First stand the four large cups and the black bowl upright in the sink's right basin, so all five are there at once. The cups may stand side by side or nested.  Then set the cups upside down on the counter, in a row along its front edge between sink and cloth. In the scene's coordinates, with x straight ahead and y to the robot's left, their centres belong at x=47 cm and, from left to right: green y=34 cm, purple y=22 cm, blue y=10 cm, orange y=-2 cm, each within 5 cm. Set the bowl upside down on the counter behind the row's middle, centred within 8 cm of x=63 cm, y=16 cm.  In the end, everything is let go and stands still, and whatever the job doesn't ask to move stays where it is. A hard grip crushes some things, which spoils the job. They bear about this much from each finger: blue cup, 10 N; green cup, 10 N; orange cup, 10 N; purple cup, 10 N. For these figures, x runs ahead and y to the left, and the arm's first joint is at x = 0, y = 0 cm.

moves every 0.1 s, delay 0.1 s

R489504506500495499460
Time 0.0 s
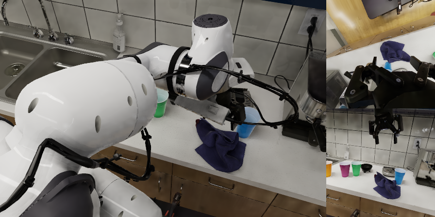C548 R547661376520598502421515560087e461572283

R479508512499489499460
R467511518499483498460
R461513521500480497463
R464511518501481497473
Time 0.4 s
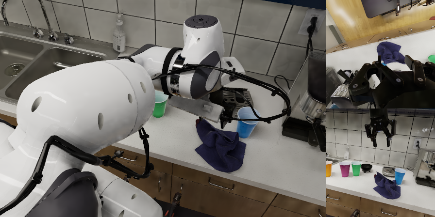C548 R541664380520598502416516552060e462572282

R463510517501481497483
R463509517501480497492
R465508516501481497500
R463509517501480497500
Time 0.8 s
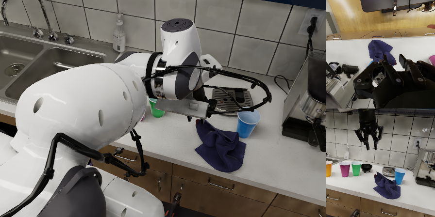C548 R531668387522597505408519535037e464573280

R462510518501479497500
R465509517501481497500
R463510518501481497500
R463510519501480497500
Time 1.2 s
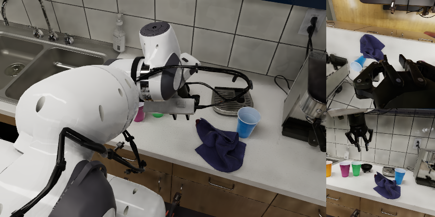C548 R520672392523597508404521517037e466573280

R466510518501481498500
R464512519500480498500
R463513521500479498500
R466513520500481498500
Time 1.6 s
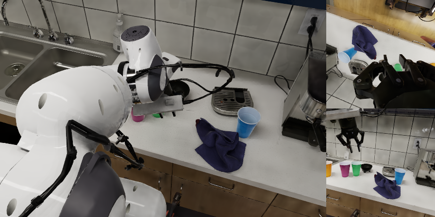C548 R509675398523596513403524499037e468572280

R465513521499481498500
R464514522499480498500
R466513521499481498500
R465514522499481498500
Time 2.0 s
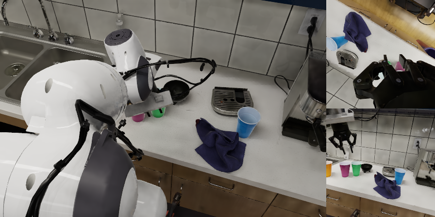C548 R498679404522596517405526480037e471571284

R464514524499480497500
R467512523499481497500
R466512525499480497500
R465511527499479497500
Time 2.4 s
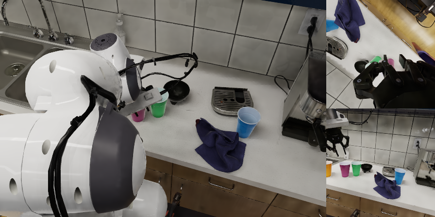C548 R487684409521596520411527463037e472568290

R468510526499481497500
R466511528499480497500
R464512529499479496500
R466511527499481497500
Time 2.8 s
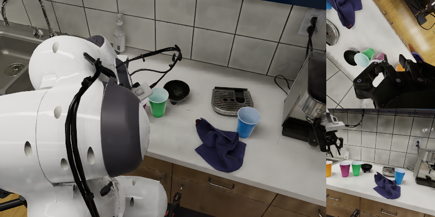C548 R476687414519596523420528447037e473567298

R464512528499480497500
R463512529499479497500
R466511528499481497500
R464512529499480497500
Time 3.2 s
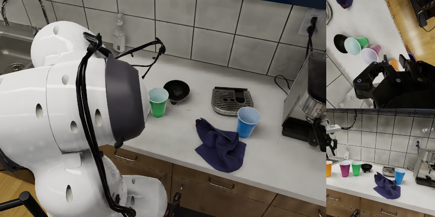C548 R466691420516595525432530432037e473566308

R462513530499479497500
R465512528500481497500
R465512527500482497500
R468511526500483498500
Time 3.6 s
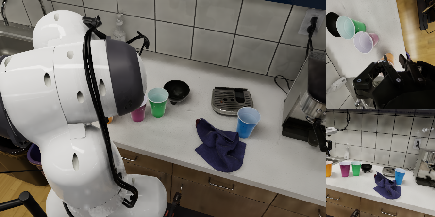C548 R455695426514595527447530421037e472566318

R471509524500484498500
R475508522500486498500
R481505518500489499500
R484504516500491499500
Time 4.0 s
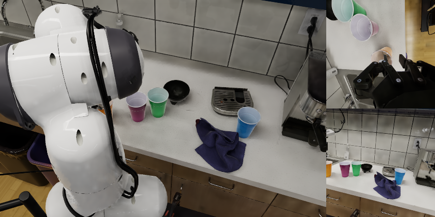C548 R447698431512595528459531414037e471567326

R487502515500492499500
R488501513501493499500
R488501513501493499500
R488501512501493499500
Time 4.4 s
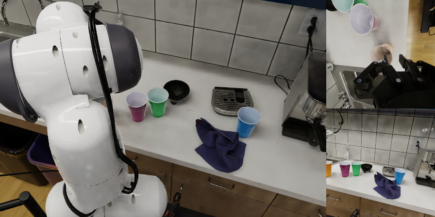C548 R444699433511595528464530412037e470568330

R489501512501493499500
R489500511501494499500
R492499510501496500500
R494498508501497500500
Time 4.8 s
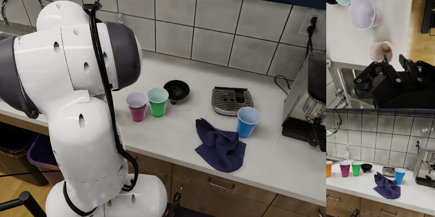C548 R442700435510595528468530410037e470568332

R496498507
R497498507
R497497507
R497497507
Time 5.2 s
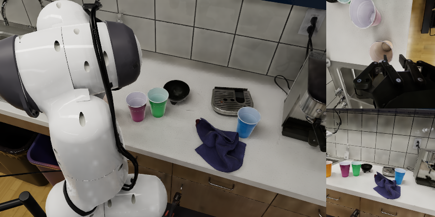C548 R441701435510595528469530410037e469568333

R498498506
R499499504
hold
hold
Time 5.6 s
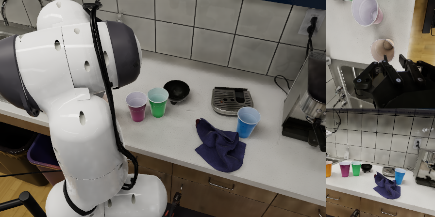C548 R440700437509595529471531410037e469568333

hold
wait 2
R501513499
R500526499
R500537499
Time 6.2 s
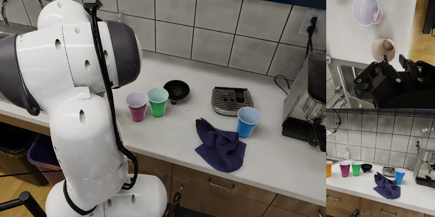C548 R441701437510595530472532409037e469569335

R500543499
R501541502
R501536505500503501500
R501524506500503501471
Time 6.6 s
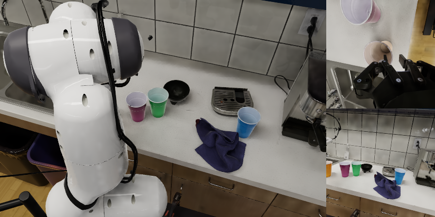C548 R441712436509595530473531409037e470572343

R499513505500503501471
R498504504500503500475
R498499503501503500484
R499498501501503500494
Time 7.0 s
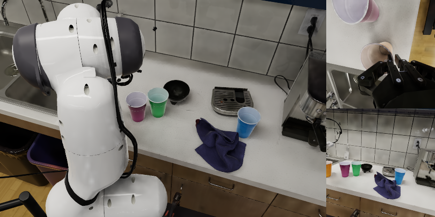C548 R441717437509595529473530409012e470574348

hold
hold
hold
hold
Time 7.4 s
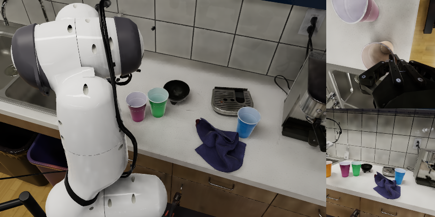C548 R440717438509595529471530409008e469574348

R502499500
hold
hold
R501499501503499499500
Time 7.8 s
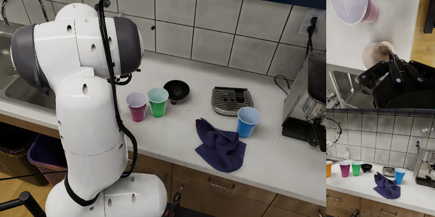C548 R441717438509595529470531410008e469574348

R501499502506499498500
R501499503508500498500
R499499503509500498500
R498498503509500499500
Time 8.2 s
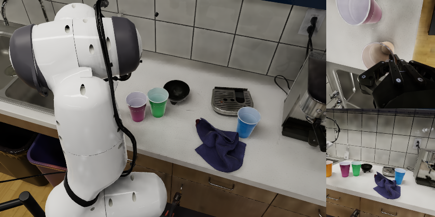C548 R442717438512593535472537411008e468574348

R497498504509500499500
R497497504508500499500
R498496504507500499500
R499495504506500499500
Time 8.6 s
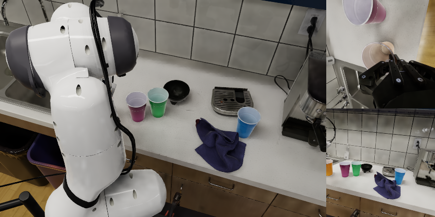C548 R442716439514589544474546415008e467574348

R500493504505501499500
R501488504504501499500
R501484503503501499500
R501478501
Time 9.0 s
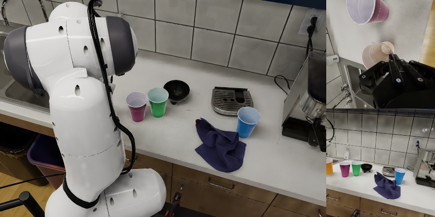C548 R441715441515587547473550417008e466574347

R502474499
R502474496
R503475493
R503483490
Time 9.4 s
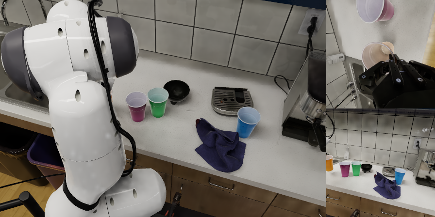C548 R441708444515585550472552419008e467573344

R503490488499499498500
R503495488498499498500
R503498488498499498500
R503499490498499498500
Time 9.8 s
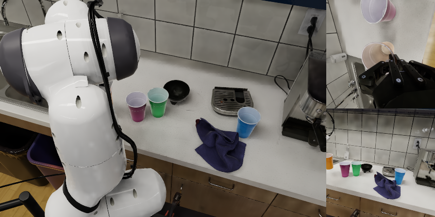C548 R441705443515585550472552420008e468571341

R502499491498499498500
R502498492
R501498494
R501498497
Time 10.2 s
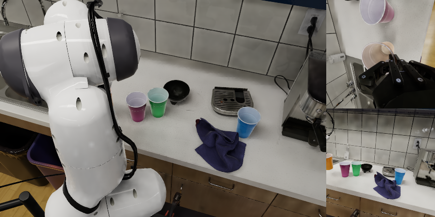C548 R441705441516586549474552419008e468571340

hold
hold
R501501502
R500502502
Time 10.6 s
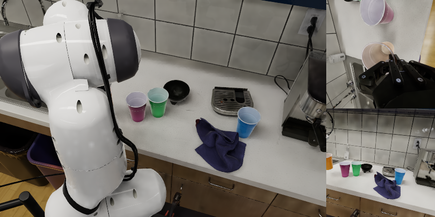C548 R442705440516586549474552418008e469570339

R499502501
R499501501
R499502501
R499501501
R499501501
R499501501
R492502514500498500500
R485502528500496500500
R485502527500496500500
R481505535499496501500
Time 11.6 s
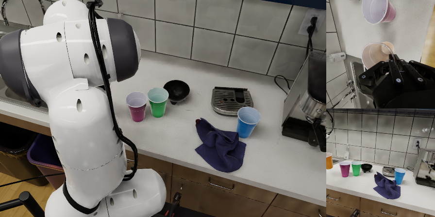C548 R441704443515585550475552418008e468571340

R479507540499495501500
R475507547499494501500
R480508539499495501500
R478509540499495501500
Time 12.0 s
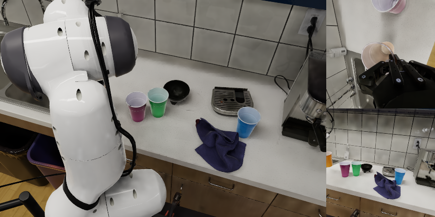C548 R436703452514586550479552417008e466573346

R477509542499494501500
R474507548499493501500
R479507539499494501500
R479508541499495501500
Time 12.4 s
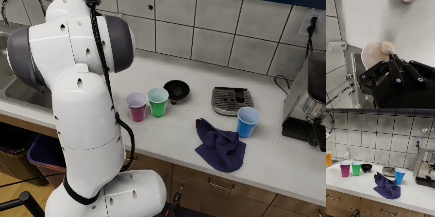C548 R431704462511586550483551416008e465577353

R478508543499494500500
R475508548500494500500
R480508539500495500500
R479509540499495500500
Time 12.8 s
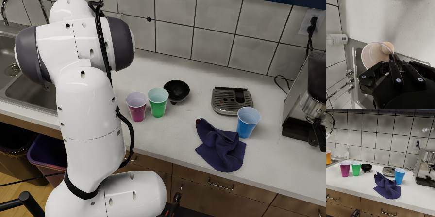C548 R425704473507586550487550415008e464582360

R478509542499495499500
R476507548499495499500
R480507539500496499500
R479509541499495500500
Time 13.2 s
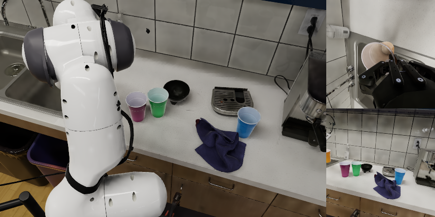C548 R420704483505587550491550414008e464588366

R479510543499495500500
R476509548499494500500
R480509539499496499500
R479510541499495499500
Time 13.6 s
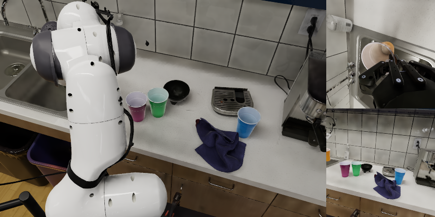C548 R415704493502587549495549413008e463594373

R477510543499495500500
R474509548499494500500
R479510539500496500500
R479515540500496500500
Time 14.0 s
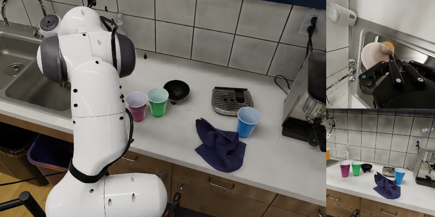C548 R410704504500587549500549413008e462603379

R478520542499495500500
R476522543499495500500
R479534537499496500500
R483546528499497500500
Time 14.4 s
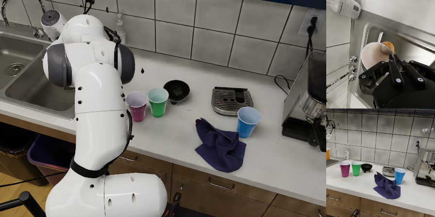C548 R406707513498588548503548412008e461613385

R486554520
R488557514
R489553510
R490546508
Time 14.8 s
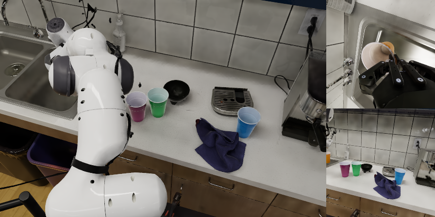C548 R404720517496589546504546411008e459626389

R491537507
R492528507502498498500
R493523507503498498500
R493519507503498498500
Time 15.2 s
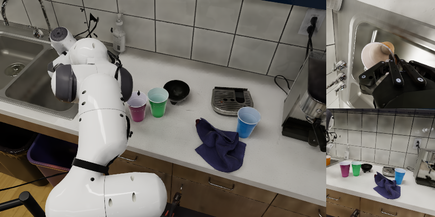C548 R404730518496589545503545411008e458635391

R493518506503498498500
R493517505503498498500
R493517504503498498500
R493517504503498498500
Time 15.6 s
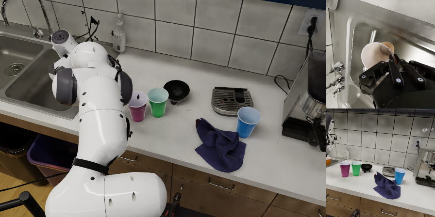C548 R404734518496589545504545411008e457638391

R493517504503498498500
R493515504503498498500
R493512504503498498500
R493509504503499498500
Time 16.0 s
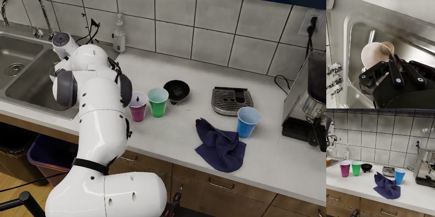C548 R404737518496590544504545411008e457640391

R493507503503499498500
R493506503503498498500
R493506502503498498500
R494506502502499498500
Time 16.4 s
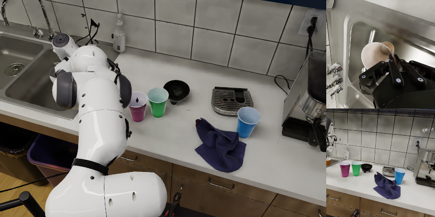C548 R403737519496589545504545411008e456642391

R496505502
R498503502
hold
R502499501
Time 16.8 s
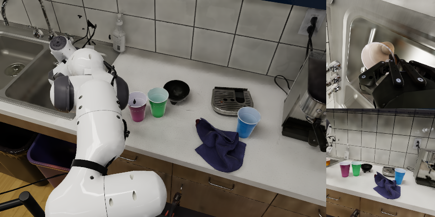C548 R402739519497588547507547412008e454644391

R502499500
R501499499
R501500498
R501500498
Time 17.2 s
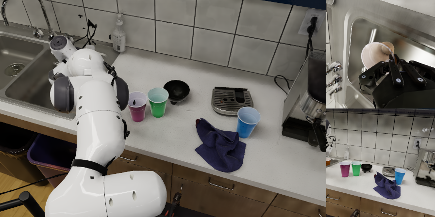C548 R402739520497588547506547412008e454645391

R501500498
R501500498
R501500498
R501500498
R501511499501500500500
R501523500502500501500
R501528501
R499528503
R497522505503500501500
R496517507504500501500
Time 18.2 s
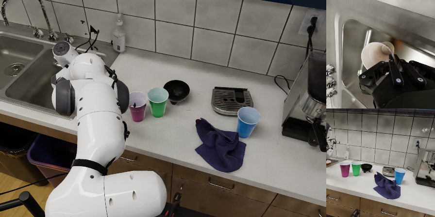C548 R403746518497589546506546411008e454648391

R495509507504500500526
R495504507504500500526
R495500507503500500523
R496498507503500500513
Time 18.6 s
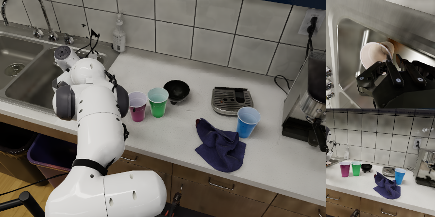C548 R403750518497588546505547412025e453652390

R497499506503500500505
R498500505
R498501503
R498501502
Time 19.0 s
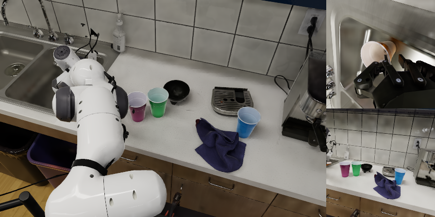C548 R402749519497588548505548412035e453654390

R499500502
hold
hold
hold
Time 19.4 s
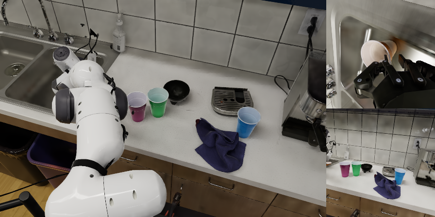C548 R402749520497587549505549413035e452655390

R501487499
R501475498
R502457496
R503443492
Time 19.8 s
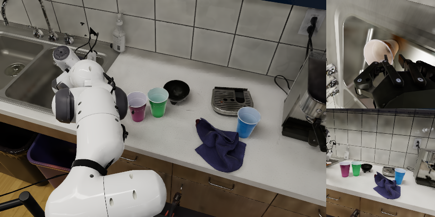C548 R401747521496586550505551414035e453653390

R505442488497499499500
R507448484496499498500
R509467481495499498500
R508485479494500498500
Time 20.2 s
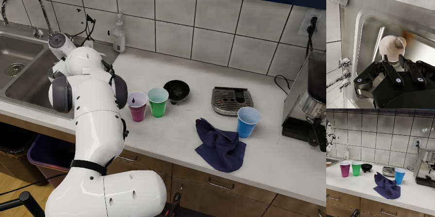C548 R400731524496585553505553416035e453643390

R507497479494500498500
R505501480494500498500
R505501483495500498500
R505498485496500499500
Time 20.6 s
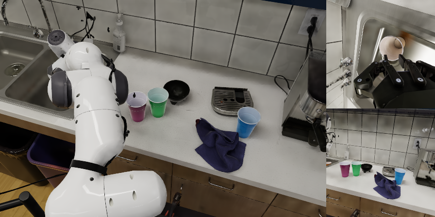C548 R401729522496585552505552415035e454638390

R504498486496500499500
R503501486496499499500
R501506487496499499500
R499509490497499499500
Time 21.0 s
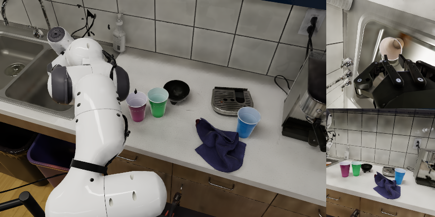C548 R402726521497586550504550414035e455634390

R499509494
R499506499
R499503502
R499500504
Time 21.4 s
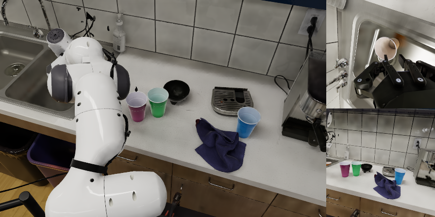C548 R402728517497588548505548412035e456632390

R499499504
R499499504
R499500504
R499499504
R499500504
R499500503
R499502502
R499503502
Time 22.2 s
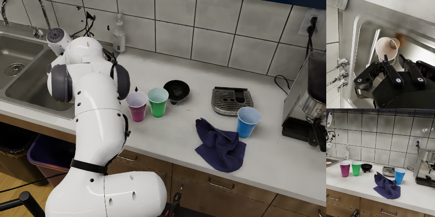C548 R402728518497587548505548413035e456632390

R499503501
R499502501
R499502501
R499499500e499499500
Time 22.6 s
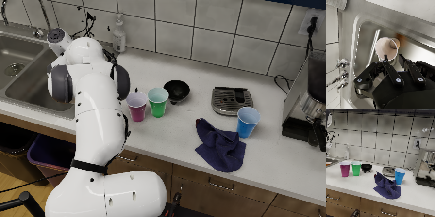C548 R403728518497588548505548413035e456633390

R501496497e500492499
R506491493500500499500e501482497
R512485487499501498500e503469494
R522478479498503497500e505454489
R534471470497505496500e507437483
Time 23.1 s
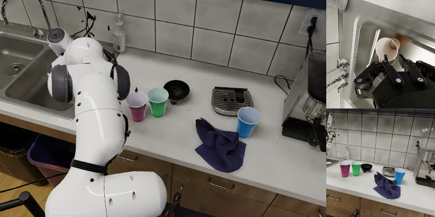C548 R403727518497587548505548413035e456631390

R546465460496507495500e509424477
R558461451495510496500e512414469
R570459440495513496500e514408460
R580459430494516497500e516405451
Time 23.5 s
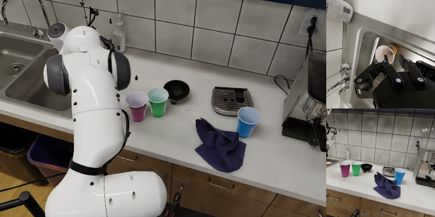C548 R413720513504588547504547412035e458619386

R588459420494519499500e518405442
R568469431495515500500e514425451
R569469424496516501500e515428445
R571471416496518503500e516431439
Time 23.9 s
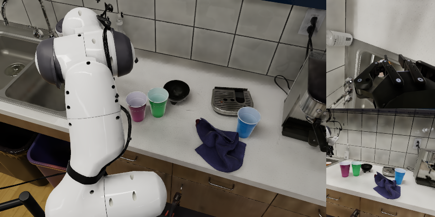C548 R433710500513590542494543410035e462599376

R578472405495521504500e519431430
R559477421496517504500e516446441
R556477416497518506500e517449437
R552480412497519507500e518453433
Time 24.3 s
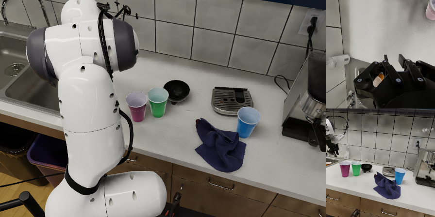C548 R452705483519591536481540410035e466585364

R554484405497520509500e520455429
R551486403498520509500e521459427
R542488407498519510500e521465429
R530491415499517510500e519471434
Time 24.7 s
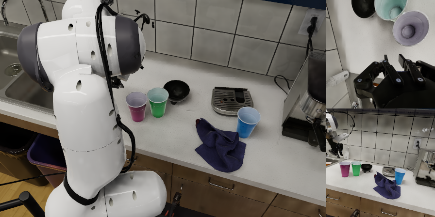C548 R467702462520593530465535413035e470575350

R520493429499514509500e516478444
R513495446500511507500e512484456
R508495463501508506500e509489468
R505496475501506505500
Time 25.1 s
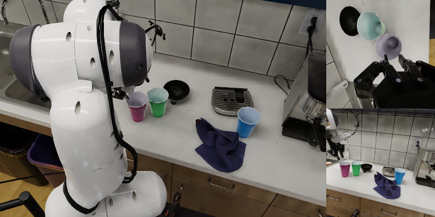C548 R472701446519595526455532416035e473570339

R504497482501505504500
R504497485501505504500
R504497486501504504500
R504497486502504504500
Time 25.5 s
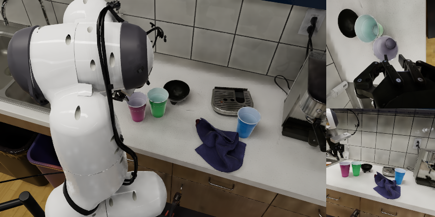C548 R472700444518595526454531417035e474569336

R504497488501503503500
R503497490501502502500
R501498495
hold
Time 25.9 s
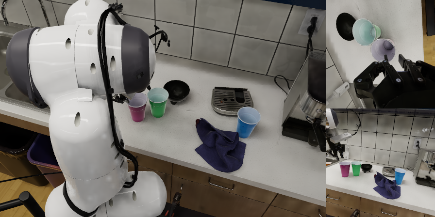C548 R473700441516595526450531419035e475568334

hold
R499502502
R499502502
R499502502
R499502502
R499502502
R499502502
R499502502
R500502502
R500515502
R500528502
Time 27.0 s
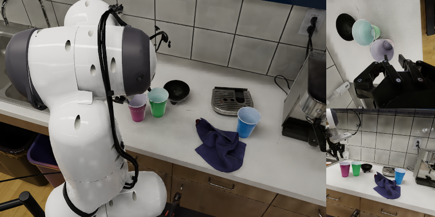C548 R473700440516595526450531419035e475568333

R501537502
R503542503
R505540504
R506536507
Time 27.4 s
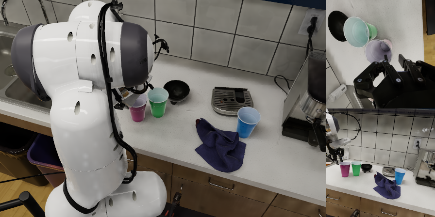C548 R472709440515595526450530419035e474570340

R505523508500500499473
R504512509501500499473
R503503508501500498477
R503499507501499498487
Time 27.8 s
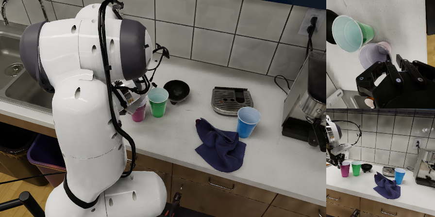C548 R473717440515596525449529419017e473573347

R503497505
R502498504
R502499503
R501500502
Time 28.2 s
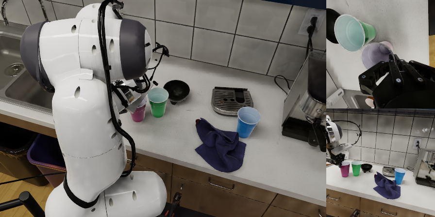C548 R474717441516595526450531419008e473574348

R501500501
hold
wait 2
R502500500502500498500
R502500501505500497500
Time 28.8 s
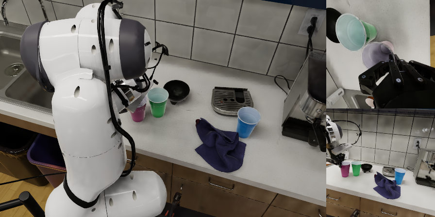C548 R474717442516595527450531419008e472574348

R502500502507501496500
R500500503508501497500
R498500504508500497500
R497499505508500497500
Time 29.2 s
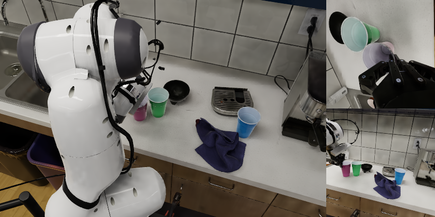C548 R476716442522592532452539421008e471574348

R497498505508500498500
R497497506508500499500
R497495505507500499500
R497494505505500500500
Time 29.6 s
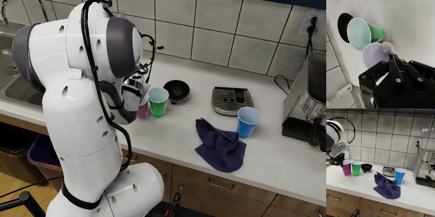C548 R476715443527588540455548425008e468574348

R497490503504500500500
R498487502
R498475500
R498463498
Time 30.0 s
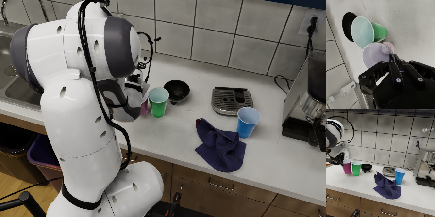C548 R476714445527586543455551427008e468574347

R498445496
R497433491
R496427485
R495425480498498501500
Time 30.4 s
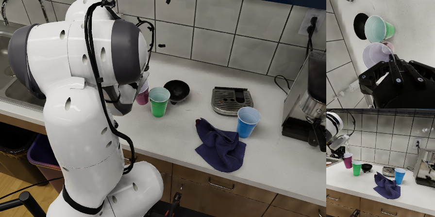C548 R477700450529585545454553429008e472570339

R495436478498498502500
R495448478497497502500
R495469479497497502500
R495485481497497502500
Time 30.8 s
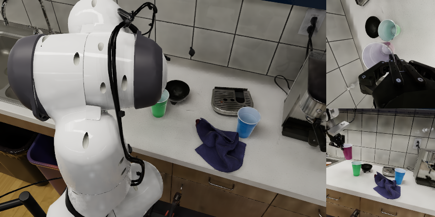C548 R477681449529584545454554430008e479567325

R494496483497498501500
R494501484497498501500
R494501486497498501500
R495500488497498501500
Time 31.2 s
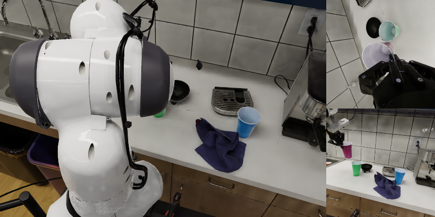C548 R477679447529584545454554429008e481566321

R496499490498498501500
R499498493
R501498495
R502499498
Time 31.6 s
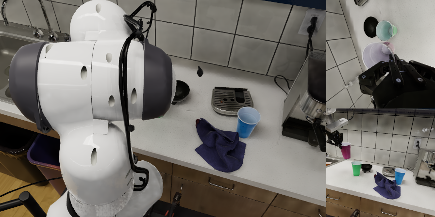C548 R475679445527586544455552427008e482566319

hold
hold
hold
R500501502
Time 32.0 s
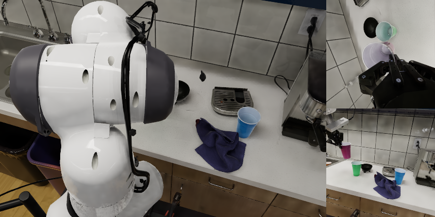C548 R476678444527586544455552427008e482566318

R500501502
R500501502
R500501502
R500501502
R500501502
R500501502
R487504509500497500500
R474508516500493500500
R475507516500493500500
R468509522500492500500
R464510526500490500500
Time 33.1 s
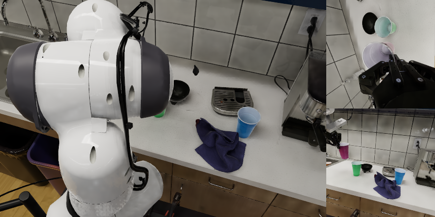C548 R471680446525586545459551425008e480566321

R458510530500488500500
R467508526500491500500
R466509527500490500500
R463509528500489500500
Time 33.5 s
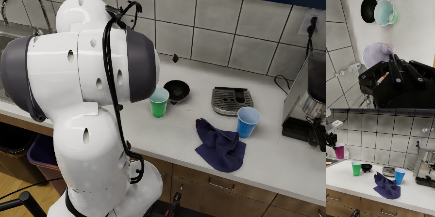C548 R461682451520587546466550421008e476567327

R458510530501488500500
R466508525501491499500
R465509526501490499500
R462509528501489500500
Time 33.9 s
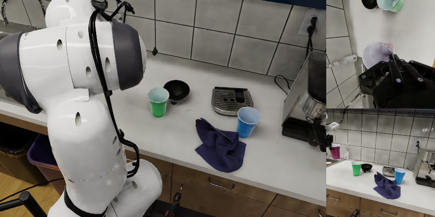C548 R451685457516587547473550417008e470569334

R458510530501488500500
R466508526501491500500
R465509526501490500500
R462509528501489500500
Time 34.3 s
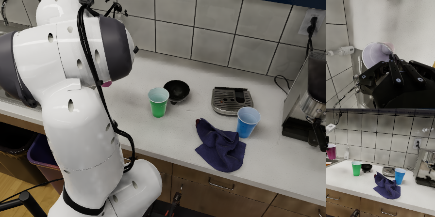C548 R441688462511587548481549415008e465571340

R458509530501488500500
R467507526501490500500
R467508528501490500500
R465509529501489500500
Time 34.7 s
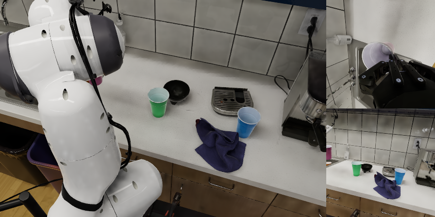C548 R430690468506588548490548413008e461574346

R460509532502488500500
R467508527502491500500
R465509528502490500500
R463509529501489500500
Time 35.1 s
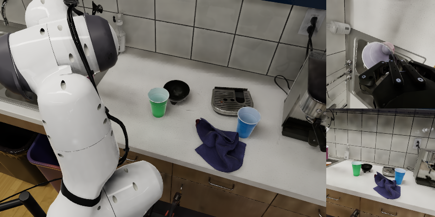C548 R421693473502588548499548412008e457578352

R458509532501488500500
R467507527501491500500
R466509528501491500500
R464510528501490500500
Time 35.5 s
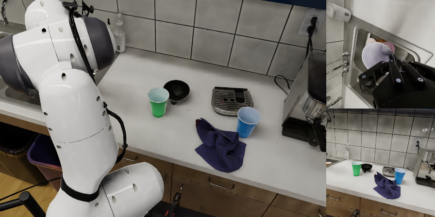C548 R410695479496588548507548412008e455583358

R459510530501488500500
R468509525500491499500
R466510526500491499500
R464510528500490499500
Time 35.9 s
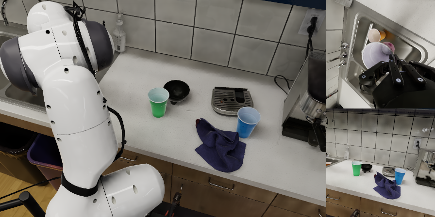C548 R401698485491588547516548414008e453589364

R458510530500488499500
R466509525500491499500
R465510526500491499500
R463511527500490499500
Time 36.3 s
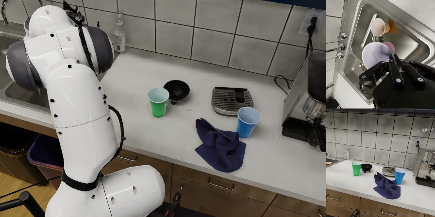C548 R391700491487588546524547415008e451596370

R458512530500489500500
R466510526500491500500
R465515526500491500500
R464519527500490499500
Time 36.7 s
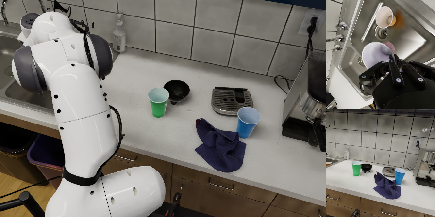C548 R381702496483588543532547418008e449604376

R459522528500489500500
R467518523501492500500
R475527519501494500500
R483537515501496499500
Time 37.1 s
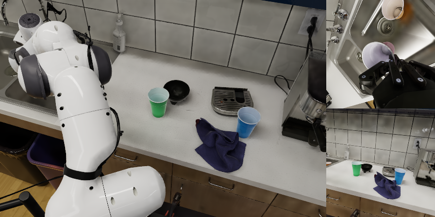C548 R373707501479589541539546420008e446615381

R485545512500496499500
R487535509500497499500
R488536507
R489534505
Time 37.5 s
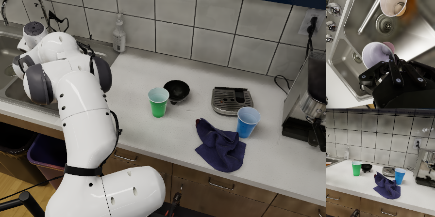C548 R371719504478589539541545421008e445625384

R490534504
R490532503502498499500
R491525504503498499500
R491520505503498499500
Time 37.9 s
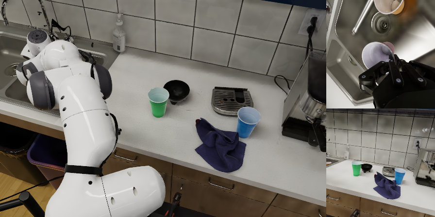C548 R371729503478590538541544420008e444632386

R491515505503498499500
R491513505504498499500
R491512504504498499500
R491512503503498498500
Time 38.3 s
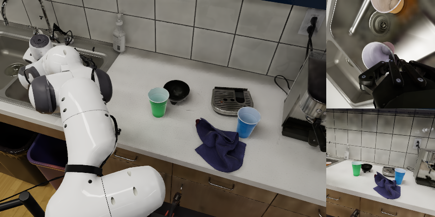C548 R371733504478590537541544420008e443637386

R491511503503498498500
R492511503503498498500
R493510502503498498500
R493507502503498498500
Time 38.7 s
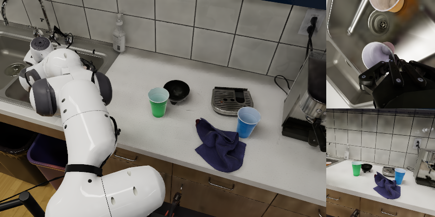C548 R370736504477590537541544420008e443639386

R493504502503498498500
R493502502504498498500
R493501502504498498500
R493502502503498498500
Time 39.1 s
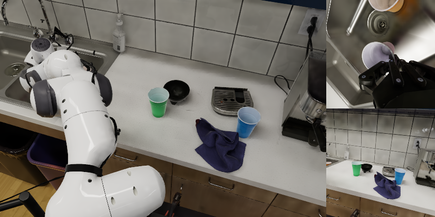C548 R370737504477590537541544420008e443640386

R494502502503498498500
R497502502503499498500
R499501502
R501500502
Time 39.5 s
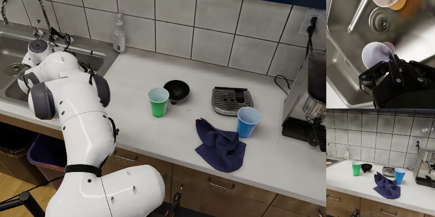C548 R368738504478589539543545422008e441642386

R502500502
R502499501
hold
hold
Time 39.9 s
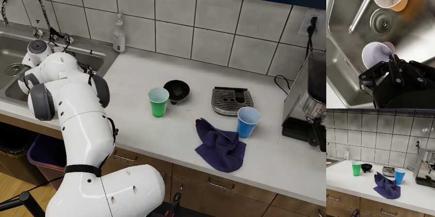C548 R368738505479589540544545422008e441642386

hold
R499511500
R498522501501500502500
R498527501
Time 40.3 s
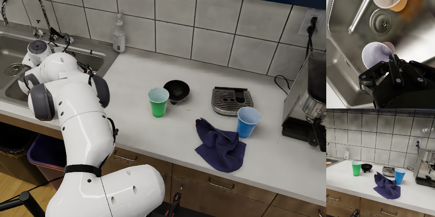C548 R368739505479589540543545422008e441643386

R497527501
R497523502
R496517503
R496509503501500500526
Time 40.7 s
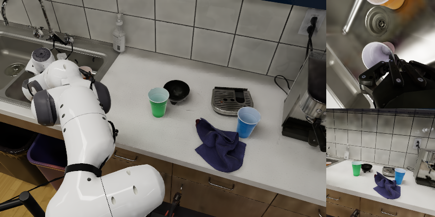C548 R369747504478589540542546422008e441649386

R496504502501500500526
R497501502501499500523
R498499501500499500514
R499499501500500500505
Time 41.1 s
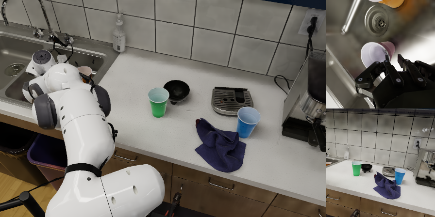C548 R368748505478588541542547422033e440652385

hold
hold
hold
hold
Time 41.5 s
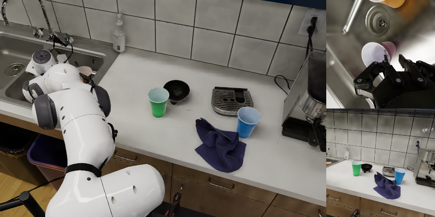C548 R368748505477588541542547422036e440652385

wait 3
R501488499
R501476498
R502459496
R503445493
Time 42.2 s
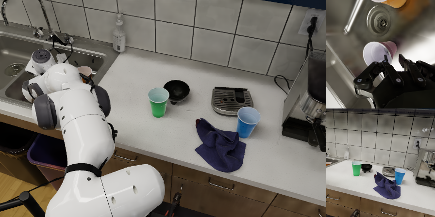C548 R367746506477588542542548423036e440651385

R506445489
R509450486497500498500
R512468484496500498500
R512484484496500498500
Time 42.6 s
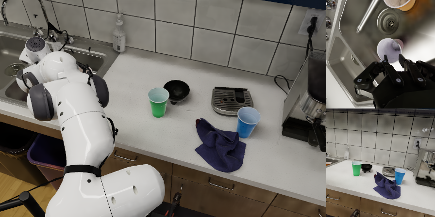C548 R366731508476587544542550424036e441641385

R511495484496500499500
R509500485496501499500
R507500487497501500500
R506498488
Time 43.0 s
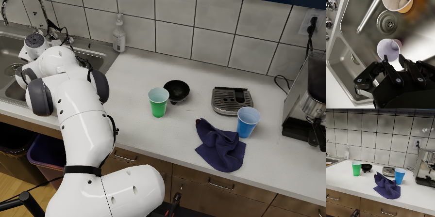C548 R367729506477587543542549424036e441636385

R505498489
R504502488
R502509488
R501513489
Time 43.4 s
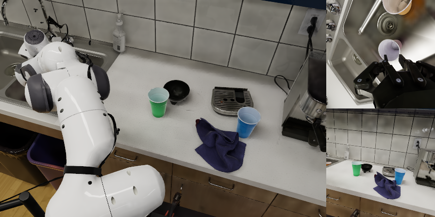C548 R368725506477588543541548423036e442633385

R500513493
R499509497
R499503501
R499500503
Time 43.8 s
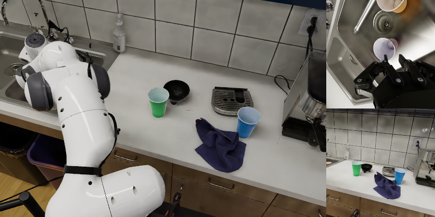C548 R369728503478588541542547422036e443631385

R499499504
R499499504
R499499503
R498499503
R498500503
R498500503
R499501502
R499502501
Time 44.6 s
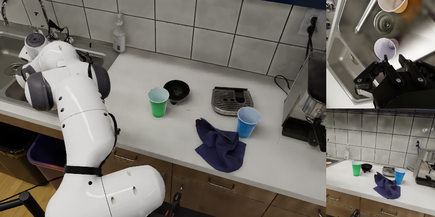C548 R369727503477588541542547422036e443631385

R499503501
R499503500
R499503500
R503501500e500500500
R514496502499503499500e504492500
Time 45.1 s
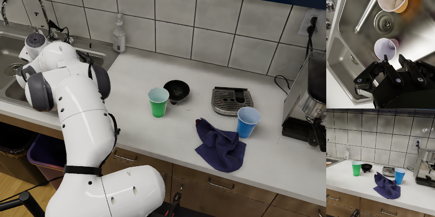C548 R369728504477588541542547422036e443632385

R531490503498507498500e510480500
R554483504497513498500e518465498
R578475501495519497500e526447495
R602468493494524496500e533430489
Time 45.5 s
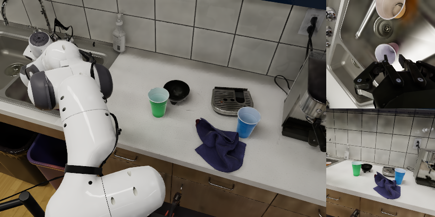C548 R375727507479588543535547419036e446630386

R621463481492528495500e539416481
R595470475493521495500e530428481
R605469463492524496500e532423472
R617469450492529497500e534419463
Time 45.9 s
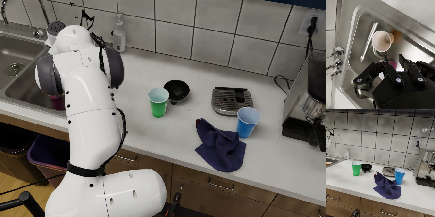C548 R403719509491590543516544411036e455617384

R594476453494523497500e527433467
R610473442494527497500e532429458
R619471428494532499500e534427448
R594477436495526499500e526440455
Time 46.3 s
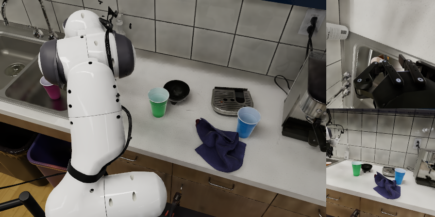C548 R432713502503592539494539408036e463602378

R602474424495528500500e528438446
R603475413495531501500e527439438
R578481425496525501500e520451448
R580481416497526502500e520452441
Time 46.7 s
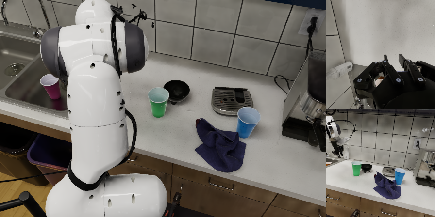C548 R461708487514593533468536412036e471588368

R575482410497528503500e518455437
R574485404498529503500e517457434
R566486406498527503500e515462435
R551488417499523503500e511468441
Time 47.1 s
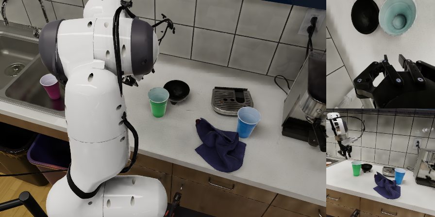C548 R483705468520595526445533423036e476579356

R531489435500516503500e506476452
R516491455501510502500e503483465
R506493470501506501500
R503495479501504501500
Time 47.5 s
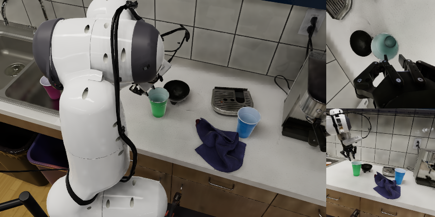C548 R493703454522595521434531431036e478573347

R503496483
R503497484
R503496485
R503496486
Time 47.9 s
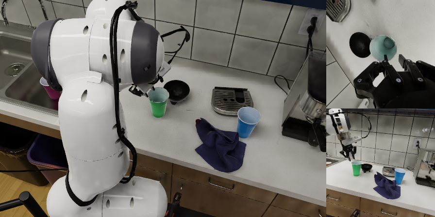C548 R493703452523595521433531433036e478572345

R503496490
R502497494
R501499498
hold
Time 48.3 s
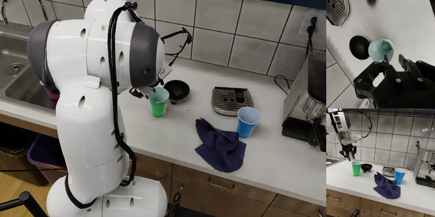C548 R493702448522595521432531434036e478571342

R500502503
R500502503
R500502503
R500502503
R500502503
R500502503
R500502503
R500502503
R501513503
R502524503
R503532504
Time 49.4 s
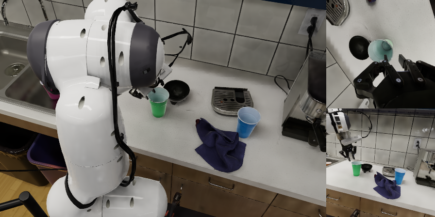C548 R493703448522595522432531434036e478571343

R504535504
R504533505
R504530507
R502520507500500500473
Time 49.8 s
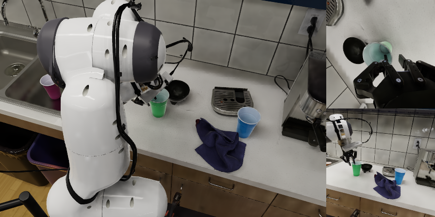C548 R494713448522595521432531433036e479574349

R501510506500500500473
R500503506500500500477
R500499505501500499487
R500498503
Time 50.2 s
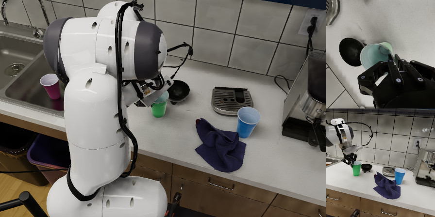C548 R495717449521595521432530433010e479577353

R500498502
hold
hold
hold
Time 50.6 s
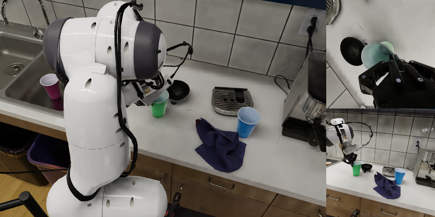C548 R495717449522595522432531433008e479577353

hold
hold
hold
R501500500502500498500
R501500501504500496500
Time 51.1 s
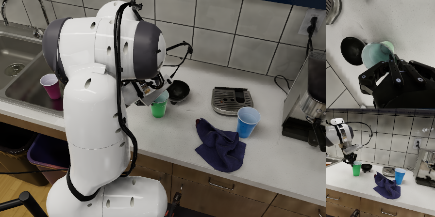C548 R495717450523595522432532434008e479577353

R501500502505500495500
R501501502506500494500
R501501502506500495500
R501501502507500495500
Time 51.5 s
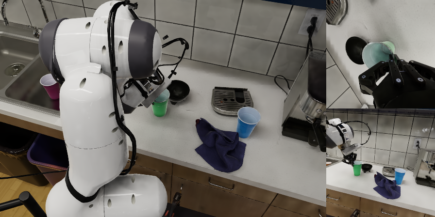C548 R496716450529592527435539435008e477577353

R501499502506501495500
R501498503506501495500
R501495504505501496500
R502494505505500497500
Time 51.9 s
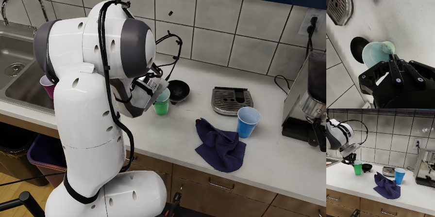C548 R496716450534588533437547438008e474577354

R502490504503500497500
R502486503
R501480502
R501475500
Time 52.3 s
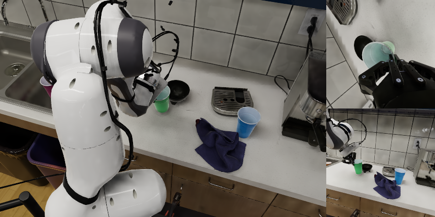C548 R497714452536586536439551440008e473577353

R501472497
R501471495
R499479492
R498486489
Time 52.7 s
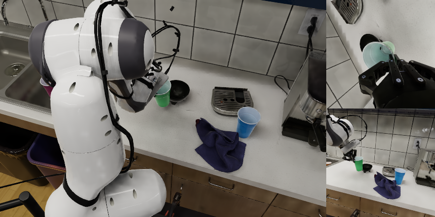C548 R498708455537585538439552441008e474575350

R497493487
R498496487
R498497488
R498496489
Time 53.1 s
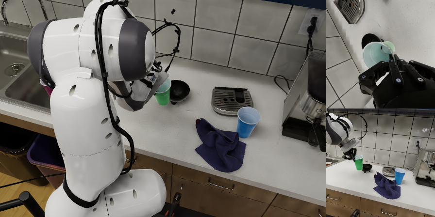C548 R498706454537585537439553441008e474574348

R498496490
R499496493
R501497496
R502499498
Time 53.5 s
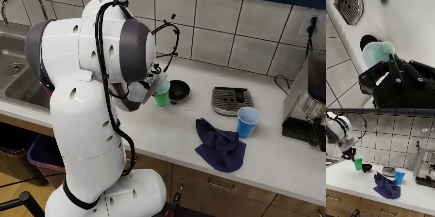C548 R496705452537586536439551440008e475573346

hold
R501501502
R500502502
R499501503
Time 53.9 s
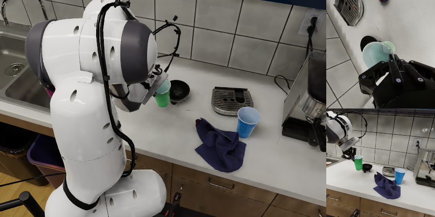C548 R497705451537586535439551440008e475573345

R499501503
R500501503
R500501502
R500501502
R500501502
R486501506501495500500
R471501510500490500500
R471501510500490500500
R464501512501488500500
R460502514501486500500
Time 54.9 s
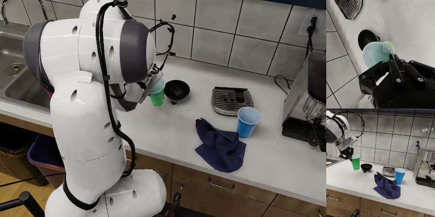C548 R491704452534586537443551436008e474573346

R455502516500484500500
R464503514500486500500
R463503515500486500500
R460504515500485500500
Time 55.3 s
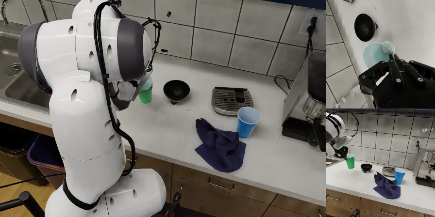C548 R479704455529586541452551429008e472573346

R454504516500484500500
R462504514500487500500
R461505514500487501500
R458505515500485501500
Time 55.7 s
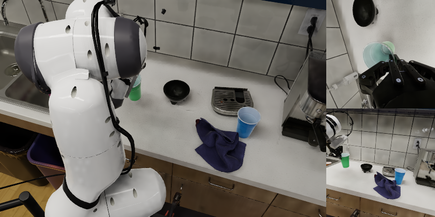C548 R468704458524586545462551422008e470574348

R453505517500484501500
R462505514500487501500
R460505515500487500500
R458505515500485500500
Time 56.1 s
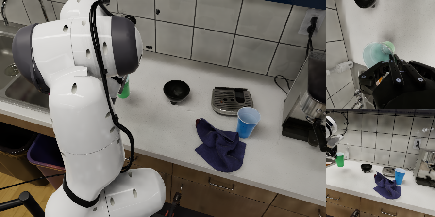C548 R456704462517586547473550418008e468575350

R452504516499484501500
R460505514499487501500
R460505514500487501500
R459505515500485501500
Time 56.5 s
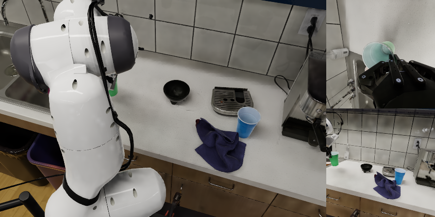C548 R444704465511587548485550414008e466577353

R455505516500484501500
R463505515500487501500
R461505515500487501500
R459506516500485501500
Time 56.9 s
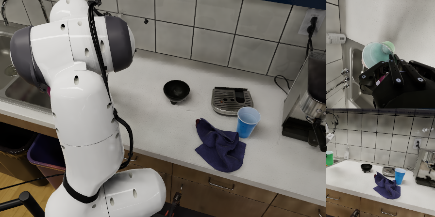C548 R433704467505587549497549413008e464579355

R453506517500484502500
R462506515500487502500
R461506516500487502500
R459506517500485501500
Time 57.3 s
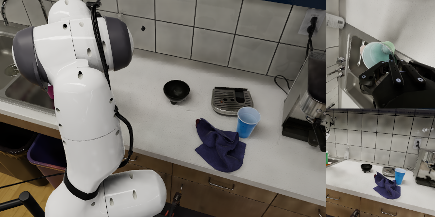C548 R421704470498587549509549413008e463582359

R453505518500484501500
R462506515500487501500
R461507515500487501500
R460507515499486500500
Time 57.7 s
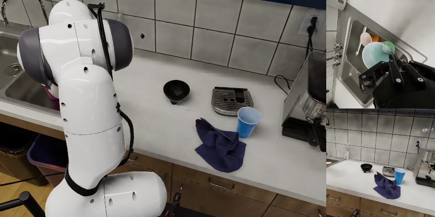C548 R409704474490587548521549415008e463585363

R455507517499485500500
R463507515499488500500
R461507515499488500500
R459508516499487500500
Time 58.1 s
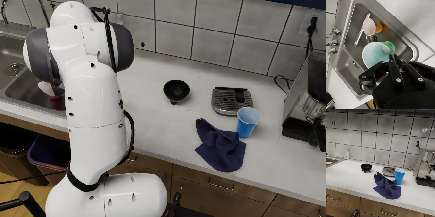C548 R397704476484587546532548419008e463589368

R453508517499485500500
R462508515499488500500
R461509515499487501500
R459509516499486501500
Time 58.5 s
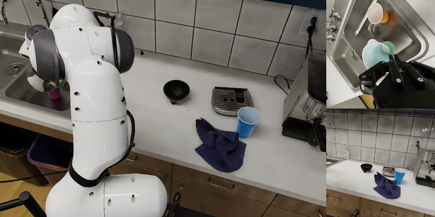C548 R386703479478588542543548423008e463595373

R453508517499485501500
R461509515499488500500
R459509515499488500500
R457510515499487500500
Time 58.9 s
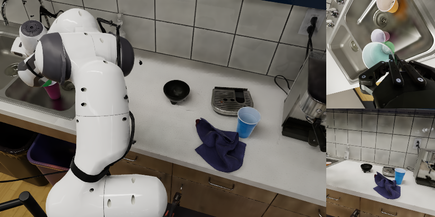C548 R375703482472588539553548430008e462601378

R451510516499485501500
R459510514499488501500
R457514515499488501500
R455518515499487500500
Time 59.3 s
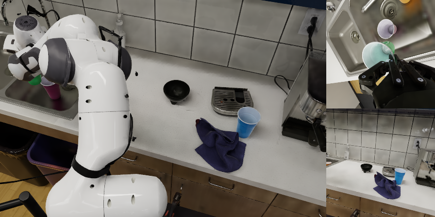C548 R364703485467588534562547437008e459609382

R450520515499485500500
R456533513499488500500
R466546511499491500500
R475556510499494500500
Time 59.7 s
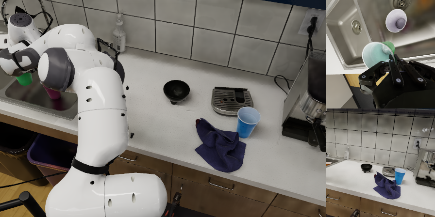C548 R353706488463588529570547446008e454620386

R484560507499496500500
R489558506
R492551504
R492542504
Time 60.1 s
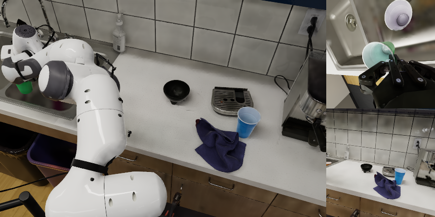C548 R349721489462589525572546448008e450633388

R492532503
R492526503503500499500
R493524503503500498500
R494522503503500498500
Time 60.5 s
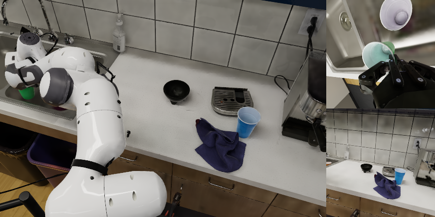C548 R349729489461589524572545447008e448639388

R494521502503500498500
R495521502503500498500
R495521502503499498500
R495520501503499498500
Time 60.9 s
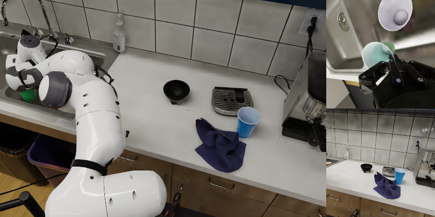C548 R349732490462589524572545447008e447642388

R495519501503499498500
R495516501503500498500
R495514501503500498500
R495511501503500498500
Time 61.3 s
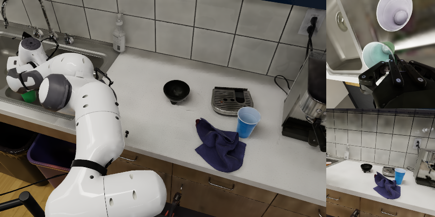C548 R349734490462589524572545447008e446644388

R495510500503500499500
R496510500503499499500
R496511500503499498500
R496510500503500499500
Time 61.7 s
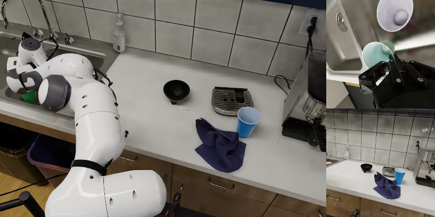C548 R349735490462589524572545447008e446645388

R496507500
R498503501
hold
R502498502
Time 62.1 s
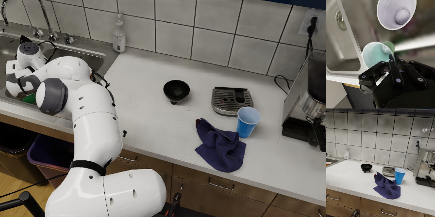C548 R347738490463589526573546449008e444647387

R502498501
hold
hold
R501500498
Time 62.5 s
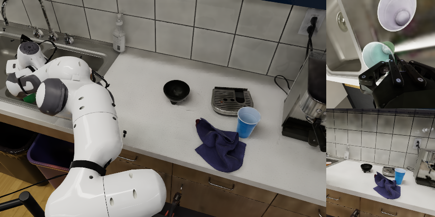C548 R347737490463589527572546449008e444647387

R501500498
R501500498
R501500498
R501500498
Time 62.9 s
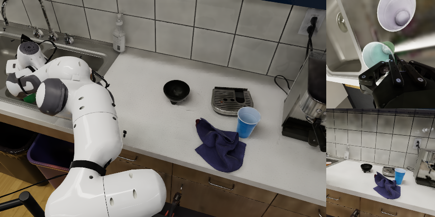C548 R347737490463589527572546448008e444647387

R501511499
R500522500500499501500
R500526501
R499526503
R498522505
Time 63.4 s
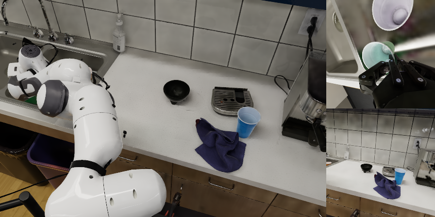C548 R348742489463589526572545447008e444649387

R497518506502499501500
R495511506503498501526
R495506506503498501526
R496502506503498501523
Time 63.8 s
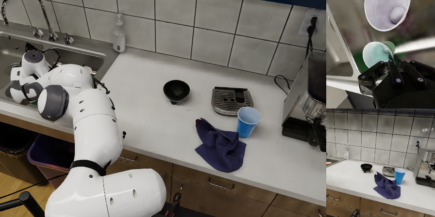C548 R348747489462589526571545447016e443653387

R497501506502498500513
R498500506502498500505
R498501505
R498502503
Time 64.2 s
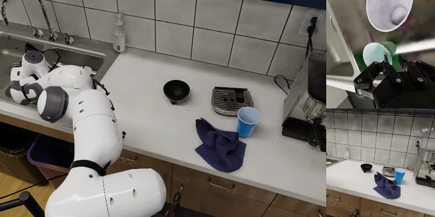C548 R348747490462589527571547448035e443654386

R498502502
hold
hold
hold
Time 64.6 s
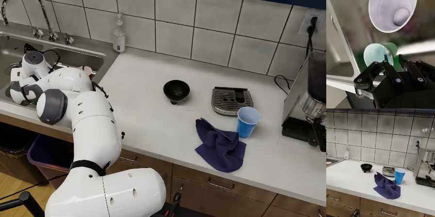C548 R347748491462588528572547449035e442656386

R501499498
R502485497
R502471496
R504451495
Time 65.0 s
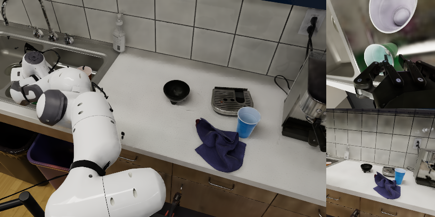C548 R347747491462588528572548449035e442655386

R506436492
R508437489497500499500
R511444486496501498500
R512465483496501498500
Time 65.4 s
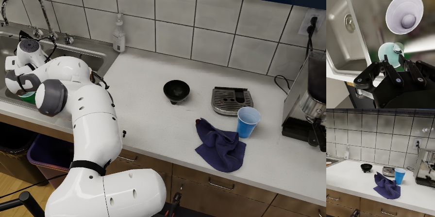C548 R346731494460587530572550451035e443646387

R511483483496501498500
R510496483496501499500
R509501485496501499500
R508501487497501499500
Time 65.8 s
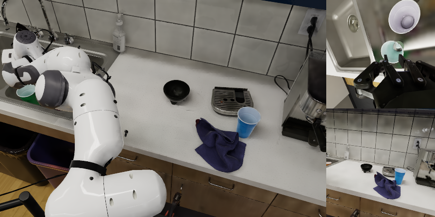C548 R347724493461587529573548451035e446639388

R507498489497502500500
R505498488
R502502486
R499508485
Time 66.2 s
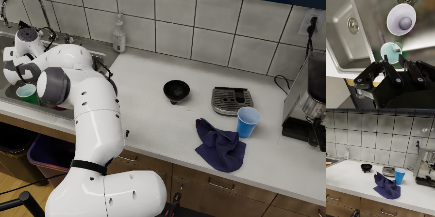C548 R349722493461588529571548449035e448637388

R496512486
R496511490
R497507496
R499503501
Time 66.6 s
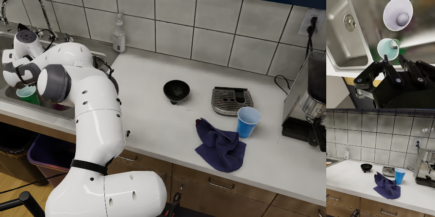C548 R349724489462589526572546448035e449635388

R500500504
R500500505
R500500504
R499500504
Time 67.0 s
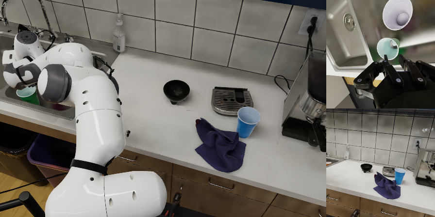C548 R349724489461588526572547448035e449635388

R499500503
R499500503
R499500503
R499501503
R499501502
R498502501
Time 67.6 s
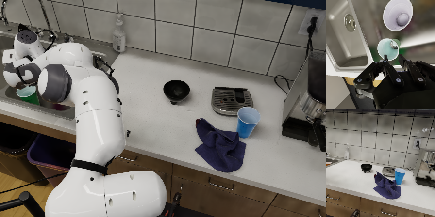C548 R349724489461588527571547448035e449635388

R498503500
R498503500
R499502500
hold
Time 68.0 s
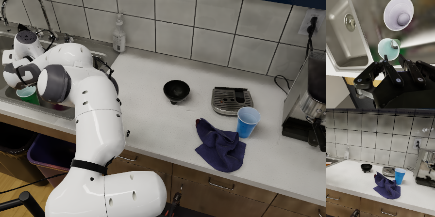C548 R348724489461588527572547448035e448635388

hold
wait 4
R508500503500501499500e503497501
R529499512499506498500e511491502
R562497525497514497500e524480504
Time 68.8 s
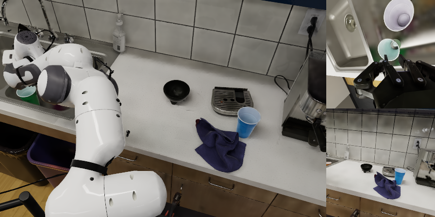C548 R349724490462588527571547448035e449635388

R604493538496524495500e540466505
R649488544494534494500e556449503
R621488526494527495500e547452500
R649486517492533495500e555440493
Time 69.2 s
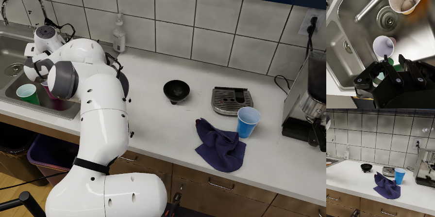C548 R377724505472590534560544433035e457632390

R601489498493524497500e538450491
R645488494492535497500e548440484
R607490486493527498500e536450485
R662486480493539498500e549439475
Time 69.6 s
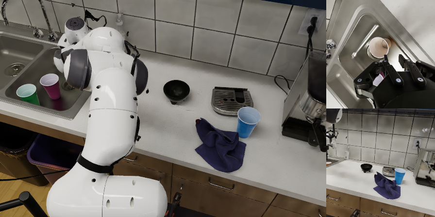C548 R416722512487592536540538417035e470622389

R619487476494530500500e537450478
R671482461494543500500e547439466
R621485461496532501500e533450471
R667480439496545501500e541441458
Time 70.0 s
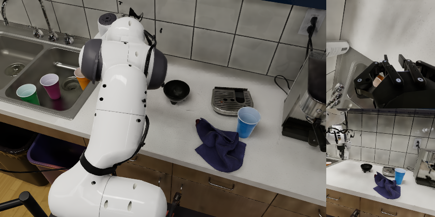C548 R461719511502594534510533406035e483611385

R615484445497534502500e528452465
R656479418498547502500e533444452
R605483431499535503500e522456460
R637478402500546503500e525449447
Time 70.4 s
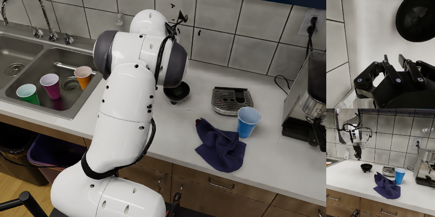C548 R507715498516595528473532409035e494601376

R590483421500534504500e515460458
R614479393501544504500e516455447
R572484417502532504500e508465458
R588481392503541504500e508461448
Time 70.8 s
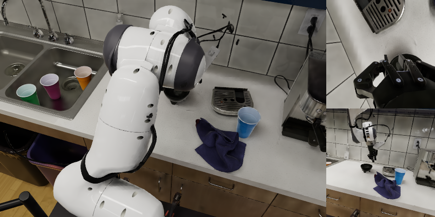C548 R546710476526595519440531426035e501591366

R589480375505546505500e505460443
R562484399504536504500e502467453
R553484397505535504500e499469452
R533487411505531504500e495473457
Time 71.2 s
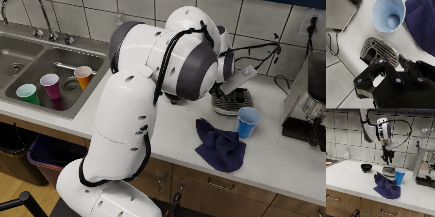C548 R575705446531594510417532455035e505584354

R519491428505526504500e493478465
R504495452504516503500e492484475
R492498473503509503500
R486500486503505503500
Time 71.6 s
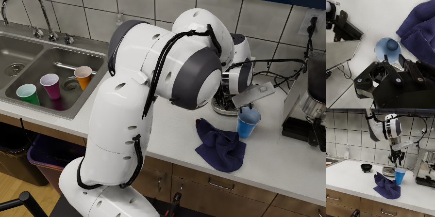C548 R586702428532595505409532476035e505579346

R486501491503504503500
R487500491503503503500
R487500491502503502500
R489499492
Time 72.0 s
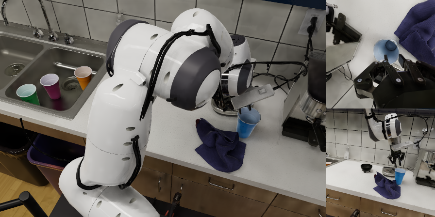C548 R584703427531595506408532478035e504578345

R492499494
R495499497
R498500499
hold
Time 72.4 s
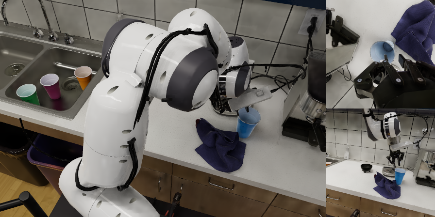C548 R582702424530595506407531480035e503577344

R502501502
R502501502
R502501502
R502501502
R503501502
R503501501
R503501501
R503501502
R502501502
R502501502
R502501502
R501502501
R501502501
hold
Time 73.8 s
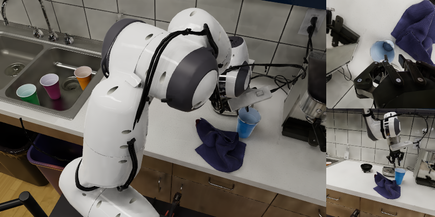C548 R582702425530595506407531480035e503577343

hold
hold
hold
hold
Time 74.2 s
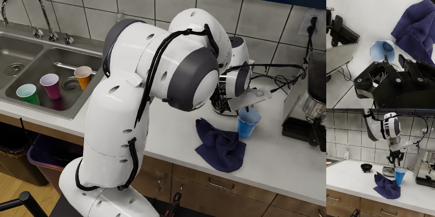C548 R582703425530595506407531480035e503578344

R499511501
R497523502
R498531503
R500536504
R503534503
R506530503
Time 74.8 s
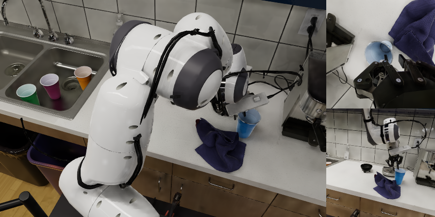C548 R581711425529596506407529480035e506580347

R507519502500500498473
R507510502500500498473
R505502501500500498477
R504498501501500498487
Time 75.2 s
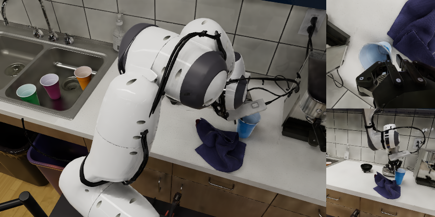C548 R581718426528596506406529480018e509583351

R504497500
R503498499
R502499498
hold
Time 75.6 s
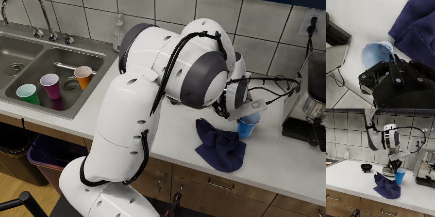C548 R582717426529595507407530480008e509584351

hold
R498500499
R498500499
R498500498
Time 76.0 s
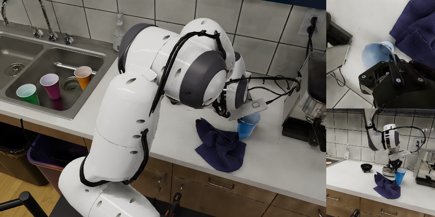C548 R583717426530595507407531480008e508584351

R500500498500500497500
R501500499501500494500
R502500500502500492500
R501500500502500491500
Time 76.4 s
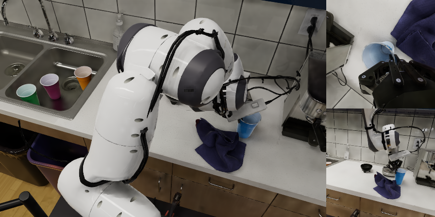C548 R583717426534594507408534480008e507584352

R502500500502500491500
R503499501502500492500
R503498501502500492500
R504497501502500493500
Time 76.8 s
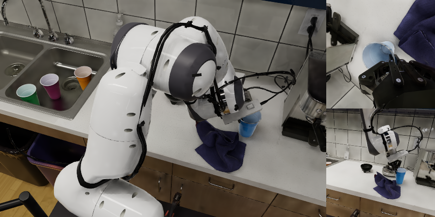C548 R584717426542590509412543481008e504584355

R505495501501501494500
R505494501501501494500
R505489501501501496500
R504486501501500497500
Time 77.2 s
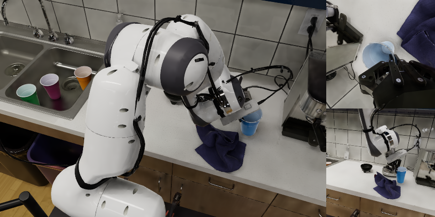C548 R584715426548587511415549481008e501583356

R504472501
R503457500
R503447499
R501443496
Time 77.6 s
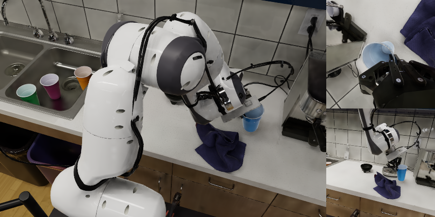C548 R586709428550585512416552483008e499582355

R497458494
R495475492497500502500
R494489491497500502500
R495497491497500502500
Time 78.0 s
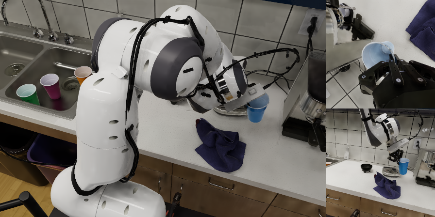C548 R587698429552585513417553483008e497577348

R496498492497500502500
R497497494497500502500
R498496495
R498495497
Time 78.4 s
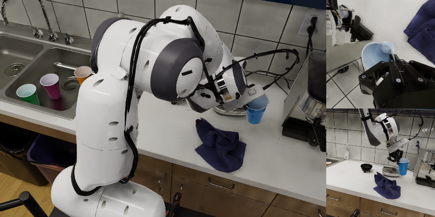C548 R586698427551585511416552483008e497577347

R499497498
R499499499
hold
hold
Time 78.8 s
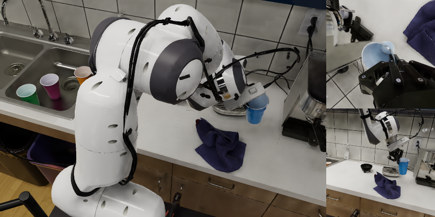C548 R585697427550586511416551482008e497576346

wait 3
R487497505500495500500
R473493510499491500500
R470492511499490500500
R464489511500488499500
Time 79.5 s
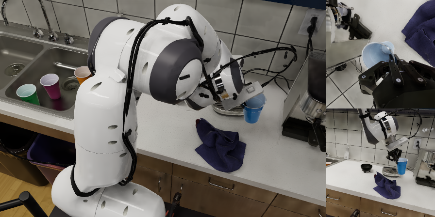C548 R582697428549586512417550478008e496575345

R460487511499486499500
R456486511499484499500
R463487509500487499500
R462489508500487499500
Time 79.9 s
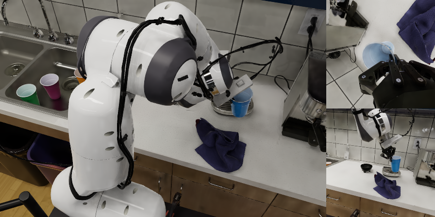C548 R570694433547587517420550467008e493573341

R460491508499486499500
R455492510499484499500
R463493508500486499500
R462495508500486499500
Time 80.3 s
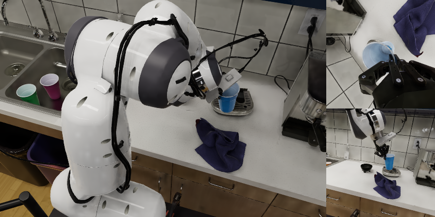C548 R559692436544587522425549456008e490571338

R460496508500485499500
R455498510500484500500
R462498508501487500500
R461499508501487500500
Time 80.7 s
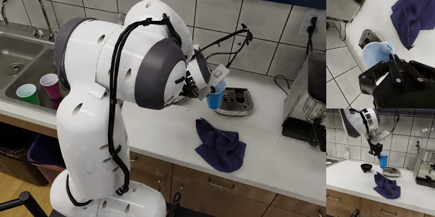C548 R547691439541588526432548445008e487570335

R459499509501486500500
R454499510501484500500
R462499509501486500500
R461499509501486500500
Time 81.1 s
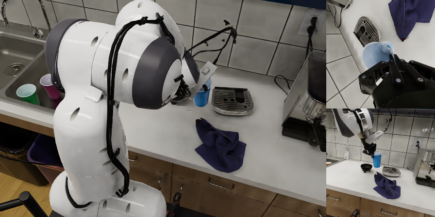C548 R535692441537588530439547436008e485569334

R459498509501486500500
R454499511501485500500
R461499509501487501500
R460499510501487501500
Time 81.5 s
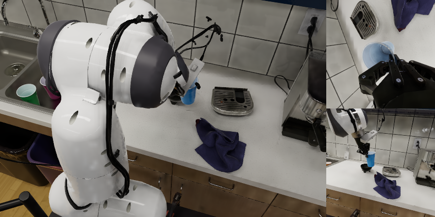C548 R523692444533588534449547428008e483569333

R459500510501486501500
R454500511501485501500
R461500510501488501500
R460501510500488502500
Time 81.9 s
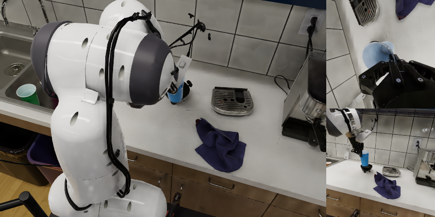C548 R511693447528589537459546421008e482568333

R458501512500487502500
R454502513500485502500
R461503512501488502500
R460505513501487502500
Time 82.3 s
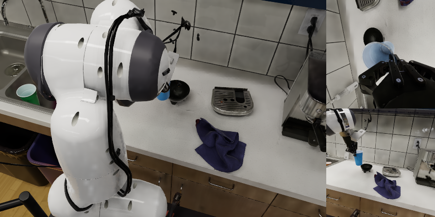C548 R499693449523589539470544415008e480568334

R459506514501487502500
R454508516500485502500
R461508515501488502500
R460509517501487502500
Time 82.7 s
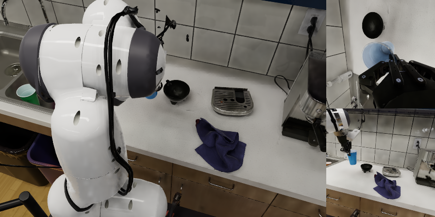C548 R487693451517590540481543412008e478569335

R459508520501487502500
R454509522500485502500
R461508522500488502500
R459508523500488502500
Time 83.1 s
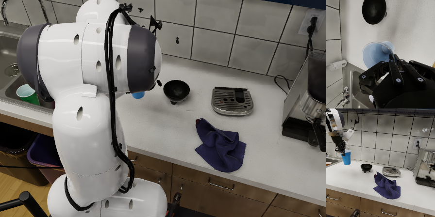C548 R475695453511590541493542409008e477569337

R458508524501487502500
R453509525500486502500
R460508523501488502500
R459509523500488502500
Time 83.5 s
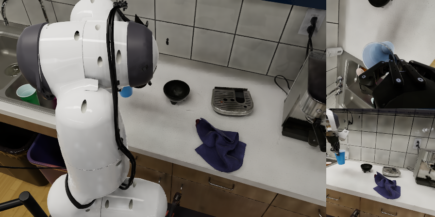C548 R463696456505591541505541409008e475571340

R458509523500487502500
R453509524500486502500
R461509522500489502500
R461509523500488501500
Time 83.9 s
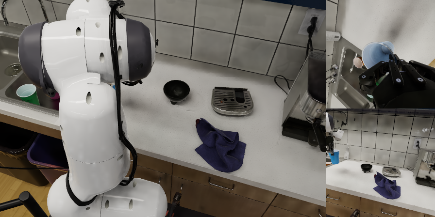C548 R450697460499591541518540410008e474572345

R460510523499488501500
R456510524499486501500
R463510522499489502500
R462510523499489502500
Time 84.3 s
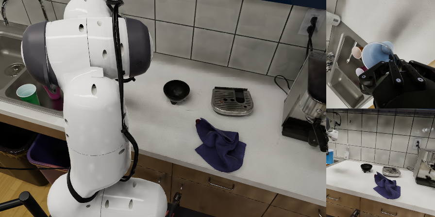C548 R438698463494592540530540413008e473575349

R460511523498488502500
R455511524498487502500
R462510522499489502500
R461510523499489502500
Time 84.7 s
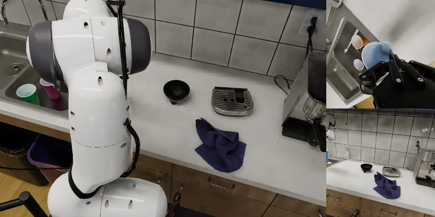C548 R427699466488592537541539417008e473578355

R459511523498488502500
R454512523498487502500
R461511522498489502500
R460512523498489502500
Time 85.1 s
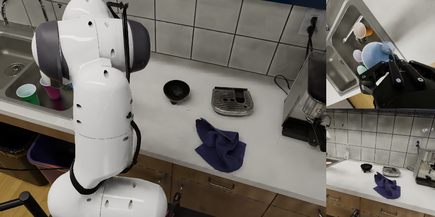C548 R415700469483593534552538423008e472582360

R458512523498488502500
R453513524498487502500
R459512522499490502500
R458513522499489502500
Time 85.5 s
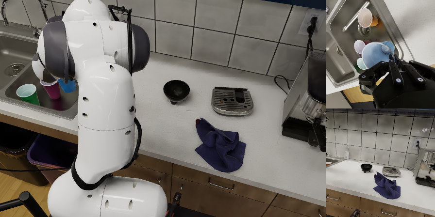C548 R404701472479593530561537430008e472586366

R456514522499488501500
R452515523499486501500
R459514522499489501500
R459518523499489501500
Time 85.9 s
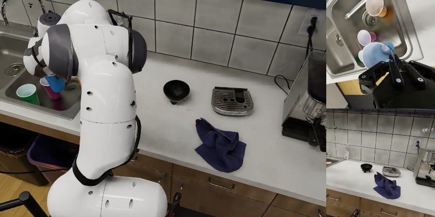C548 R392702475474593526570536438008e470592372

R458521524499488501500
R454523525499487500500
R462522523499490500500
R470534521500493500500
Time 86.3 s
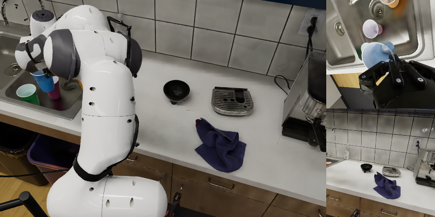C548 R380704478471593520577536447008e466600378

R479545518500495500500
R483556516500496500500
R489547515
R493550514
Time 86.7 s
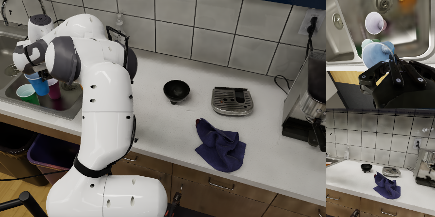C548 R374712479469593517580536452008e463609383

R496549514
R498549513503501499500
R498547512503501499500
R498540512503501499500
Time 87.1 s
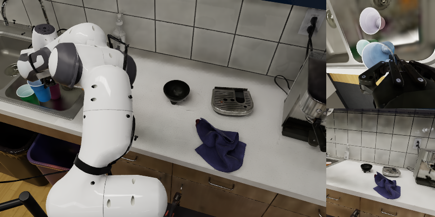C548 R373722480468594515581535452008e462616386

R498535512504501499500
R498531512504501499500
R498529511504501499500
R498527510504501499500
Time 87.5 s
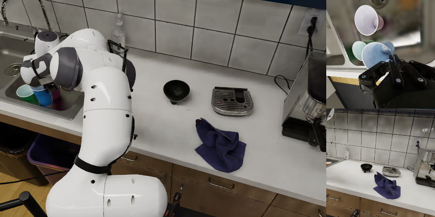C548 R373729480468594515581535452008e461621388

R499526510504501499500
R499526509503501499500
R500525509503501499500
R499525509503501499500
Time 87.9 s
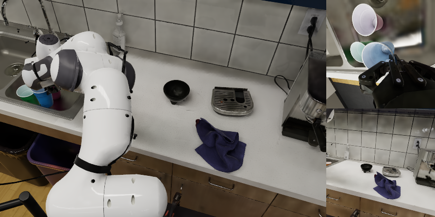C548 R373732480468593515580535452008e461623388

R499522509504501498500
R499520509504501498500
R499517509504501498500
R499516509504501499500
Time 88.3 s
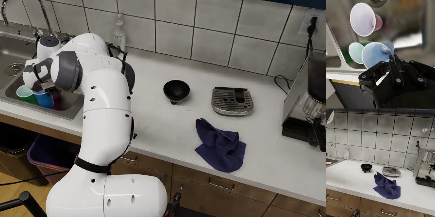C548 R372734480468594515580535452008e460624389

R500515509503501499500
R500516508503501499500
R500515507503501499500
R499511505
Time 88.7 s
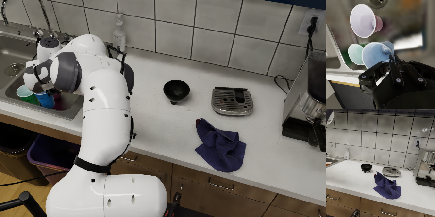C548 R373736482468593516581536453008e460625389

R498505503
hold
R500496501
R502496500
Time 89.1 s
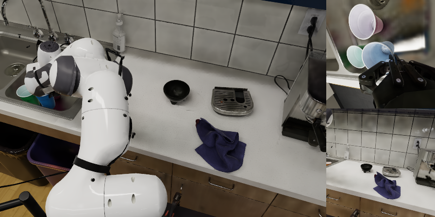C548 R372739483469593518581536453008e458628389

R502498498
R502499497
R502499497
R502499497
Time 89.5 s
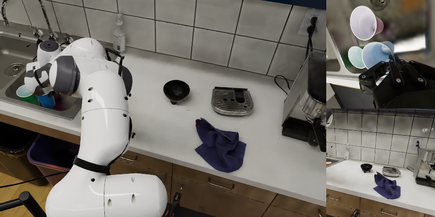C548 R372738483469593519580537453008e458628389

R502499497
R502499497
R502499497
R502510498
R501520498
R501525499
R498527500
R496525502
R494522505
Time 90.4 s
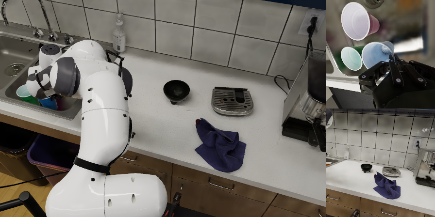C548 R374744481470594517581534453008e458630390

R493515508501500502526
R493510509502500502526
R493506509502500502523
R493505508502500501514
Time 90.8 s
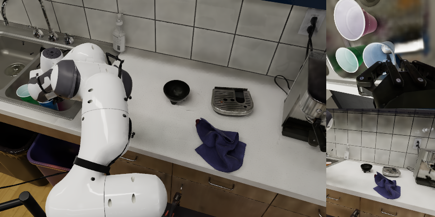C548 R374747481470594516581534452025e458632390

R493505508502500501505
R494505507
R495505506
R497504505
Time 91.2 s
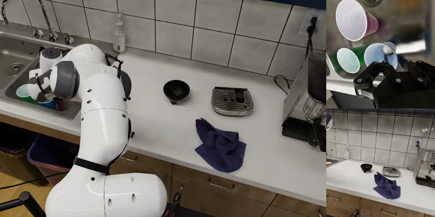C548 R373748482470594517581535452036e457633390

R498503504
R500501502
hold
hold
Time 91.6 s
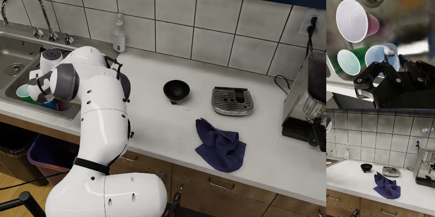C548 R372749483469593518580536452036e456635390

R501486499
R502474498
R503457496
R505442493
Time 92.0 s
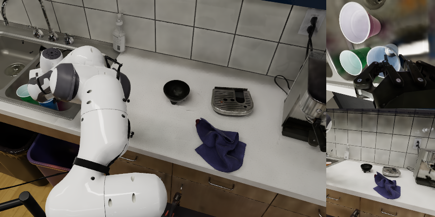C548 R372746485469593520580537453036e456634390

R507442488
R511448483496499499500
R512466480495500498500
R511482479494500499500
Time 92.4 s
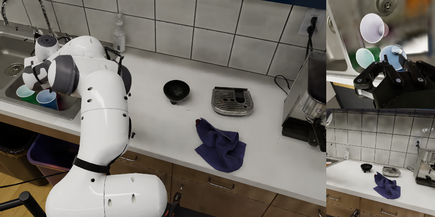C548 R371731488468592523580539455036e458627389

R509493479494500499500
R507497480494501499500
R506497481495501500500
R506495483495501500500
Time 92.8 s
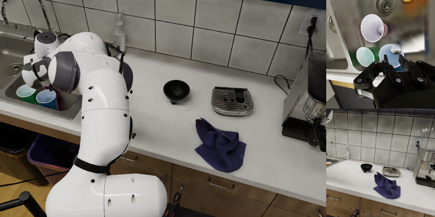C548 R372729486469592522581538455036e459623388

R506495485495501500500
R505496488496500499500
R503498492
R500500495
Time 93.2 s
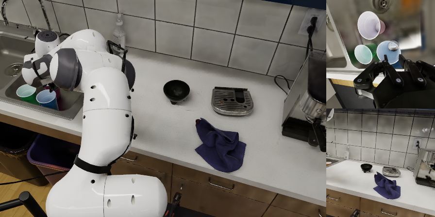C548 R374728483469593518580536453036e461621388

R499502498
R499502501
R499502502
R499501503
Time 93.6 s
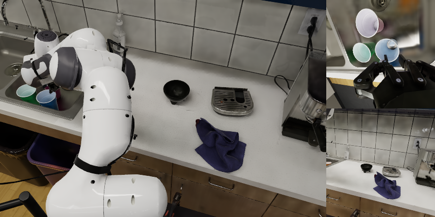C548 R374728482469594517581535453036e461620387

R499501503
R499501503
R499501503
R499501503
R499501503
R498501503
R501501504501502500500e499502500
R508502505500505500500e501500500
R519503508499509499500e503497499
R534504511497515498500e506493498
R549504513496520496500e509488497
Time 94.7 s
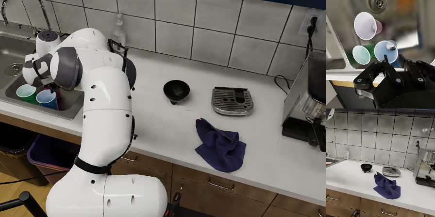C548 R376729483470594517578534448036e462620388

R562502513495526495500e512482495
R575499511494531494500e514475492
R586497507493535494500e516470489
R596494503493539494500e518465487
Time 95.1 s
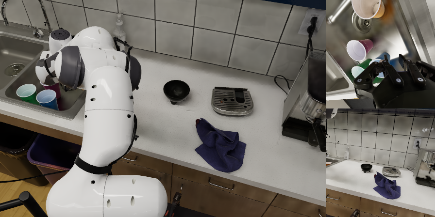C548 R394731489478595520562529427036e465618387

R605492499493543493500e519462485
R611489495493547494500e520461482
R615486490494549494500e520460480
R616483485495551495500e519460478
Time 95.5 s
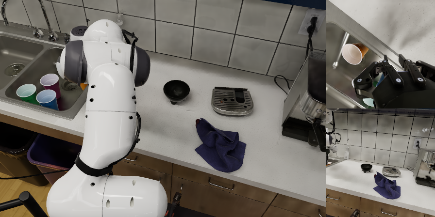C548 R425731493491598520524522406036e471611385

R615481480496551496500e518460477
R613479475497551496500e517461475
R609477471499551497500e516463474
R602476467500550497500e515464474
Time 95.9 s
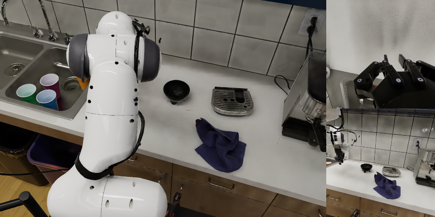C548 R461727491505598518473519405036e478603381

R594476464500547498500e513466474
R584477462501544499500e511469474
R574478463501540499500e509472476
R562480464501535499500e507475477
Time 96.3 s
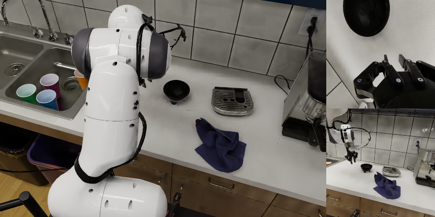C548 R491721484515598514432521429036e483596375

R549483467501529500500e506479480
R536486472501523500500e504482483
R522489477501516500500e501486486
R510493483500509500500e499489490
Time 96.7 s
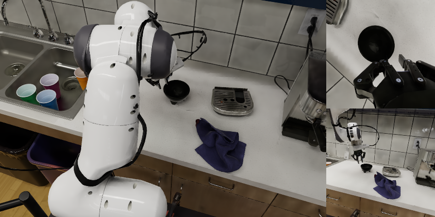C548 R508717477519597511415522453036e485592371

R501495488499504500500
R498496491
R498496492
R498496492
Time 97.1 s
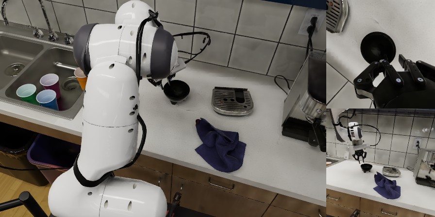C548 R510717476520597510412522458036e485590370

R498496492
R498496493
R498496495
R499498497
hold
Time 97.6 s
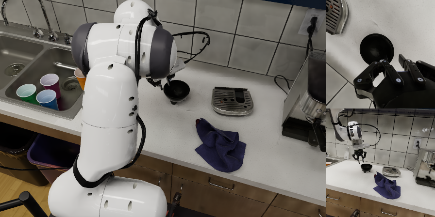C548 R509716474520598509412522458036e485589369

hold
hold
hold
hold
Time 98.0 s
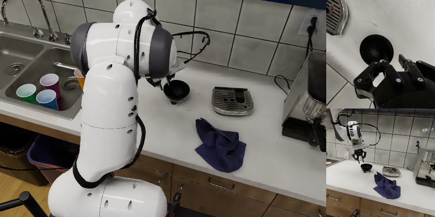C548 R509716473520598509412522458036e485589369

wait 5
R501512502501501500500
R501524503
R501534504
R502540506501501500500
R503539507
R505536509
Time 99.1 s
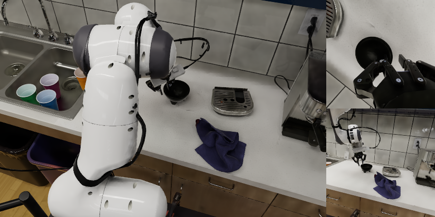C548 R509723472520598508411521459036e485592371

R505524511502500499466
R504514512502499499466
R503506512502499499469
R502503511502499499479
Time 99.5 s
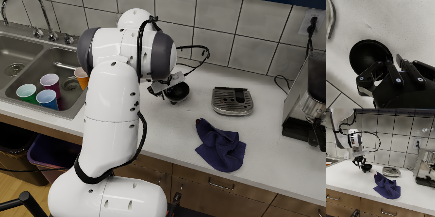C548 R510730472519598507411521460018e485596374

R502503509502499499488
R502505507501499499494
R502504507501499499494
R502504506501499499494
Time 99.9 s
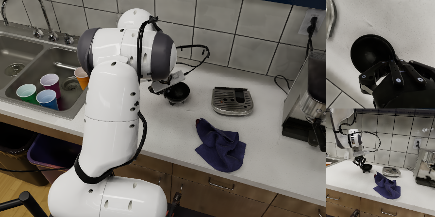C548 R510730473520598508411521460007e485596375

R501504505
R501504503
R500503501
R500503500
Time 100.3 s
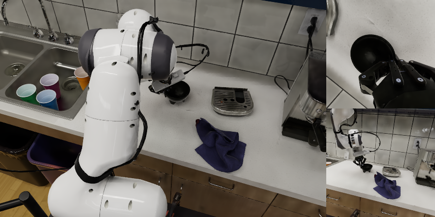C548 R510730475520597509411522459007e485597375

R500486499
R500469499
R500455499
R500443497
R499449492
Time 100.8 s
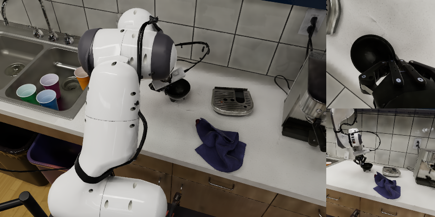C548 R511727477521597511412524460007e485596375

R497460489
R495474487497499502494
R495483486497499502494
R495486486497499502494
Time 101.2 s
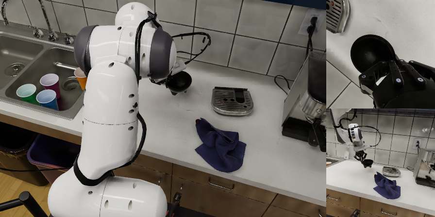C548 R511719478522597511411525461007e485592372

R496486488498499502494
R497487490
R498491493
R499496496
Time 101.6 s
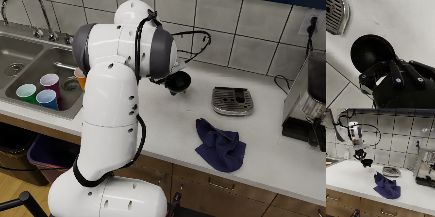C548 R510716475521597509411523459007e485590370

hold
R500503501
R500503503
R501503504
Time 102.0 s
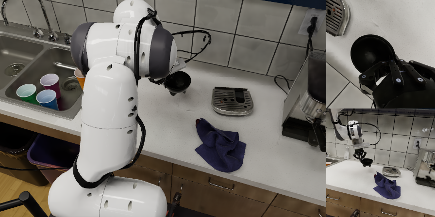C548 R510715473520598509411522459007e485589368

R501502504
R501502504
R501502504
R501502504
R501502504
R494503508500498500494e498505505
R476504518500494500494e490509510
R448506532500487500494e478516518
R413509546500479500494e462524524
R381511553500471500494e446532529
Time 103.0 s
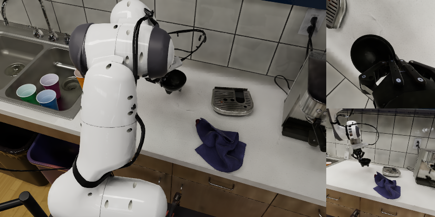C548 R502715478518598511414521453007e482591370

R409510540499478499494e456527523
R395512538499474497494e447533521
R378512534499469496494e439538518
R349513529500463496494e427545513
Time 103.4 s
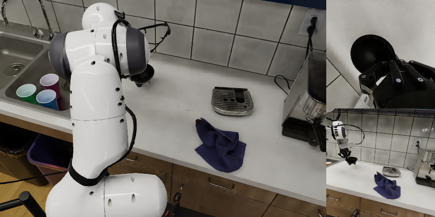C548 R467718490513598516430520432007e468598376

R383510520500472497494e441536509
R375511510500471496494e438539503
R377510501501470496494e440539497
R373509494501468496494e440540493
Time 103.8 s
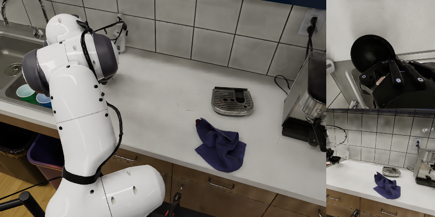C548 R424722493507598519455520413007e450607378

R382508488502472496494e445537490
R415506490502479496494e459530491
R457504499502488496494e476521496
R489501507501494497494
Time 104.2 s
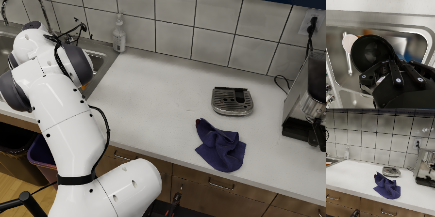C548 R388724488502598521480521404007e436615375

R505499511501498497494
R508497509
R504497505
R500498503
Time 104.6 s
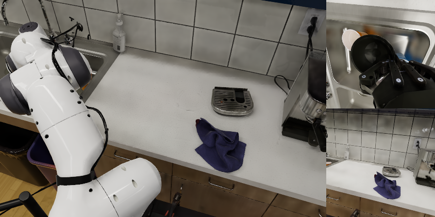C548 R388725490502597522483522404007e434617376

R499499502
hold
hold
hold
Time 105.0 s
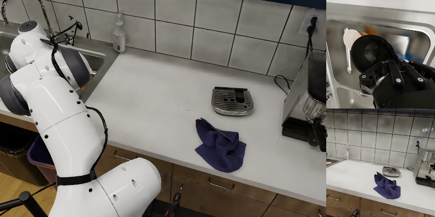C548 R388724490504597522484522404007e434618376

hold
hold
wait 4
R500514500
R499529501
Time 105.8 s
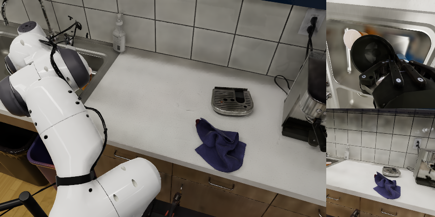C548 R388724490504597522484523404007e433619376

R499532502
R498540504
R496544507
R496541509
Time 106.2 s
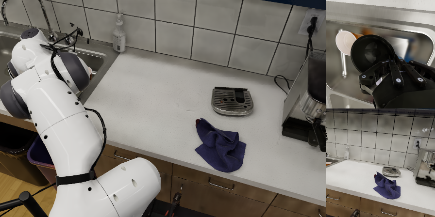C548 R388733489505598520485521403007e432623377

R496542509502500502494
R496541510502500503494
R496542509502501503494
R495542509502501503494
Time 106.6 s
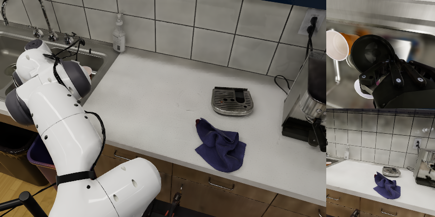C548 R389746489506598520485521403007e431632379

R494538508502501503494
R494533508503501503494
R494526508503501504494
R494521508502502504494
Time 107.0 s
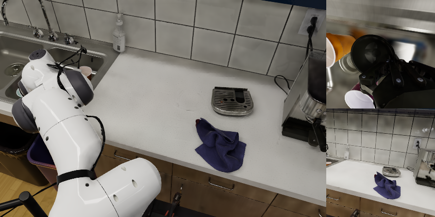C548 R389757489507598520487521403007e431641380

R495513508502502504528
R495507507502502504528
R495503506502502504526
R495502505501502503516
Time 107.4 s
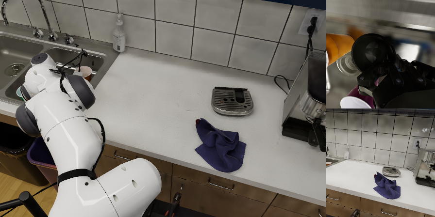C548 R389761490506598521487522403022e431645381

R496502503501502503508
R497503502501502503500
R498504502501502503500
R499503502
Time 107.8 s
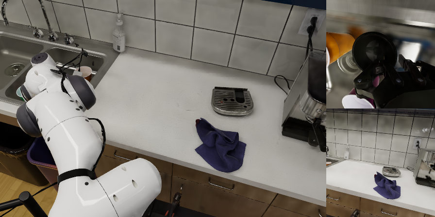C548 R388761491504598521485522404035e432646381

R500502501
hold
hold
hold
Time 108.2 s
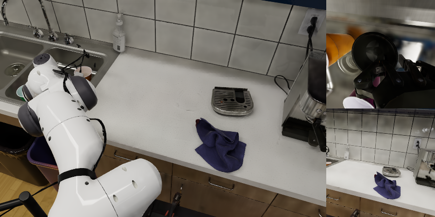C548 R387761491503598522484522404035e432646381

R502489497
R503478493
R504471490
R506466485
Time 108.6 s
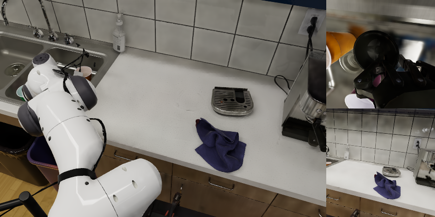C548 R387760492502597524484524404035e432645381

R507472483
R507480483498500498500
R508489484498500498500
R508494486498500498500
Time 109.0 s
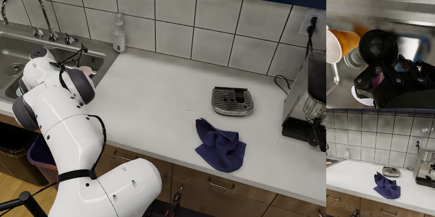C548 R387753491502597524484524404035e432639381

R507496488
R507495490
R507496490
R508499490
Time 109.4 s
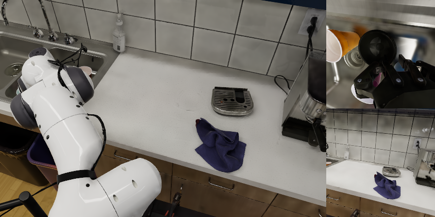C548 R386752491502597524484524404035e432636380

R508503492
R507505494
R505505498
R502503501
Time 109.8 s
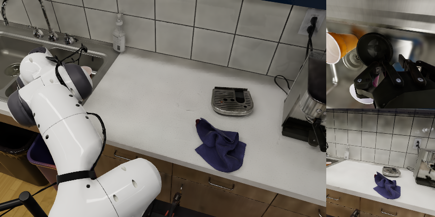C548 R388751488503598522484522404035e432633379

R500501502
R498500503
R498500503
R498501503
R498501503
R498501503
R498501503
R499501502
R499501502
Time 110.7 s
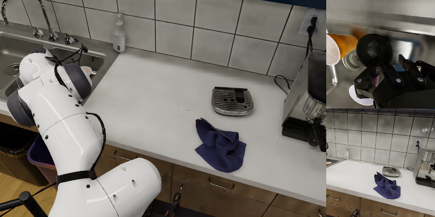C548 R389751488504597522484522404035e431633379

R499502502
R499502501
R500503501
R500503501
R500502501
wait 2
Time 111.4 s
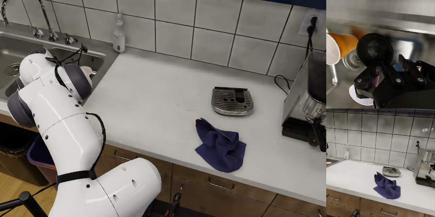C548 R388752488504597522484523404035e431634379

hold
hold
hold
R500503500499505500500
R499507501499509500500
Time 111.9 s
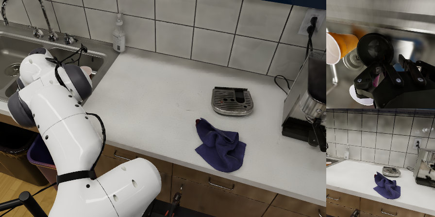C548 R388752489504597523484523404035e431635379

R498515502499510500500
R497521503500509500500
R497527504500506500500
R497529504500504500500
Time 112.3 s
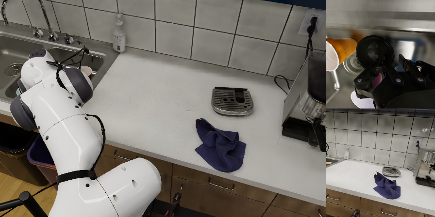C548 R389755489505597522477522405035e431638380

R497521503500502500466
R496512503500502500466
R497504503500502501470
R497499502500502501479
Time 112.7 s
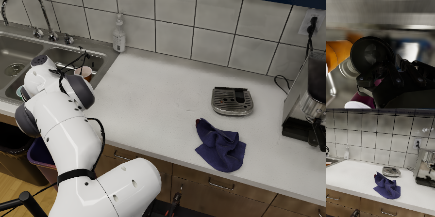C548 R388762490506597522476523406017e431645380

R498498501499501501489
R499499499499501501492
R500500499499501500492
R500500499500501500492
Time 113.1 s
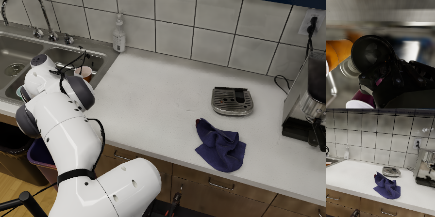C548 R388762490506597522475523406009e431646380

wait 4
R501493497
R503486495
R503469494
R503452493
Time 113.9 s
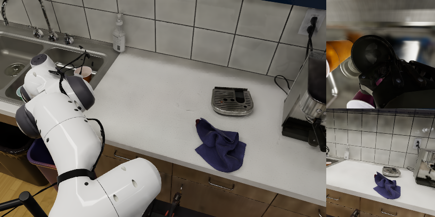C548 R388761490506597522474523406009e431645380

R503431492
R504418490
R505412486
R507411483497499499492
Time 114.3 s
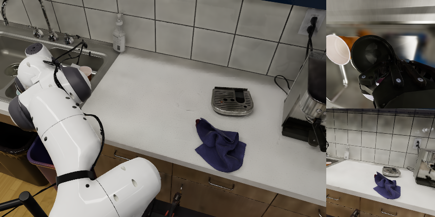C548 R387745493506597524473525407009e431635379

R508423481496498499492
R509436481497497499492
R509461482497497499492
R509480484498497498492
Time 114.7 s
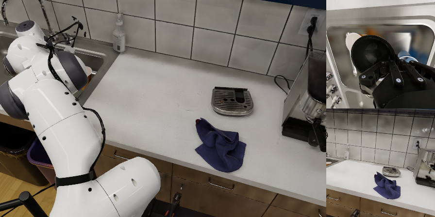C548 R387722492505597523471524407009e432621376

R508493486498497498492
R506497488498496498492
R505497489499496498492
R505494491499496498492
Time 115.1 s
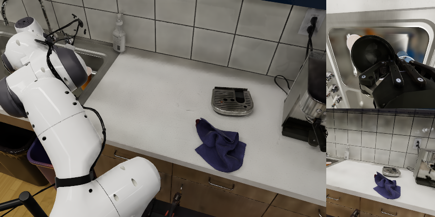C548 R388721491505597522471523407009e432617374

R504494492499497499492
R504495494
R503497495
R502500497
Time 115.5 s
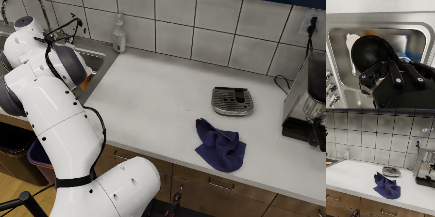C548 R388719489506598521474522406009e432615374

R500502499
R498502500
R497502502
R497501502
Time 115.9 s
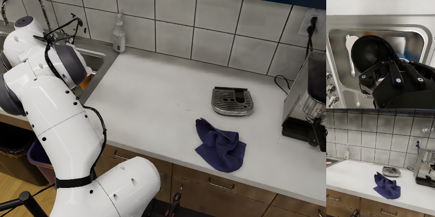C548 R389719488506598521474522406009e433614373

R498501503
R498500503
R499500503
R499501503
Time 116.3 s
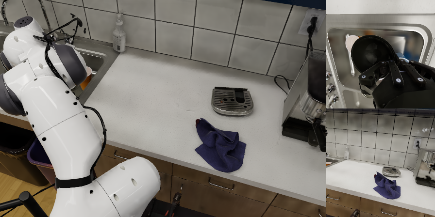C548 R389719488506598521475522406009e433614373

R500501503
R500501502
R510499498502499504492
R520497494503497507492
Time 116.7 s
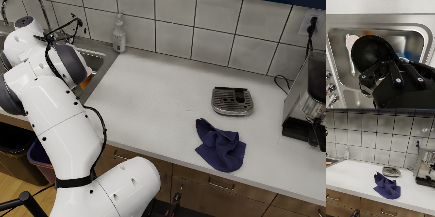C548 R389719488505598522474522406009e433613373

R533494486503496511492
R543490478502495514492
R537488475500496512492
R539486470500495513492
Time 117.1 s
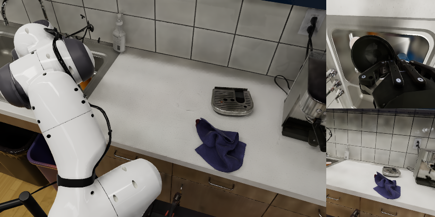C548 R396719489495596527476525406009e439607373

R539486468501494514492
R531490471501495512492
R538492471502496512492
R540493472502495514492
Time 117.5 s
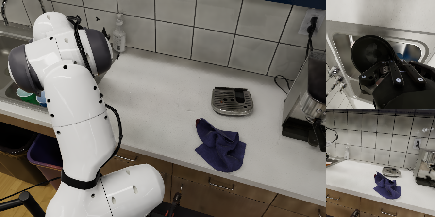C548 R406716484481594528477524406009e451597372

R534495475502496511492
R540497476502496512492
R542498476503496513492
R534499479502496511492
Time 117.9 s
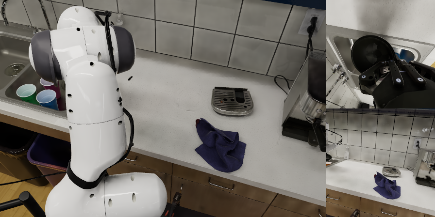C548 R416715479468590530479524405009e465592371

R539502479503496511492
R540504478503496512492
R531504481502497511492
R535507482502496512492
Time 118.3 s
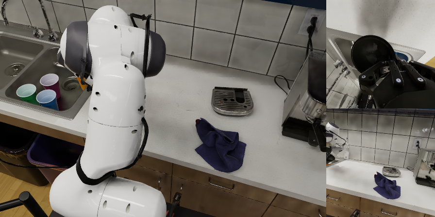C548 R427715474455584531481525405009e482591370

R536510483503496514492
R528511485502497512492
R531512485502496514492
R531512484502495516492
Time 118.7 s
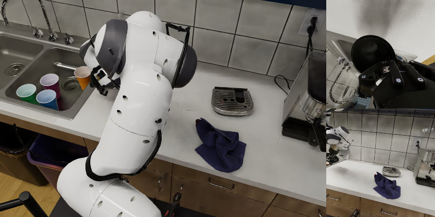C548 R438715470446578533482527406009e499592367

R523509486501496515492
R527508486502496517492
R529508485502496518492
R522506487502496516492
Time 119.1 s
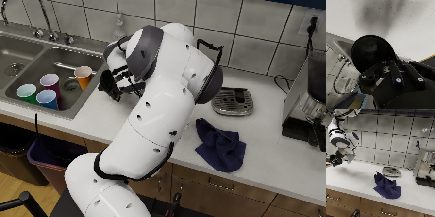C548 R449717465436570532484528405009e513597363

R526507486502496517492
R528506485503495518492
R521505488502496516492e544532482
R523507490503496515492e545537482
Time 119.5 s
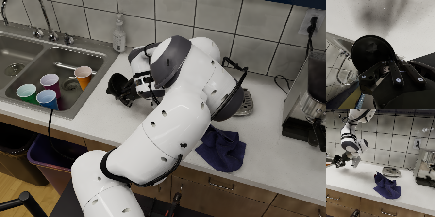C548 R459719460427561531484529406009e525602358

R520507492502496515492
R518507493502497515492
R514507496502497513492e531536488
R509511498501498511492e526536492
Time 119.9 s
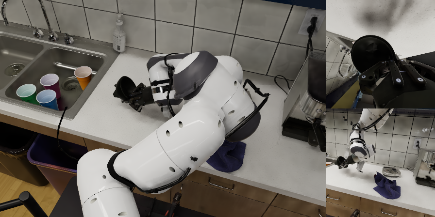C548 R466720457420552530485530406009e535608352

R504513499500498509492
R499513500499499508492
R498512501499499507492
R498513500499499506492e514529498
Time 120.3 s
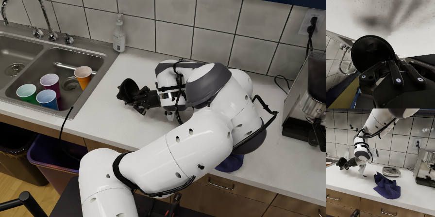C548 R469723456418548530485531406009e540615350

R500514499499499506492e514530497
R501514498498500507492
R501512499498501507492
R499508500497501506492
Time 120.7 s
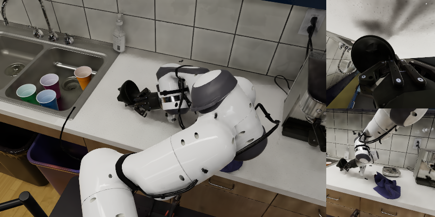C548 R470725456417547529486533407009e543619349

R497506500497500505492
R497505500497500504492e505514500
R496504499497500504492e504513500
R496504499497500505492
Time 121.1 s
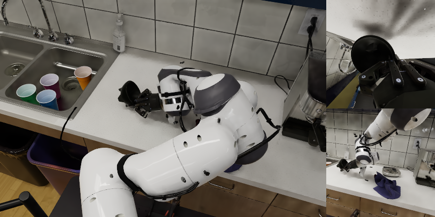C548 R470726456416546529485533407009e544622348

R497504499498500505492
R499503499498500503492
R500503499
R501502499
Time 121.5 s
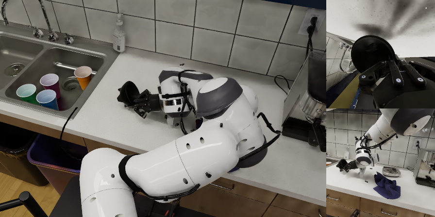C548 R469727456415543529484530406009e545624348

R501501498
R501501498
R501501498
R501502498
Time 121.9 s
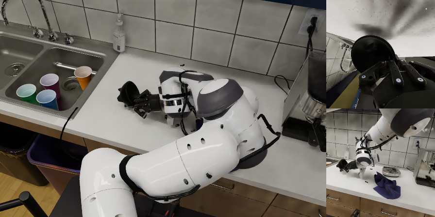C548 R469727456414543529483530406009e545625348

R501501498
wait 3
R500505499
R500509499
R500509499500499499527
R500506501500500500527e502507501
R499503502501500500525e502506500
R499502502501500500516
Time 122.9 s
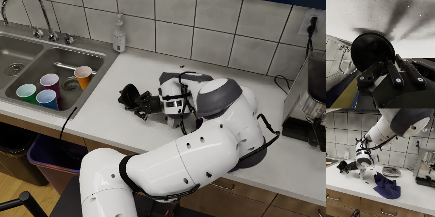C548 R470729455415544528484529406024e545625349

R499502502501501501507
R499501503
R499501503
R499501503
R499501503
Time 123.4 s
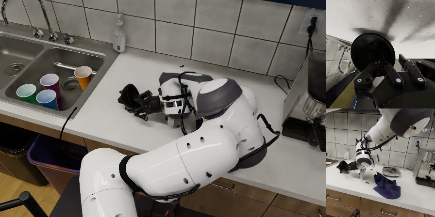C548 R470729455415544528485530406036e545626349

R499501503
R500501502
hold
R514491497
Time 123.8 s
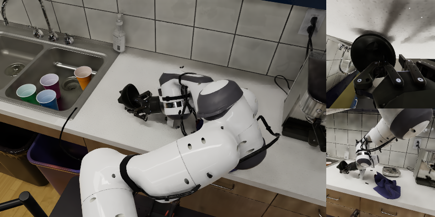C548 R469730455414543528484529406036e546627348

R528481492
R532474491499500496500
R531470489497499493500
R517473492494498487540e483449494
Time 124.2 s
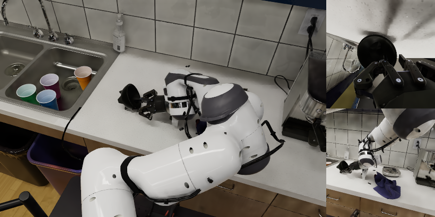C548 R476727456415543531481531407036e547625345

R503476493491498482540e471440505
R492479495490498479540
R489483497489499476540
R490486498489499475530
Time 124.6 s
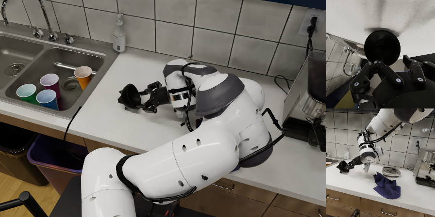C548 R479720458420553529484528405061e543616345

R493486498489500474522
R497487498490500473512
R501488498490501473500
R503487498490502473500
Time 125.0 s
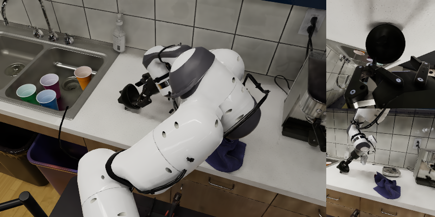C548 R474715461432569523490523403087e531602351

R504485499491502473500
R504483502492502473500
R504481504492502473500
R503479506492503474500
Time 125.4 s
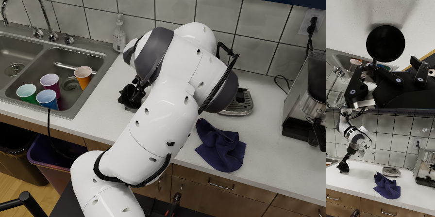C548 R472713462449585517494516401087e515591356

R502476506492503476500
R502475506492503477500
R503474507492503477500
R502475507492503477500
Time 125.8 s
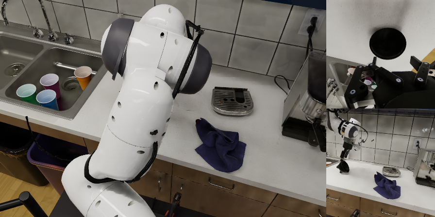C548 R470710465470595510496509401087e501586359

R500475508493503478500
R498479507494503478500
R497482507495503478500
R496489505496503478500
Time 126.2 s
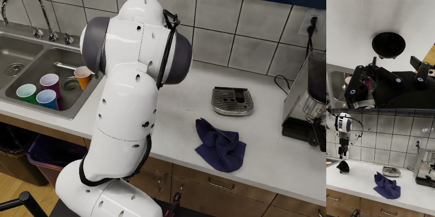C548 R469706467491600503497503400087e492584362

R494493504496503479500
R492500504497503479500
R491505504498503479500
R490510505499502479500
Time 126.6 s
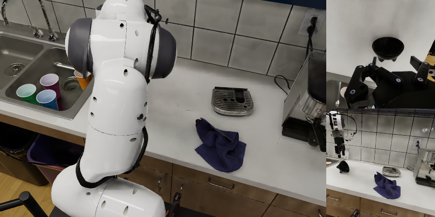C548 R467705467513599499496500400087e484586365

R489512505499502479500
R489512506500502479500
R488511506500502479500
R488510507500502479500
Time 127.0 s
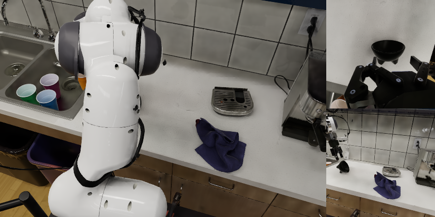C548 R464711467534594498496499400087e477590370

R488510507500502479500
R488510507500503479500
R487510508500503479500
R487510508500502479500e457536517
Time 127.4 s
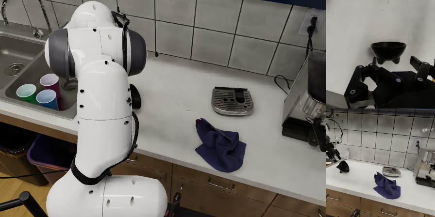C548 R461715467553585497496499400087e468597376

R486510508500502478500e455539516
R486510508501502478500
R484510508501502478500
R485509508501502480500
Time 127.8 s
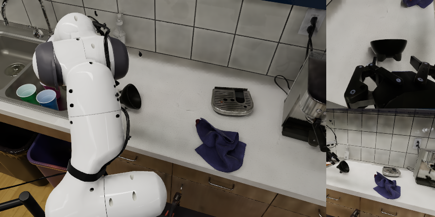C548 R457720468570571496496498400087e457607381

R487508508501502482500
R489505508501502485500
R494502507501502489500
R499500506502502493500
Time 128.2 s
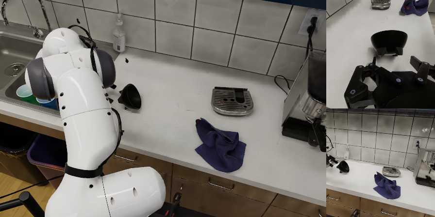C548 R454725468582558496496498400087e448619383

R502499505502502495500
R504498504502502495500
R503497502501502496500
R500496501501502497500
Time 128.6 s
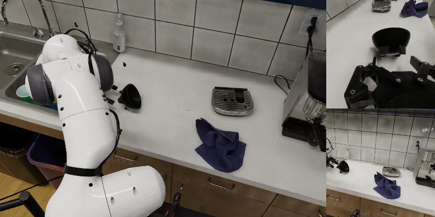C548 R456727469584554496496499400087e446624384

R497494501501502497500
R496492501501501498500
R495491501
R495491500
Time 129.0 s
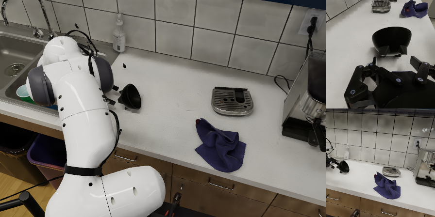C548 R457728470585553495495499400087e446626385

R496491500
R496492500
R497495499
R499498498
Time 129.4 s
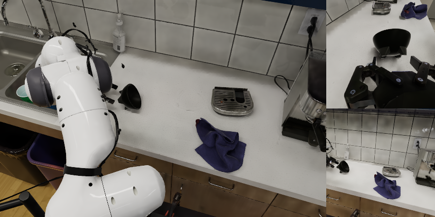C548 R456726470586551496495500400087e445626385

R500500498
R501501498
R501501498
R500501498
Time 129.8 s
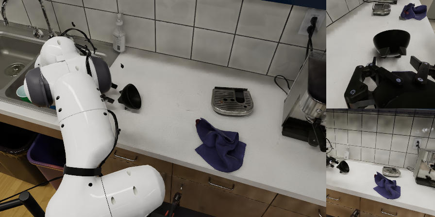C548 R456726470586551496495500400087e444626384

hold
hold
hold
hold
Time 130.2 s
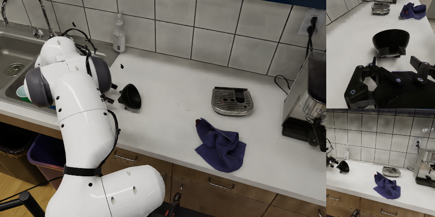C548 R456726470586551495494500400087e445626384

hold
R506504499
R512508499
R517512499
R521515498
R522517499
R523518499
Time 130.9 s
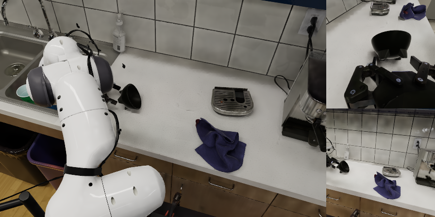C548 R460728469586551493493499400087e446626385

R516513500502499500464
R509509501502498500464
R504505502502498500467
R501504502502497500473
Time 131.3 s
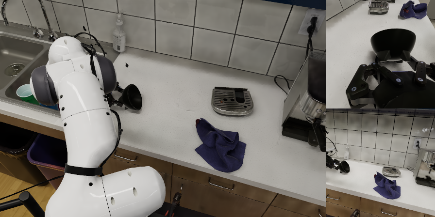C548 R464731468586551492492499400078e448626386

R501504502502497500474
R501504502501497500474
R501504502
R500504501
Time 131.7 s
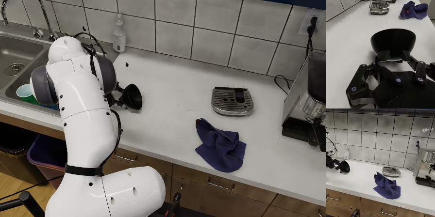C548 R465731469586551493493499400077e448626386

R500504501
R500504500
R500496500
R500488500
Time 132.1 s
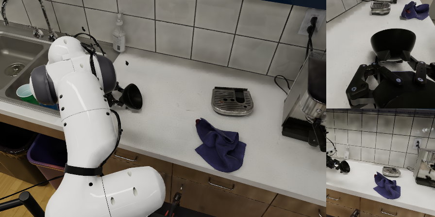C548 R465731469586550495494499400077e448625385

R500481500
R500475499
R501475498
R501478498
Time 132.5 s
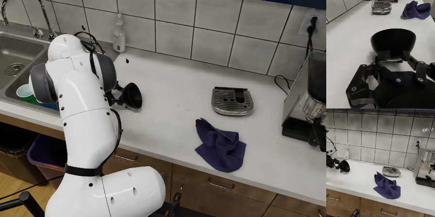C548 R464729470586552496495500400077e448623385

R501483497
R501487497
R501489497
R501489497
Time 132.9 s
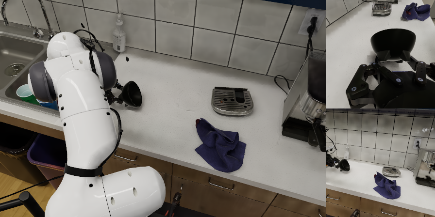C548 R464727470586552497495501400077e448621384

R501489497
R501490497
R501493497
R500496497
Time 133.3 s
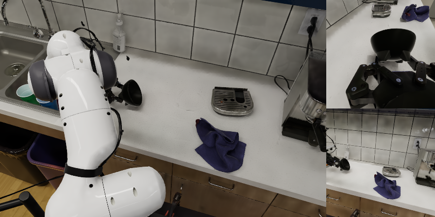C548 R465725470586552496495501400077e449620384

R500500498
R500501498
R500502499
hold
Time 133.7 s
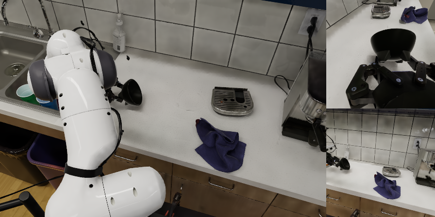C548 R465724469586551495495500400077e449620384

hold
R501501501501501505490
R503501501501501509490
R505500503501500515490
R507499503502499519490
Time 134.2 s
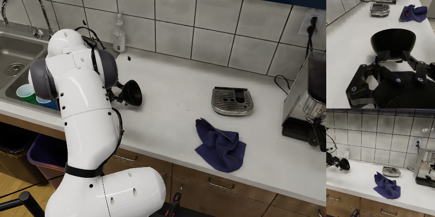C548 R465724469584554494493499400077e451618384

R508497502502499521490
R508496500502499522490
R507496499502499522490
R506497498502499522490
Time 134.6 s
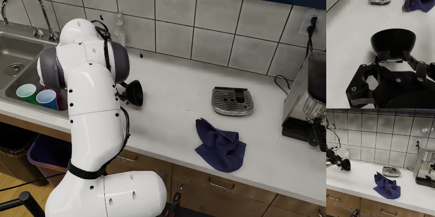C548 R468724470571570495493499400077e459610383

R506498498502499522490
R506498498502499523490
R505498498502499523490
R505497499502498522490
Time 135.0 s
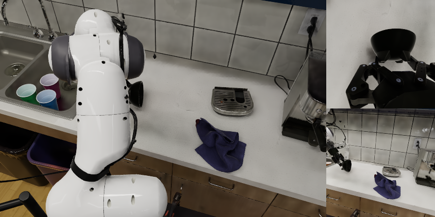C548 R470724471554584495493499400077e469602380

R505497499502498522490
R505497500502499522490
R504498500502499522490
R503500501503499522490
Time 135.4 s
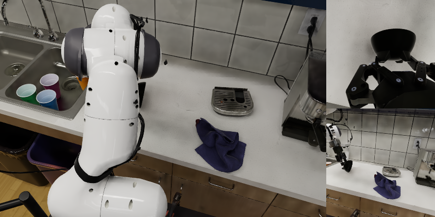C548 R473722471535594496493498400077e478597376

R503501501503499522490
R502502501503499523490
R502503502503499523490
R502503502503500523490
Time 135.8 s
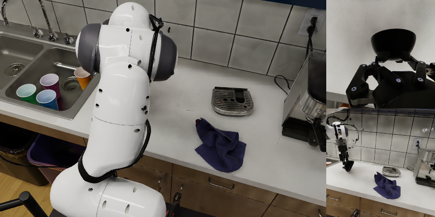C548 R475721471515599497494498400077e487594373

R502504503503500523490
R502504504503500523490
R502504506503500522490e530508497
R503504508503500522490e531512499
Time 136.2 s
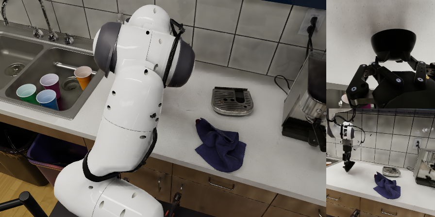C548 R477720470492600498494498400077e497594370

R504503511504500522490
R505503512504500523490
R506503513504501523490
R507503514504501523490
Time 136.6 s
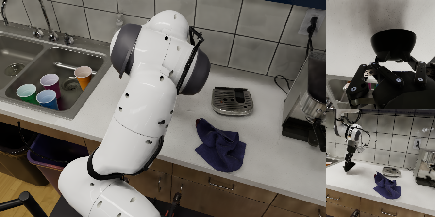C548 R478720469472596499495498400077e505596368

R507502514503501523490
R507501515502501523490
R507500516502501524490
R507500517503501524490
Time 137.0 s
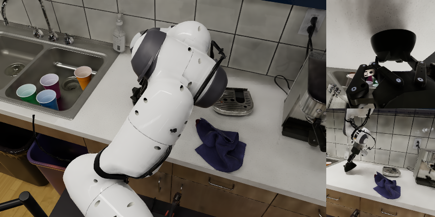C548 R480719469452588501495498400077e516601366

R508500517503501524490
R508501516503501525490
R509501516502501525490
R510501516502502525490
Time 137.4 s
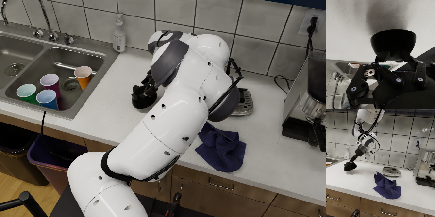C548 R482718469435576502496499400077e525608364

R510503516502502524490
R510505516503502523490
R508511515502502518490
R506515514502502513490
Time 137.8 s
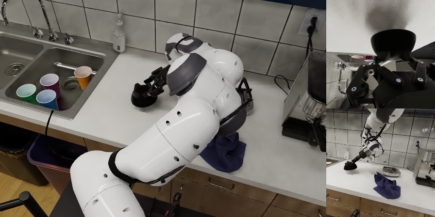C548 R484717470421561503496499400077e532618364

R504516513501502508490
R502515511501502506490
R503514510501501505490
R504515509501501504490
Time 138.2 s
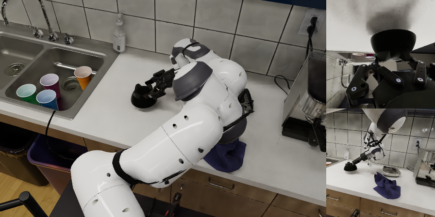C548 R485720471416555504495499400077e534625364

R505516509501501504490
R504514508500501503490
R504512508e497513508
R504511507
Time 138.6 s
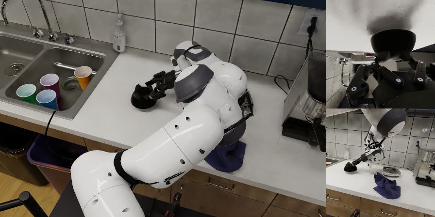C548 R485721472415553504495500400077e535627365

R504510507
R505511506
R505512506
R504511505
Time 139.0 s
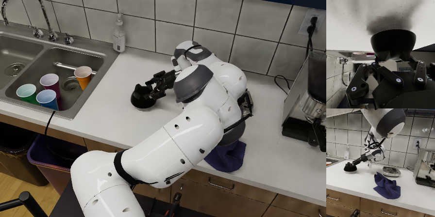C548 R485722473415552504495500400077e534628365

R503508504
R501504502
hold
hold
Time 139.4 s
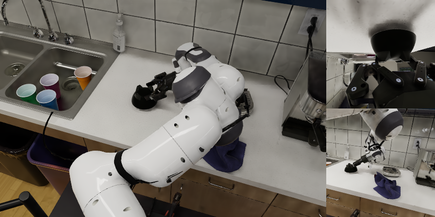C548 R486724474414551505494499400077e534630367

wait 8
R500504498
R500508498
R500508498500500499514
R500508499500500499511
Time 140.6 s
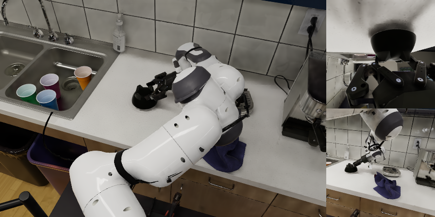C548 R486725474414551505494499400077e534631367

R499507499500500500511
R499506500
R499506500
R499506500
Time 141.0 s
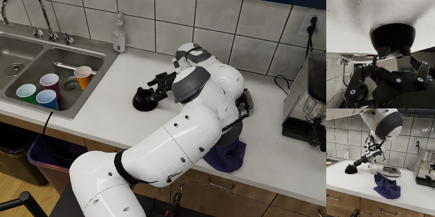C548 R486725474414551505494499400088e534631367

R499506500
R500505500
R500504501
R501502501
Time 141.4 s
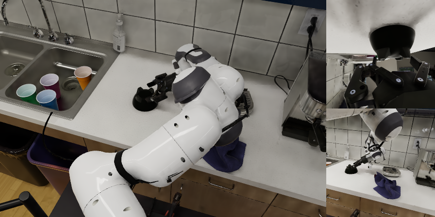C548 R486726473414551504495499400088e534631367

R501501502
R503487502
R505475502
R501462505502501497500
R497451506502501495500
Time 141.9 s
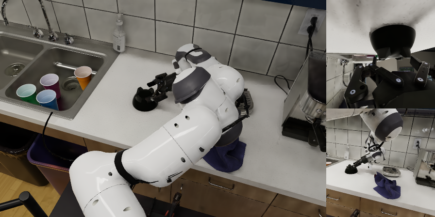C548 R486725474414551505494500400088e533630367

R488458506502501493460
R482471504501502491460
R479484502500502491460
R480492500499502492463
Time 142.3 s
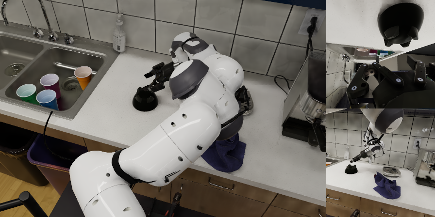C548 R483714478417555507495505400070e532624366

R485495499499502494473
R489495499499502495482
R492495499499503495492
R493495499499503495500
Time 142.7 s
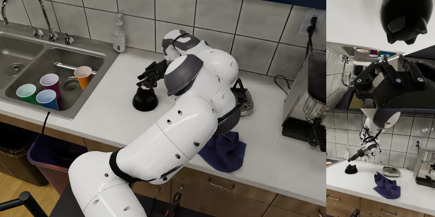C548 R478714480419559509495507400037e529621367

R492494499499502495500
R491493499499502495500
R491493499499502495500
R494493498498502496500
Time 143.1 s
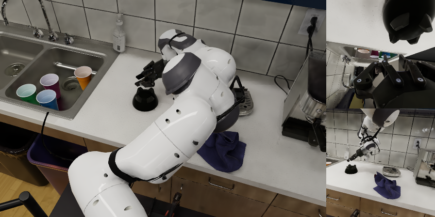C548 R476714481421561510494509401037e528620368

R496494497498502496500
R499494496498502497500
R500495496498502497500
R500495495498502497500
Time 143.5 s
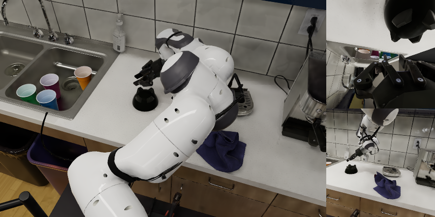C548 R475714482422562511494509401037e528619368

R500495495497502498500
R500495495498501498500
R501496496
R501498497
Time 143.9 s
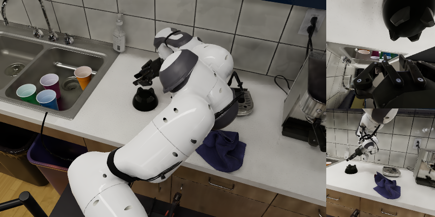C548 R475713481423563511493508401037e527617367

R501499498
hold
hold
hold
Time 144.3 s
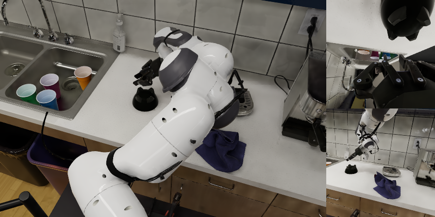C548 R475712480424564510492507401037e527616367

hold
R499501502
R500501502
R500501502
R500501502
R500501502
R499501502e500503502
R495503504500499499500e498505504
R490505507499498497500e495507508
R483508510499496494500e491510513
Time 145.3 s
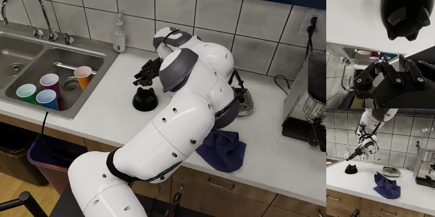C548 R475713480424564510493507400037e527616367

R476510515499495491500e486513518
R470513520499495489500e481516523
R465515524499495487500e477519527
R462517528500495485500e473523529
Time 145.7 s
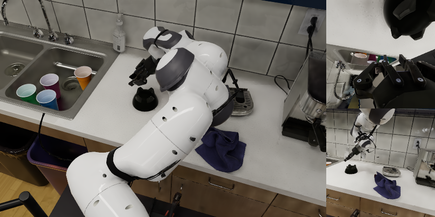C548 R468715482430572505500506400037e524618371

R460518531501495484500e470525531
R458519534502496483500e466528531
R456520536503498482500e462530531
R454521538504499482500e459531531
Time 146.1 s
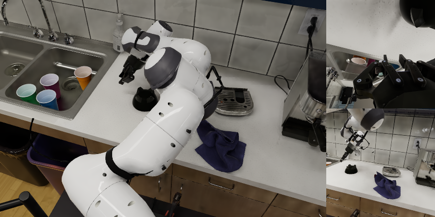C548 R456720489445583502507507400037e516623378

R452521539506500482500e455532529
R451520540508502482500e453533527
R450519540510503483500e451533524
R450518539511504484500e450533521
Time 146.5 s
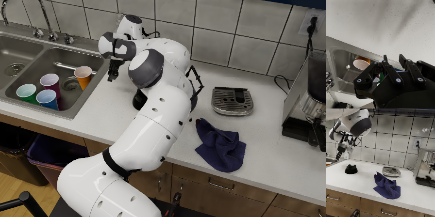C548 R441724499463593508510512401037e505630386

R450517537512505485500e448533518
R451515535513506486500e448532515
R452514533513507488500e448531512
R454512530513507489500e450530509
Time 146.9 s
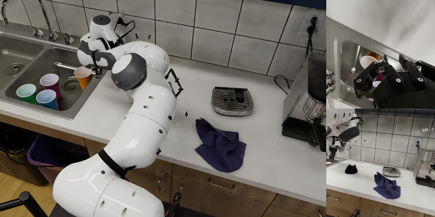C548 R426728508479595521510524403037e492638391

R457511527513506491500e452529506
R461510523513506492500e455527504
R465510520512506493500e459524501
R470509517511505495500e463522500
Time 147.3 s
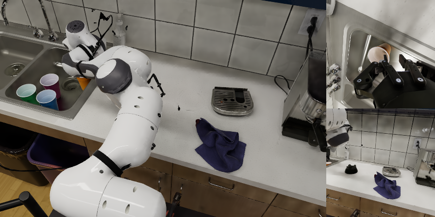C548 R412729515490593536508536407037e480644393

R475507514509504496500e468519499
R481506511507504497500e474516499
R488505508505503498500e480512499
R494505506502502498500e486509499
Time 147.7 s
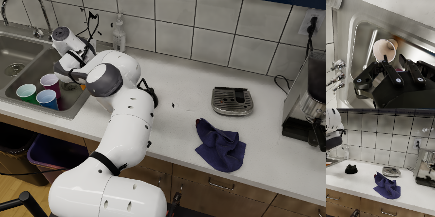C548 R404730518495589545506545411037e473648393

R498504505
R500504504
R500504502
R499505501
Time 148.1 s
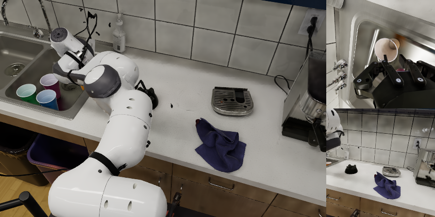C548 R403730519496589546505546411037e471649393

R499505500
R499503500
R501502500
R502500500
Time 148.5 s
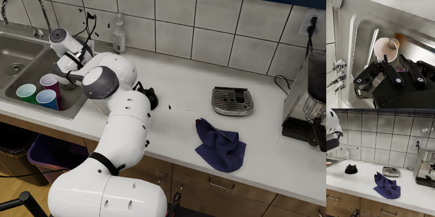C548 R402731519496589546505546411037e469651393

R503499500
R502499500
hold
hold
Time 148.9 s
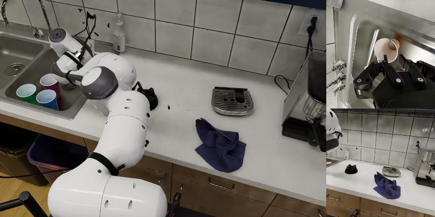C548 R403731520497589546506546411037e469651393

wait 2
R501514499
R501527499
R500538500
R498544503
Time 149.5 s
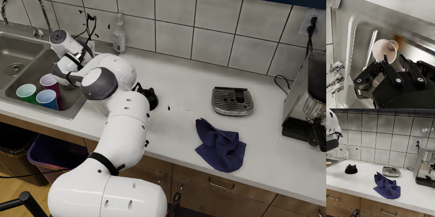C548 R404735519498589545506545411037e468652393

R496541506503500502500
R496537509504500502500e471532490
R497524509504500502471
R497512509503500502471
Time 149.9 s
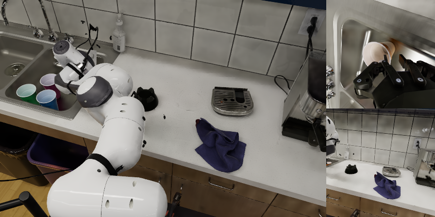C548 R404747518498590545506545411036e464660392

R496501508502500502475
R497498507502500502484
R497499505501500502494
R497501503
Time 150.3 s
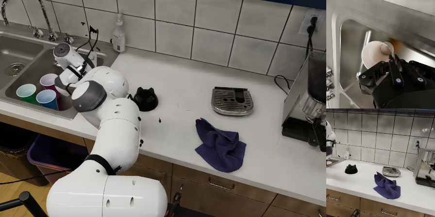C548 R404748520499589546506546411008e460662391

R498502501
R498502501
R499502500
hold
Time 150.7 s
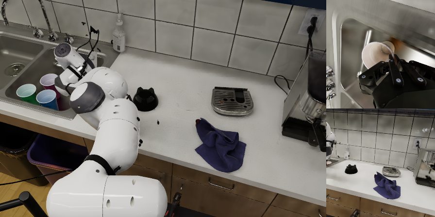C548 R403749521497589546506546412008e459663390

hold
hold
R500499501503500500500
R500499502505500500500
R500499502507500500500
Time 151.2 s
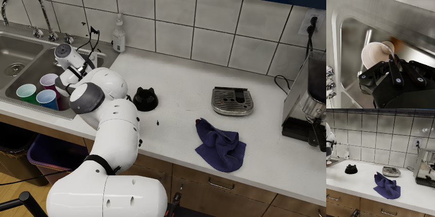C548 R403749521496588547506548412008e459664390

R500499501508501500500
R500498501509501500500
R502497500508501501500
R503494500508501501500e512481506
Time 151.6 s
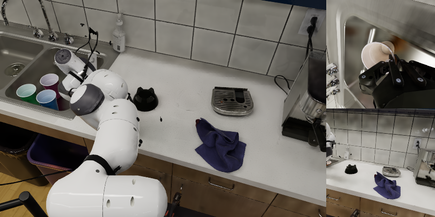C548 R402750523496584554506555416008e460664390

R504492500507502500500e512478506
R505489499505502500500
R504487498504502500500
R502483497503502500500
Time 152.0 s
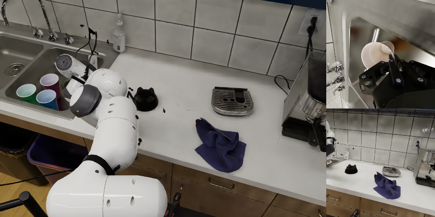C548 R402749524495579561506561421008e461663391

R503481497
R503469495
R504458494
R506441493
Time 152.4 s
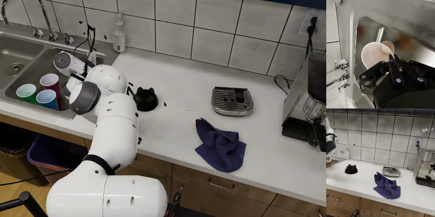C548 R401743526494577563505564423008e462659391

R509429491
R510422488497502498500
R509421484496502498500e527423498
R508433481496501497500e524432496
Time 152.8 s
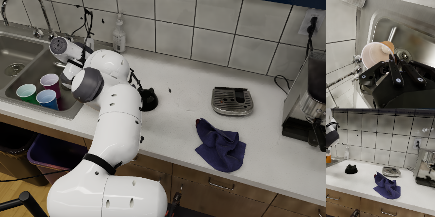C548 R401722529493575565504566425008e466646393

R508445479496500496500
R509470479496500496500
R509488480495500496500
R508500481495500497500
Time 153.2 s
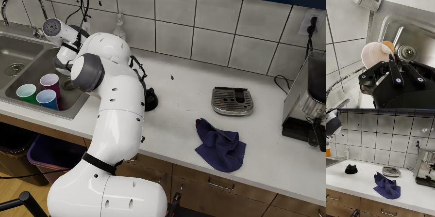C548 R401705528494575566503566425008e469633392

R506504483496500497500
R505503485496500497500
R505500486497500498500
R504499488498500498500
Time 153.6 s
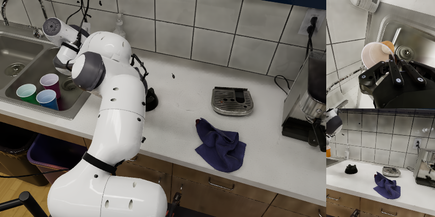C548 R402705527495577564504564424008e470631392

R502500489
R499503490
R497505493
R497504497
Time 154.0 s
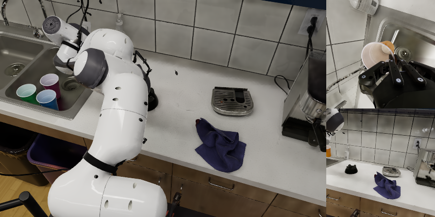C548 R403704524496578563505563422008e472629391

R498502500
R500500503
R500499504
R500499503
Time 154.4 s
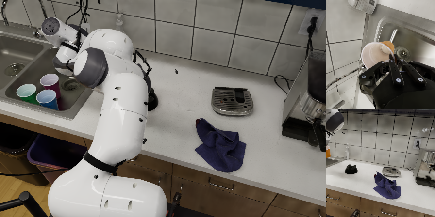C548 R403705523496578562505562422008e472628391

R500499503
R500500503
R500500503
R499500503
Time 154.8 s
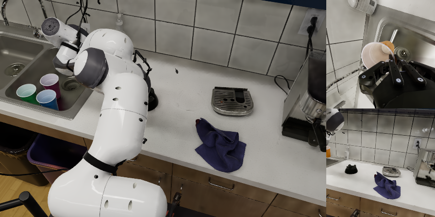C548 R403705523496578563505563422008e472628391

R499500502
R499500502
R499500502
R499501502
R498501501
R498501501
R498502501
R502502486498502500500
R506503472497504501500
R507503471497503500500
R512501460496504499500
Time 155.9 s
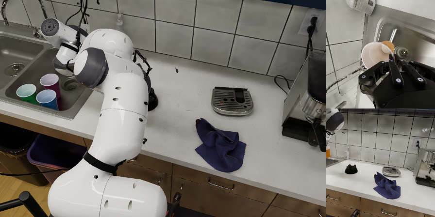C548 R402706522496578562502562422008e473627391

R518498452495505499500
R522497444494507499500
R521497451495506498500
R522497448495506497500
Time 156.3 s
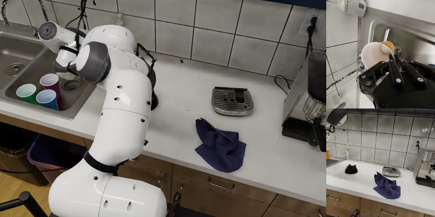C548 R403707513497580560497560420008e476621389

R523498444495506497500
R523498439494507497500
R521497448495505497500
R522497446495506497500
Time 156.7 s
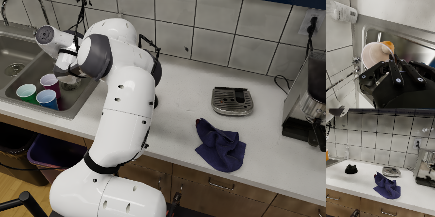C548 R406708501500583556493556418008e480612385

R523497444495507498500
R524498439494507498500
R522497448495506498500
R522497446495507497500
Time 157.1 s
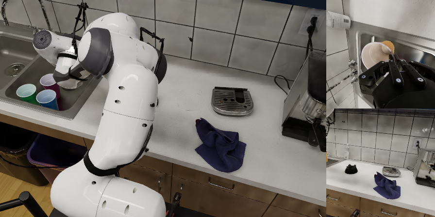C548 R409708490502585553488553416008e483604381

R522497443494507498500
R523497438494508498500
R521496448495507498500
R523496447495507497500
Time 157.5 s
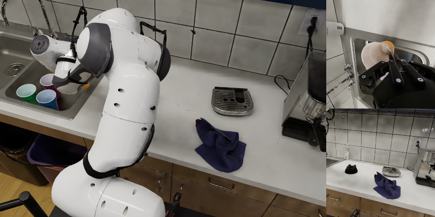C548 R411709478504587550483550415008e484598376

R523497445494507497500
R523497440494508498500
R521496450495507498500
R522496449495507498500
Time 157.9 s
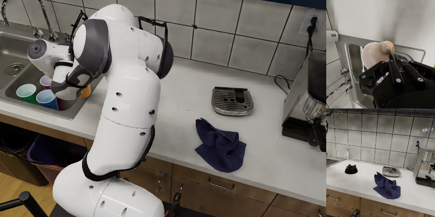C548 R414709466506589545478545414008e485592371

R523497446495507498500
R523497441495507498500
R520497450496506498500
R520497450496506498500e498473466
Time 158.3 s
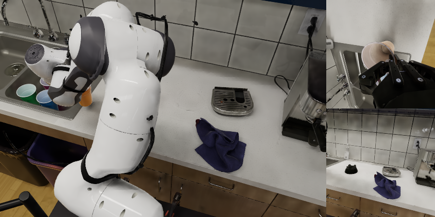C548 R417710454509591541473541413008e486586365

R520498452496506499500
R519499453496506499500
R519499457497506499500
R516499464498505499500
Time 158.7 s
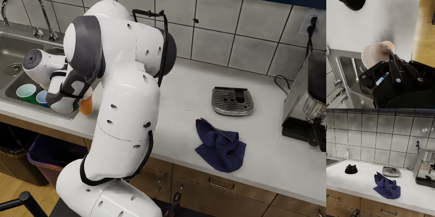C548 R420710443511592536469538413008e486581359

R514501470498504499500
R512503475499503499500
R511505479
R510505482
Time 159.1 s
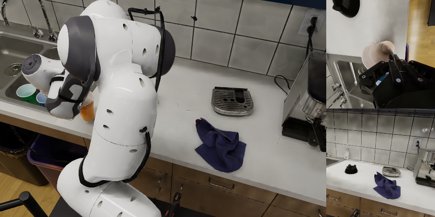C548 R422711437512593535466537413008e485579356

R509505484499502499500
R509505486
R509506487
R509505488
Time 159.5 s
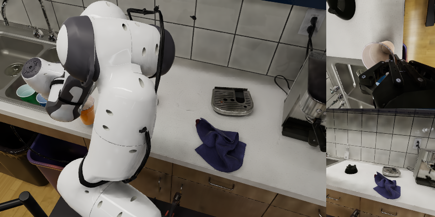C548 R422713434513593533465536413008e485579356

R509503490
R508501492
R507500494
R507500495
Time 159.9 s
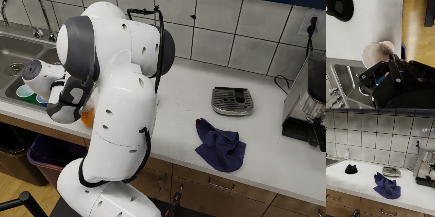C548 R423714432513594533465535413008e485579356

R507500495
R507500494
R506499495
R505498496
R504498498
R502498500
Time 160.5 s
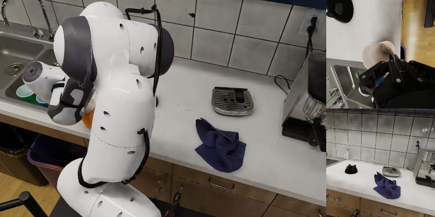C548 R424714431514593533465536413008e484578354

hold
hold
hold
R498501500
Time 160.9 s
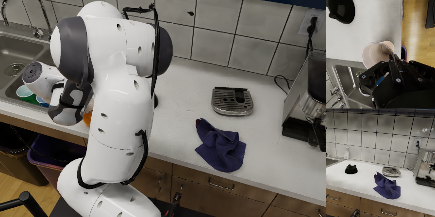C548 R425714431514593534465537414008e483577353

R498501500
R498501500
R498501500
R498501500
R498501500
R498505500
R498508500
R499511500
R499514500
R499513501499500501526
R498510501499500500526
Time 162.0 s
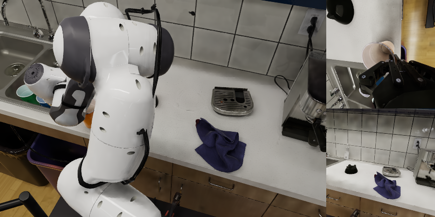C548 R425716431514593534465536414010e484578354

R497506502500500500523
R496504503500500500513
R497503504500500500505
R497503504
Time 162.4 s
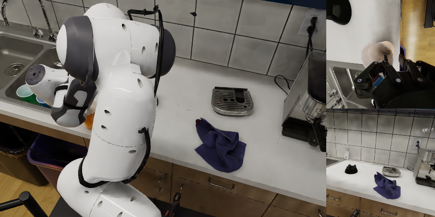C548 R425717430513594533464535414035e485579356

R497503503
R498502503
R499501502
R501500501
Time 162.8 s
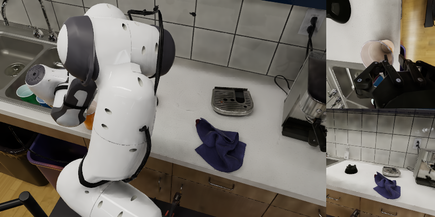C548 R424718431513594533464535414035e485579357

hold
R502500500
R501484498
R499467496
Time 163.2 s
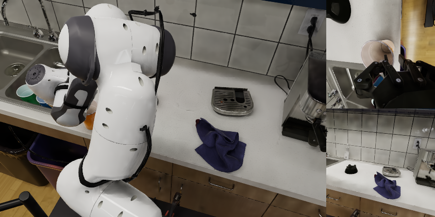C548 R424718431513594533464535414035e485579356

R497461494504502500540
R499459493508504500540
R499472490513508501540
R499485487517512502540
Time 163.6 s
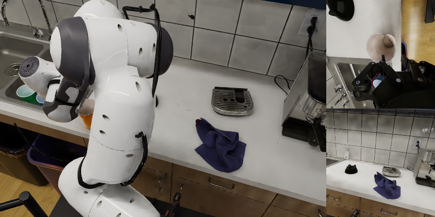C548 R421709432511593535460537416052e483576351

R497493486520515503531
R494497487521516505522
R492497489521517506513
R494497491522518506500
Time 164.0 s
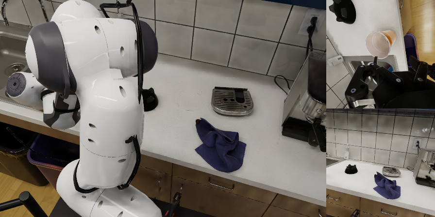C548 R417707430513585550447549431085e476573346

R493497493522518506500
R492498492522518506500
R492500492521518507500
R492503491520517507500
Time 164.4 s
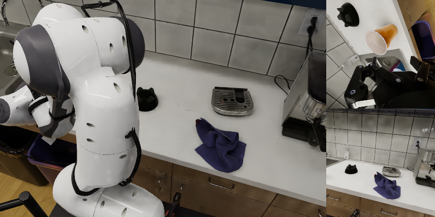C548 R413705429519572566433559455088e471573347

R495508493519517507500
R498512494519517507500
R501516497518517508500
R503519500518517508500
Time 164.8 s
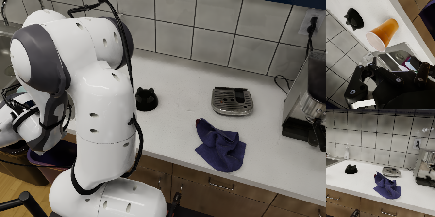C548 R411705427528557578423562482088e466577353

R506521502517517508500
R508523503517517508500
R508524504517518507500
R509524504518518507500
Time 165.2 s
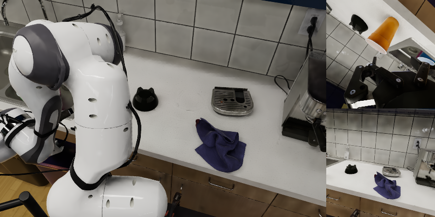C548 R412708428537542583417556509088e460586363

R508524504518518507500
R508524503518518506500
R509523503518518506500
R509523503518518506500
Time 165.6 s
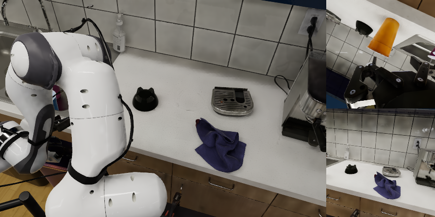C548 R414713430549527583417544534088e451597372

R510523503518519506500
R512523502517520507500
R513522500517521507500
R512521499516521506500
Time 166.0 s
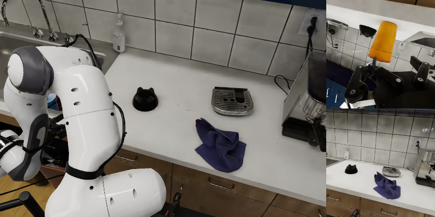C548 R416717432559513579421527555088e443611377

R510516498511517504500
R509515497509515503500
R509513496508514503500
R510512496509515503500
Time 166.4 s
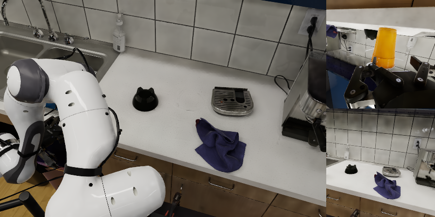C548 R417721433569505572428513568088e437621379

R509510496506513503500e495526506
R509511496506513502500e496526506
R509511495506513503500
R508510494504511502500
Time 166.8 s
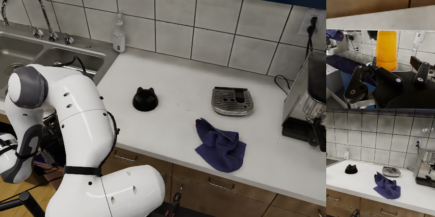C548 R418723434575500566434503575088e435628380

R506508492501508501500
R504505492498506500500
R504503492497505500500
R505501492497505500500
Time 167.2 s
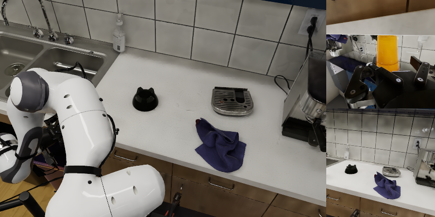C548 R419725434578498563437498578088e434632381

R505501492497505500500
R504501493497503500500
R502500496498502500500
R501500497
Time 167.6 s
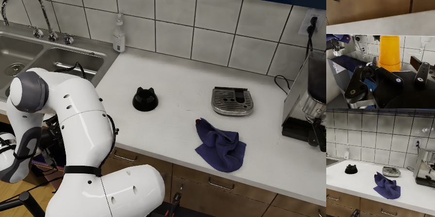C548 R420725433580499560440499580088e434632381

hold
hold
hold
hold
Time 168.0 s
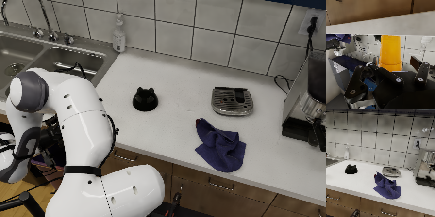C548 R420725432580500560440499580088e434632381

hold
R508501507
R515501512
R521502517
R523503520
R523504522499497500500
R522505524499496500500e521495510
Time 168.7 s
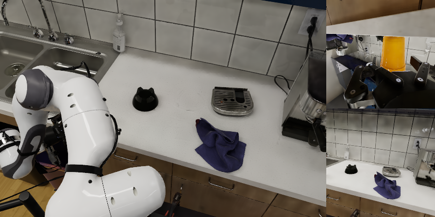C548 R426725435583500556444499583088e437632383

R522504524499495500500e521495510
R521504524498495500500
R514505517498495500486
R506503511498495500486
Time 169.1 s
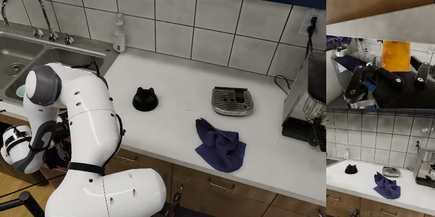C548 R433726441583499556444499583086e442632385

R499502507498494500489
R496501505498494500500
R495501505499494500500
R496500506499494500500
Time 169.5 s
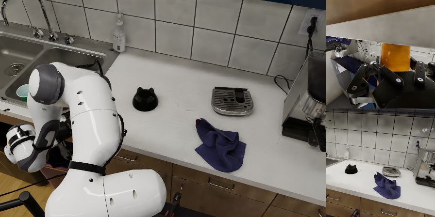C548 R435727441583499556444499583073e444632386

R497499505499495500500
R499498504499497500500
R501497504
R501497503
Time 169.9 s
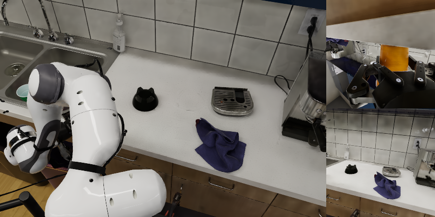C548 R434727442581501559441500581073e444632386

R501491502
R500486500
R500481499
R501479498e512488502
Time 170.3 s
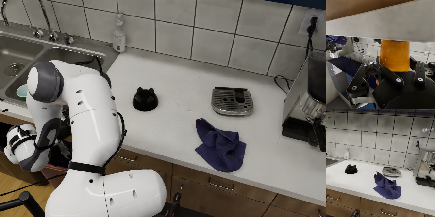C548 R434725443580500560440500580073e445629385

R501478497e515488503
R502477496
R502483496
R501488496
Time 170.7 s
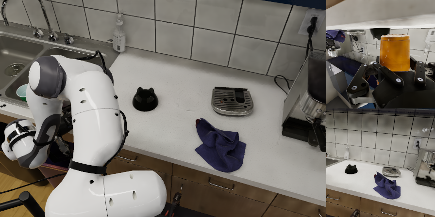C548 R434719444580501561439500580073e447625385

R501494496
R500497495
R500498496
R500498496
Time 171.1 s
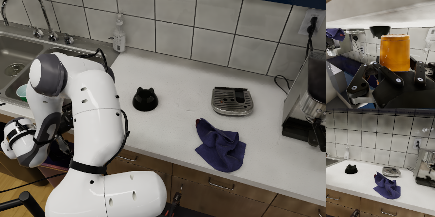C548 R434717444579501561439501579073e448623385

R500498497
R500501498
R500503498
R500504498
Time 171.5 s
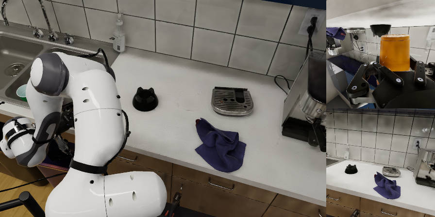C548 R434716443580500560440500580073e449623385

R500505499
R500504500
R499502501
hold
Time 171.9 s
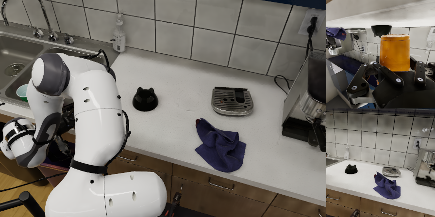C548 R434717442580500560440501580073e449624386

hold
hold
hold
hold
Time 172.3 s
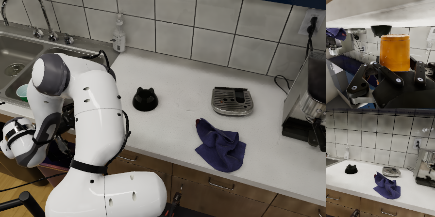C548 R434717443580500560440500580073e449624386

hold
hold
R509500497496500496500
R518500496492500493500
R531500493486500489500
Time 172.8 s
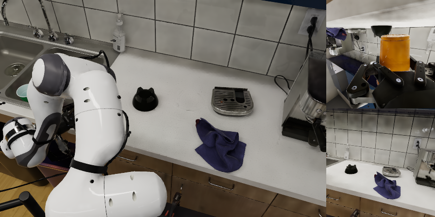C548 R434717443581500559441502581073e449624386

R542499491482499486500
R550497490480499484500
R552493490479498484500e528472498
R552491490478497484500e527468495
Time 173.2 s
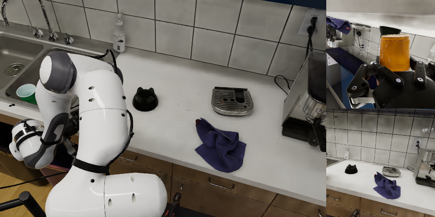C548 R445719440582500557444523580073e454624387

R551490491478496484500
R550491491477496484500
R550491491477496484500
R550491491477496484500
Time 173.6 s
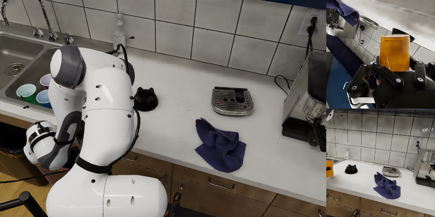C548 R459719437582499557451548573073e462619387

R551491491477496484500
R551492491477496484500
R552492491476496484500
R552492490476497485500
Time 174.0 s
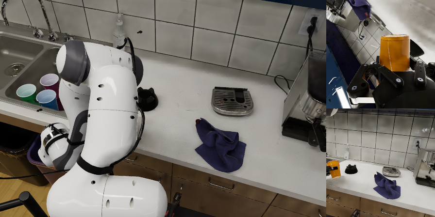C548 R472719434582498557460570559073e467614386

R552492490476497485500
R552491489477498485500
R552491489477498485500
R552491488477498485500
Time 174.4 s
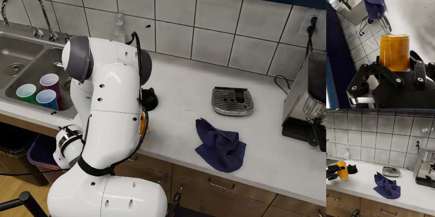C548 R486719431581498558472587541073e473610384

R552492488476498485500
R552492487476498485500
R552492487477499485500
R552491487477499485500
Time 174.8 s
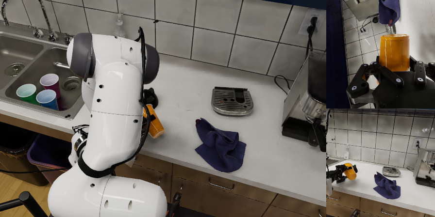C548 R500719429581498559487597520073e477606382

R550492487477499485500
R537492489483499490500
R534492489485499492500
R530492490486500492500
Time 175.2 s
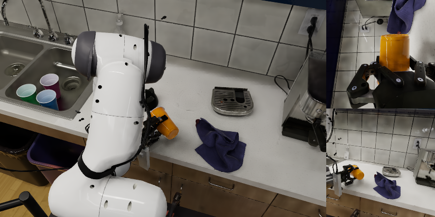C548 R512719426580498559502600501073e481603381

R530492490486500493500
R527493491488500494500
R520493492475500484500
R513493494460501473500
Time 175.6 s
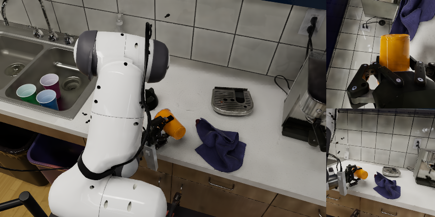C548 R519719424580498560512599488073e482602380

R508492495449501464500
R504491497444500460500
R504490496442500458500
R505490494442501457500
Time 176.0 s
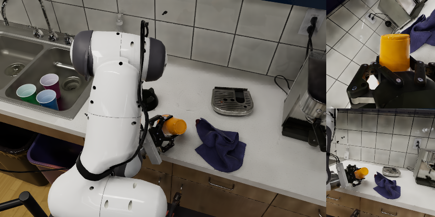C548 R520719425579499561544571444073e480601379

R506494493453502465500
R506497492464503473500
R506501492476503483500
R507504493484503490500
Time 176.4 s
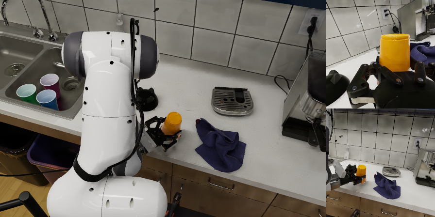C548 R520719425579499562561519423073e476601379

R508506493489503494500
R508508493492503495500
R508510494493503496500
R507508495495503497500e499506504
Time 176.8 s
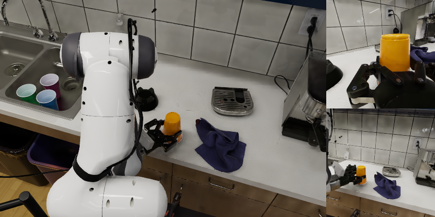C548 R520721424578499562562504422073e475601380

R507505496497504498500
R507502497498503499500
R507499497499503500500
R508498496500503500500
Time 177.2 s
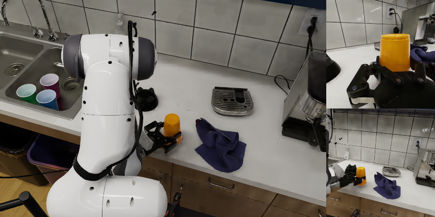C548 R520723424578500562562500422073e474603381

R508497496500503500500
R508497496500503500500
R506498497
R503498498
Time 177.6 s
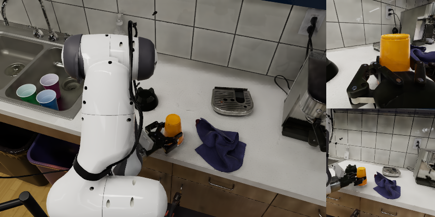C548 R521723423579500561561499421073e474603381

hold
hold
hold
hold
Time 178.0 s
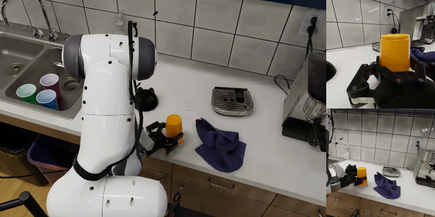C548 R522723423580500560560499420073e475603381

hold
hold
hold
hold
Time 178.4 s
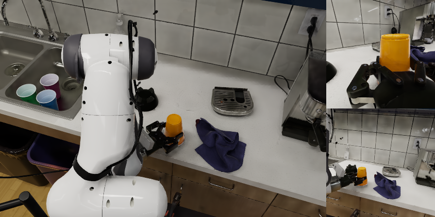C548 R522723423580500560560500420073e475603381

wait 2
R499504499
R500507499
R500507499500500500514
R500507499500500500514
R500507499500500500511
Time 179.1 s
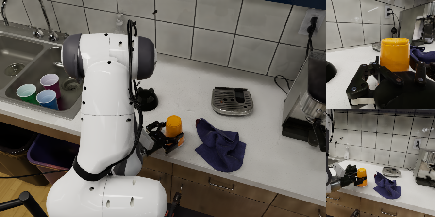C548 R521723423580500560560500420081e474603380

R500507499
R500507499
R500506500
R500505500
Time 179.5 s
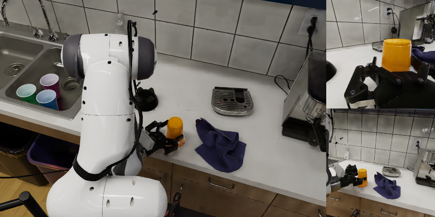C548 R521723423580501560560499420088e474603381

R500503502
R500502502
R500500502
hold
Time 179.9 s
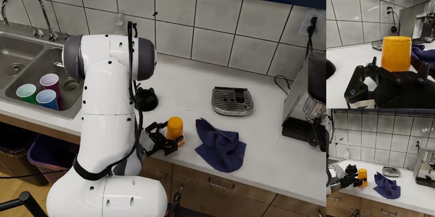C548 R521725423580501560560499420088e474604381

R497483498
R494467496500500501500
R493453495497500505500
R492441493493500509500
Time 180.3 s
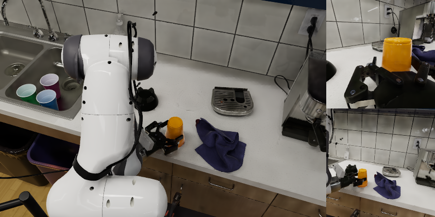C548 R521723423580500559559500420088e474602379

R492437493489499513500
R493436492487499514500
R482436496486497514460
R469439501486495513460
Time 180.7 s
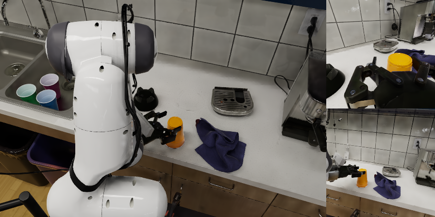C548 R519711425580515558559502419086e475584363

R455441505487493512460
R447443508488491511463
R452451507489492509473
R460458504491492507482
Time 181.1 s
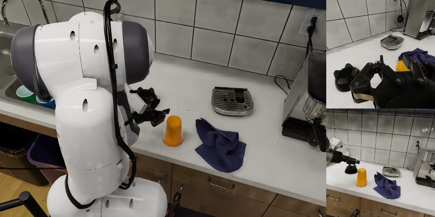C548 R506697430574533559562503421051e473570338

R476472500494494503492
R487483497495496501500
R495492494496497499500
R498497493496497499500
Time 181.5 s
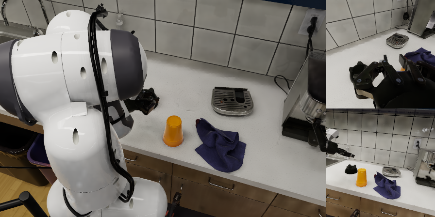C548 R498689432569540560564504424037e472567326

R498497494497497498500
R499497494497497498500
R500496494498498498500
R501495496
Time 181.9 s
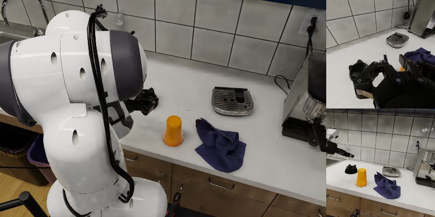C548 R498689431569541560565502424037e471567325

R501496497
R501497499
R501499499
hold
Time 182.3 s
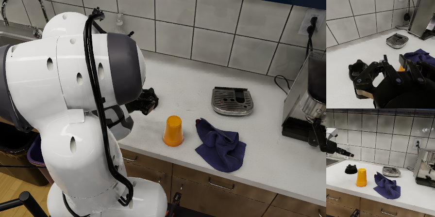C548 R498687430568540561566501425037e471566323

hold
R500502501
R500502501
R500502501
R500502501
R500502501
R500502501
R500502501
R497503503e500501505
R491506509498498500500e500502512
R480512518495496500500e499504523
R466519530492494500500e499507538
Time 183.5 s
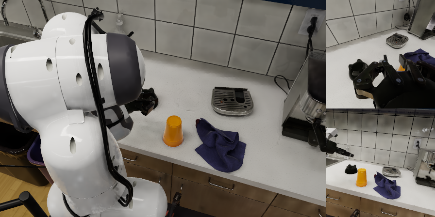C548 R497688430568541561567500426037e471566324

R450528540489492500500e499512553
R435539548486490501500e500518567
R419550552483488503500e501526579
R406561553481487505500e503535587
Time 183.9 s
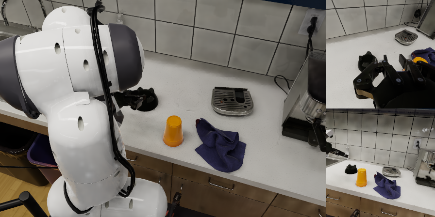C548 R482693439562547563573493432037e470569334

R394568551479487508500e505544593
R423555538484491507500e506537572
R415557534483491509500e508545572
R405558531482490512500e509554572
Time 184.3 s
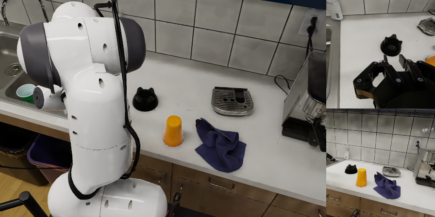C548 R454708451550561561582488444037e471577354

R384558530479489516500e510565576
R412546524484492513500e508554559
R409545523483494516500e509563559
R408542522481494518500e511571557
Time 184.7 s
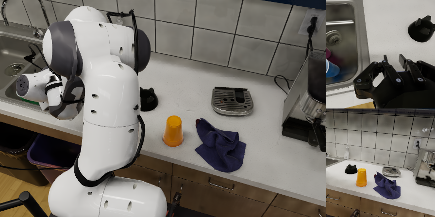C548 R425719458535576555589492455037e473590370

R397539523479494523500e513582557
R398534526478495526500e512590553
R409532528478498528500e512595547
R425530531478500528500e511596539
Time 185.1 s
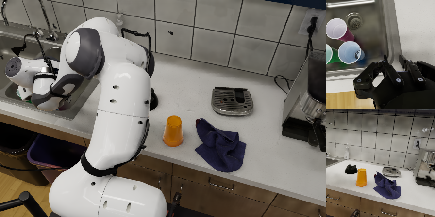C548 R396724464513590542592505461037e476607383

R441529532479501527500e509593531
R456529531481502525500e507587523
R468529528484503522500e504579516
R476528522486503519500e500568511
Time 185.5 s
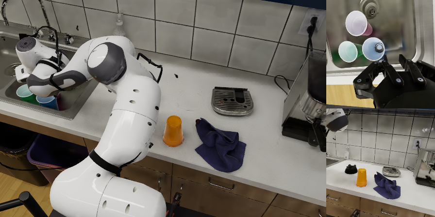C548 R381726474489596526588522457037e480628391

R482527515488502515500e497555507
R485524507491501510500e494540504
R487521499494499505500e492527502
R488518494496498502500
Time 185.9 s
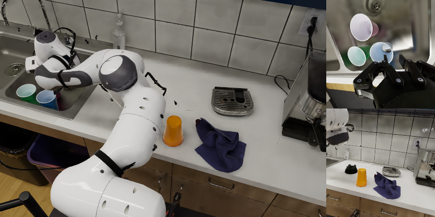C548 R378730482474595518581532451037e482641393

R490516491497498500500
R491515490498498499500
R492515490498498498500
R493513491498498498500
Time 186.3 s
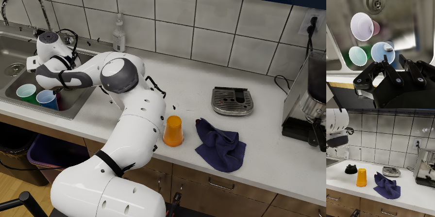C548 R377731481472594517581533451037e482644393

R496510494
R501507498
R504503501
R505501502
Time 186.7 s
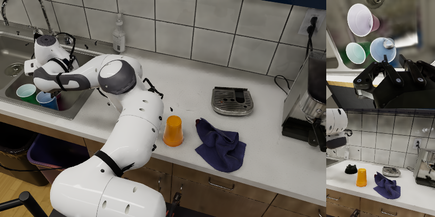C548 R374734479472595515582532452037e480646393

R504499501
R502499500
hold
hold
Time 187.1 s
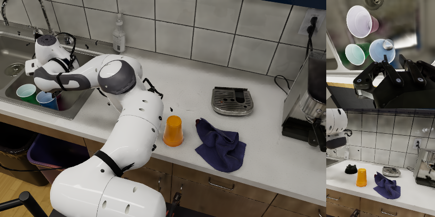C548 R375734480473595515582531451037e480646393

hold
hold
hold
R501498500
R501498500
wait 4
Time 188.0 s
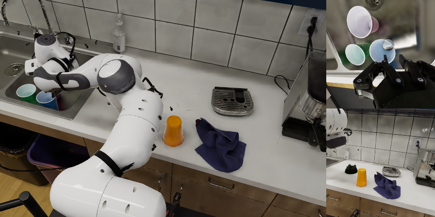C548 R375734480473595515582531452037e480645393

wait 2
R500512499
R500523499
R499531500
R495534502
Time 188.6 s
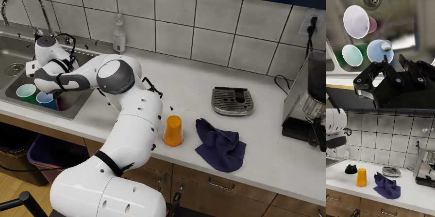C548 R377737479475596515583529452037e479646393

R491533505501500503500e485516500
R488533507501500504500e482517500
R488524507501500504471
R489514507502500504471
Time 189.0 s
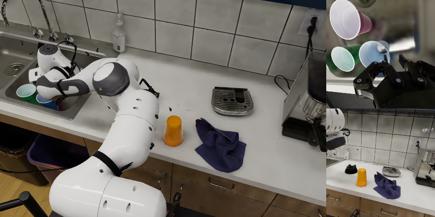C548 R377746478476596514583527451036e477648393

R490506506502500504475
R491504505501500504484
R492505504501500503494
R492505504501500503500
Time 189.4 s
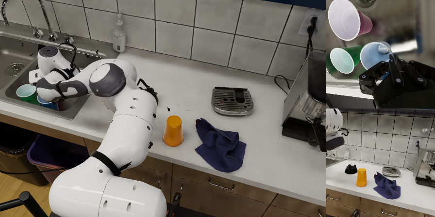C548 R377747479476596515583528451008e475648394

R493506503500500503500
R494506501
R496505501
R498502500
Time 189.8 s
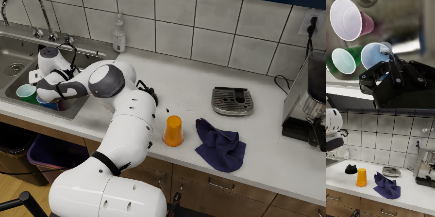C548 R375748480474595516582530452008e474650393

hold
R499497500
R498496500501499503500
R497497500503499505500
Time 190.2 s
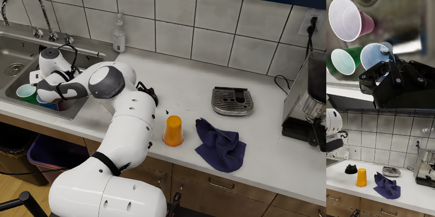C548 R375749481473595516582531452008e474651393

R497499500504500508500
R499500499504500509500
R502501497505500508500e516496500
R502500496505499508500e515494500
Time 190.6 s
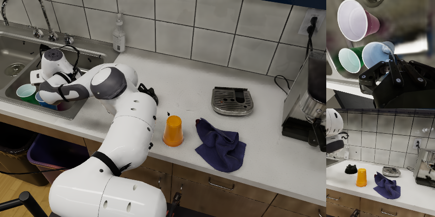C548 R372748482466592519579539453008e475652393

R503498495505499506500
R503496493504499505500
R504493493503499504500
R505491493502499504500
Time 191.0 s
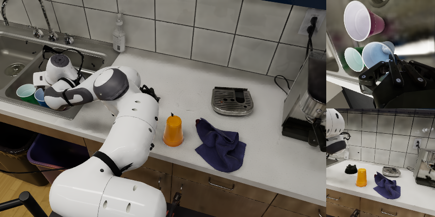C548 R371748483458588524575548455008e477653393

R506487493e510480501
R506484493502499501500e509476501
R507471492
R508459491
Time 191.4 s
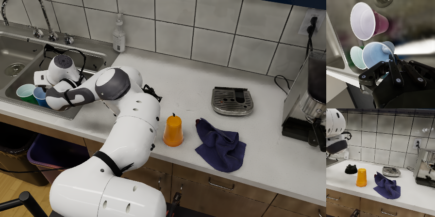C548 R369745484453585526572553456008e479652393

R510441491500500497500
R512428489499500496500
R514422487498500496500
R516422484497500494500
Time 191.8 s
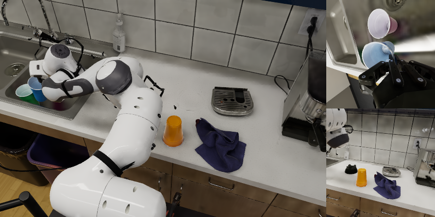C548 R368728486451583528571556458008e481643393

R516435483497500494500
R516448482497500494500
R515471482497500494500
R514489483498500494500
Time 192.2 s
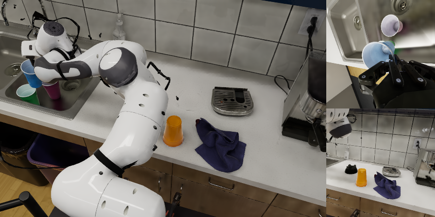C548 R369707486452583527572556458008e485632392

R513500484498501495500
R512504486498501496500
R512504488498501496500
R512503489498501496500
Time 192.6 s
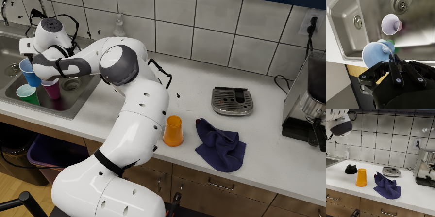C548 R369705485452584527573555458008e486629391

R511501491498502496500
R509499494499502497500
R506498496
R503499499
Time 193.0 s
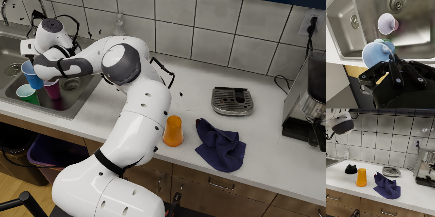C548 R371705482454585526573552457008e487628390

hold
R499501501
R498501502
R497501502
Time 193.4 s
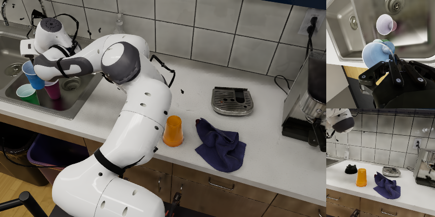C548 R372705482456586526574551456008e488626390

R497501502
R497500502
R497500502
R497500502
R497500502
R497500502
R498500503
R498500503
R499500502
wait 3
R506502494499505500500
R513502487498510500500
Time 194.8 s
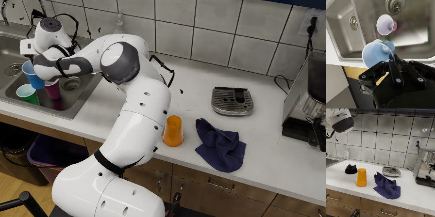C548 R372705482456586526574551456008e487626390

R523502477498517499500
R534501468498522497500
R544499462498525496500
R550498458498527495500
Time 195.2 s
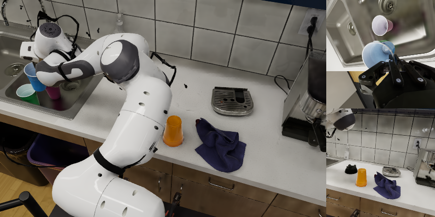C548 R375707478458586529564551442008e489622388

R554497456498528494500
R554498455498528493500
R554498455499528493500
R553498455499528494500
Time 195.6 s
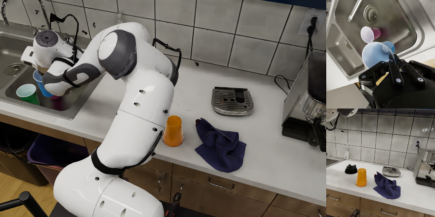C548 R385707469468588535546547424008e491609382

R553498455499528494500
R553498455499528494500
R552498455499528494500
R553498456499528494500
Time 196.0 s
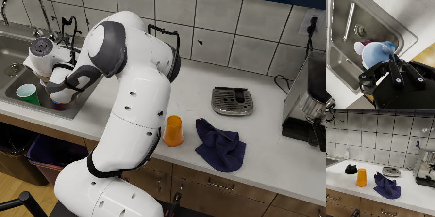C548 R396708458481590538523542412008e490596374

R553499456499528493500
R554499456499528493500
R553499455498528493500
R551498455498528493500
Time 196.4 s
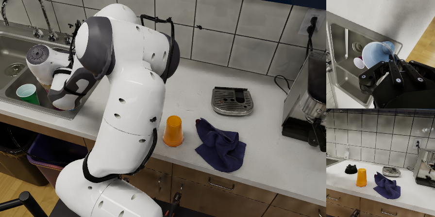C548 R407708449492592538498538408008e488586365

R540498464499520493500
R537499466499518493500e491476467
R533500469499516494500
R531501470499515495500
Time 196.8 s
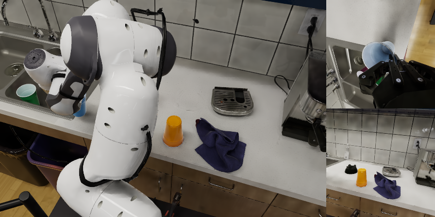C548 R416708440502593536479536409008e485580357

R528501474499512495500
R524505478500509495500
R520507481500507494500
R516508483500505495500
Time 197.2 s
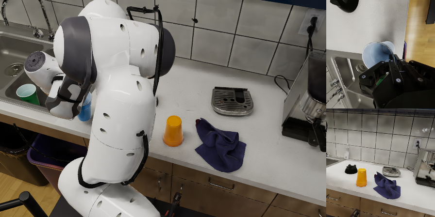C548 R421709436507594534469534412008e485577353

R514509486500504495500
R513509488501504495500
R513510489501503495500
R512510490501502496500
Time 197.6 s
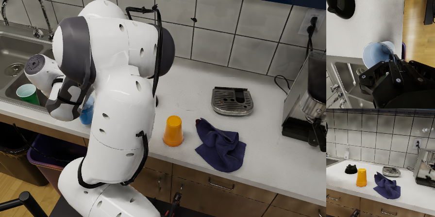C548 R422711434510594532464534413008e484577353

R510508491501501496500
R509506492501500496500
R507504493501499496500
R506504493501499496500
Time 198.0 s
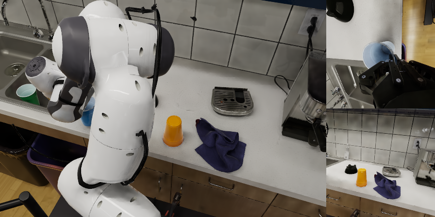C548 R424712433511594532463534414008e484577353

R506504493501499496500
R506504493501499496500
R505503494501499497500
R503501496
R502499498
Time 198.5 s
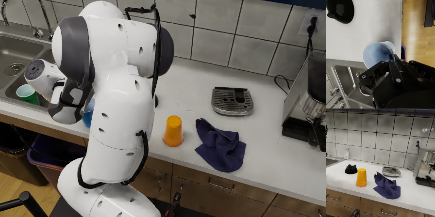C548 R425714431513594533464535413008e484577353

R501498499
R500498500
R500498500
R501498500
R501498500
hold
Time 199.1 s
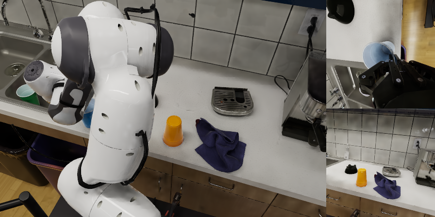C548 R425714431513593533465536414008e484577353

hold
hold
hold
hold
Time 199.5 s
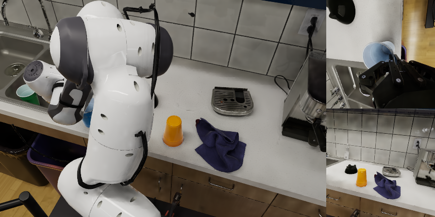C548 R425713431514593533465536414008e484577352

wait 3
R499504500
R499507500
R499511500
R498514501
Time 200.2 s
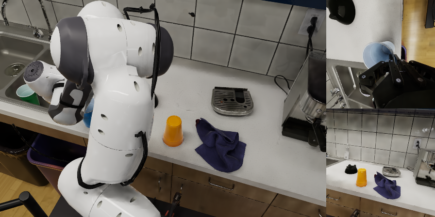C548 R426713431514593534465536414008e484577353

R498513501499500501526
R496512501499500501526
R496510501498500501523
R495509501499500501513
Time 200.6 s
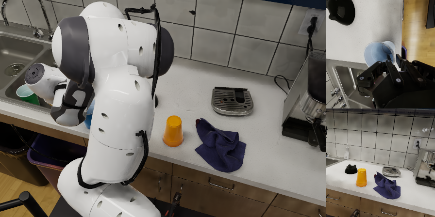C548 R426715431514593534465537414025e484577353

R496508502499500501505
R496508502
R496507502
R496504503
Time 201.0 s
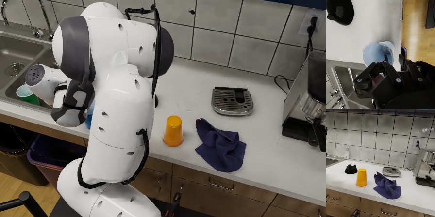C548 R426716430514593534465537414035e484578354

R497502504
R498500503
R500499502
hold
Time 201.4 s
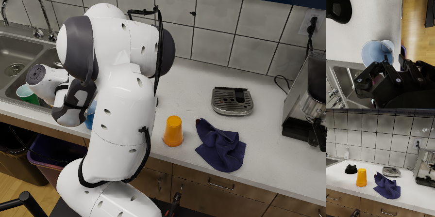C548 R425717431513593533464536414035e485579356

R500483498
R499467496
R497460494503502500540
R499459493507504500540
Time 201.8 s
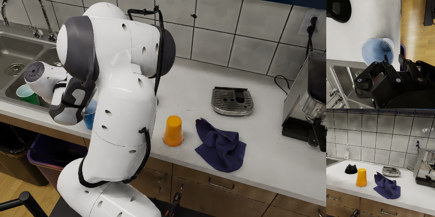C548 R423714431512594532462534414037e484578354

R499472490513508501540
R499486487517512502540
R497495486520515503531
R494498487521517505522
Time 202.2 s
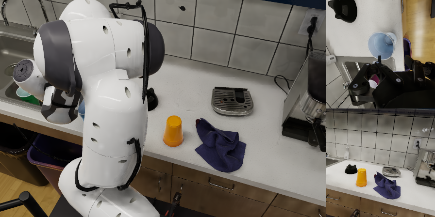C548 R420706431512590542455543422070e479573347

R493499489521517506513
R493498491521518506500
R493498492522518506500
R492499492522518506500
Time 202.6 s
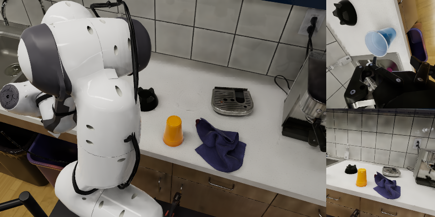C548 R415706429516580558440555442088e473573346

R491502491521518507500
R491505491520517507500
R494509492519517508500
R497513494518517508500
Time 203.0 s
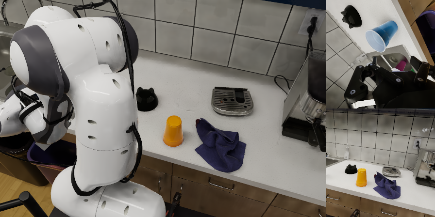C548 R411704428523564573428562469088e468575349

R501516497518517508500
R504519500518517508500
R506522502518517507500
R508523503517517507500
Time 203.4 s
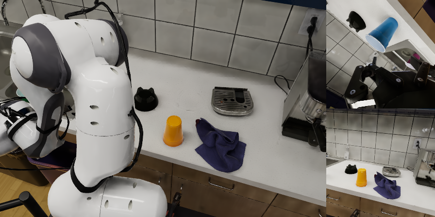C548 R411706428532549581420559496088e463581358

R508524504517518507500
R509524504517518507500
R509523504518518507500
R509523504518518507500
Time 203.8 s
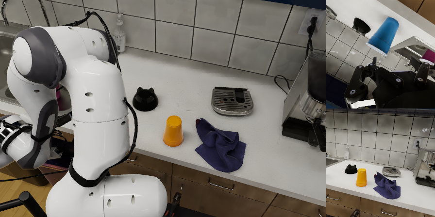C548 R413710429543534583417551522088e455591368

R509523503518518507500
R509523503518518507500
R510522503518519506500
R511522502518520506500
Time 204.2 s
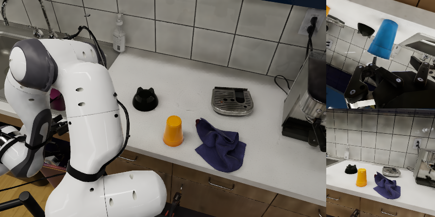C548 R415715431554520582418536545088e447604375

R512522500517521506500
R512521499516521506500
R510517498511517504500
R510515497509515504500
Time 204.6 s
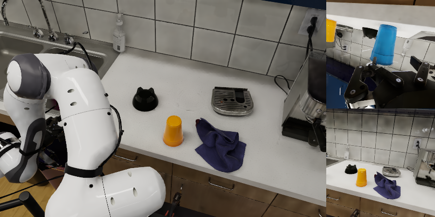C548 R416720432565508575425519563088e439617378

R510512497508514504500
R511511497509514504500e494530506
R509509496507513502500e496526506
R509511495506513502500
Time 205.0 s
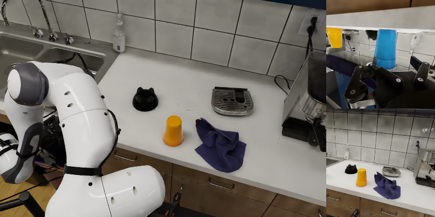C548 R418722434572502569431507572088e436625380

R508512495506513503500
R507510494504511502500
R506507493501508501500
R505505493499506500500
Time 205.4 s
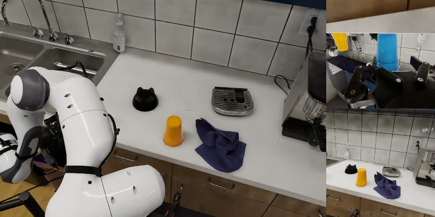C548 R419724434577499564436499577088e435631381

R506502493497505500500
R506501493497505500500
R506500493497504500500
R504500495497503500500
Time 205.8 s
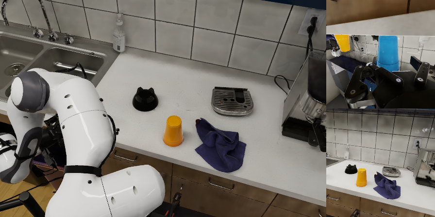C548 R419725433579499561439498579088e434633381

R502499497
R501499498
hold
hold
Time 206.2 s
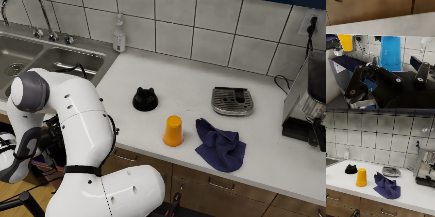C548 R420726432580500560440499580088e434633381

R499498501
R500498501
R500498501
hold
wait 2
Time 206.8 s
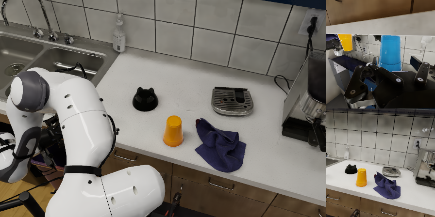C548 R420725432580500560440500580088e434632381

hold
hold
hold
R508502506
R515503511
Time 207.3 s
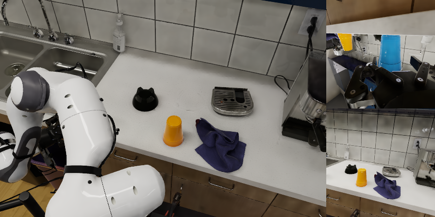C548 R420725432580500559441500580088e435632381

R520503517
R523503521
R523503523
R522503524501497499500e518500509
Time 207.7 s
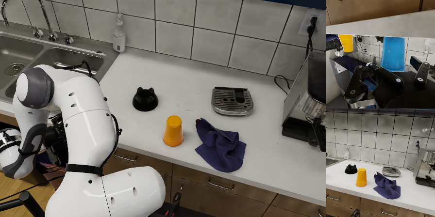C548 R426726435582501557443501582088e438631383

R520503524501496499500e519501509
R520503523501496499500
R512504516501497500486
R505503511501497500486
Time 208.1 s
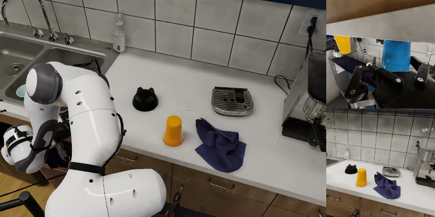C548 R434726441582501557443501582086e443631385

R498502507501497500489
R495501505501496500500
R494501505501496500500
R494501505501496500500
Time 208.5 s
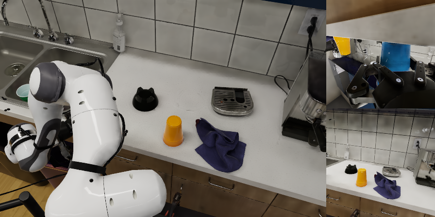C548 R435727442582501557443501582073e445631386

R496500504501497499500
R497500503
R498500502
hold
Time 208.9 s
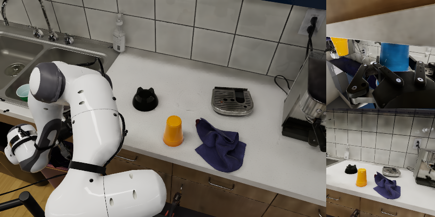C548 R434727443580501559441500580073e445631386

hold
R500494501
R500487501
R501480501
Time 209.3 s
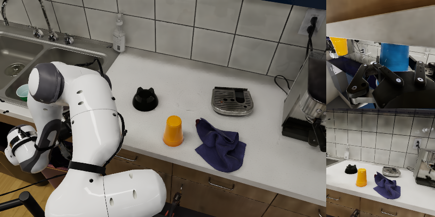C548 R434727443580500560440500580073e445631386

R501475500e513485502
R502473498e516484502
R503473496
R504480496
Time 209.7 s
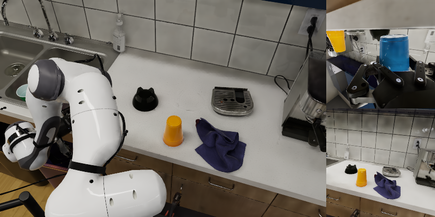C548 R433721444580499561439500580073e446627385

R504486496
R504492496
R504495495
R504496496
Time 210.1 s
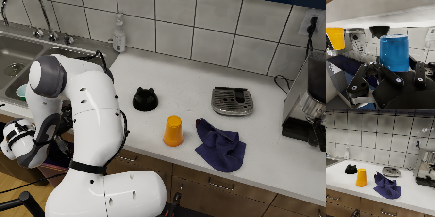C548 R433718444579500561439500579073e447625385

R503496497
R502498498
hold
hold
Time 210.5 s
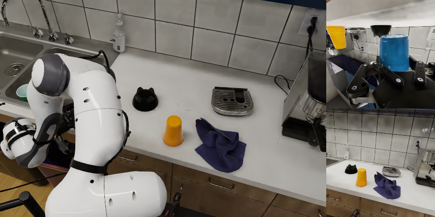C548 R434717443580500560440500580073e449624386

hold
hold
R508501499496500497500
R516501498492500494500
R527501496486500489500
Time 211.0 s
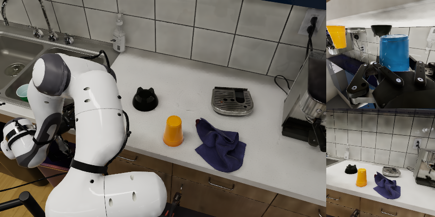C548 R435717443580500560440503580073e450624386

R536499495482500486500
R540497496480500484500
R542495496478499484500e523478499
R542496497478498484500e522476497
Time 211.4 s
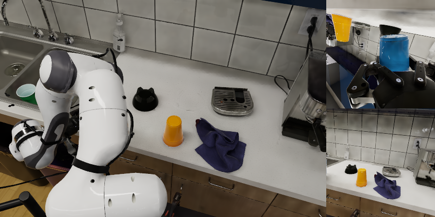C548 R444718440581499558444524579073e455623387

R542497497477498484500
R542498497477498484500
R542497497477498484500
R541497497477498484500
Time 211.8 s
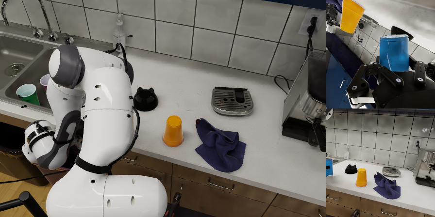C548 R457717438581499558450551571073e461619387

R541497497477498484500
R541497497477498484500
R541497497477498485500
R542497498477498485500
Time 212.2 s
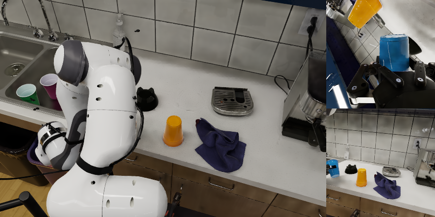C548 R469717436581498558461573556073e466614386

R542496498477499485500
R542496498477499485500
R541496497477499485500
R529497499484499490500
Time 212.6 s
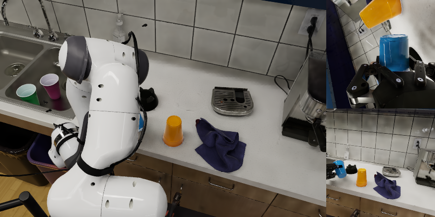C548 R481717434581499559475589537073e471610384

R526497499485499491500
R524497500486499491500
R524497501487499492500
R519498502490499494500
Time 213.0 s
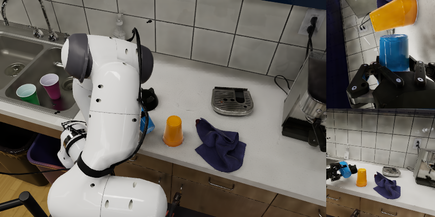C548 R489717432581499559485596522073e473607383

R513498503477500484500
R507498504462500473500
R503498505451500464500
R500496506446500460500
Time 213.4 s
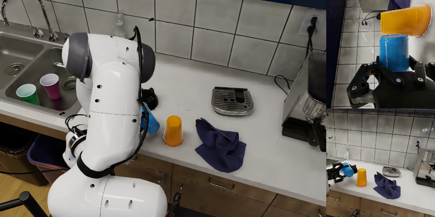C548 R493718431581499559505600495073e474605382

R499496505444500459500
R499496504444500458500
R501495503444501457500
R501495502444501457500
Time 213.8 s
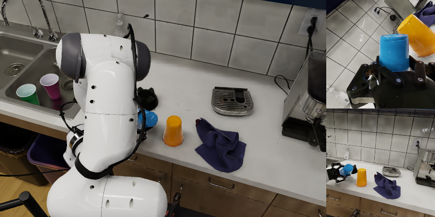C548 R493718432579499561544570443073e471604381

R502499502454502465500e489494495
R501502501465502474500e491497497
R502506501478503484500
R503508501486503490500
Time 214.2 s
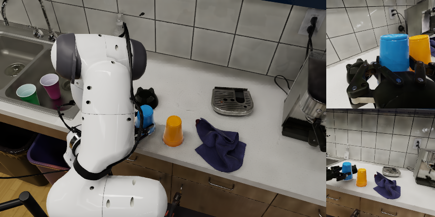C548 R492718432579499562561518423073e469604381

R502511501491503494500
R501514502493503496500
R501515502494503496500
R501514504495503498500
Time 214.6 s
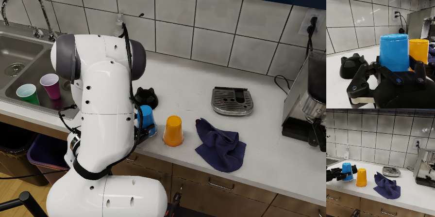C548 R493719431579499562562503421073e469604381

R501511504497503499500
R500508505
R500506505
R500506505
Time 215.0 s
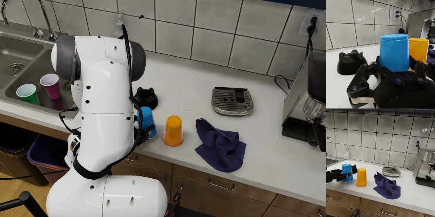C548 R493721431579500562562499421073e468606382

R500506505501503501500
R500505504
R500504503
R500503501
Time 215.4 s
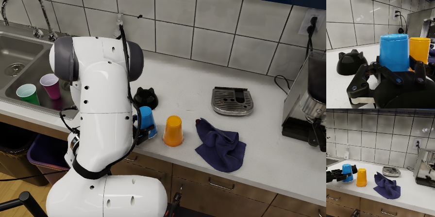C548 R493722432580500560560499420073e467606382

hold
R502500499
R502499499
hold
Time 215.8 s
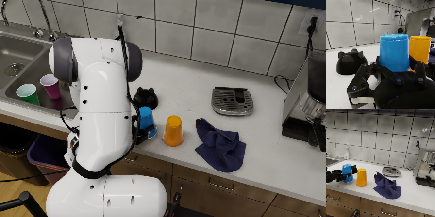C548 R493723433580500559559499420073e466607383

hold
hold
hold
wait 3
R500503499
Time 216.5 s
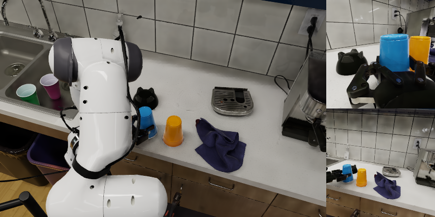C548 R493723433581500559559500419073e466607383

R500506499
R500506499500499500514
R500506499500499500514
R500505500500499500511
R500504500
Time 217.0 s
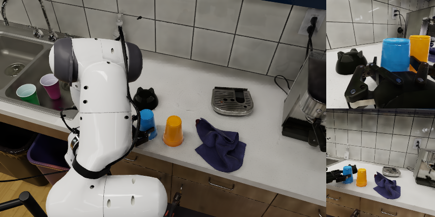C548 R493723432581500559559500419086e466608383

R499503501
R499503501
R499503501
R499502502
R499501502
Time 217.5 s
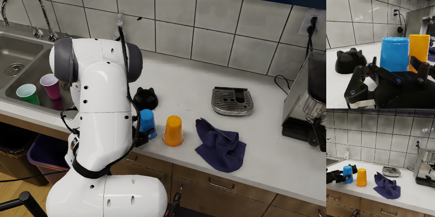C548 R493724432581500559559500419088e466608383

R499500502
R499500502
R497486500
R495473497500500501500
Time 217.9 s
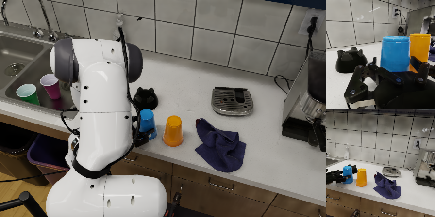C548 R493724432580500560560500420088e466608383

R493457496497500504500
R493444494494500507500
R496441492490501510500
R501440491488501512500
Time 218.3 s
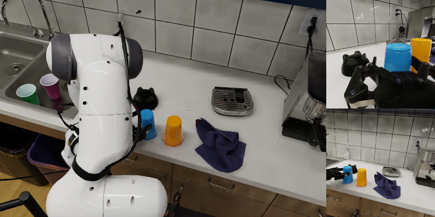C548 R490718433579504561561502420088e467600378

R504437490489501510460
R506435488490500508460
R505438487493500504460
R504443487495500501463
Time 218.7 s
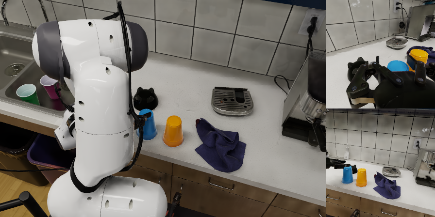C548 R490703434579519559559502420070e471582360

R502459487497500500473
R501475488497500499482
R502488489497500499492
R502495490497500499500
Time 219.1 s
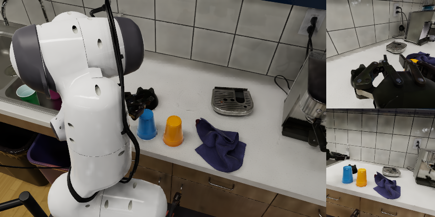C548 R490692433578520559560503420037e470573347

R502497492497500500500
R501496493497500500500
R501494495
R500494496
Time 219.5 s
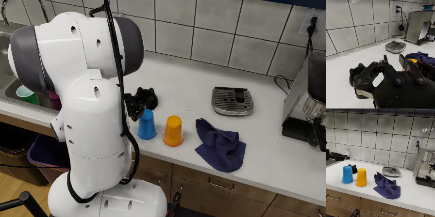C548 R491692432578521559560501420037e470573345

R500495497
R500498498
hold
hold
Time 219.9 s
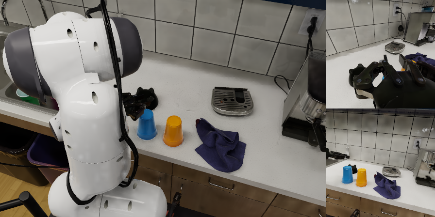C548 R491691431578521559560500420037e470572342

R500502501
R500502502
R500502502
R499502502
R499502502
R499502502
R499502502
R496503504e500502506
R487507509499499502500e500504510
R473513518497498504500e500508518
R456520528495496507500e500512526
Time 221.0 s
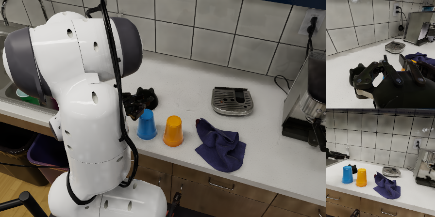C548 R490691432577522559561500421037e470572343

R439527536493495510500e500517536
R422533543492494512500e499523544
R407539547490493515500e499530552
R394543549488492517500e498537558
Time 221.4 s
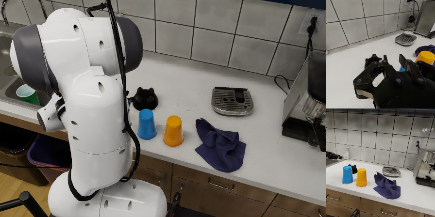C548 R472696442570533563566503425037e469575350

R383546549487492520500e497544562
R375547548486492522500e496551564
R411538535489495516500e496542550
R407537533488495518500e495547549
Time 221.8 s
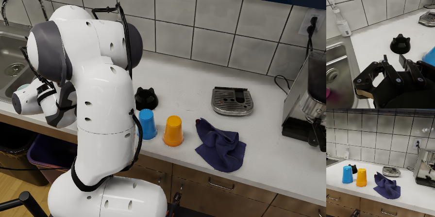C548 R438705456554552566573510432037e469584363

R399536534487495521500e494554549
R381533537485494525500e491563551
R376530540485494527500e488572552
R381530542484496528500e486580549
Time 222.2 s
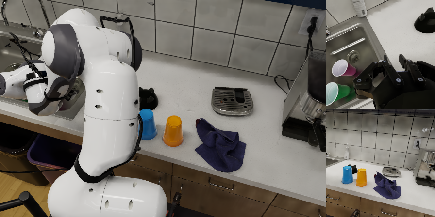C548 R407711466535569563575520437037e468596375

R393531543484497529500e485585545
R408533546484499528500e484588539
R425535547485501527500e483589532
R441538548486503526500e481589525
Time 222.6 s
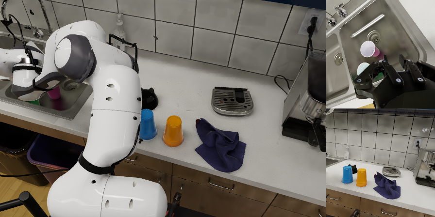C548 R377712479509583555569534437037e466614386

R455541547487504524500e480586518
R469545544489505522500e479582512
R481548540490506519500e478576506
R490550535491506516500e478569501
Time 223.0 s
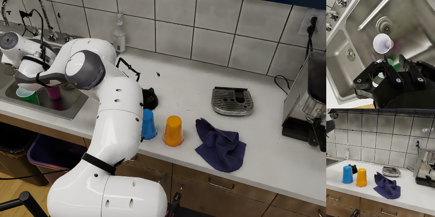C548 R367718494489588547556544430037e464634391

R495550528492506513500e477561498
R498547521494505510500e478551495
R497541513495504507500e479541494
R494533505496502504500e481530494
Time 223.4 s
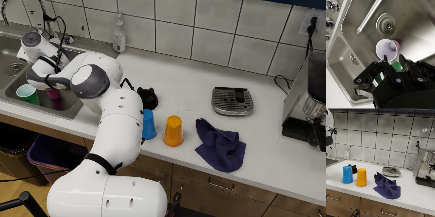C548 R369727505479588543544548424037e462649392

R491524498497500502500e483520495
R488518494
R487515491
R487514490498498498500
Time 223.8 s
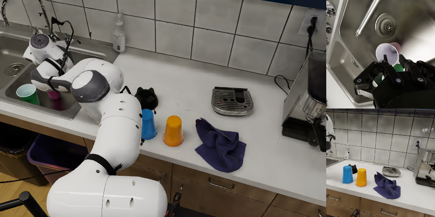C548 R371730508477587543540549422037e460654392

R488515489498498498500
R489516489498498498500
R491515490498498498500
R496511494
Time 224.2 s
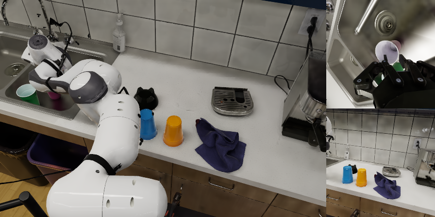C548 R368732506476588542541548423037e459654391

R500506498
R504501501
R504498501
R503498500
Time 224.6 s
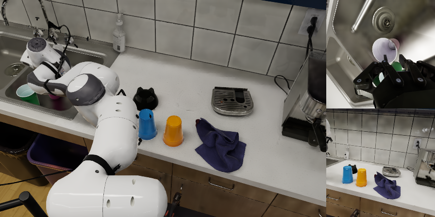C548 R367735505477588541542547422037e457656391

R501498499
R501498499
R501498499
R501498499
R500498499
R500498499
R500498499
hold
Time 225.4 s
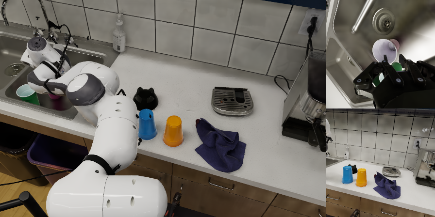C548 R367734506477588541542547422037e457656391

hold
hold
hold
hold
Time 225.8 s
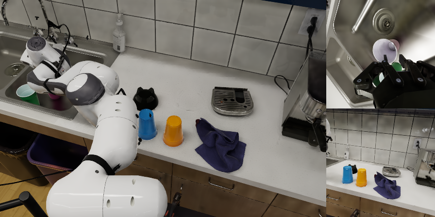C548 R367734506478589541543546423037e457656391

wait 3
R501511500
R501523500
R500532501
R496537502
R493537505
R492536508502500503500
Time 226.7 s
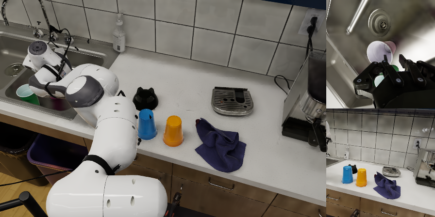C548 R369741504480590539543544422037e456658390

R493527509502500503471
R496519508502500502471
R498513508502500502475
R499509507502499502484
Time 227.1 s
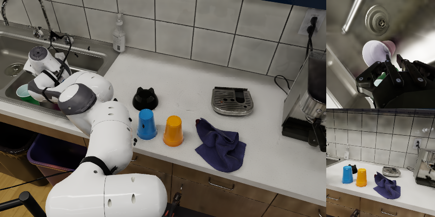C548 R367746505480590540543545421020e450663388

R500509506502499503494
R499510504501499503500
R500509504e492508495
R502507504
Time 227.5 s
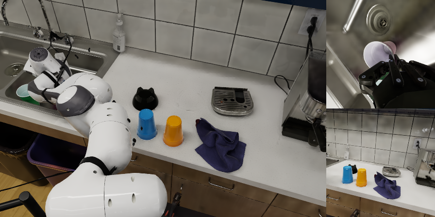C548 R366747505478589540543546422008e449665387

R504502505
R504498506
R503496504
R502497502
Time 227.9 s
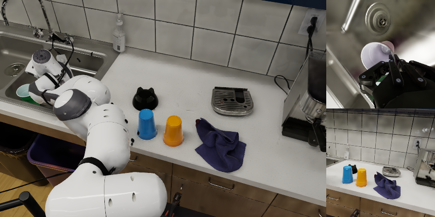C548 R366749506477588540542547422008e447667386

R501498501503500500500
R500498502505500502500
R499498501506500503500
R500498500506501503500
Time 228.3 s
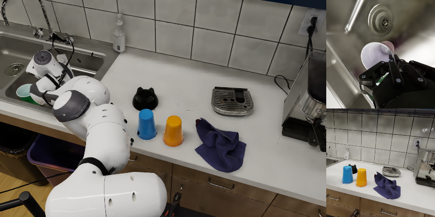C548 R366749508475586544542550425008e447667386

R501498499506501503500
R501497498505501503500
R501495498505501503500e515483509
R501493498505501503500e513481509
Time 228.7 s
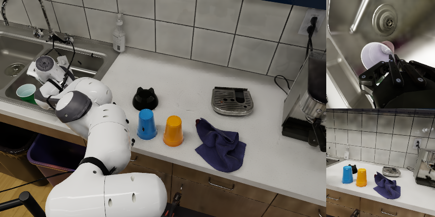C548 R366749509472582550540557429008e449668386

R501491498503501503500
R501490497502502502500
R501488495
R500486494
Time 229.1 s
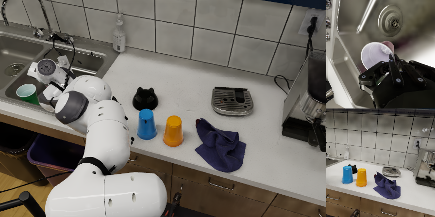C548 R365746511470577556538563433008e450666387

R501473493
R502461492
R505445491
R508434490497501499500
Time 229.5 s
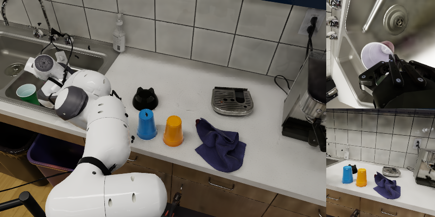C548 R363738512468576557537565434008e451660389

R510428487497501498500e531423510
R511427484496501497500e531423506
R511439481495501496500
R512451480494501495500
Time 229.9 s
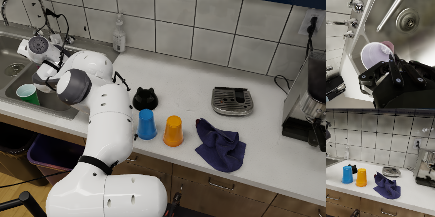C548 R363715514467574559535568435008e456645391

R511474479494501496500
R509492480494500497500
R507503481495500498500
R506507482495500498500
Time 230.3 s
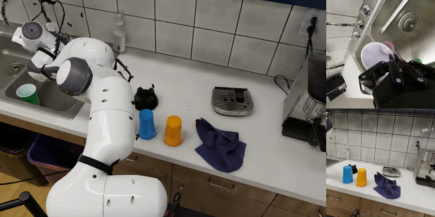C548 R364704514469575558536566434008e459635391

R505506484496500498500
R505503485496500499500
R504502487497500499500
R502502488497500499500
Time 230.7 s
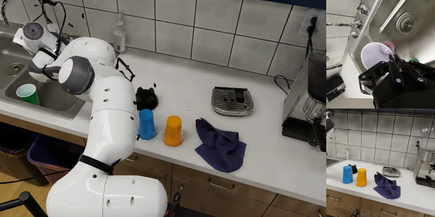C548 R365704512469576557537565433008e461634391

R499504489
R497504492
R497504496
R499502500
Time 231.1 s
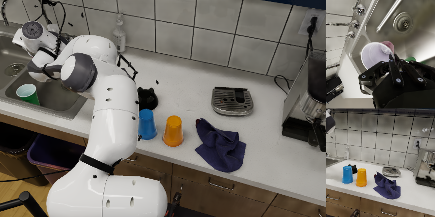C548 R366705509469578555537563431008e463632391

R500501502
R500500503
R500500503
R500500503
R500500503
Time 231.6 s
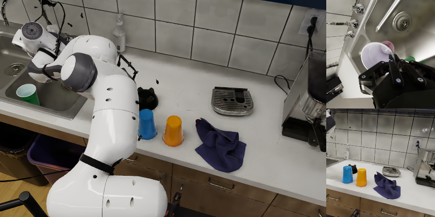C548 R366705509469578554537562431008e463632391

R499500503
R499500503
R499500502
R499500502
R508501490499504500500
R517501478498508500500
R519502476498508499500
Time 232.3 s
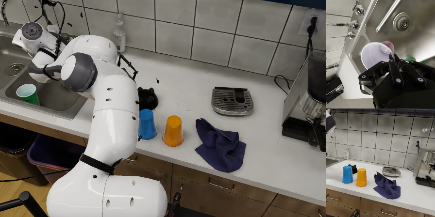C548 R366705508470578555535563430008e463631391

R527501467497509498500
R532499461496510498500
R537500455495511498500
R534499460496509498500
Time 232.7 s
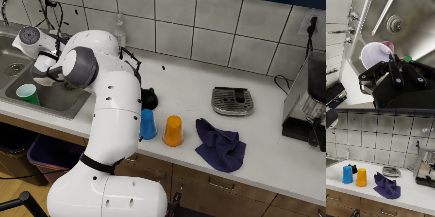C548 R370706502475579555528561425008e467624390

R536500458496510497500
R537500456495511497500
R539500452495512497500
R534499459496510497500
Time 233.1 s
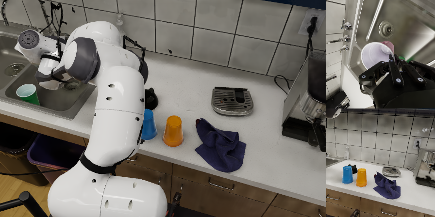C548 R378707492480582554519557420008e471614386

R536498458496510497500
R537498456496511497500
R539499453496512497500
R534498459497510496500
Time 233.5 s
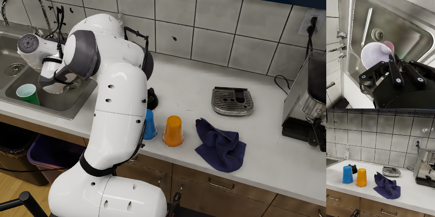C548 R385708482486584552510553416008e474605382

R535497459497510496500
R535497457496511497500
R537497454495513497500
R532496460496511497500
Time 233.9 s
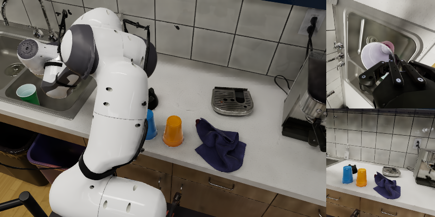C548 R393709472492586550502550414008e476597376

R532495458496511497500
R532495456495511498500
R534496451494513498500e507469467
R529495458495510498500
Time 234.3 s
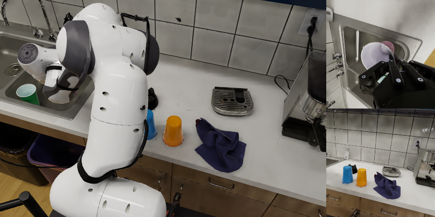C548 R401709463498588547493547412008e478590370

R529495458496511498500
R530496456495511498500
R532496453495513498500
R527495460496510498500
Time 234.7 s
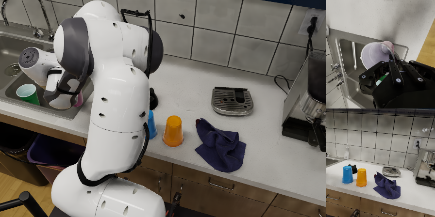C548 R409710453503590542483542411008e479585364

R528495460496511498500
R528496460496511498500
R526497461496510499500
R524496465497509499500
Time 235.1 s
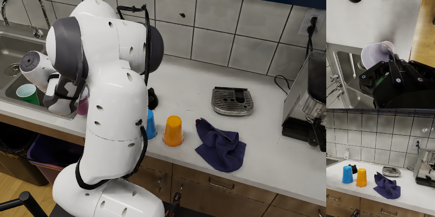C548 R417711443509592538474539412008e479580358

R518495472498507499500
R512498478499505500500
R507501482499503501500
R504504485
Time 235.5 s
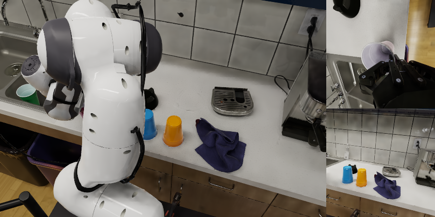C548 R422712436513593535468537413008e478576353

R502504488499502501500
R502504490
R502504492
R502505493500501501500
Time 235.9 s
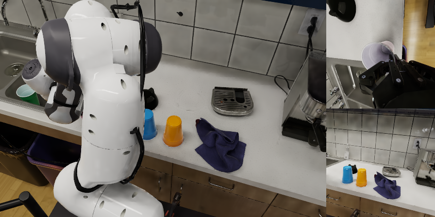C548 R424714433514593533465536413008e478576352

R502504494
R499503496
R497501497
R496500498
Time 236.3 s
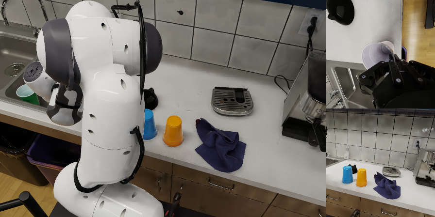C548 R425715432515593533464536414008e478576352

R495500498
R495500498
R496500498
R497499498
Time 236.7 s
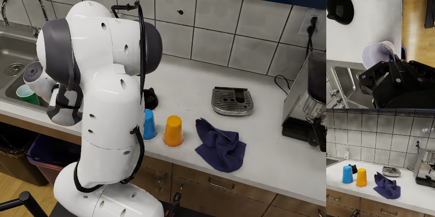C548 R425715431514593533464536414008e478576352

hold
hold
hold
R501499501
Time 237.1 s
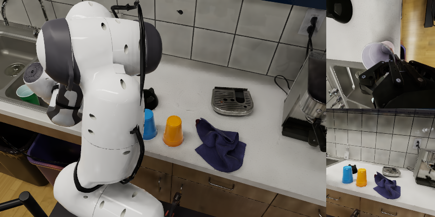C548 R424715431513594533464535414008e478576352

R501499501
R501498501
R501498500
hold
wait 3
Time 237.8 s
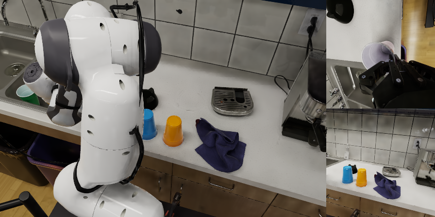C548 R424715431514593533464536414008e478576352

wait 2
R500504500
R500507500
R500510500
R499513500
R498512500500500501526
R497510501499500501526
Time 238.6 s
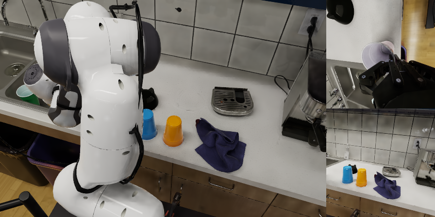C548 R425716431515593534465537414010e477576352

R496509501499500501523
R496508501499500502513
R496508502499500502505
R497507502
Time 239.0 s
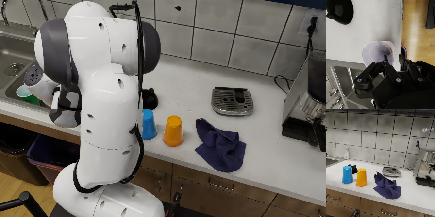C548 R425716430515593534465537414035e478576352

R497507502
R497505502
R497502503
R497500503
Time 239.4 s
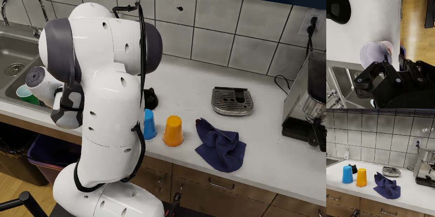C548 R425718430513593533465536413035e478577354

R499499503
R500498502
R500482499
R500467496
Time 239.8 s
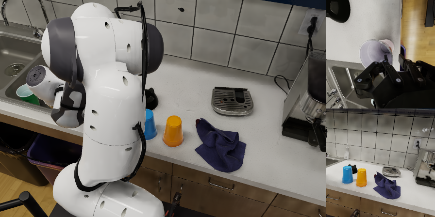C548 R424718431512594533464535414035e479577354

R498460494503503500540
R500458492507504499540
R500471488513508499540
R500483485516513501540
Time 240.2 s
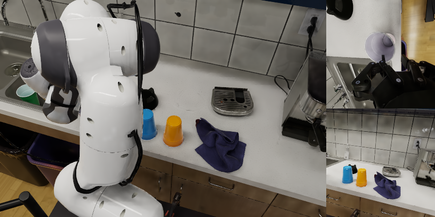C548 R420710432510593535460536416052e477574349

R498492485519516503531
R495495486521517504522
R495496489522518504513
R496495492522519504500
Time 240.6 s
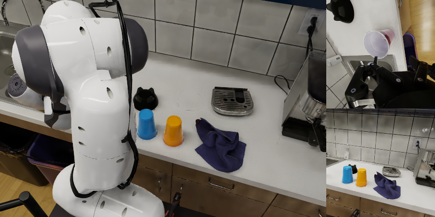C548 R416708429512586550447548430085e472572344

R495494494523519504500
R494494494523519505500
R494497494522519505500
R493499493521518506500
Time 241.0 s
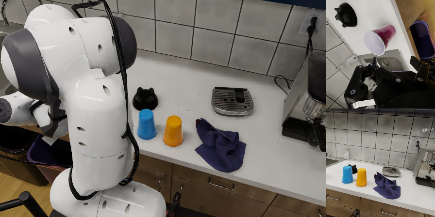C548 R413707428518574565433558454088e467573344

R495503495521518506500
R497506496521518506500
R501510499521518506500
R503513501520518506500
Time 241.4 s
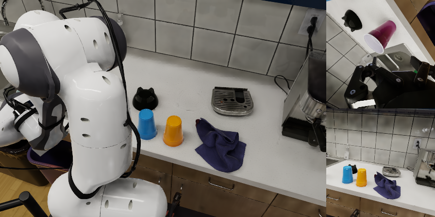C548 R411706427527559576423560481088e463576350

R506516504520518506500
R508518506520518506500
R509519506520518506500
R509520506520518506500
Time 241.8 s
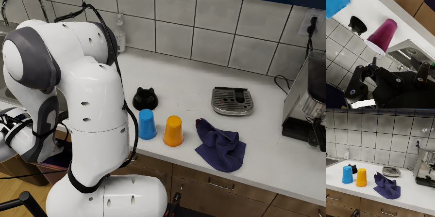C548 R412709428537543582417555508088e457584360

R509519505520518505500
R509518505520519505500
R509517505520519505500
R510517504520519505500
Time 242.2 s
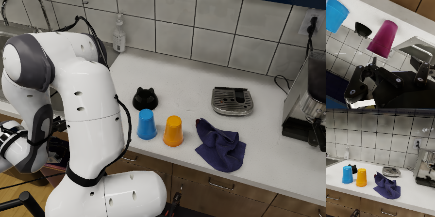C548 R414714430548529583416544533088e449596369

R511517503520520505500
R512516501519521505500
R512516500519522505500
R511514498518521504500
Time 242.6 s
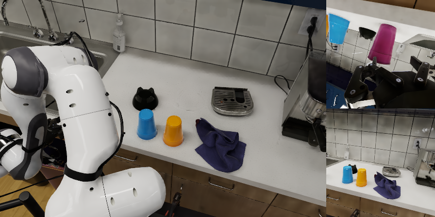C548 R416719432559516579420527554088e441608375

R509510497513517502500
R509509496511516501500
R509506495511515501500
R509505495511515502500
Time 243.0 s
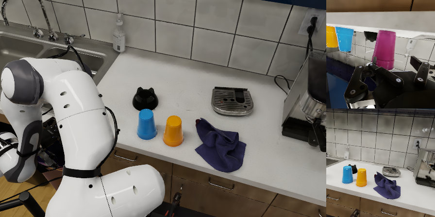C548 R417723433569508572428513568088e435619377

R508504494509513501500e493526505
R508504494508513500500e494526505
R508504493508513501500
R507503492505511500500
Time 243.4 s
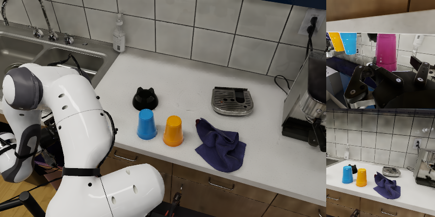C548 R419725434575503566434503575088e433626378

R505501491502509499500
R504498490500507498500
R504496489499506498500
R504495489499505498500
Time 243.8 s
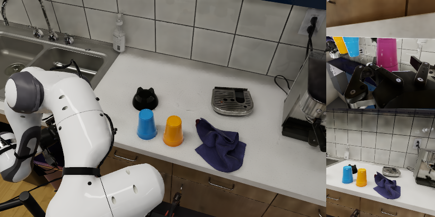C548 R419727435578501563437498578088e432630379

R504495489499505498500
R502495491499503498500
R501497494
R501499497
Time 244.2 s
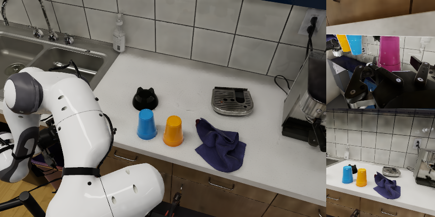C548 R420725433580500560440499580088e432630379

hold
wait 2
R508501506
R515502512
R521503517
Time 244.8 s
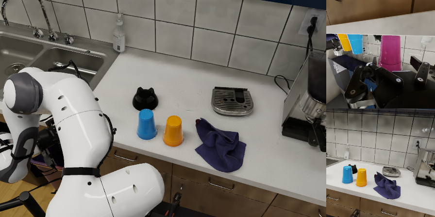C548 R420725432580500560440499580088e432630379

R525503521
R525504523
R524505524499496500500
R523505524498496500500e521494510
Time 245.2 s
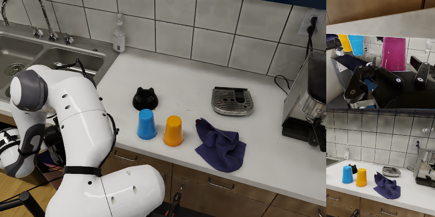C548 R427726436583499556444499583088e436630381

R522504524498495501500e521493510
R515503518498495501486
R508503512498495501486
R501501507498495501489
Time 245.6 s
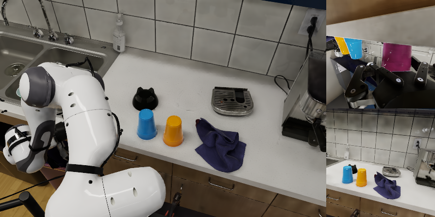C548 R434727441583498556444499583080e440631384

R497501505498495501500
R496500505498495501500
R496500506498495501500
R498499505498496500500
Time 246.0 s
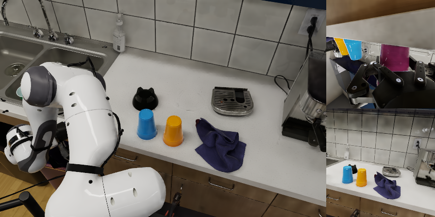C548 R434727442582499557443499582073e441630384

R500497504498497500500
R501497503
R502497502
R502497502
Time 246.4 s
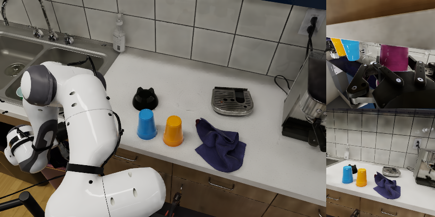C548 R434727442580500560440500580073e441629384

R501492501
R500487500
R499482500
R499478499
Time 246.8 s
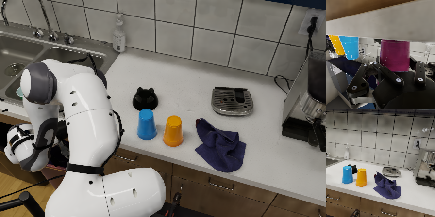C548 R434725443580500560440500580073e442627384

R500477498
R501477497e512486501
R501484495e510492502
R502490495
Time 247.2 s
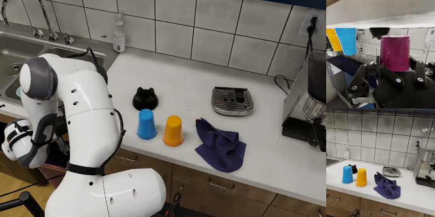C548 R434719444579501561439500579073e444622383

R501495496
R500497496
R499498497
R499498497
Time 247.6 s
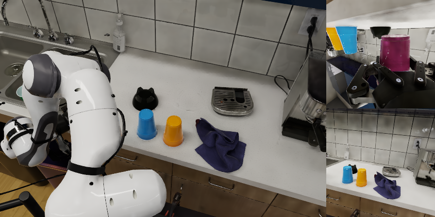C548 R434717443579502561439501579073e445620383

R499498498
hold
R500502499
R500504499
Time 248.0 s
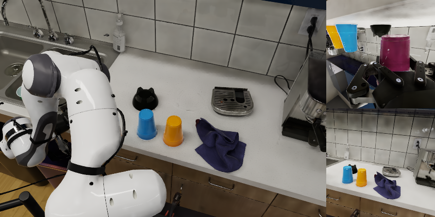C548 R434716443580500560440500580073e445620383

R501504499
R500504500
R500503501
R499502501
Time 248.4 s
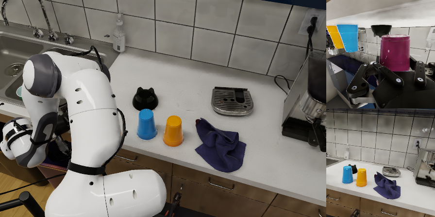C548 R434716442580500560440501580073e445621383

hold
hold
hold
hold
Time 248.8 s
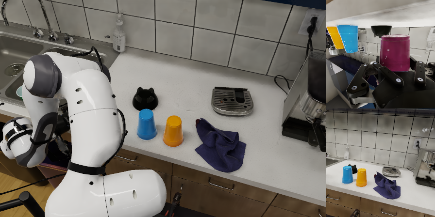C548 R434717443580500560440501580073e446622383

R507500500497500497500
R514500500493500494500
R524499500488500490500
R532499499484499487500
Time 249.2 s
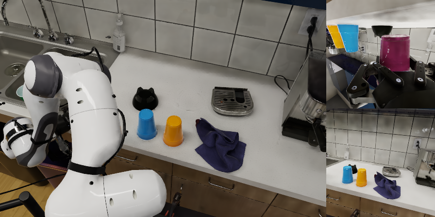C548 R435717443581500559441505581073e446622384

R538498499482498486500
R540496500481498485500
R540493500480497485500
R539492501479497485500
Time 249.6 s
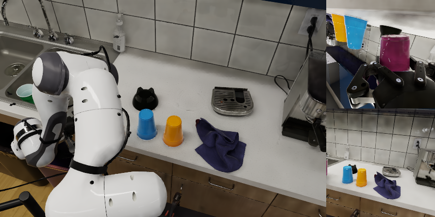C548 R445719442582499557445526580073e451621385

R539491501478496485500
R539491501478496485500
R538491500479496486500
R535492500481496488500
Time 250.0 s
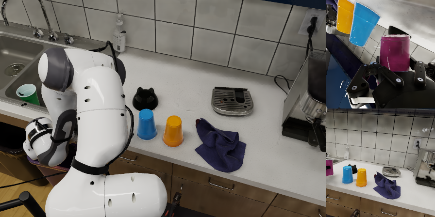C548 R456719442582499557451549572073e456618386

R530492500484497490500e515475492
R520492500472497481500
R513493500459497472500
R507493500449497464500
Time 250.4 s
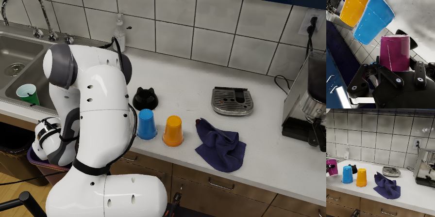C548 R463718442582499557460570559073e459615385

R504493500445497461500
R504492501444497459500
R503492500443498458500
R503492500443498457500
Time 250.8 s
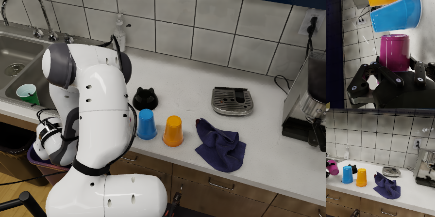C548 R464719442581500558493599510073e459614385

R504492499443499457500
R504492498443499458500
R505492497443500458500
R505491497443500458500
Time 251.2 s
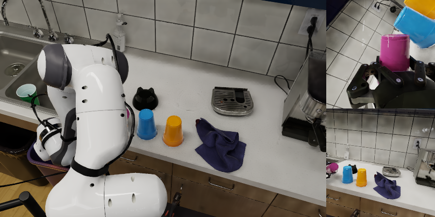C548 R463719443580499560535581454073e457613384

R505491497443500458500
R505495497454500466500
R505499496464500474500
R506502496476501483500
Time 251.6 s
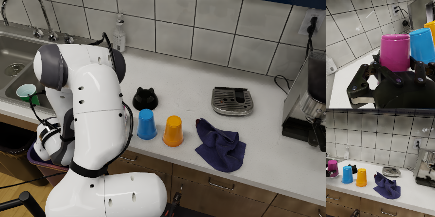C548 R463719443580499560558528423073e455612383

R506504496484501489500
R505505497489501493500
R504508497491501495500
R504510497492501496500
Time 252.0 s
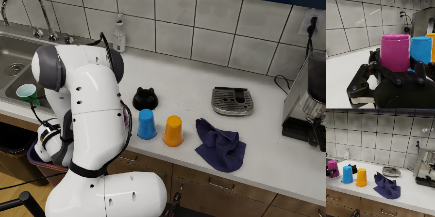C548 R464720442580499560560507421073e454612383

R504509498494501497500
R503506499496501498500
R503503500
R502501501
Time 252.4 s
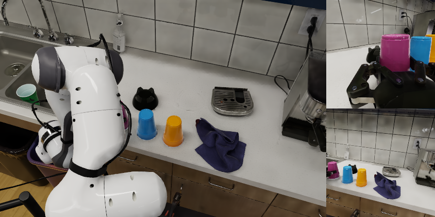C548 R464722442580499561561501420073e454614383

R502500501
R503500501
R503500500
R502499500
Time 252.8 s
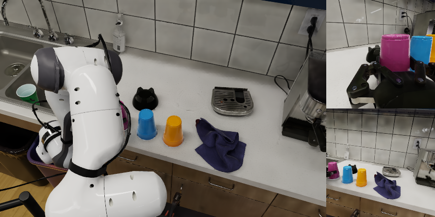C548 R464723442580499560560500420073e453614383

R501497500
R500496500
R500496500
R501497499
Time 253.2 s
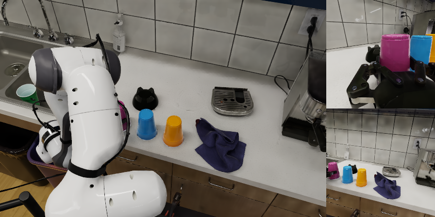C548 R464723442580500560560500420073e452614383

R501498499
R501499498
R501500498
R501500498
hold
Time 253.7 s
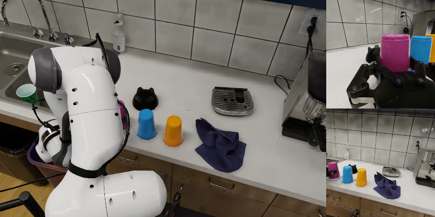C548 R464723442580500560560500420073e452613382

hold
hold
hold
hold
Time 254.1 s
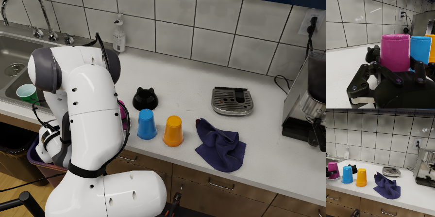C548 R465722442580500560560499420073e452613382

R500504501
R500508501
R500508501500500500514
R499507501500500500514
R499507500501500500511
R498506500
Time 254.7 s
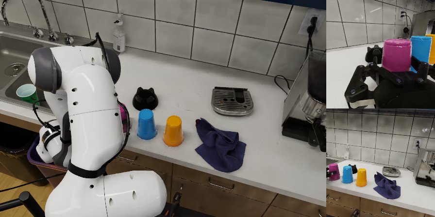C548 R465723442580500560560499420086e452613382

R499506500
R499506500
R499506500
R499506501
R499504502
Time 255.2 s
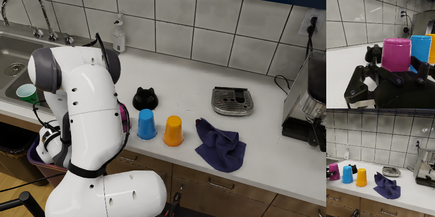C548 R465723441580501560560499420088e452613382

R499502502
R499500503
R496485500
R494471497500500500500
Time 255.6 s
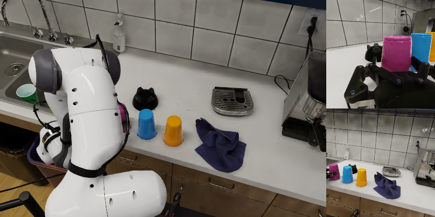C548 R465725442580501560560500420088e452614383

R493457495497500504500
R493445493493500508500
R498442491489500511500
R504444491487500513500
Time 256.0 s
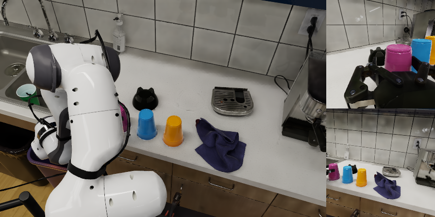C548 R461717443580503560560502420088e454608380

R509441490488499511460
R510440489489499508460
R509443487492499505460
R507448487494498502463
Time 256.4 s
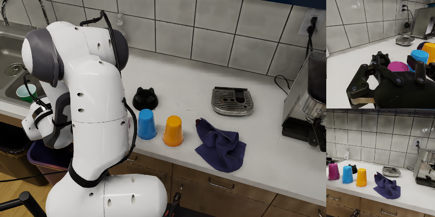C548 R461702444580517558559503419070e461591369

R506464486495498501473
R506479487496499500482
R507490487496499500492
R506496489496499500500
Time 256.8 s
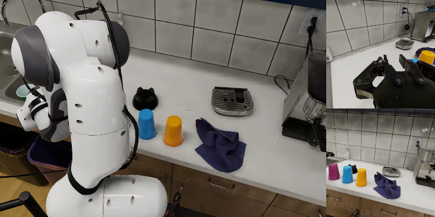C548 R461692443579519559559503420037e463582360

R505498490495500500500
R505497491496500500500
R504495493497500500500
R503495495
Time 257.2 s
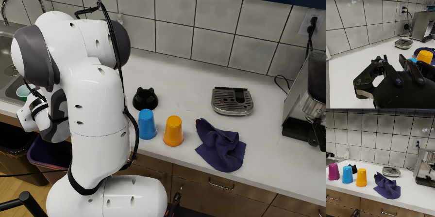C548 R462692441579520558559501420037e463581358

R501496497
R500498499
hold
R499502501
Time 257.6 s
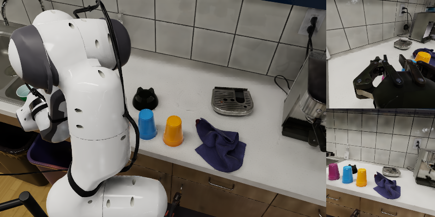C548 R463691440578521558560500420037e464579356

R499502501
R500502501
R499502501
R500502501
R499502501
R499502501
R499502501
R495505502499500501500e500503505
R483512506496498503500e499507510
R463522512492496506500e497513518
R439533518487494509500e496521527
R416543523483492512500e494530537
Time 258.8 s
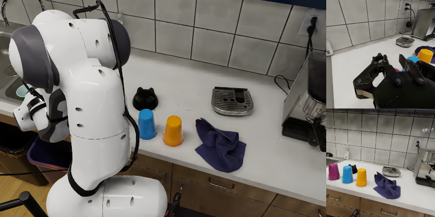C548 R457694441575526560563499422037e463581358

R396551525479491516500e493540546
R379557525475489519500e491549552
R366558523472488522500e490559555
R403545517479492516500e492548543
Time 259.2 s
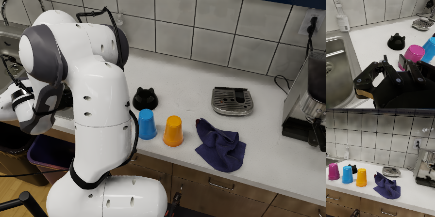C548 R426705448561550561573496431037e462588367

R398542517478491518500e491555543
R388541517477489522500e490562542
R371538520474487527500e489573543
R369532525474487530500e487583542
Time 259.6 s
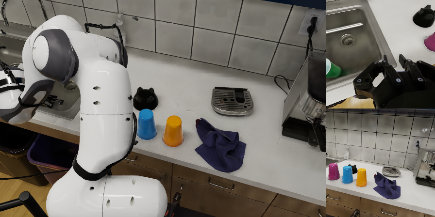C548 R393715452539574555582499442037e460602377

R379530533475488532500e486590538
R396529540477490533500e486594532
R417531547479493532500e485595525
R438534552482495530500e485593517
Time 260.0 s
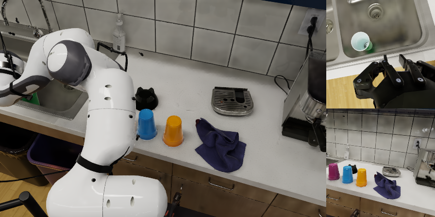C548 R358717462505591541587517453037e458621387

R458539554485498528500e485588510
R476543553488500524500e485581504
R490546548490502521500e485572499
R498545539492502516500e485561496
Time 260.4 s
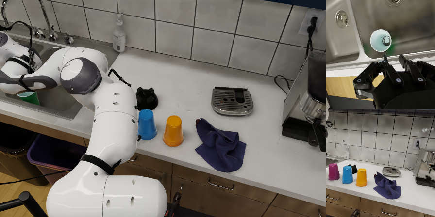C548 R347722479477593529580535452037e457642391

R501540528494502512500e486549494
R499532516496501508500e486535494
R494523505498500504500e487522494
R491516497
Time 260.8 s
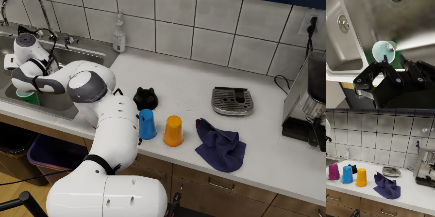C548 R351730490466590526573543447037e456654391

R489512493
R489510492
R491511492
R493512492
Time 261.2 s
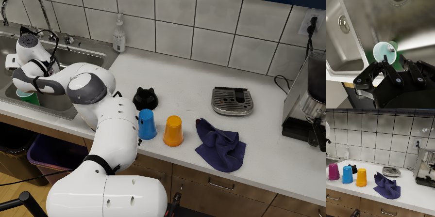C548 R350731491464590526572544447037e455656391

R495512493
R497509496
R500505499
R502501501
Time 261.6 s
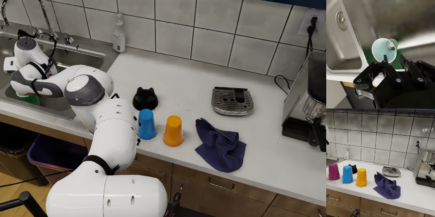C548 R348734489464590525573543448037e454657390

R503499502
R502499501
hold
hold
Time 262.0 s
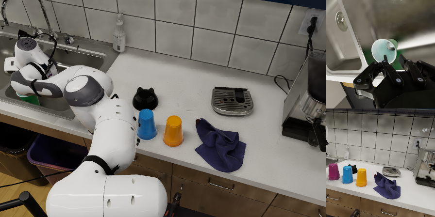C548 R348734489464590525573543448037e453658390

hold
R501511500
R500523500
R499531501
R496535502501500502500
R494534503502500504500e482518490
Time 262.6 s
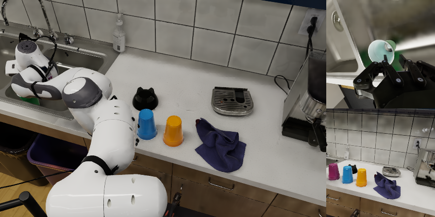C548 R348739489466591525574542448037e451660389

R494533505502500505500e482518490
R496522505502501504471
R497510505502501503471
R496503504501501503475
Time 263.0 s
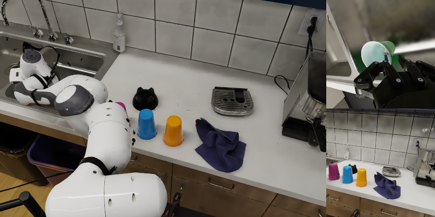C548 R348748489464590526574544449030e447664387

R497501502500500502484
R498501501500500502494
R498502500
R498503499
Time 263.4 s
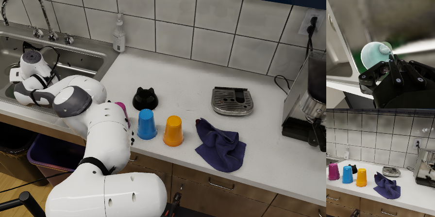C548 R347748490464589527573545449008e447664386

R498503499
R499503499
hold
hold
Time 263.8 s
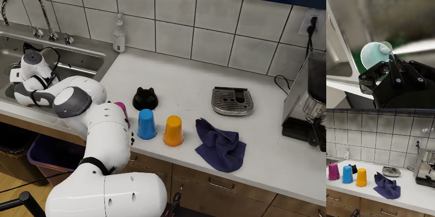C548 R347749490463589527573546449008e446665386

hold
R499499501501500502500
R498499502503500504500
R497499502504500506500
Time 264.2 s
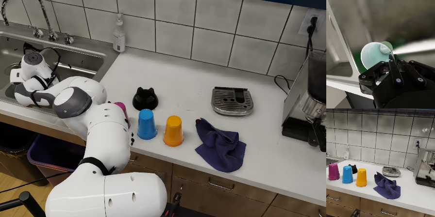C548 R347748490462588527572547449008e447665386

R498501501504500507500
R499501499504500507500e514495506
R500500498504500506500e514492507
R501497497503500505500
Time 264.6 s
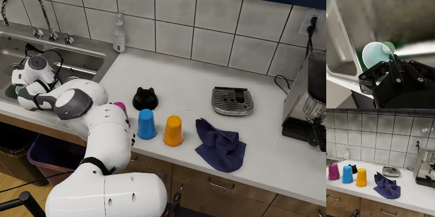C548 R345749492455583532568555451008e448667386

R500493496502499504500
R499488496501499504500
R500487496501499503500
R501484495e512477509
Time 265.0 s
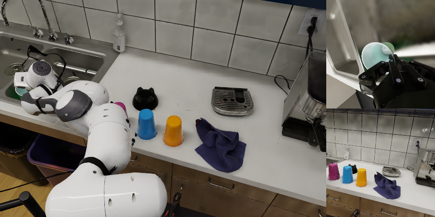C548 R344748493451579536564561454008e449667386

R501481495e511473510
R502468494
R502455493
R503439492
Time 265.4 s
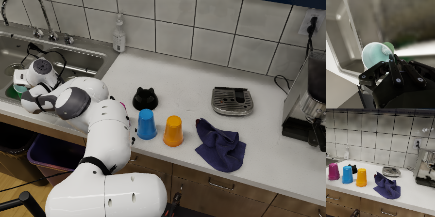C548 R343743494448577538563564455008e450663388

R507430490497500498500
R510426488496500497500
R512425485495500496500
R512436482495500496500
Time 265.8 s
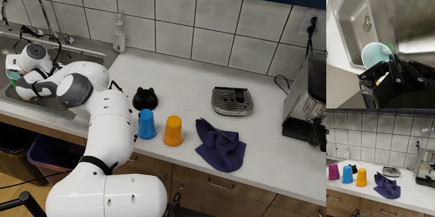C548 R342722496447575539562566457008e454650390

R510446481495500496500
R510469480495500496500
R509487481495500496500
R508499482495500497500
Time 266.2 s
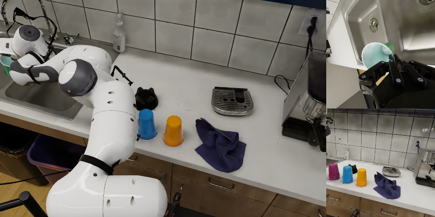C548 R343705496447575539562566457008e458639391

R507502484495500497500
R507502486496500498500
R506500487496501498500
R505498489497500498500
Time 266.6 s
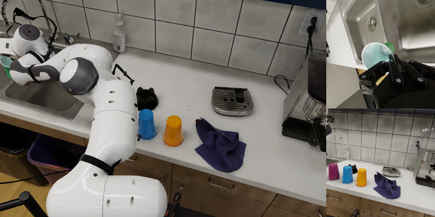C548 R343706494448577537563564456008e459638391

R503498490
R501498493
R500499496
hold
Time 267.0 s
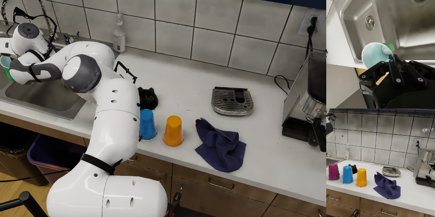C548 R344705492449578535564562454008e461636391

hold
R500501503
R500501503
R499501503
R499501503
R499501502
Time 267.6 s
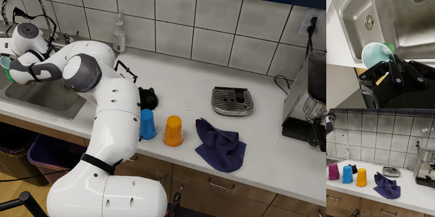C548 R345705491449579535564562455008e462635391

R499501502
R499501502
R499501502
R509501495499506500500
R520502487498511500500
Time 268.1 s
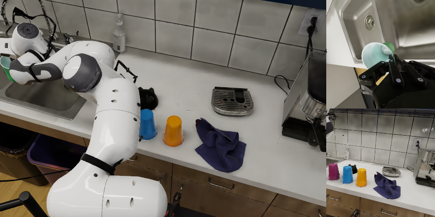C548 R345705491449579536564562454008e462634391

R532502478497515499500
R542501470496517498500
R545499468496516497500
R548497466496516497500
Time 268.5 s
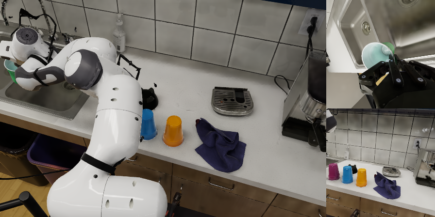C548 R350707487454579540556561443008e465629391

R550497464496517497500
R547496465497516497500
R548496463497517496500
R549496462496518497500
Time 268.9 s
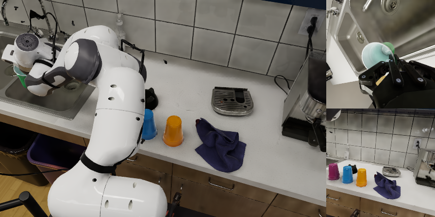C548 R361708480462582543546557432008e470616387

R546495464497517497500
R546494464497517497500
R547494463497517497500
R544493465497516498500
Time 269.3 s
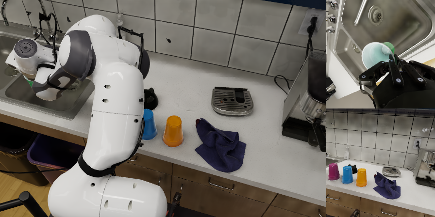C548 R373709471472585545534553422008e472604381

R545493464497517498500
R546493464497517498500
R543494466497516497500e506464468
R544494465497517497500
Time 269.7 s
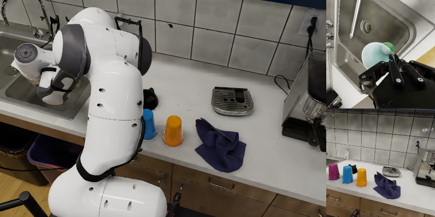C548 R384709463481587545520549415008e473595374

R545494465497518497500
R541494466497517497500
R542493464497517497500
R542493463496518497500
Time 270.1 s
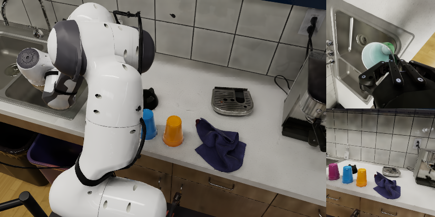C548 R396710455490589545505545411008e475587368

R539493464496517497500
R540493464496517497500
R541493463496518497500
R539493465496517497500
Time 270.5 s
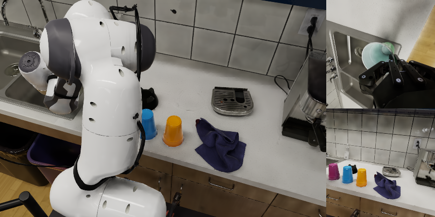C548 R407710447498591542490541409008e475581360

R538493466496516497500
R534494468497515497500
R530494471498514497500
R526495475498512497500
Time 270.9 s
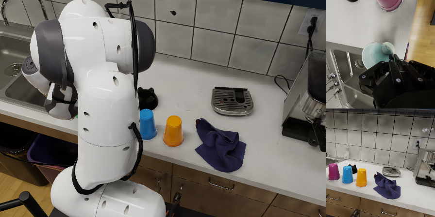C548 R417711439506593537476537410008e475577353

R518494480499508498500
R513497484499506498500
R509500487499505499500
R507502489499504499500
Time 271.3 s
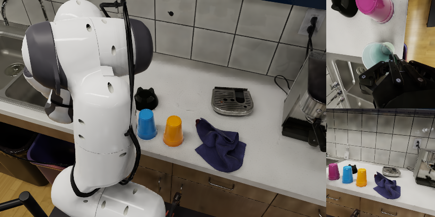C548 R423711434511593535469536412008e474574349

R506503491499503499500
R505503493
R505503494500502499500
R505504494500502500500
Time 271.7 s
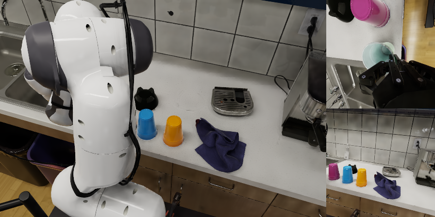C548 R425713432513593533466536413008e474574349

R503503496
R501501497
hold
R498499499
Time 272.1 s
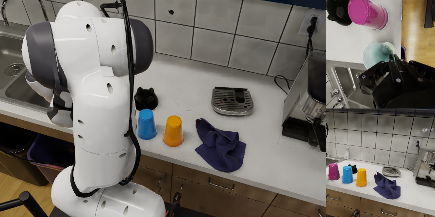C548 R426714431514594533464535414008e474574349

R498498499
R498498499
R498498499
R498498500
R498498500
R498498500
R498498500
R498498500
R499499499
hold
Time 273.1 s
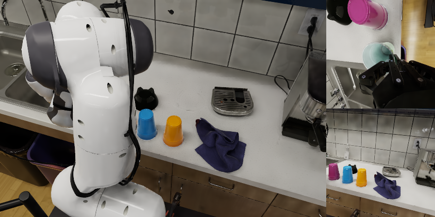C548 R426714431513593533464535414008e474574349

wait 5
R500503500
R500507500
R500510500
R500513500
R499513501499502501526
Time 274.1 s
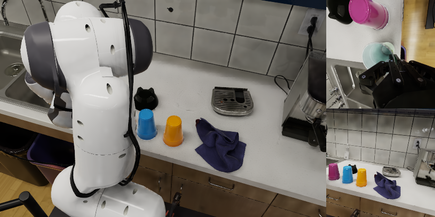C548 R426714430513593534467537413008e474574348

R498512501499503501526
R498510502499503501523
R498509502499503501513
R499508503499503501505
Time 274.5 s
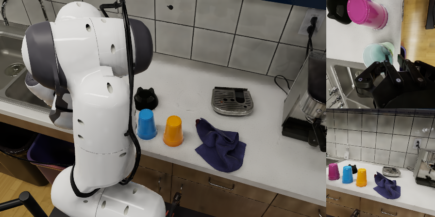C548 R426715430514593534467537413033e474574349

R499508503499503501500
R499507503
R498505504
R498503504
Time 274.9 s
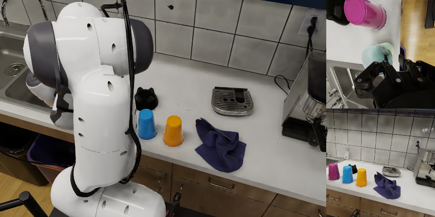C548 R426717430513593534465536414035e474575350

R499501503
hold
hold
R500482498
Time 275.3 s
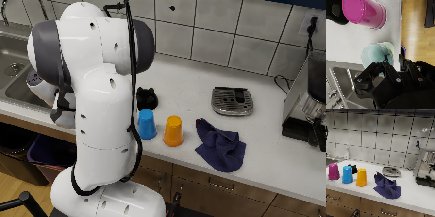C548 R426718431513593533464536414035e475576352

R500466496
R497460494503502500540
R498457493507503500540
R498470489513507501540
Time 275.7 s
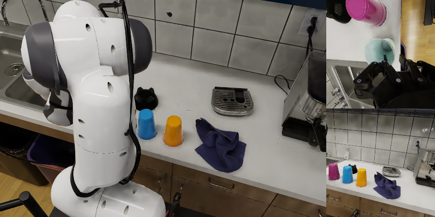C548 R423712432512593533461535415043e473574348

R497483486516512503540
R494492485519515506531
R491497485520516507522
R491497488521517507513
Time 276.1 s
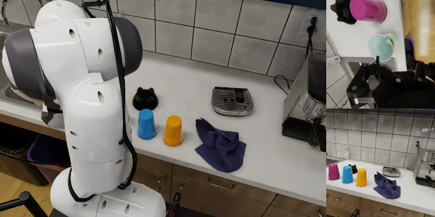C548 R419707430514587547451547426078e469571342

R491497490521518507500
R490497491521518507500
R488499491521517507500
R488502490520517507500
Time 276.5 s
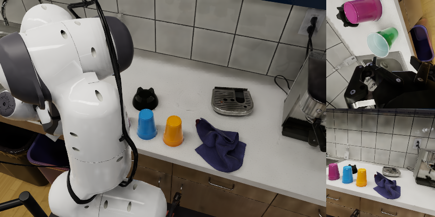C548 R415706429518576563436558449088e466572341

R488505489520517507500
R491508491519517507500
R493511493519516508500
R497514497518516508500
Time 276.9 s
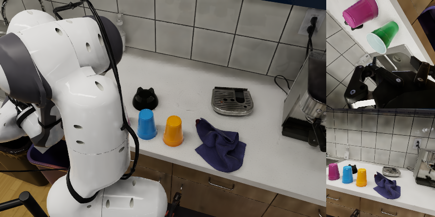C548 R412705428526561575425562476088e462574345

R501517500518516508500
R505520502518517507500
R507523503517517507500
R509525503517517507500
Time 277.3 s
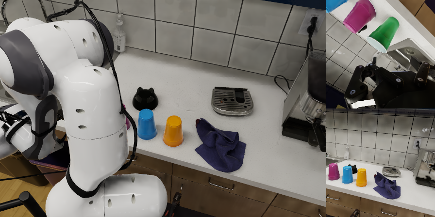C548 R411707428535545582418557503088e456580355

R509526503517518507500
R510525503517518506500
R509525503517518506500
R510525503517518506500
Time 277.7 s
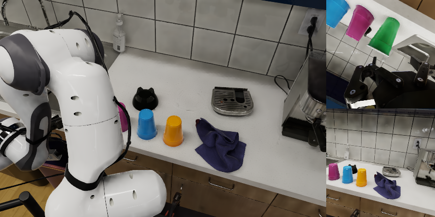C548 R413711430546530584416547529088e449591365

R511524502517519506500
R512524501517520506500
R513523500517521506500
R513523499517521506500
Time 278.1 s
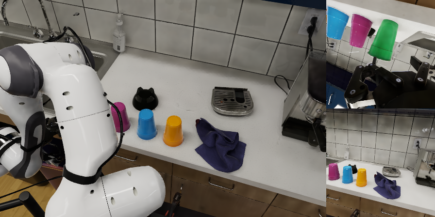C548 R415716432556517581419531550088e440604371

R512522498516521505500
R510518497510517503500
R510517496508515503500e489535510
R510514496508514503500e492531509
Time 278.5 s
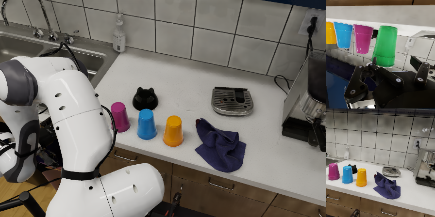C548 R417720433567506574426515566088e434616375

R511513496508515503500
R510512495505513502500
R509513494505513502500
R509512494506513502500
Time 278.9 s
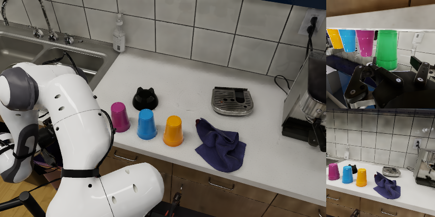C548 R418722434574501567433504574088e432624377

R508510493503510502500
R507508493500508501500
R506506492498506500500
R506503492497505499500
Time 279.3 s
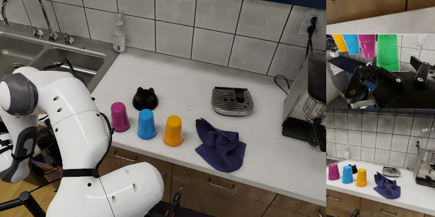C548 R419725434577499563437497577088e430628377

R506502492497505499500
R507502492496505499500
R505502494497504499500
R503501497497502499500
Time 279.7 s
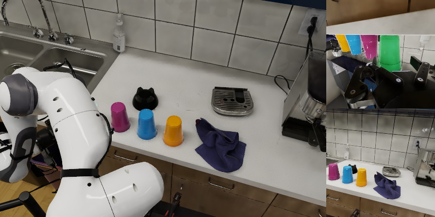C548 R419725433579500561439498579088e430629377

hold
hold
hold
hold
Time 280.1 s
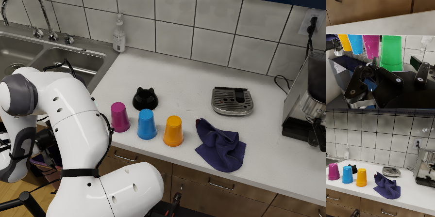C548 R420725432580500559441499580088e430629377

hold
R506501506
R513502512
R519502517
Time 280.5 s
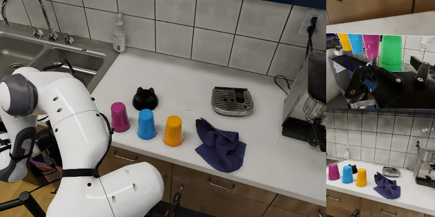C548 R421725432581500559441500581088e430629377

R522503521
R522504523
R522504524499497502500
R521503523499497502500
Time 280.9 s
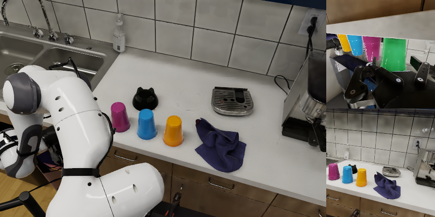C548 R427726437582499557443500582088e432629379

R520502522499496501500
R514501516499496501486
R507499510499495501486e513493506
R502499505499495502489e511492504
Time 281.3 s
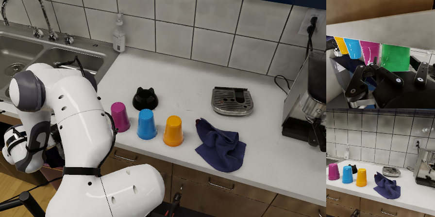C548 R433727442583498556444500583080e435629381

R499499503499495502500
R499499501499496502500
R499499501499496502500
R500498501499497502500
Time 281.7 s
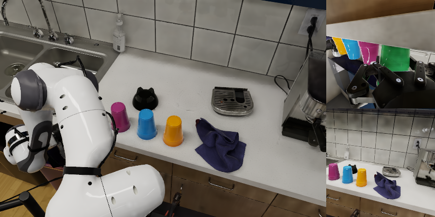C548 R433727442582498558442500582073e436629381

R501498501
R501498502
hold
hold
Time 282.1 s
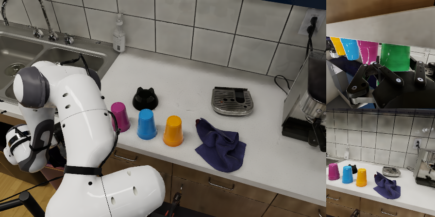C548 R433727443580500560440500580073e438628382

R499494500
R499488499
R500482499
R501477499
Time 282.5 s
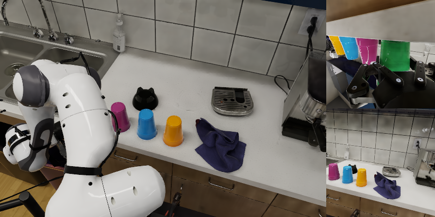C548 R433725443580500560440500580073e438626381

R502475499
R502475498
R502482497e508489500
R503489496e506494501
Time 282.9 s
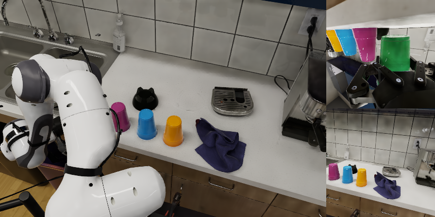C548 R432719444579500561439499579073e440621381

R503495496
R503497497499502498500
R502497498500502497500
R501497498500502498500
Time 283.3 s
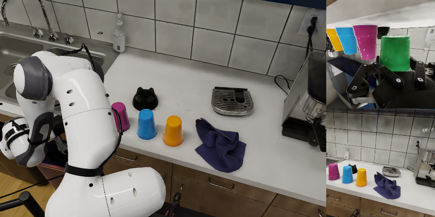C548 R433717443579502561439499579073e442619381

R500497498
hold
hold
hold
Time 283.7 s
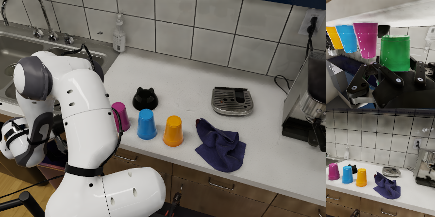C548 R433716443580500561439500580073e442619381

R501502500
R501502500
R500502500
R500502500
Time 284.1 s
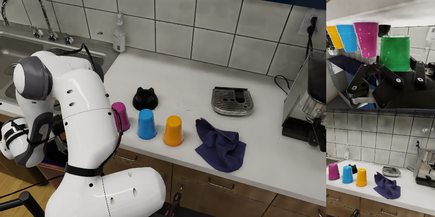C548 R433716443580500560440500580073e442619381

R500503500
R499503500
R499503500
R500502502496500496500
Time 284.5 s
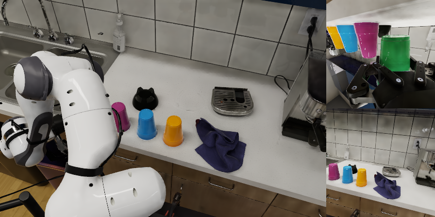C548 R433716443580500560440500580073e442619381

R501501505492500493500
R502500508488499490500
R503499512484499487500
R505499514482499486500
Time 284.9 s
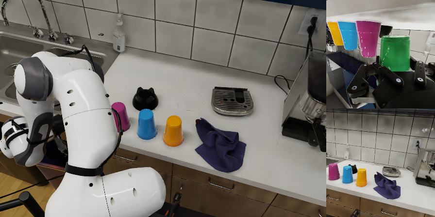C548 R433717443581501559441511580073e442620381

R505500517481499485500
R505501518481498485500
R504502519480497485500
R503503520480497486500
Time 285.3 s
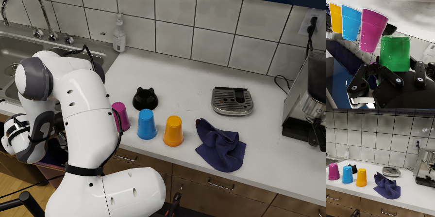C548 R435716446582500557447535577073e442620381

R502503520480496486500
R500502517468496477500
R499502513457496468500
R498501510448496462500
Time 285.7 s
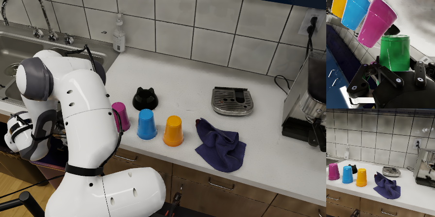C548 R437717449582500557456564563073e442620382

R497500509445496459500
R496499509443496458500
R496498508443496457500
R496497508442496457500
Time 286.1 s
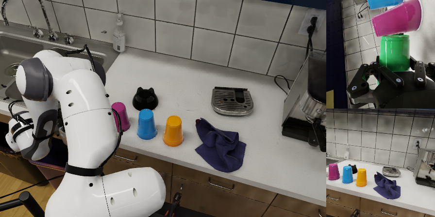C548 R437717449582500557491599513073e442621382

R496497507442496457500
R497496506442497457500
R497495506443497457500
R498495505443497457500
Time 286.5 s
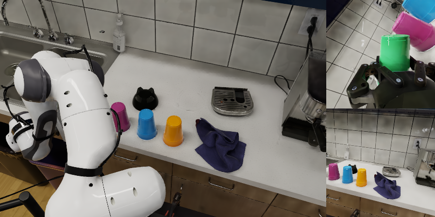C548 R437718450582500558533582453073e441621381

R498495505443498457500
R498498504453498466500
R498501504465498474500
R498503504477498484500
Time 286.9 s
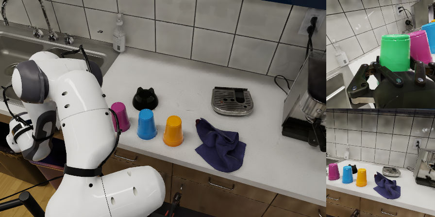C548 R436719450581499558556527422073e440621381

R499505504486498490500e498500499
R499508504491498494500
R499510505493498496500
R498512505494498496500
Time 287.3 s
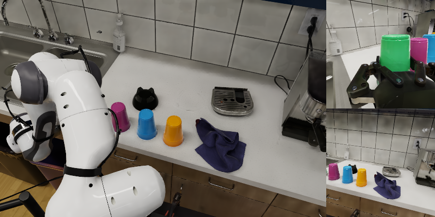C548 R436720450581499558558505419073e440622381

R498510506496498498500
R498507506498498499500
R498503507
R497501507
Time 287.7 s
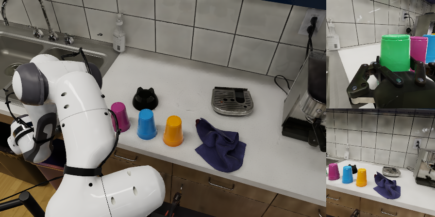C548 R437722449582500558558499418073e439623381

R497500507501497501500
R498500507501497501500
R498500506501497501500
R498499505
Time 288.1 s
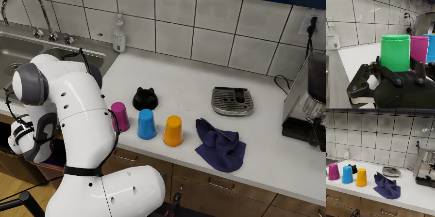C548 R437723450581500558558499419073e439624381

R498498503
R498498502
R499497500
R500497500
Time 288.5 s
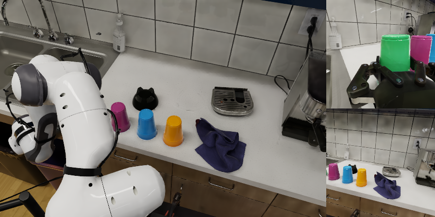C548 R436723451580500560560499420073e439624381

R501498500
R501498499
R501499499
R501500498
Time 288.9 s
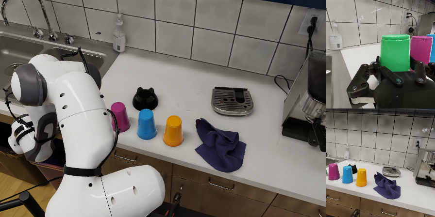C548 R436722452580500560560500420073e439623381

R501500498
R501500498
R501500498
R501500498
hold
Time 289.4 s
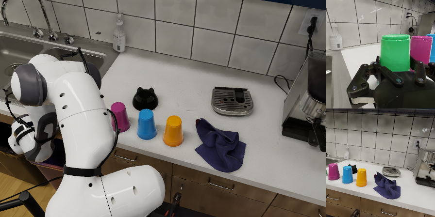C548 R436723451580500560560500420073e439623381

hold
hold
R501503500
R501508500
R501508500500500500514
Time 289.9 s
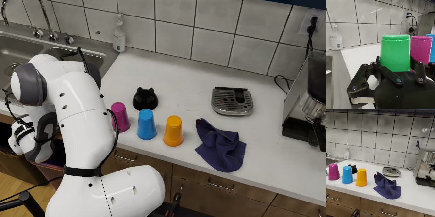C548 R436723451580500560560500420073e439623381

R500507500500501500514
R500506500500501499511
R499506500
R499506500
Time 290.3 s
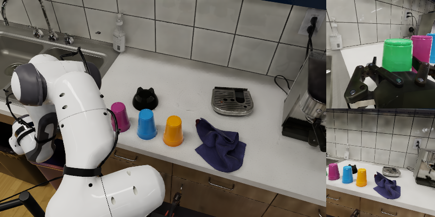C548 R436723451580500560560500420088e439623381

R499506500
R499506500
R499505500
R499503501
R499501501
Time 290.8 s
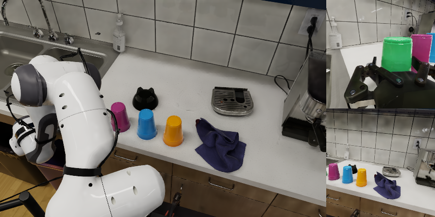C548 R436724451580500560560500420088e439624381

hold
R492484494
R484470488
R475452480
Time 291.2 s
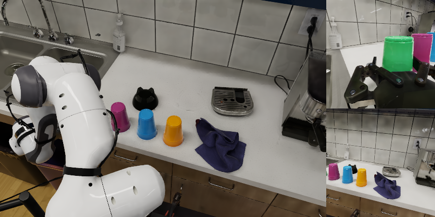C548 R435724451580500560560500420088e438624381

R469438473
R472436474
R478440475
R491458482497498500500
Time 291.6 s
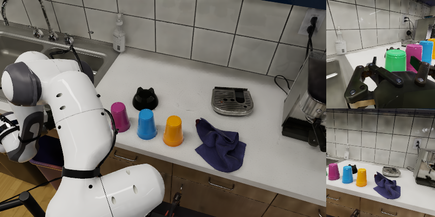C548 R425711446581499559559502419088e436618377

R501474488497498499500
R507486492497499499500
R508492494
R508494495
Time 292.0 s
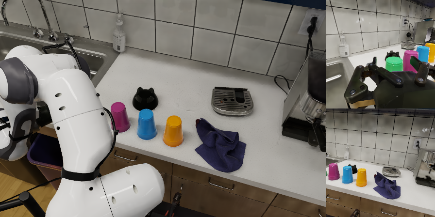C548 R422704444580499560560502420088e436613374

R508493495
R506493496
R504494497
R501496498
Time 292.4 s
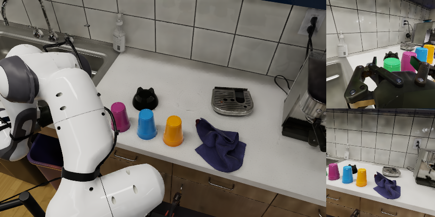C548 R424703443581499559559500419088e436611374

hold
R498502501
R498504501
R499504501
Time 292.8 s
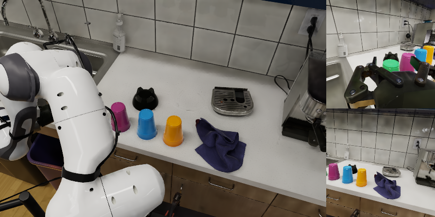C548 R424701442580500560560500420088e437609373

R499503501
R500502501
R500502501
R500502501
R500502501
R499502501
R499502501
R499502501
R499502501
R499502501
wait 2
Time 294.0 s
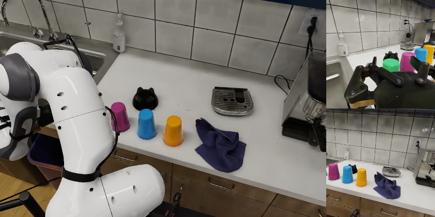C548 R424702442580501560560499420088e438609374

hold
hold
hold
hold
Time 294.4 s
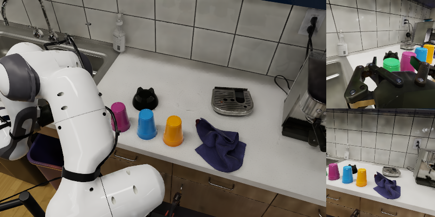C548 R424703442580501559559500420088e437610374

done
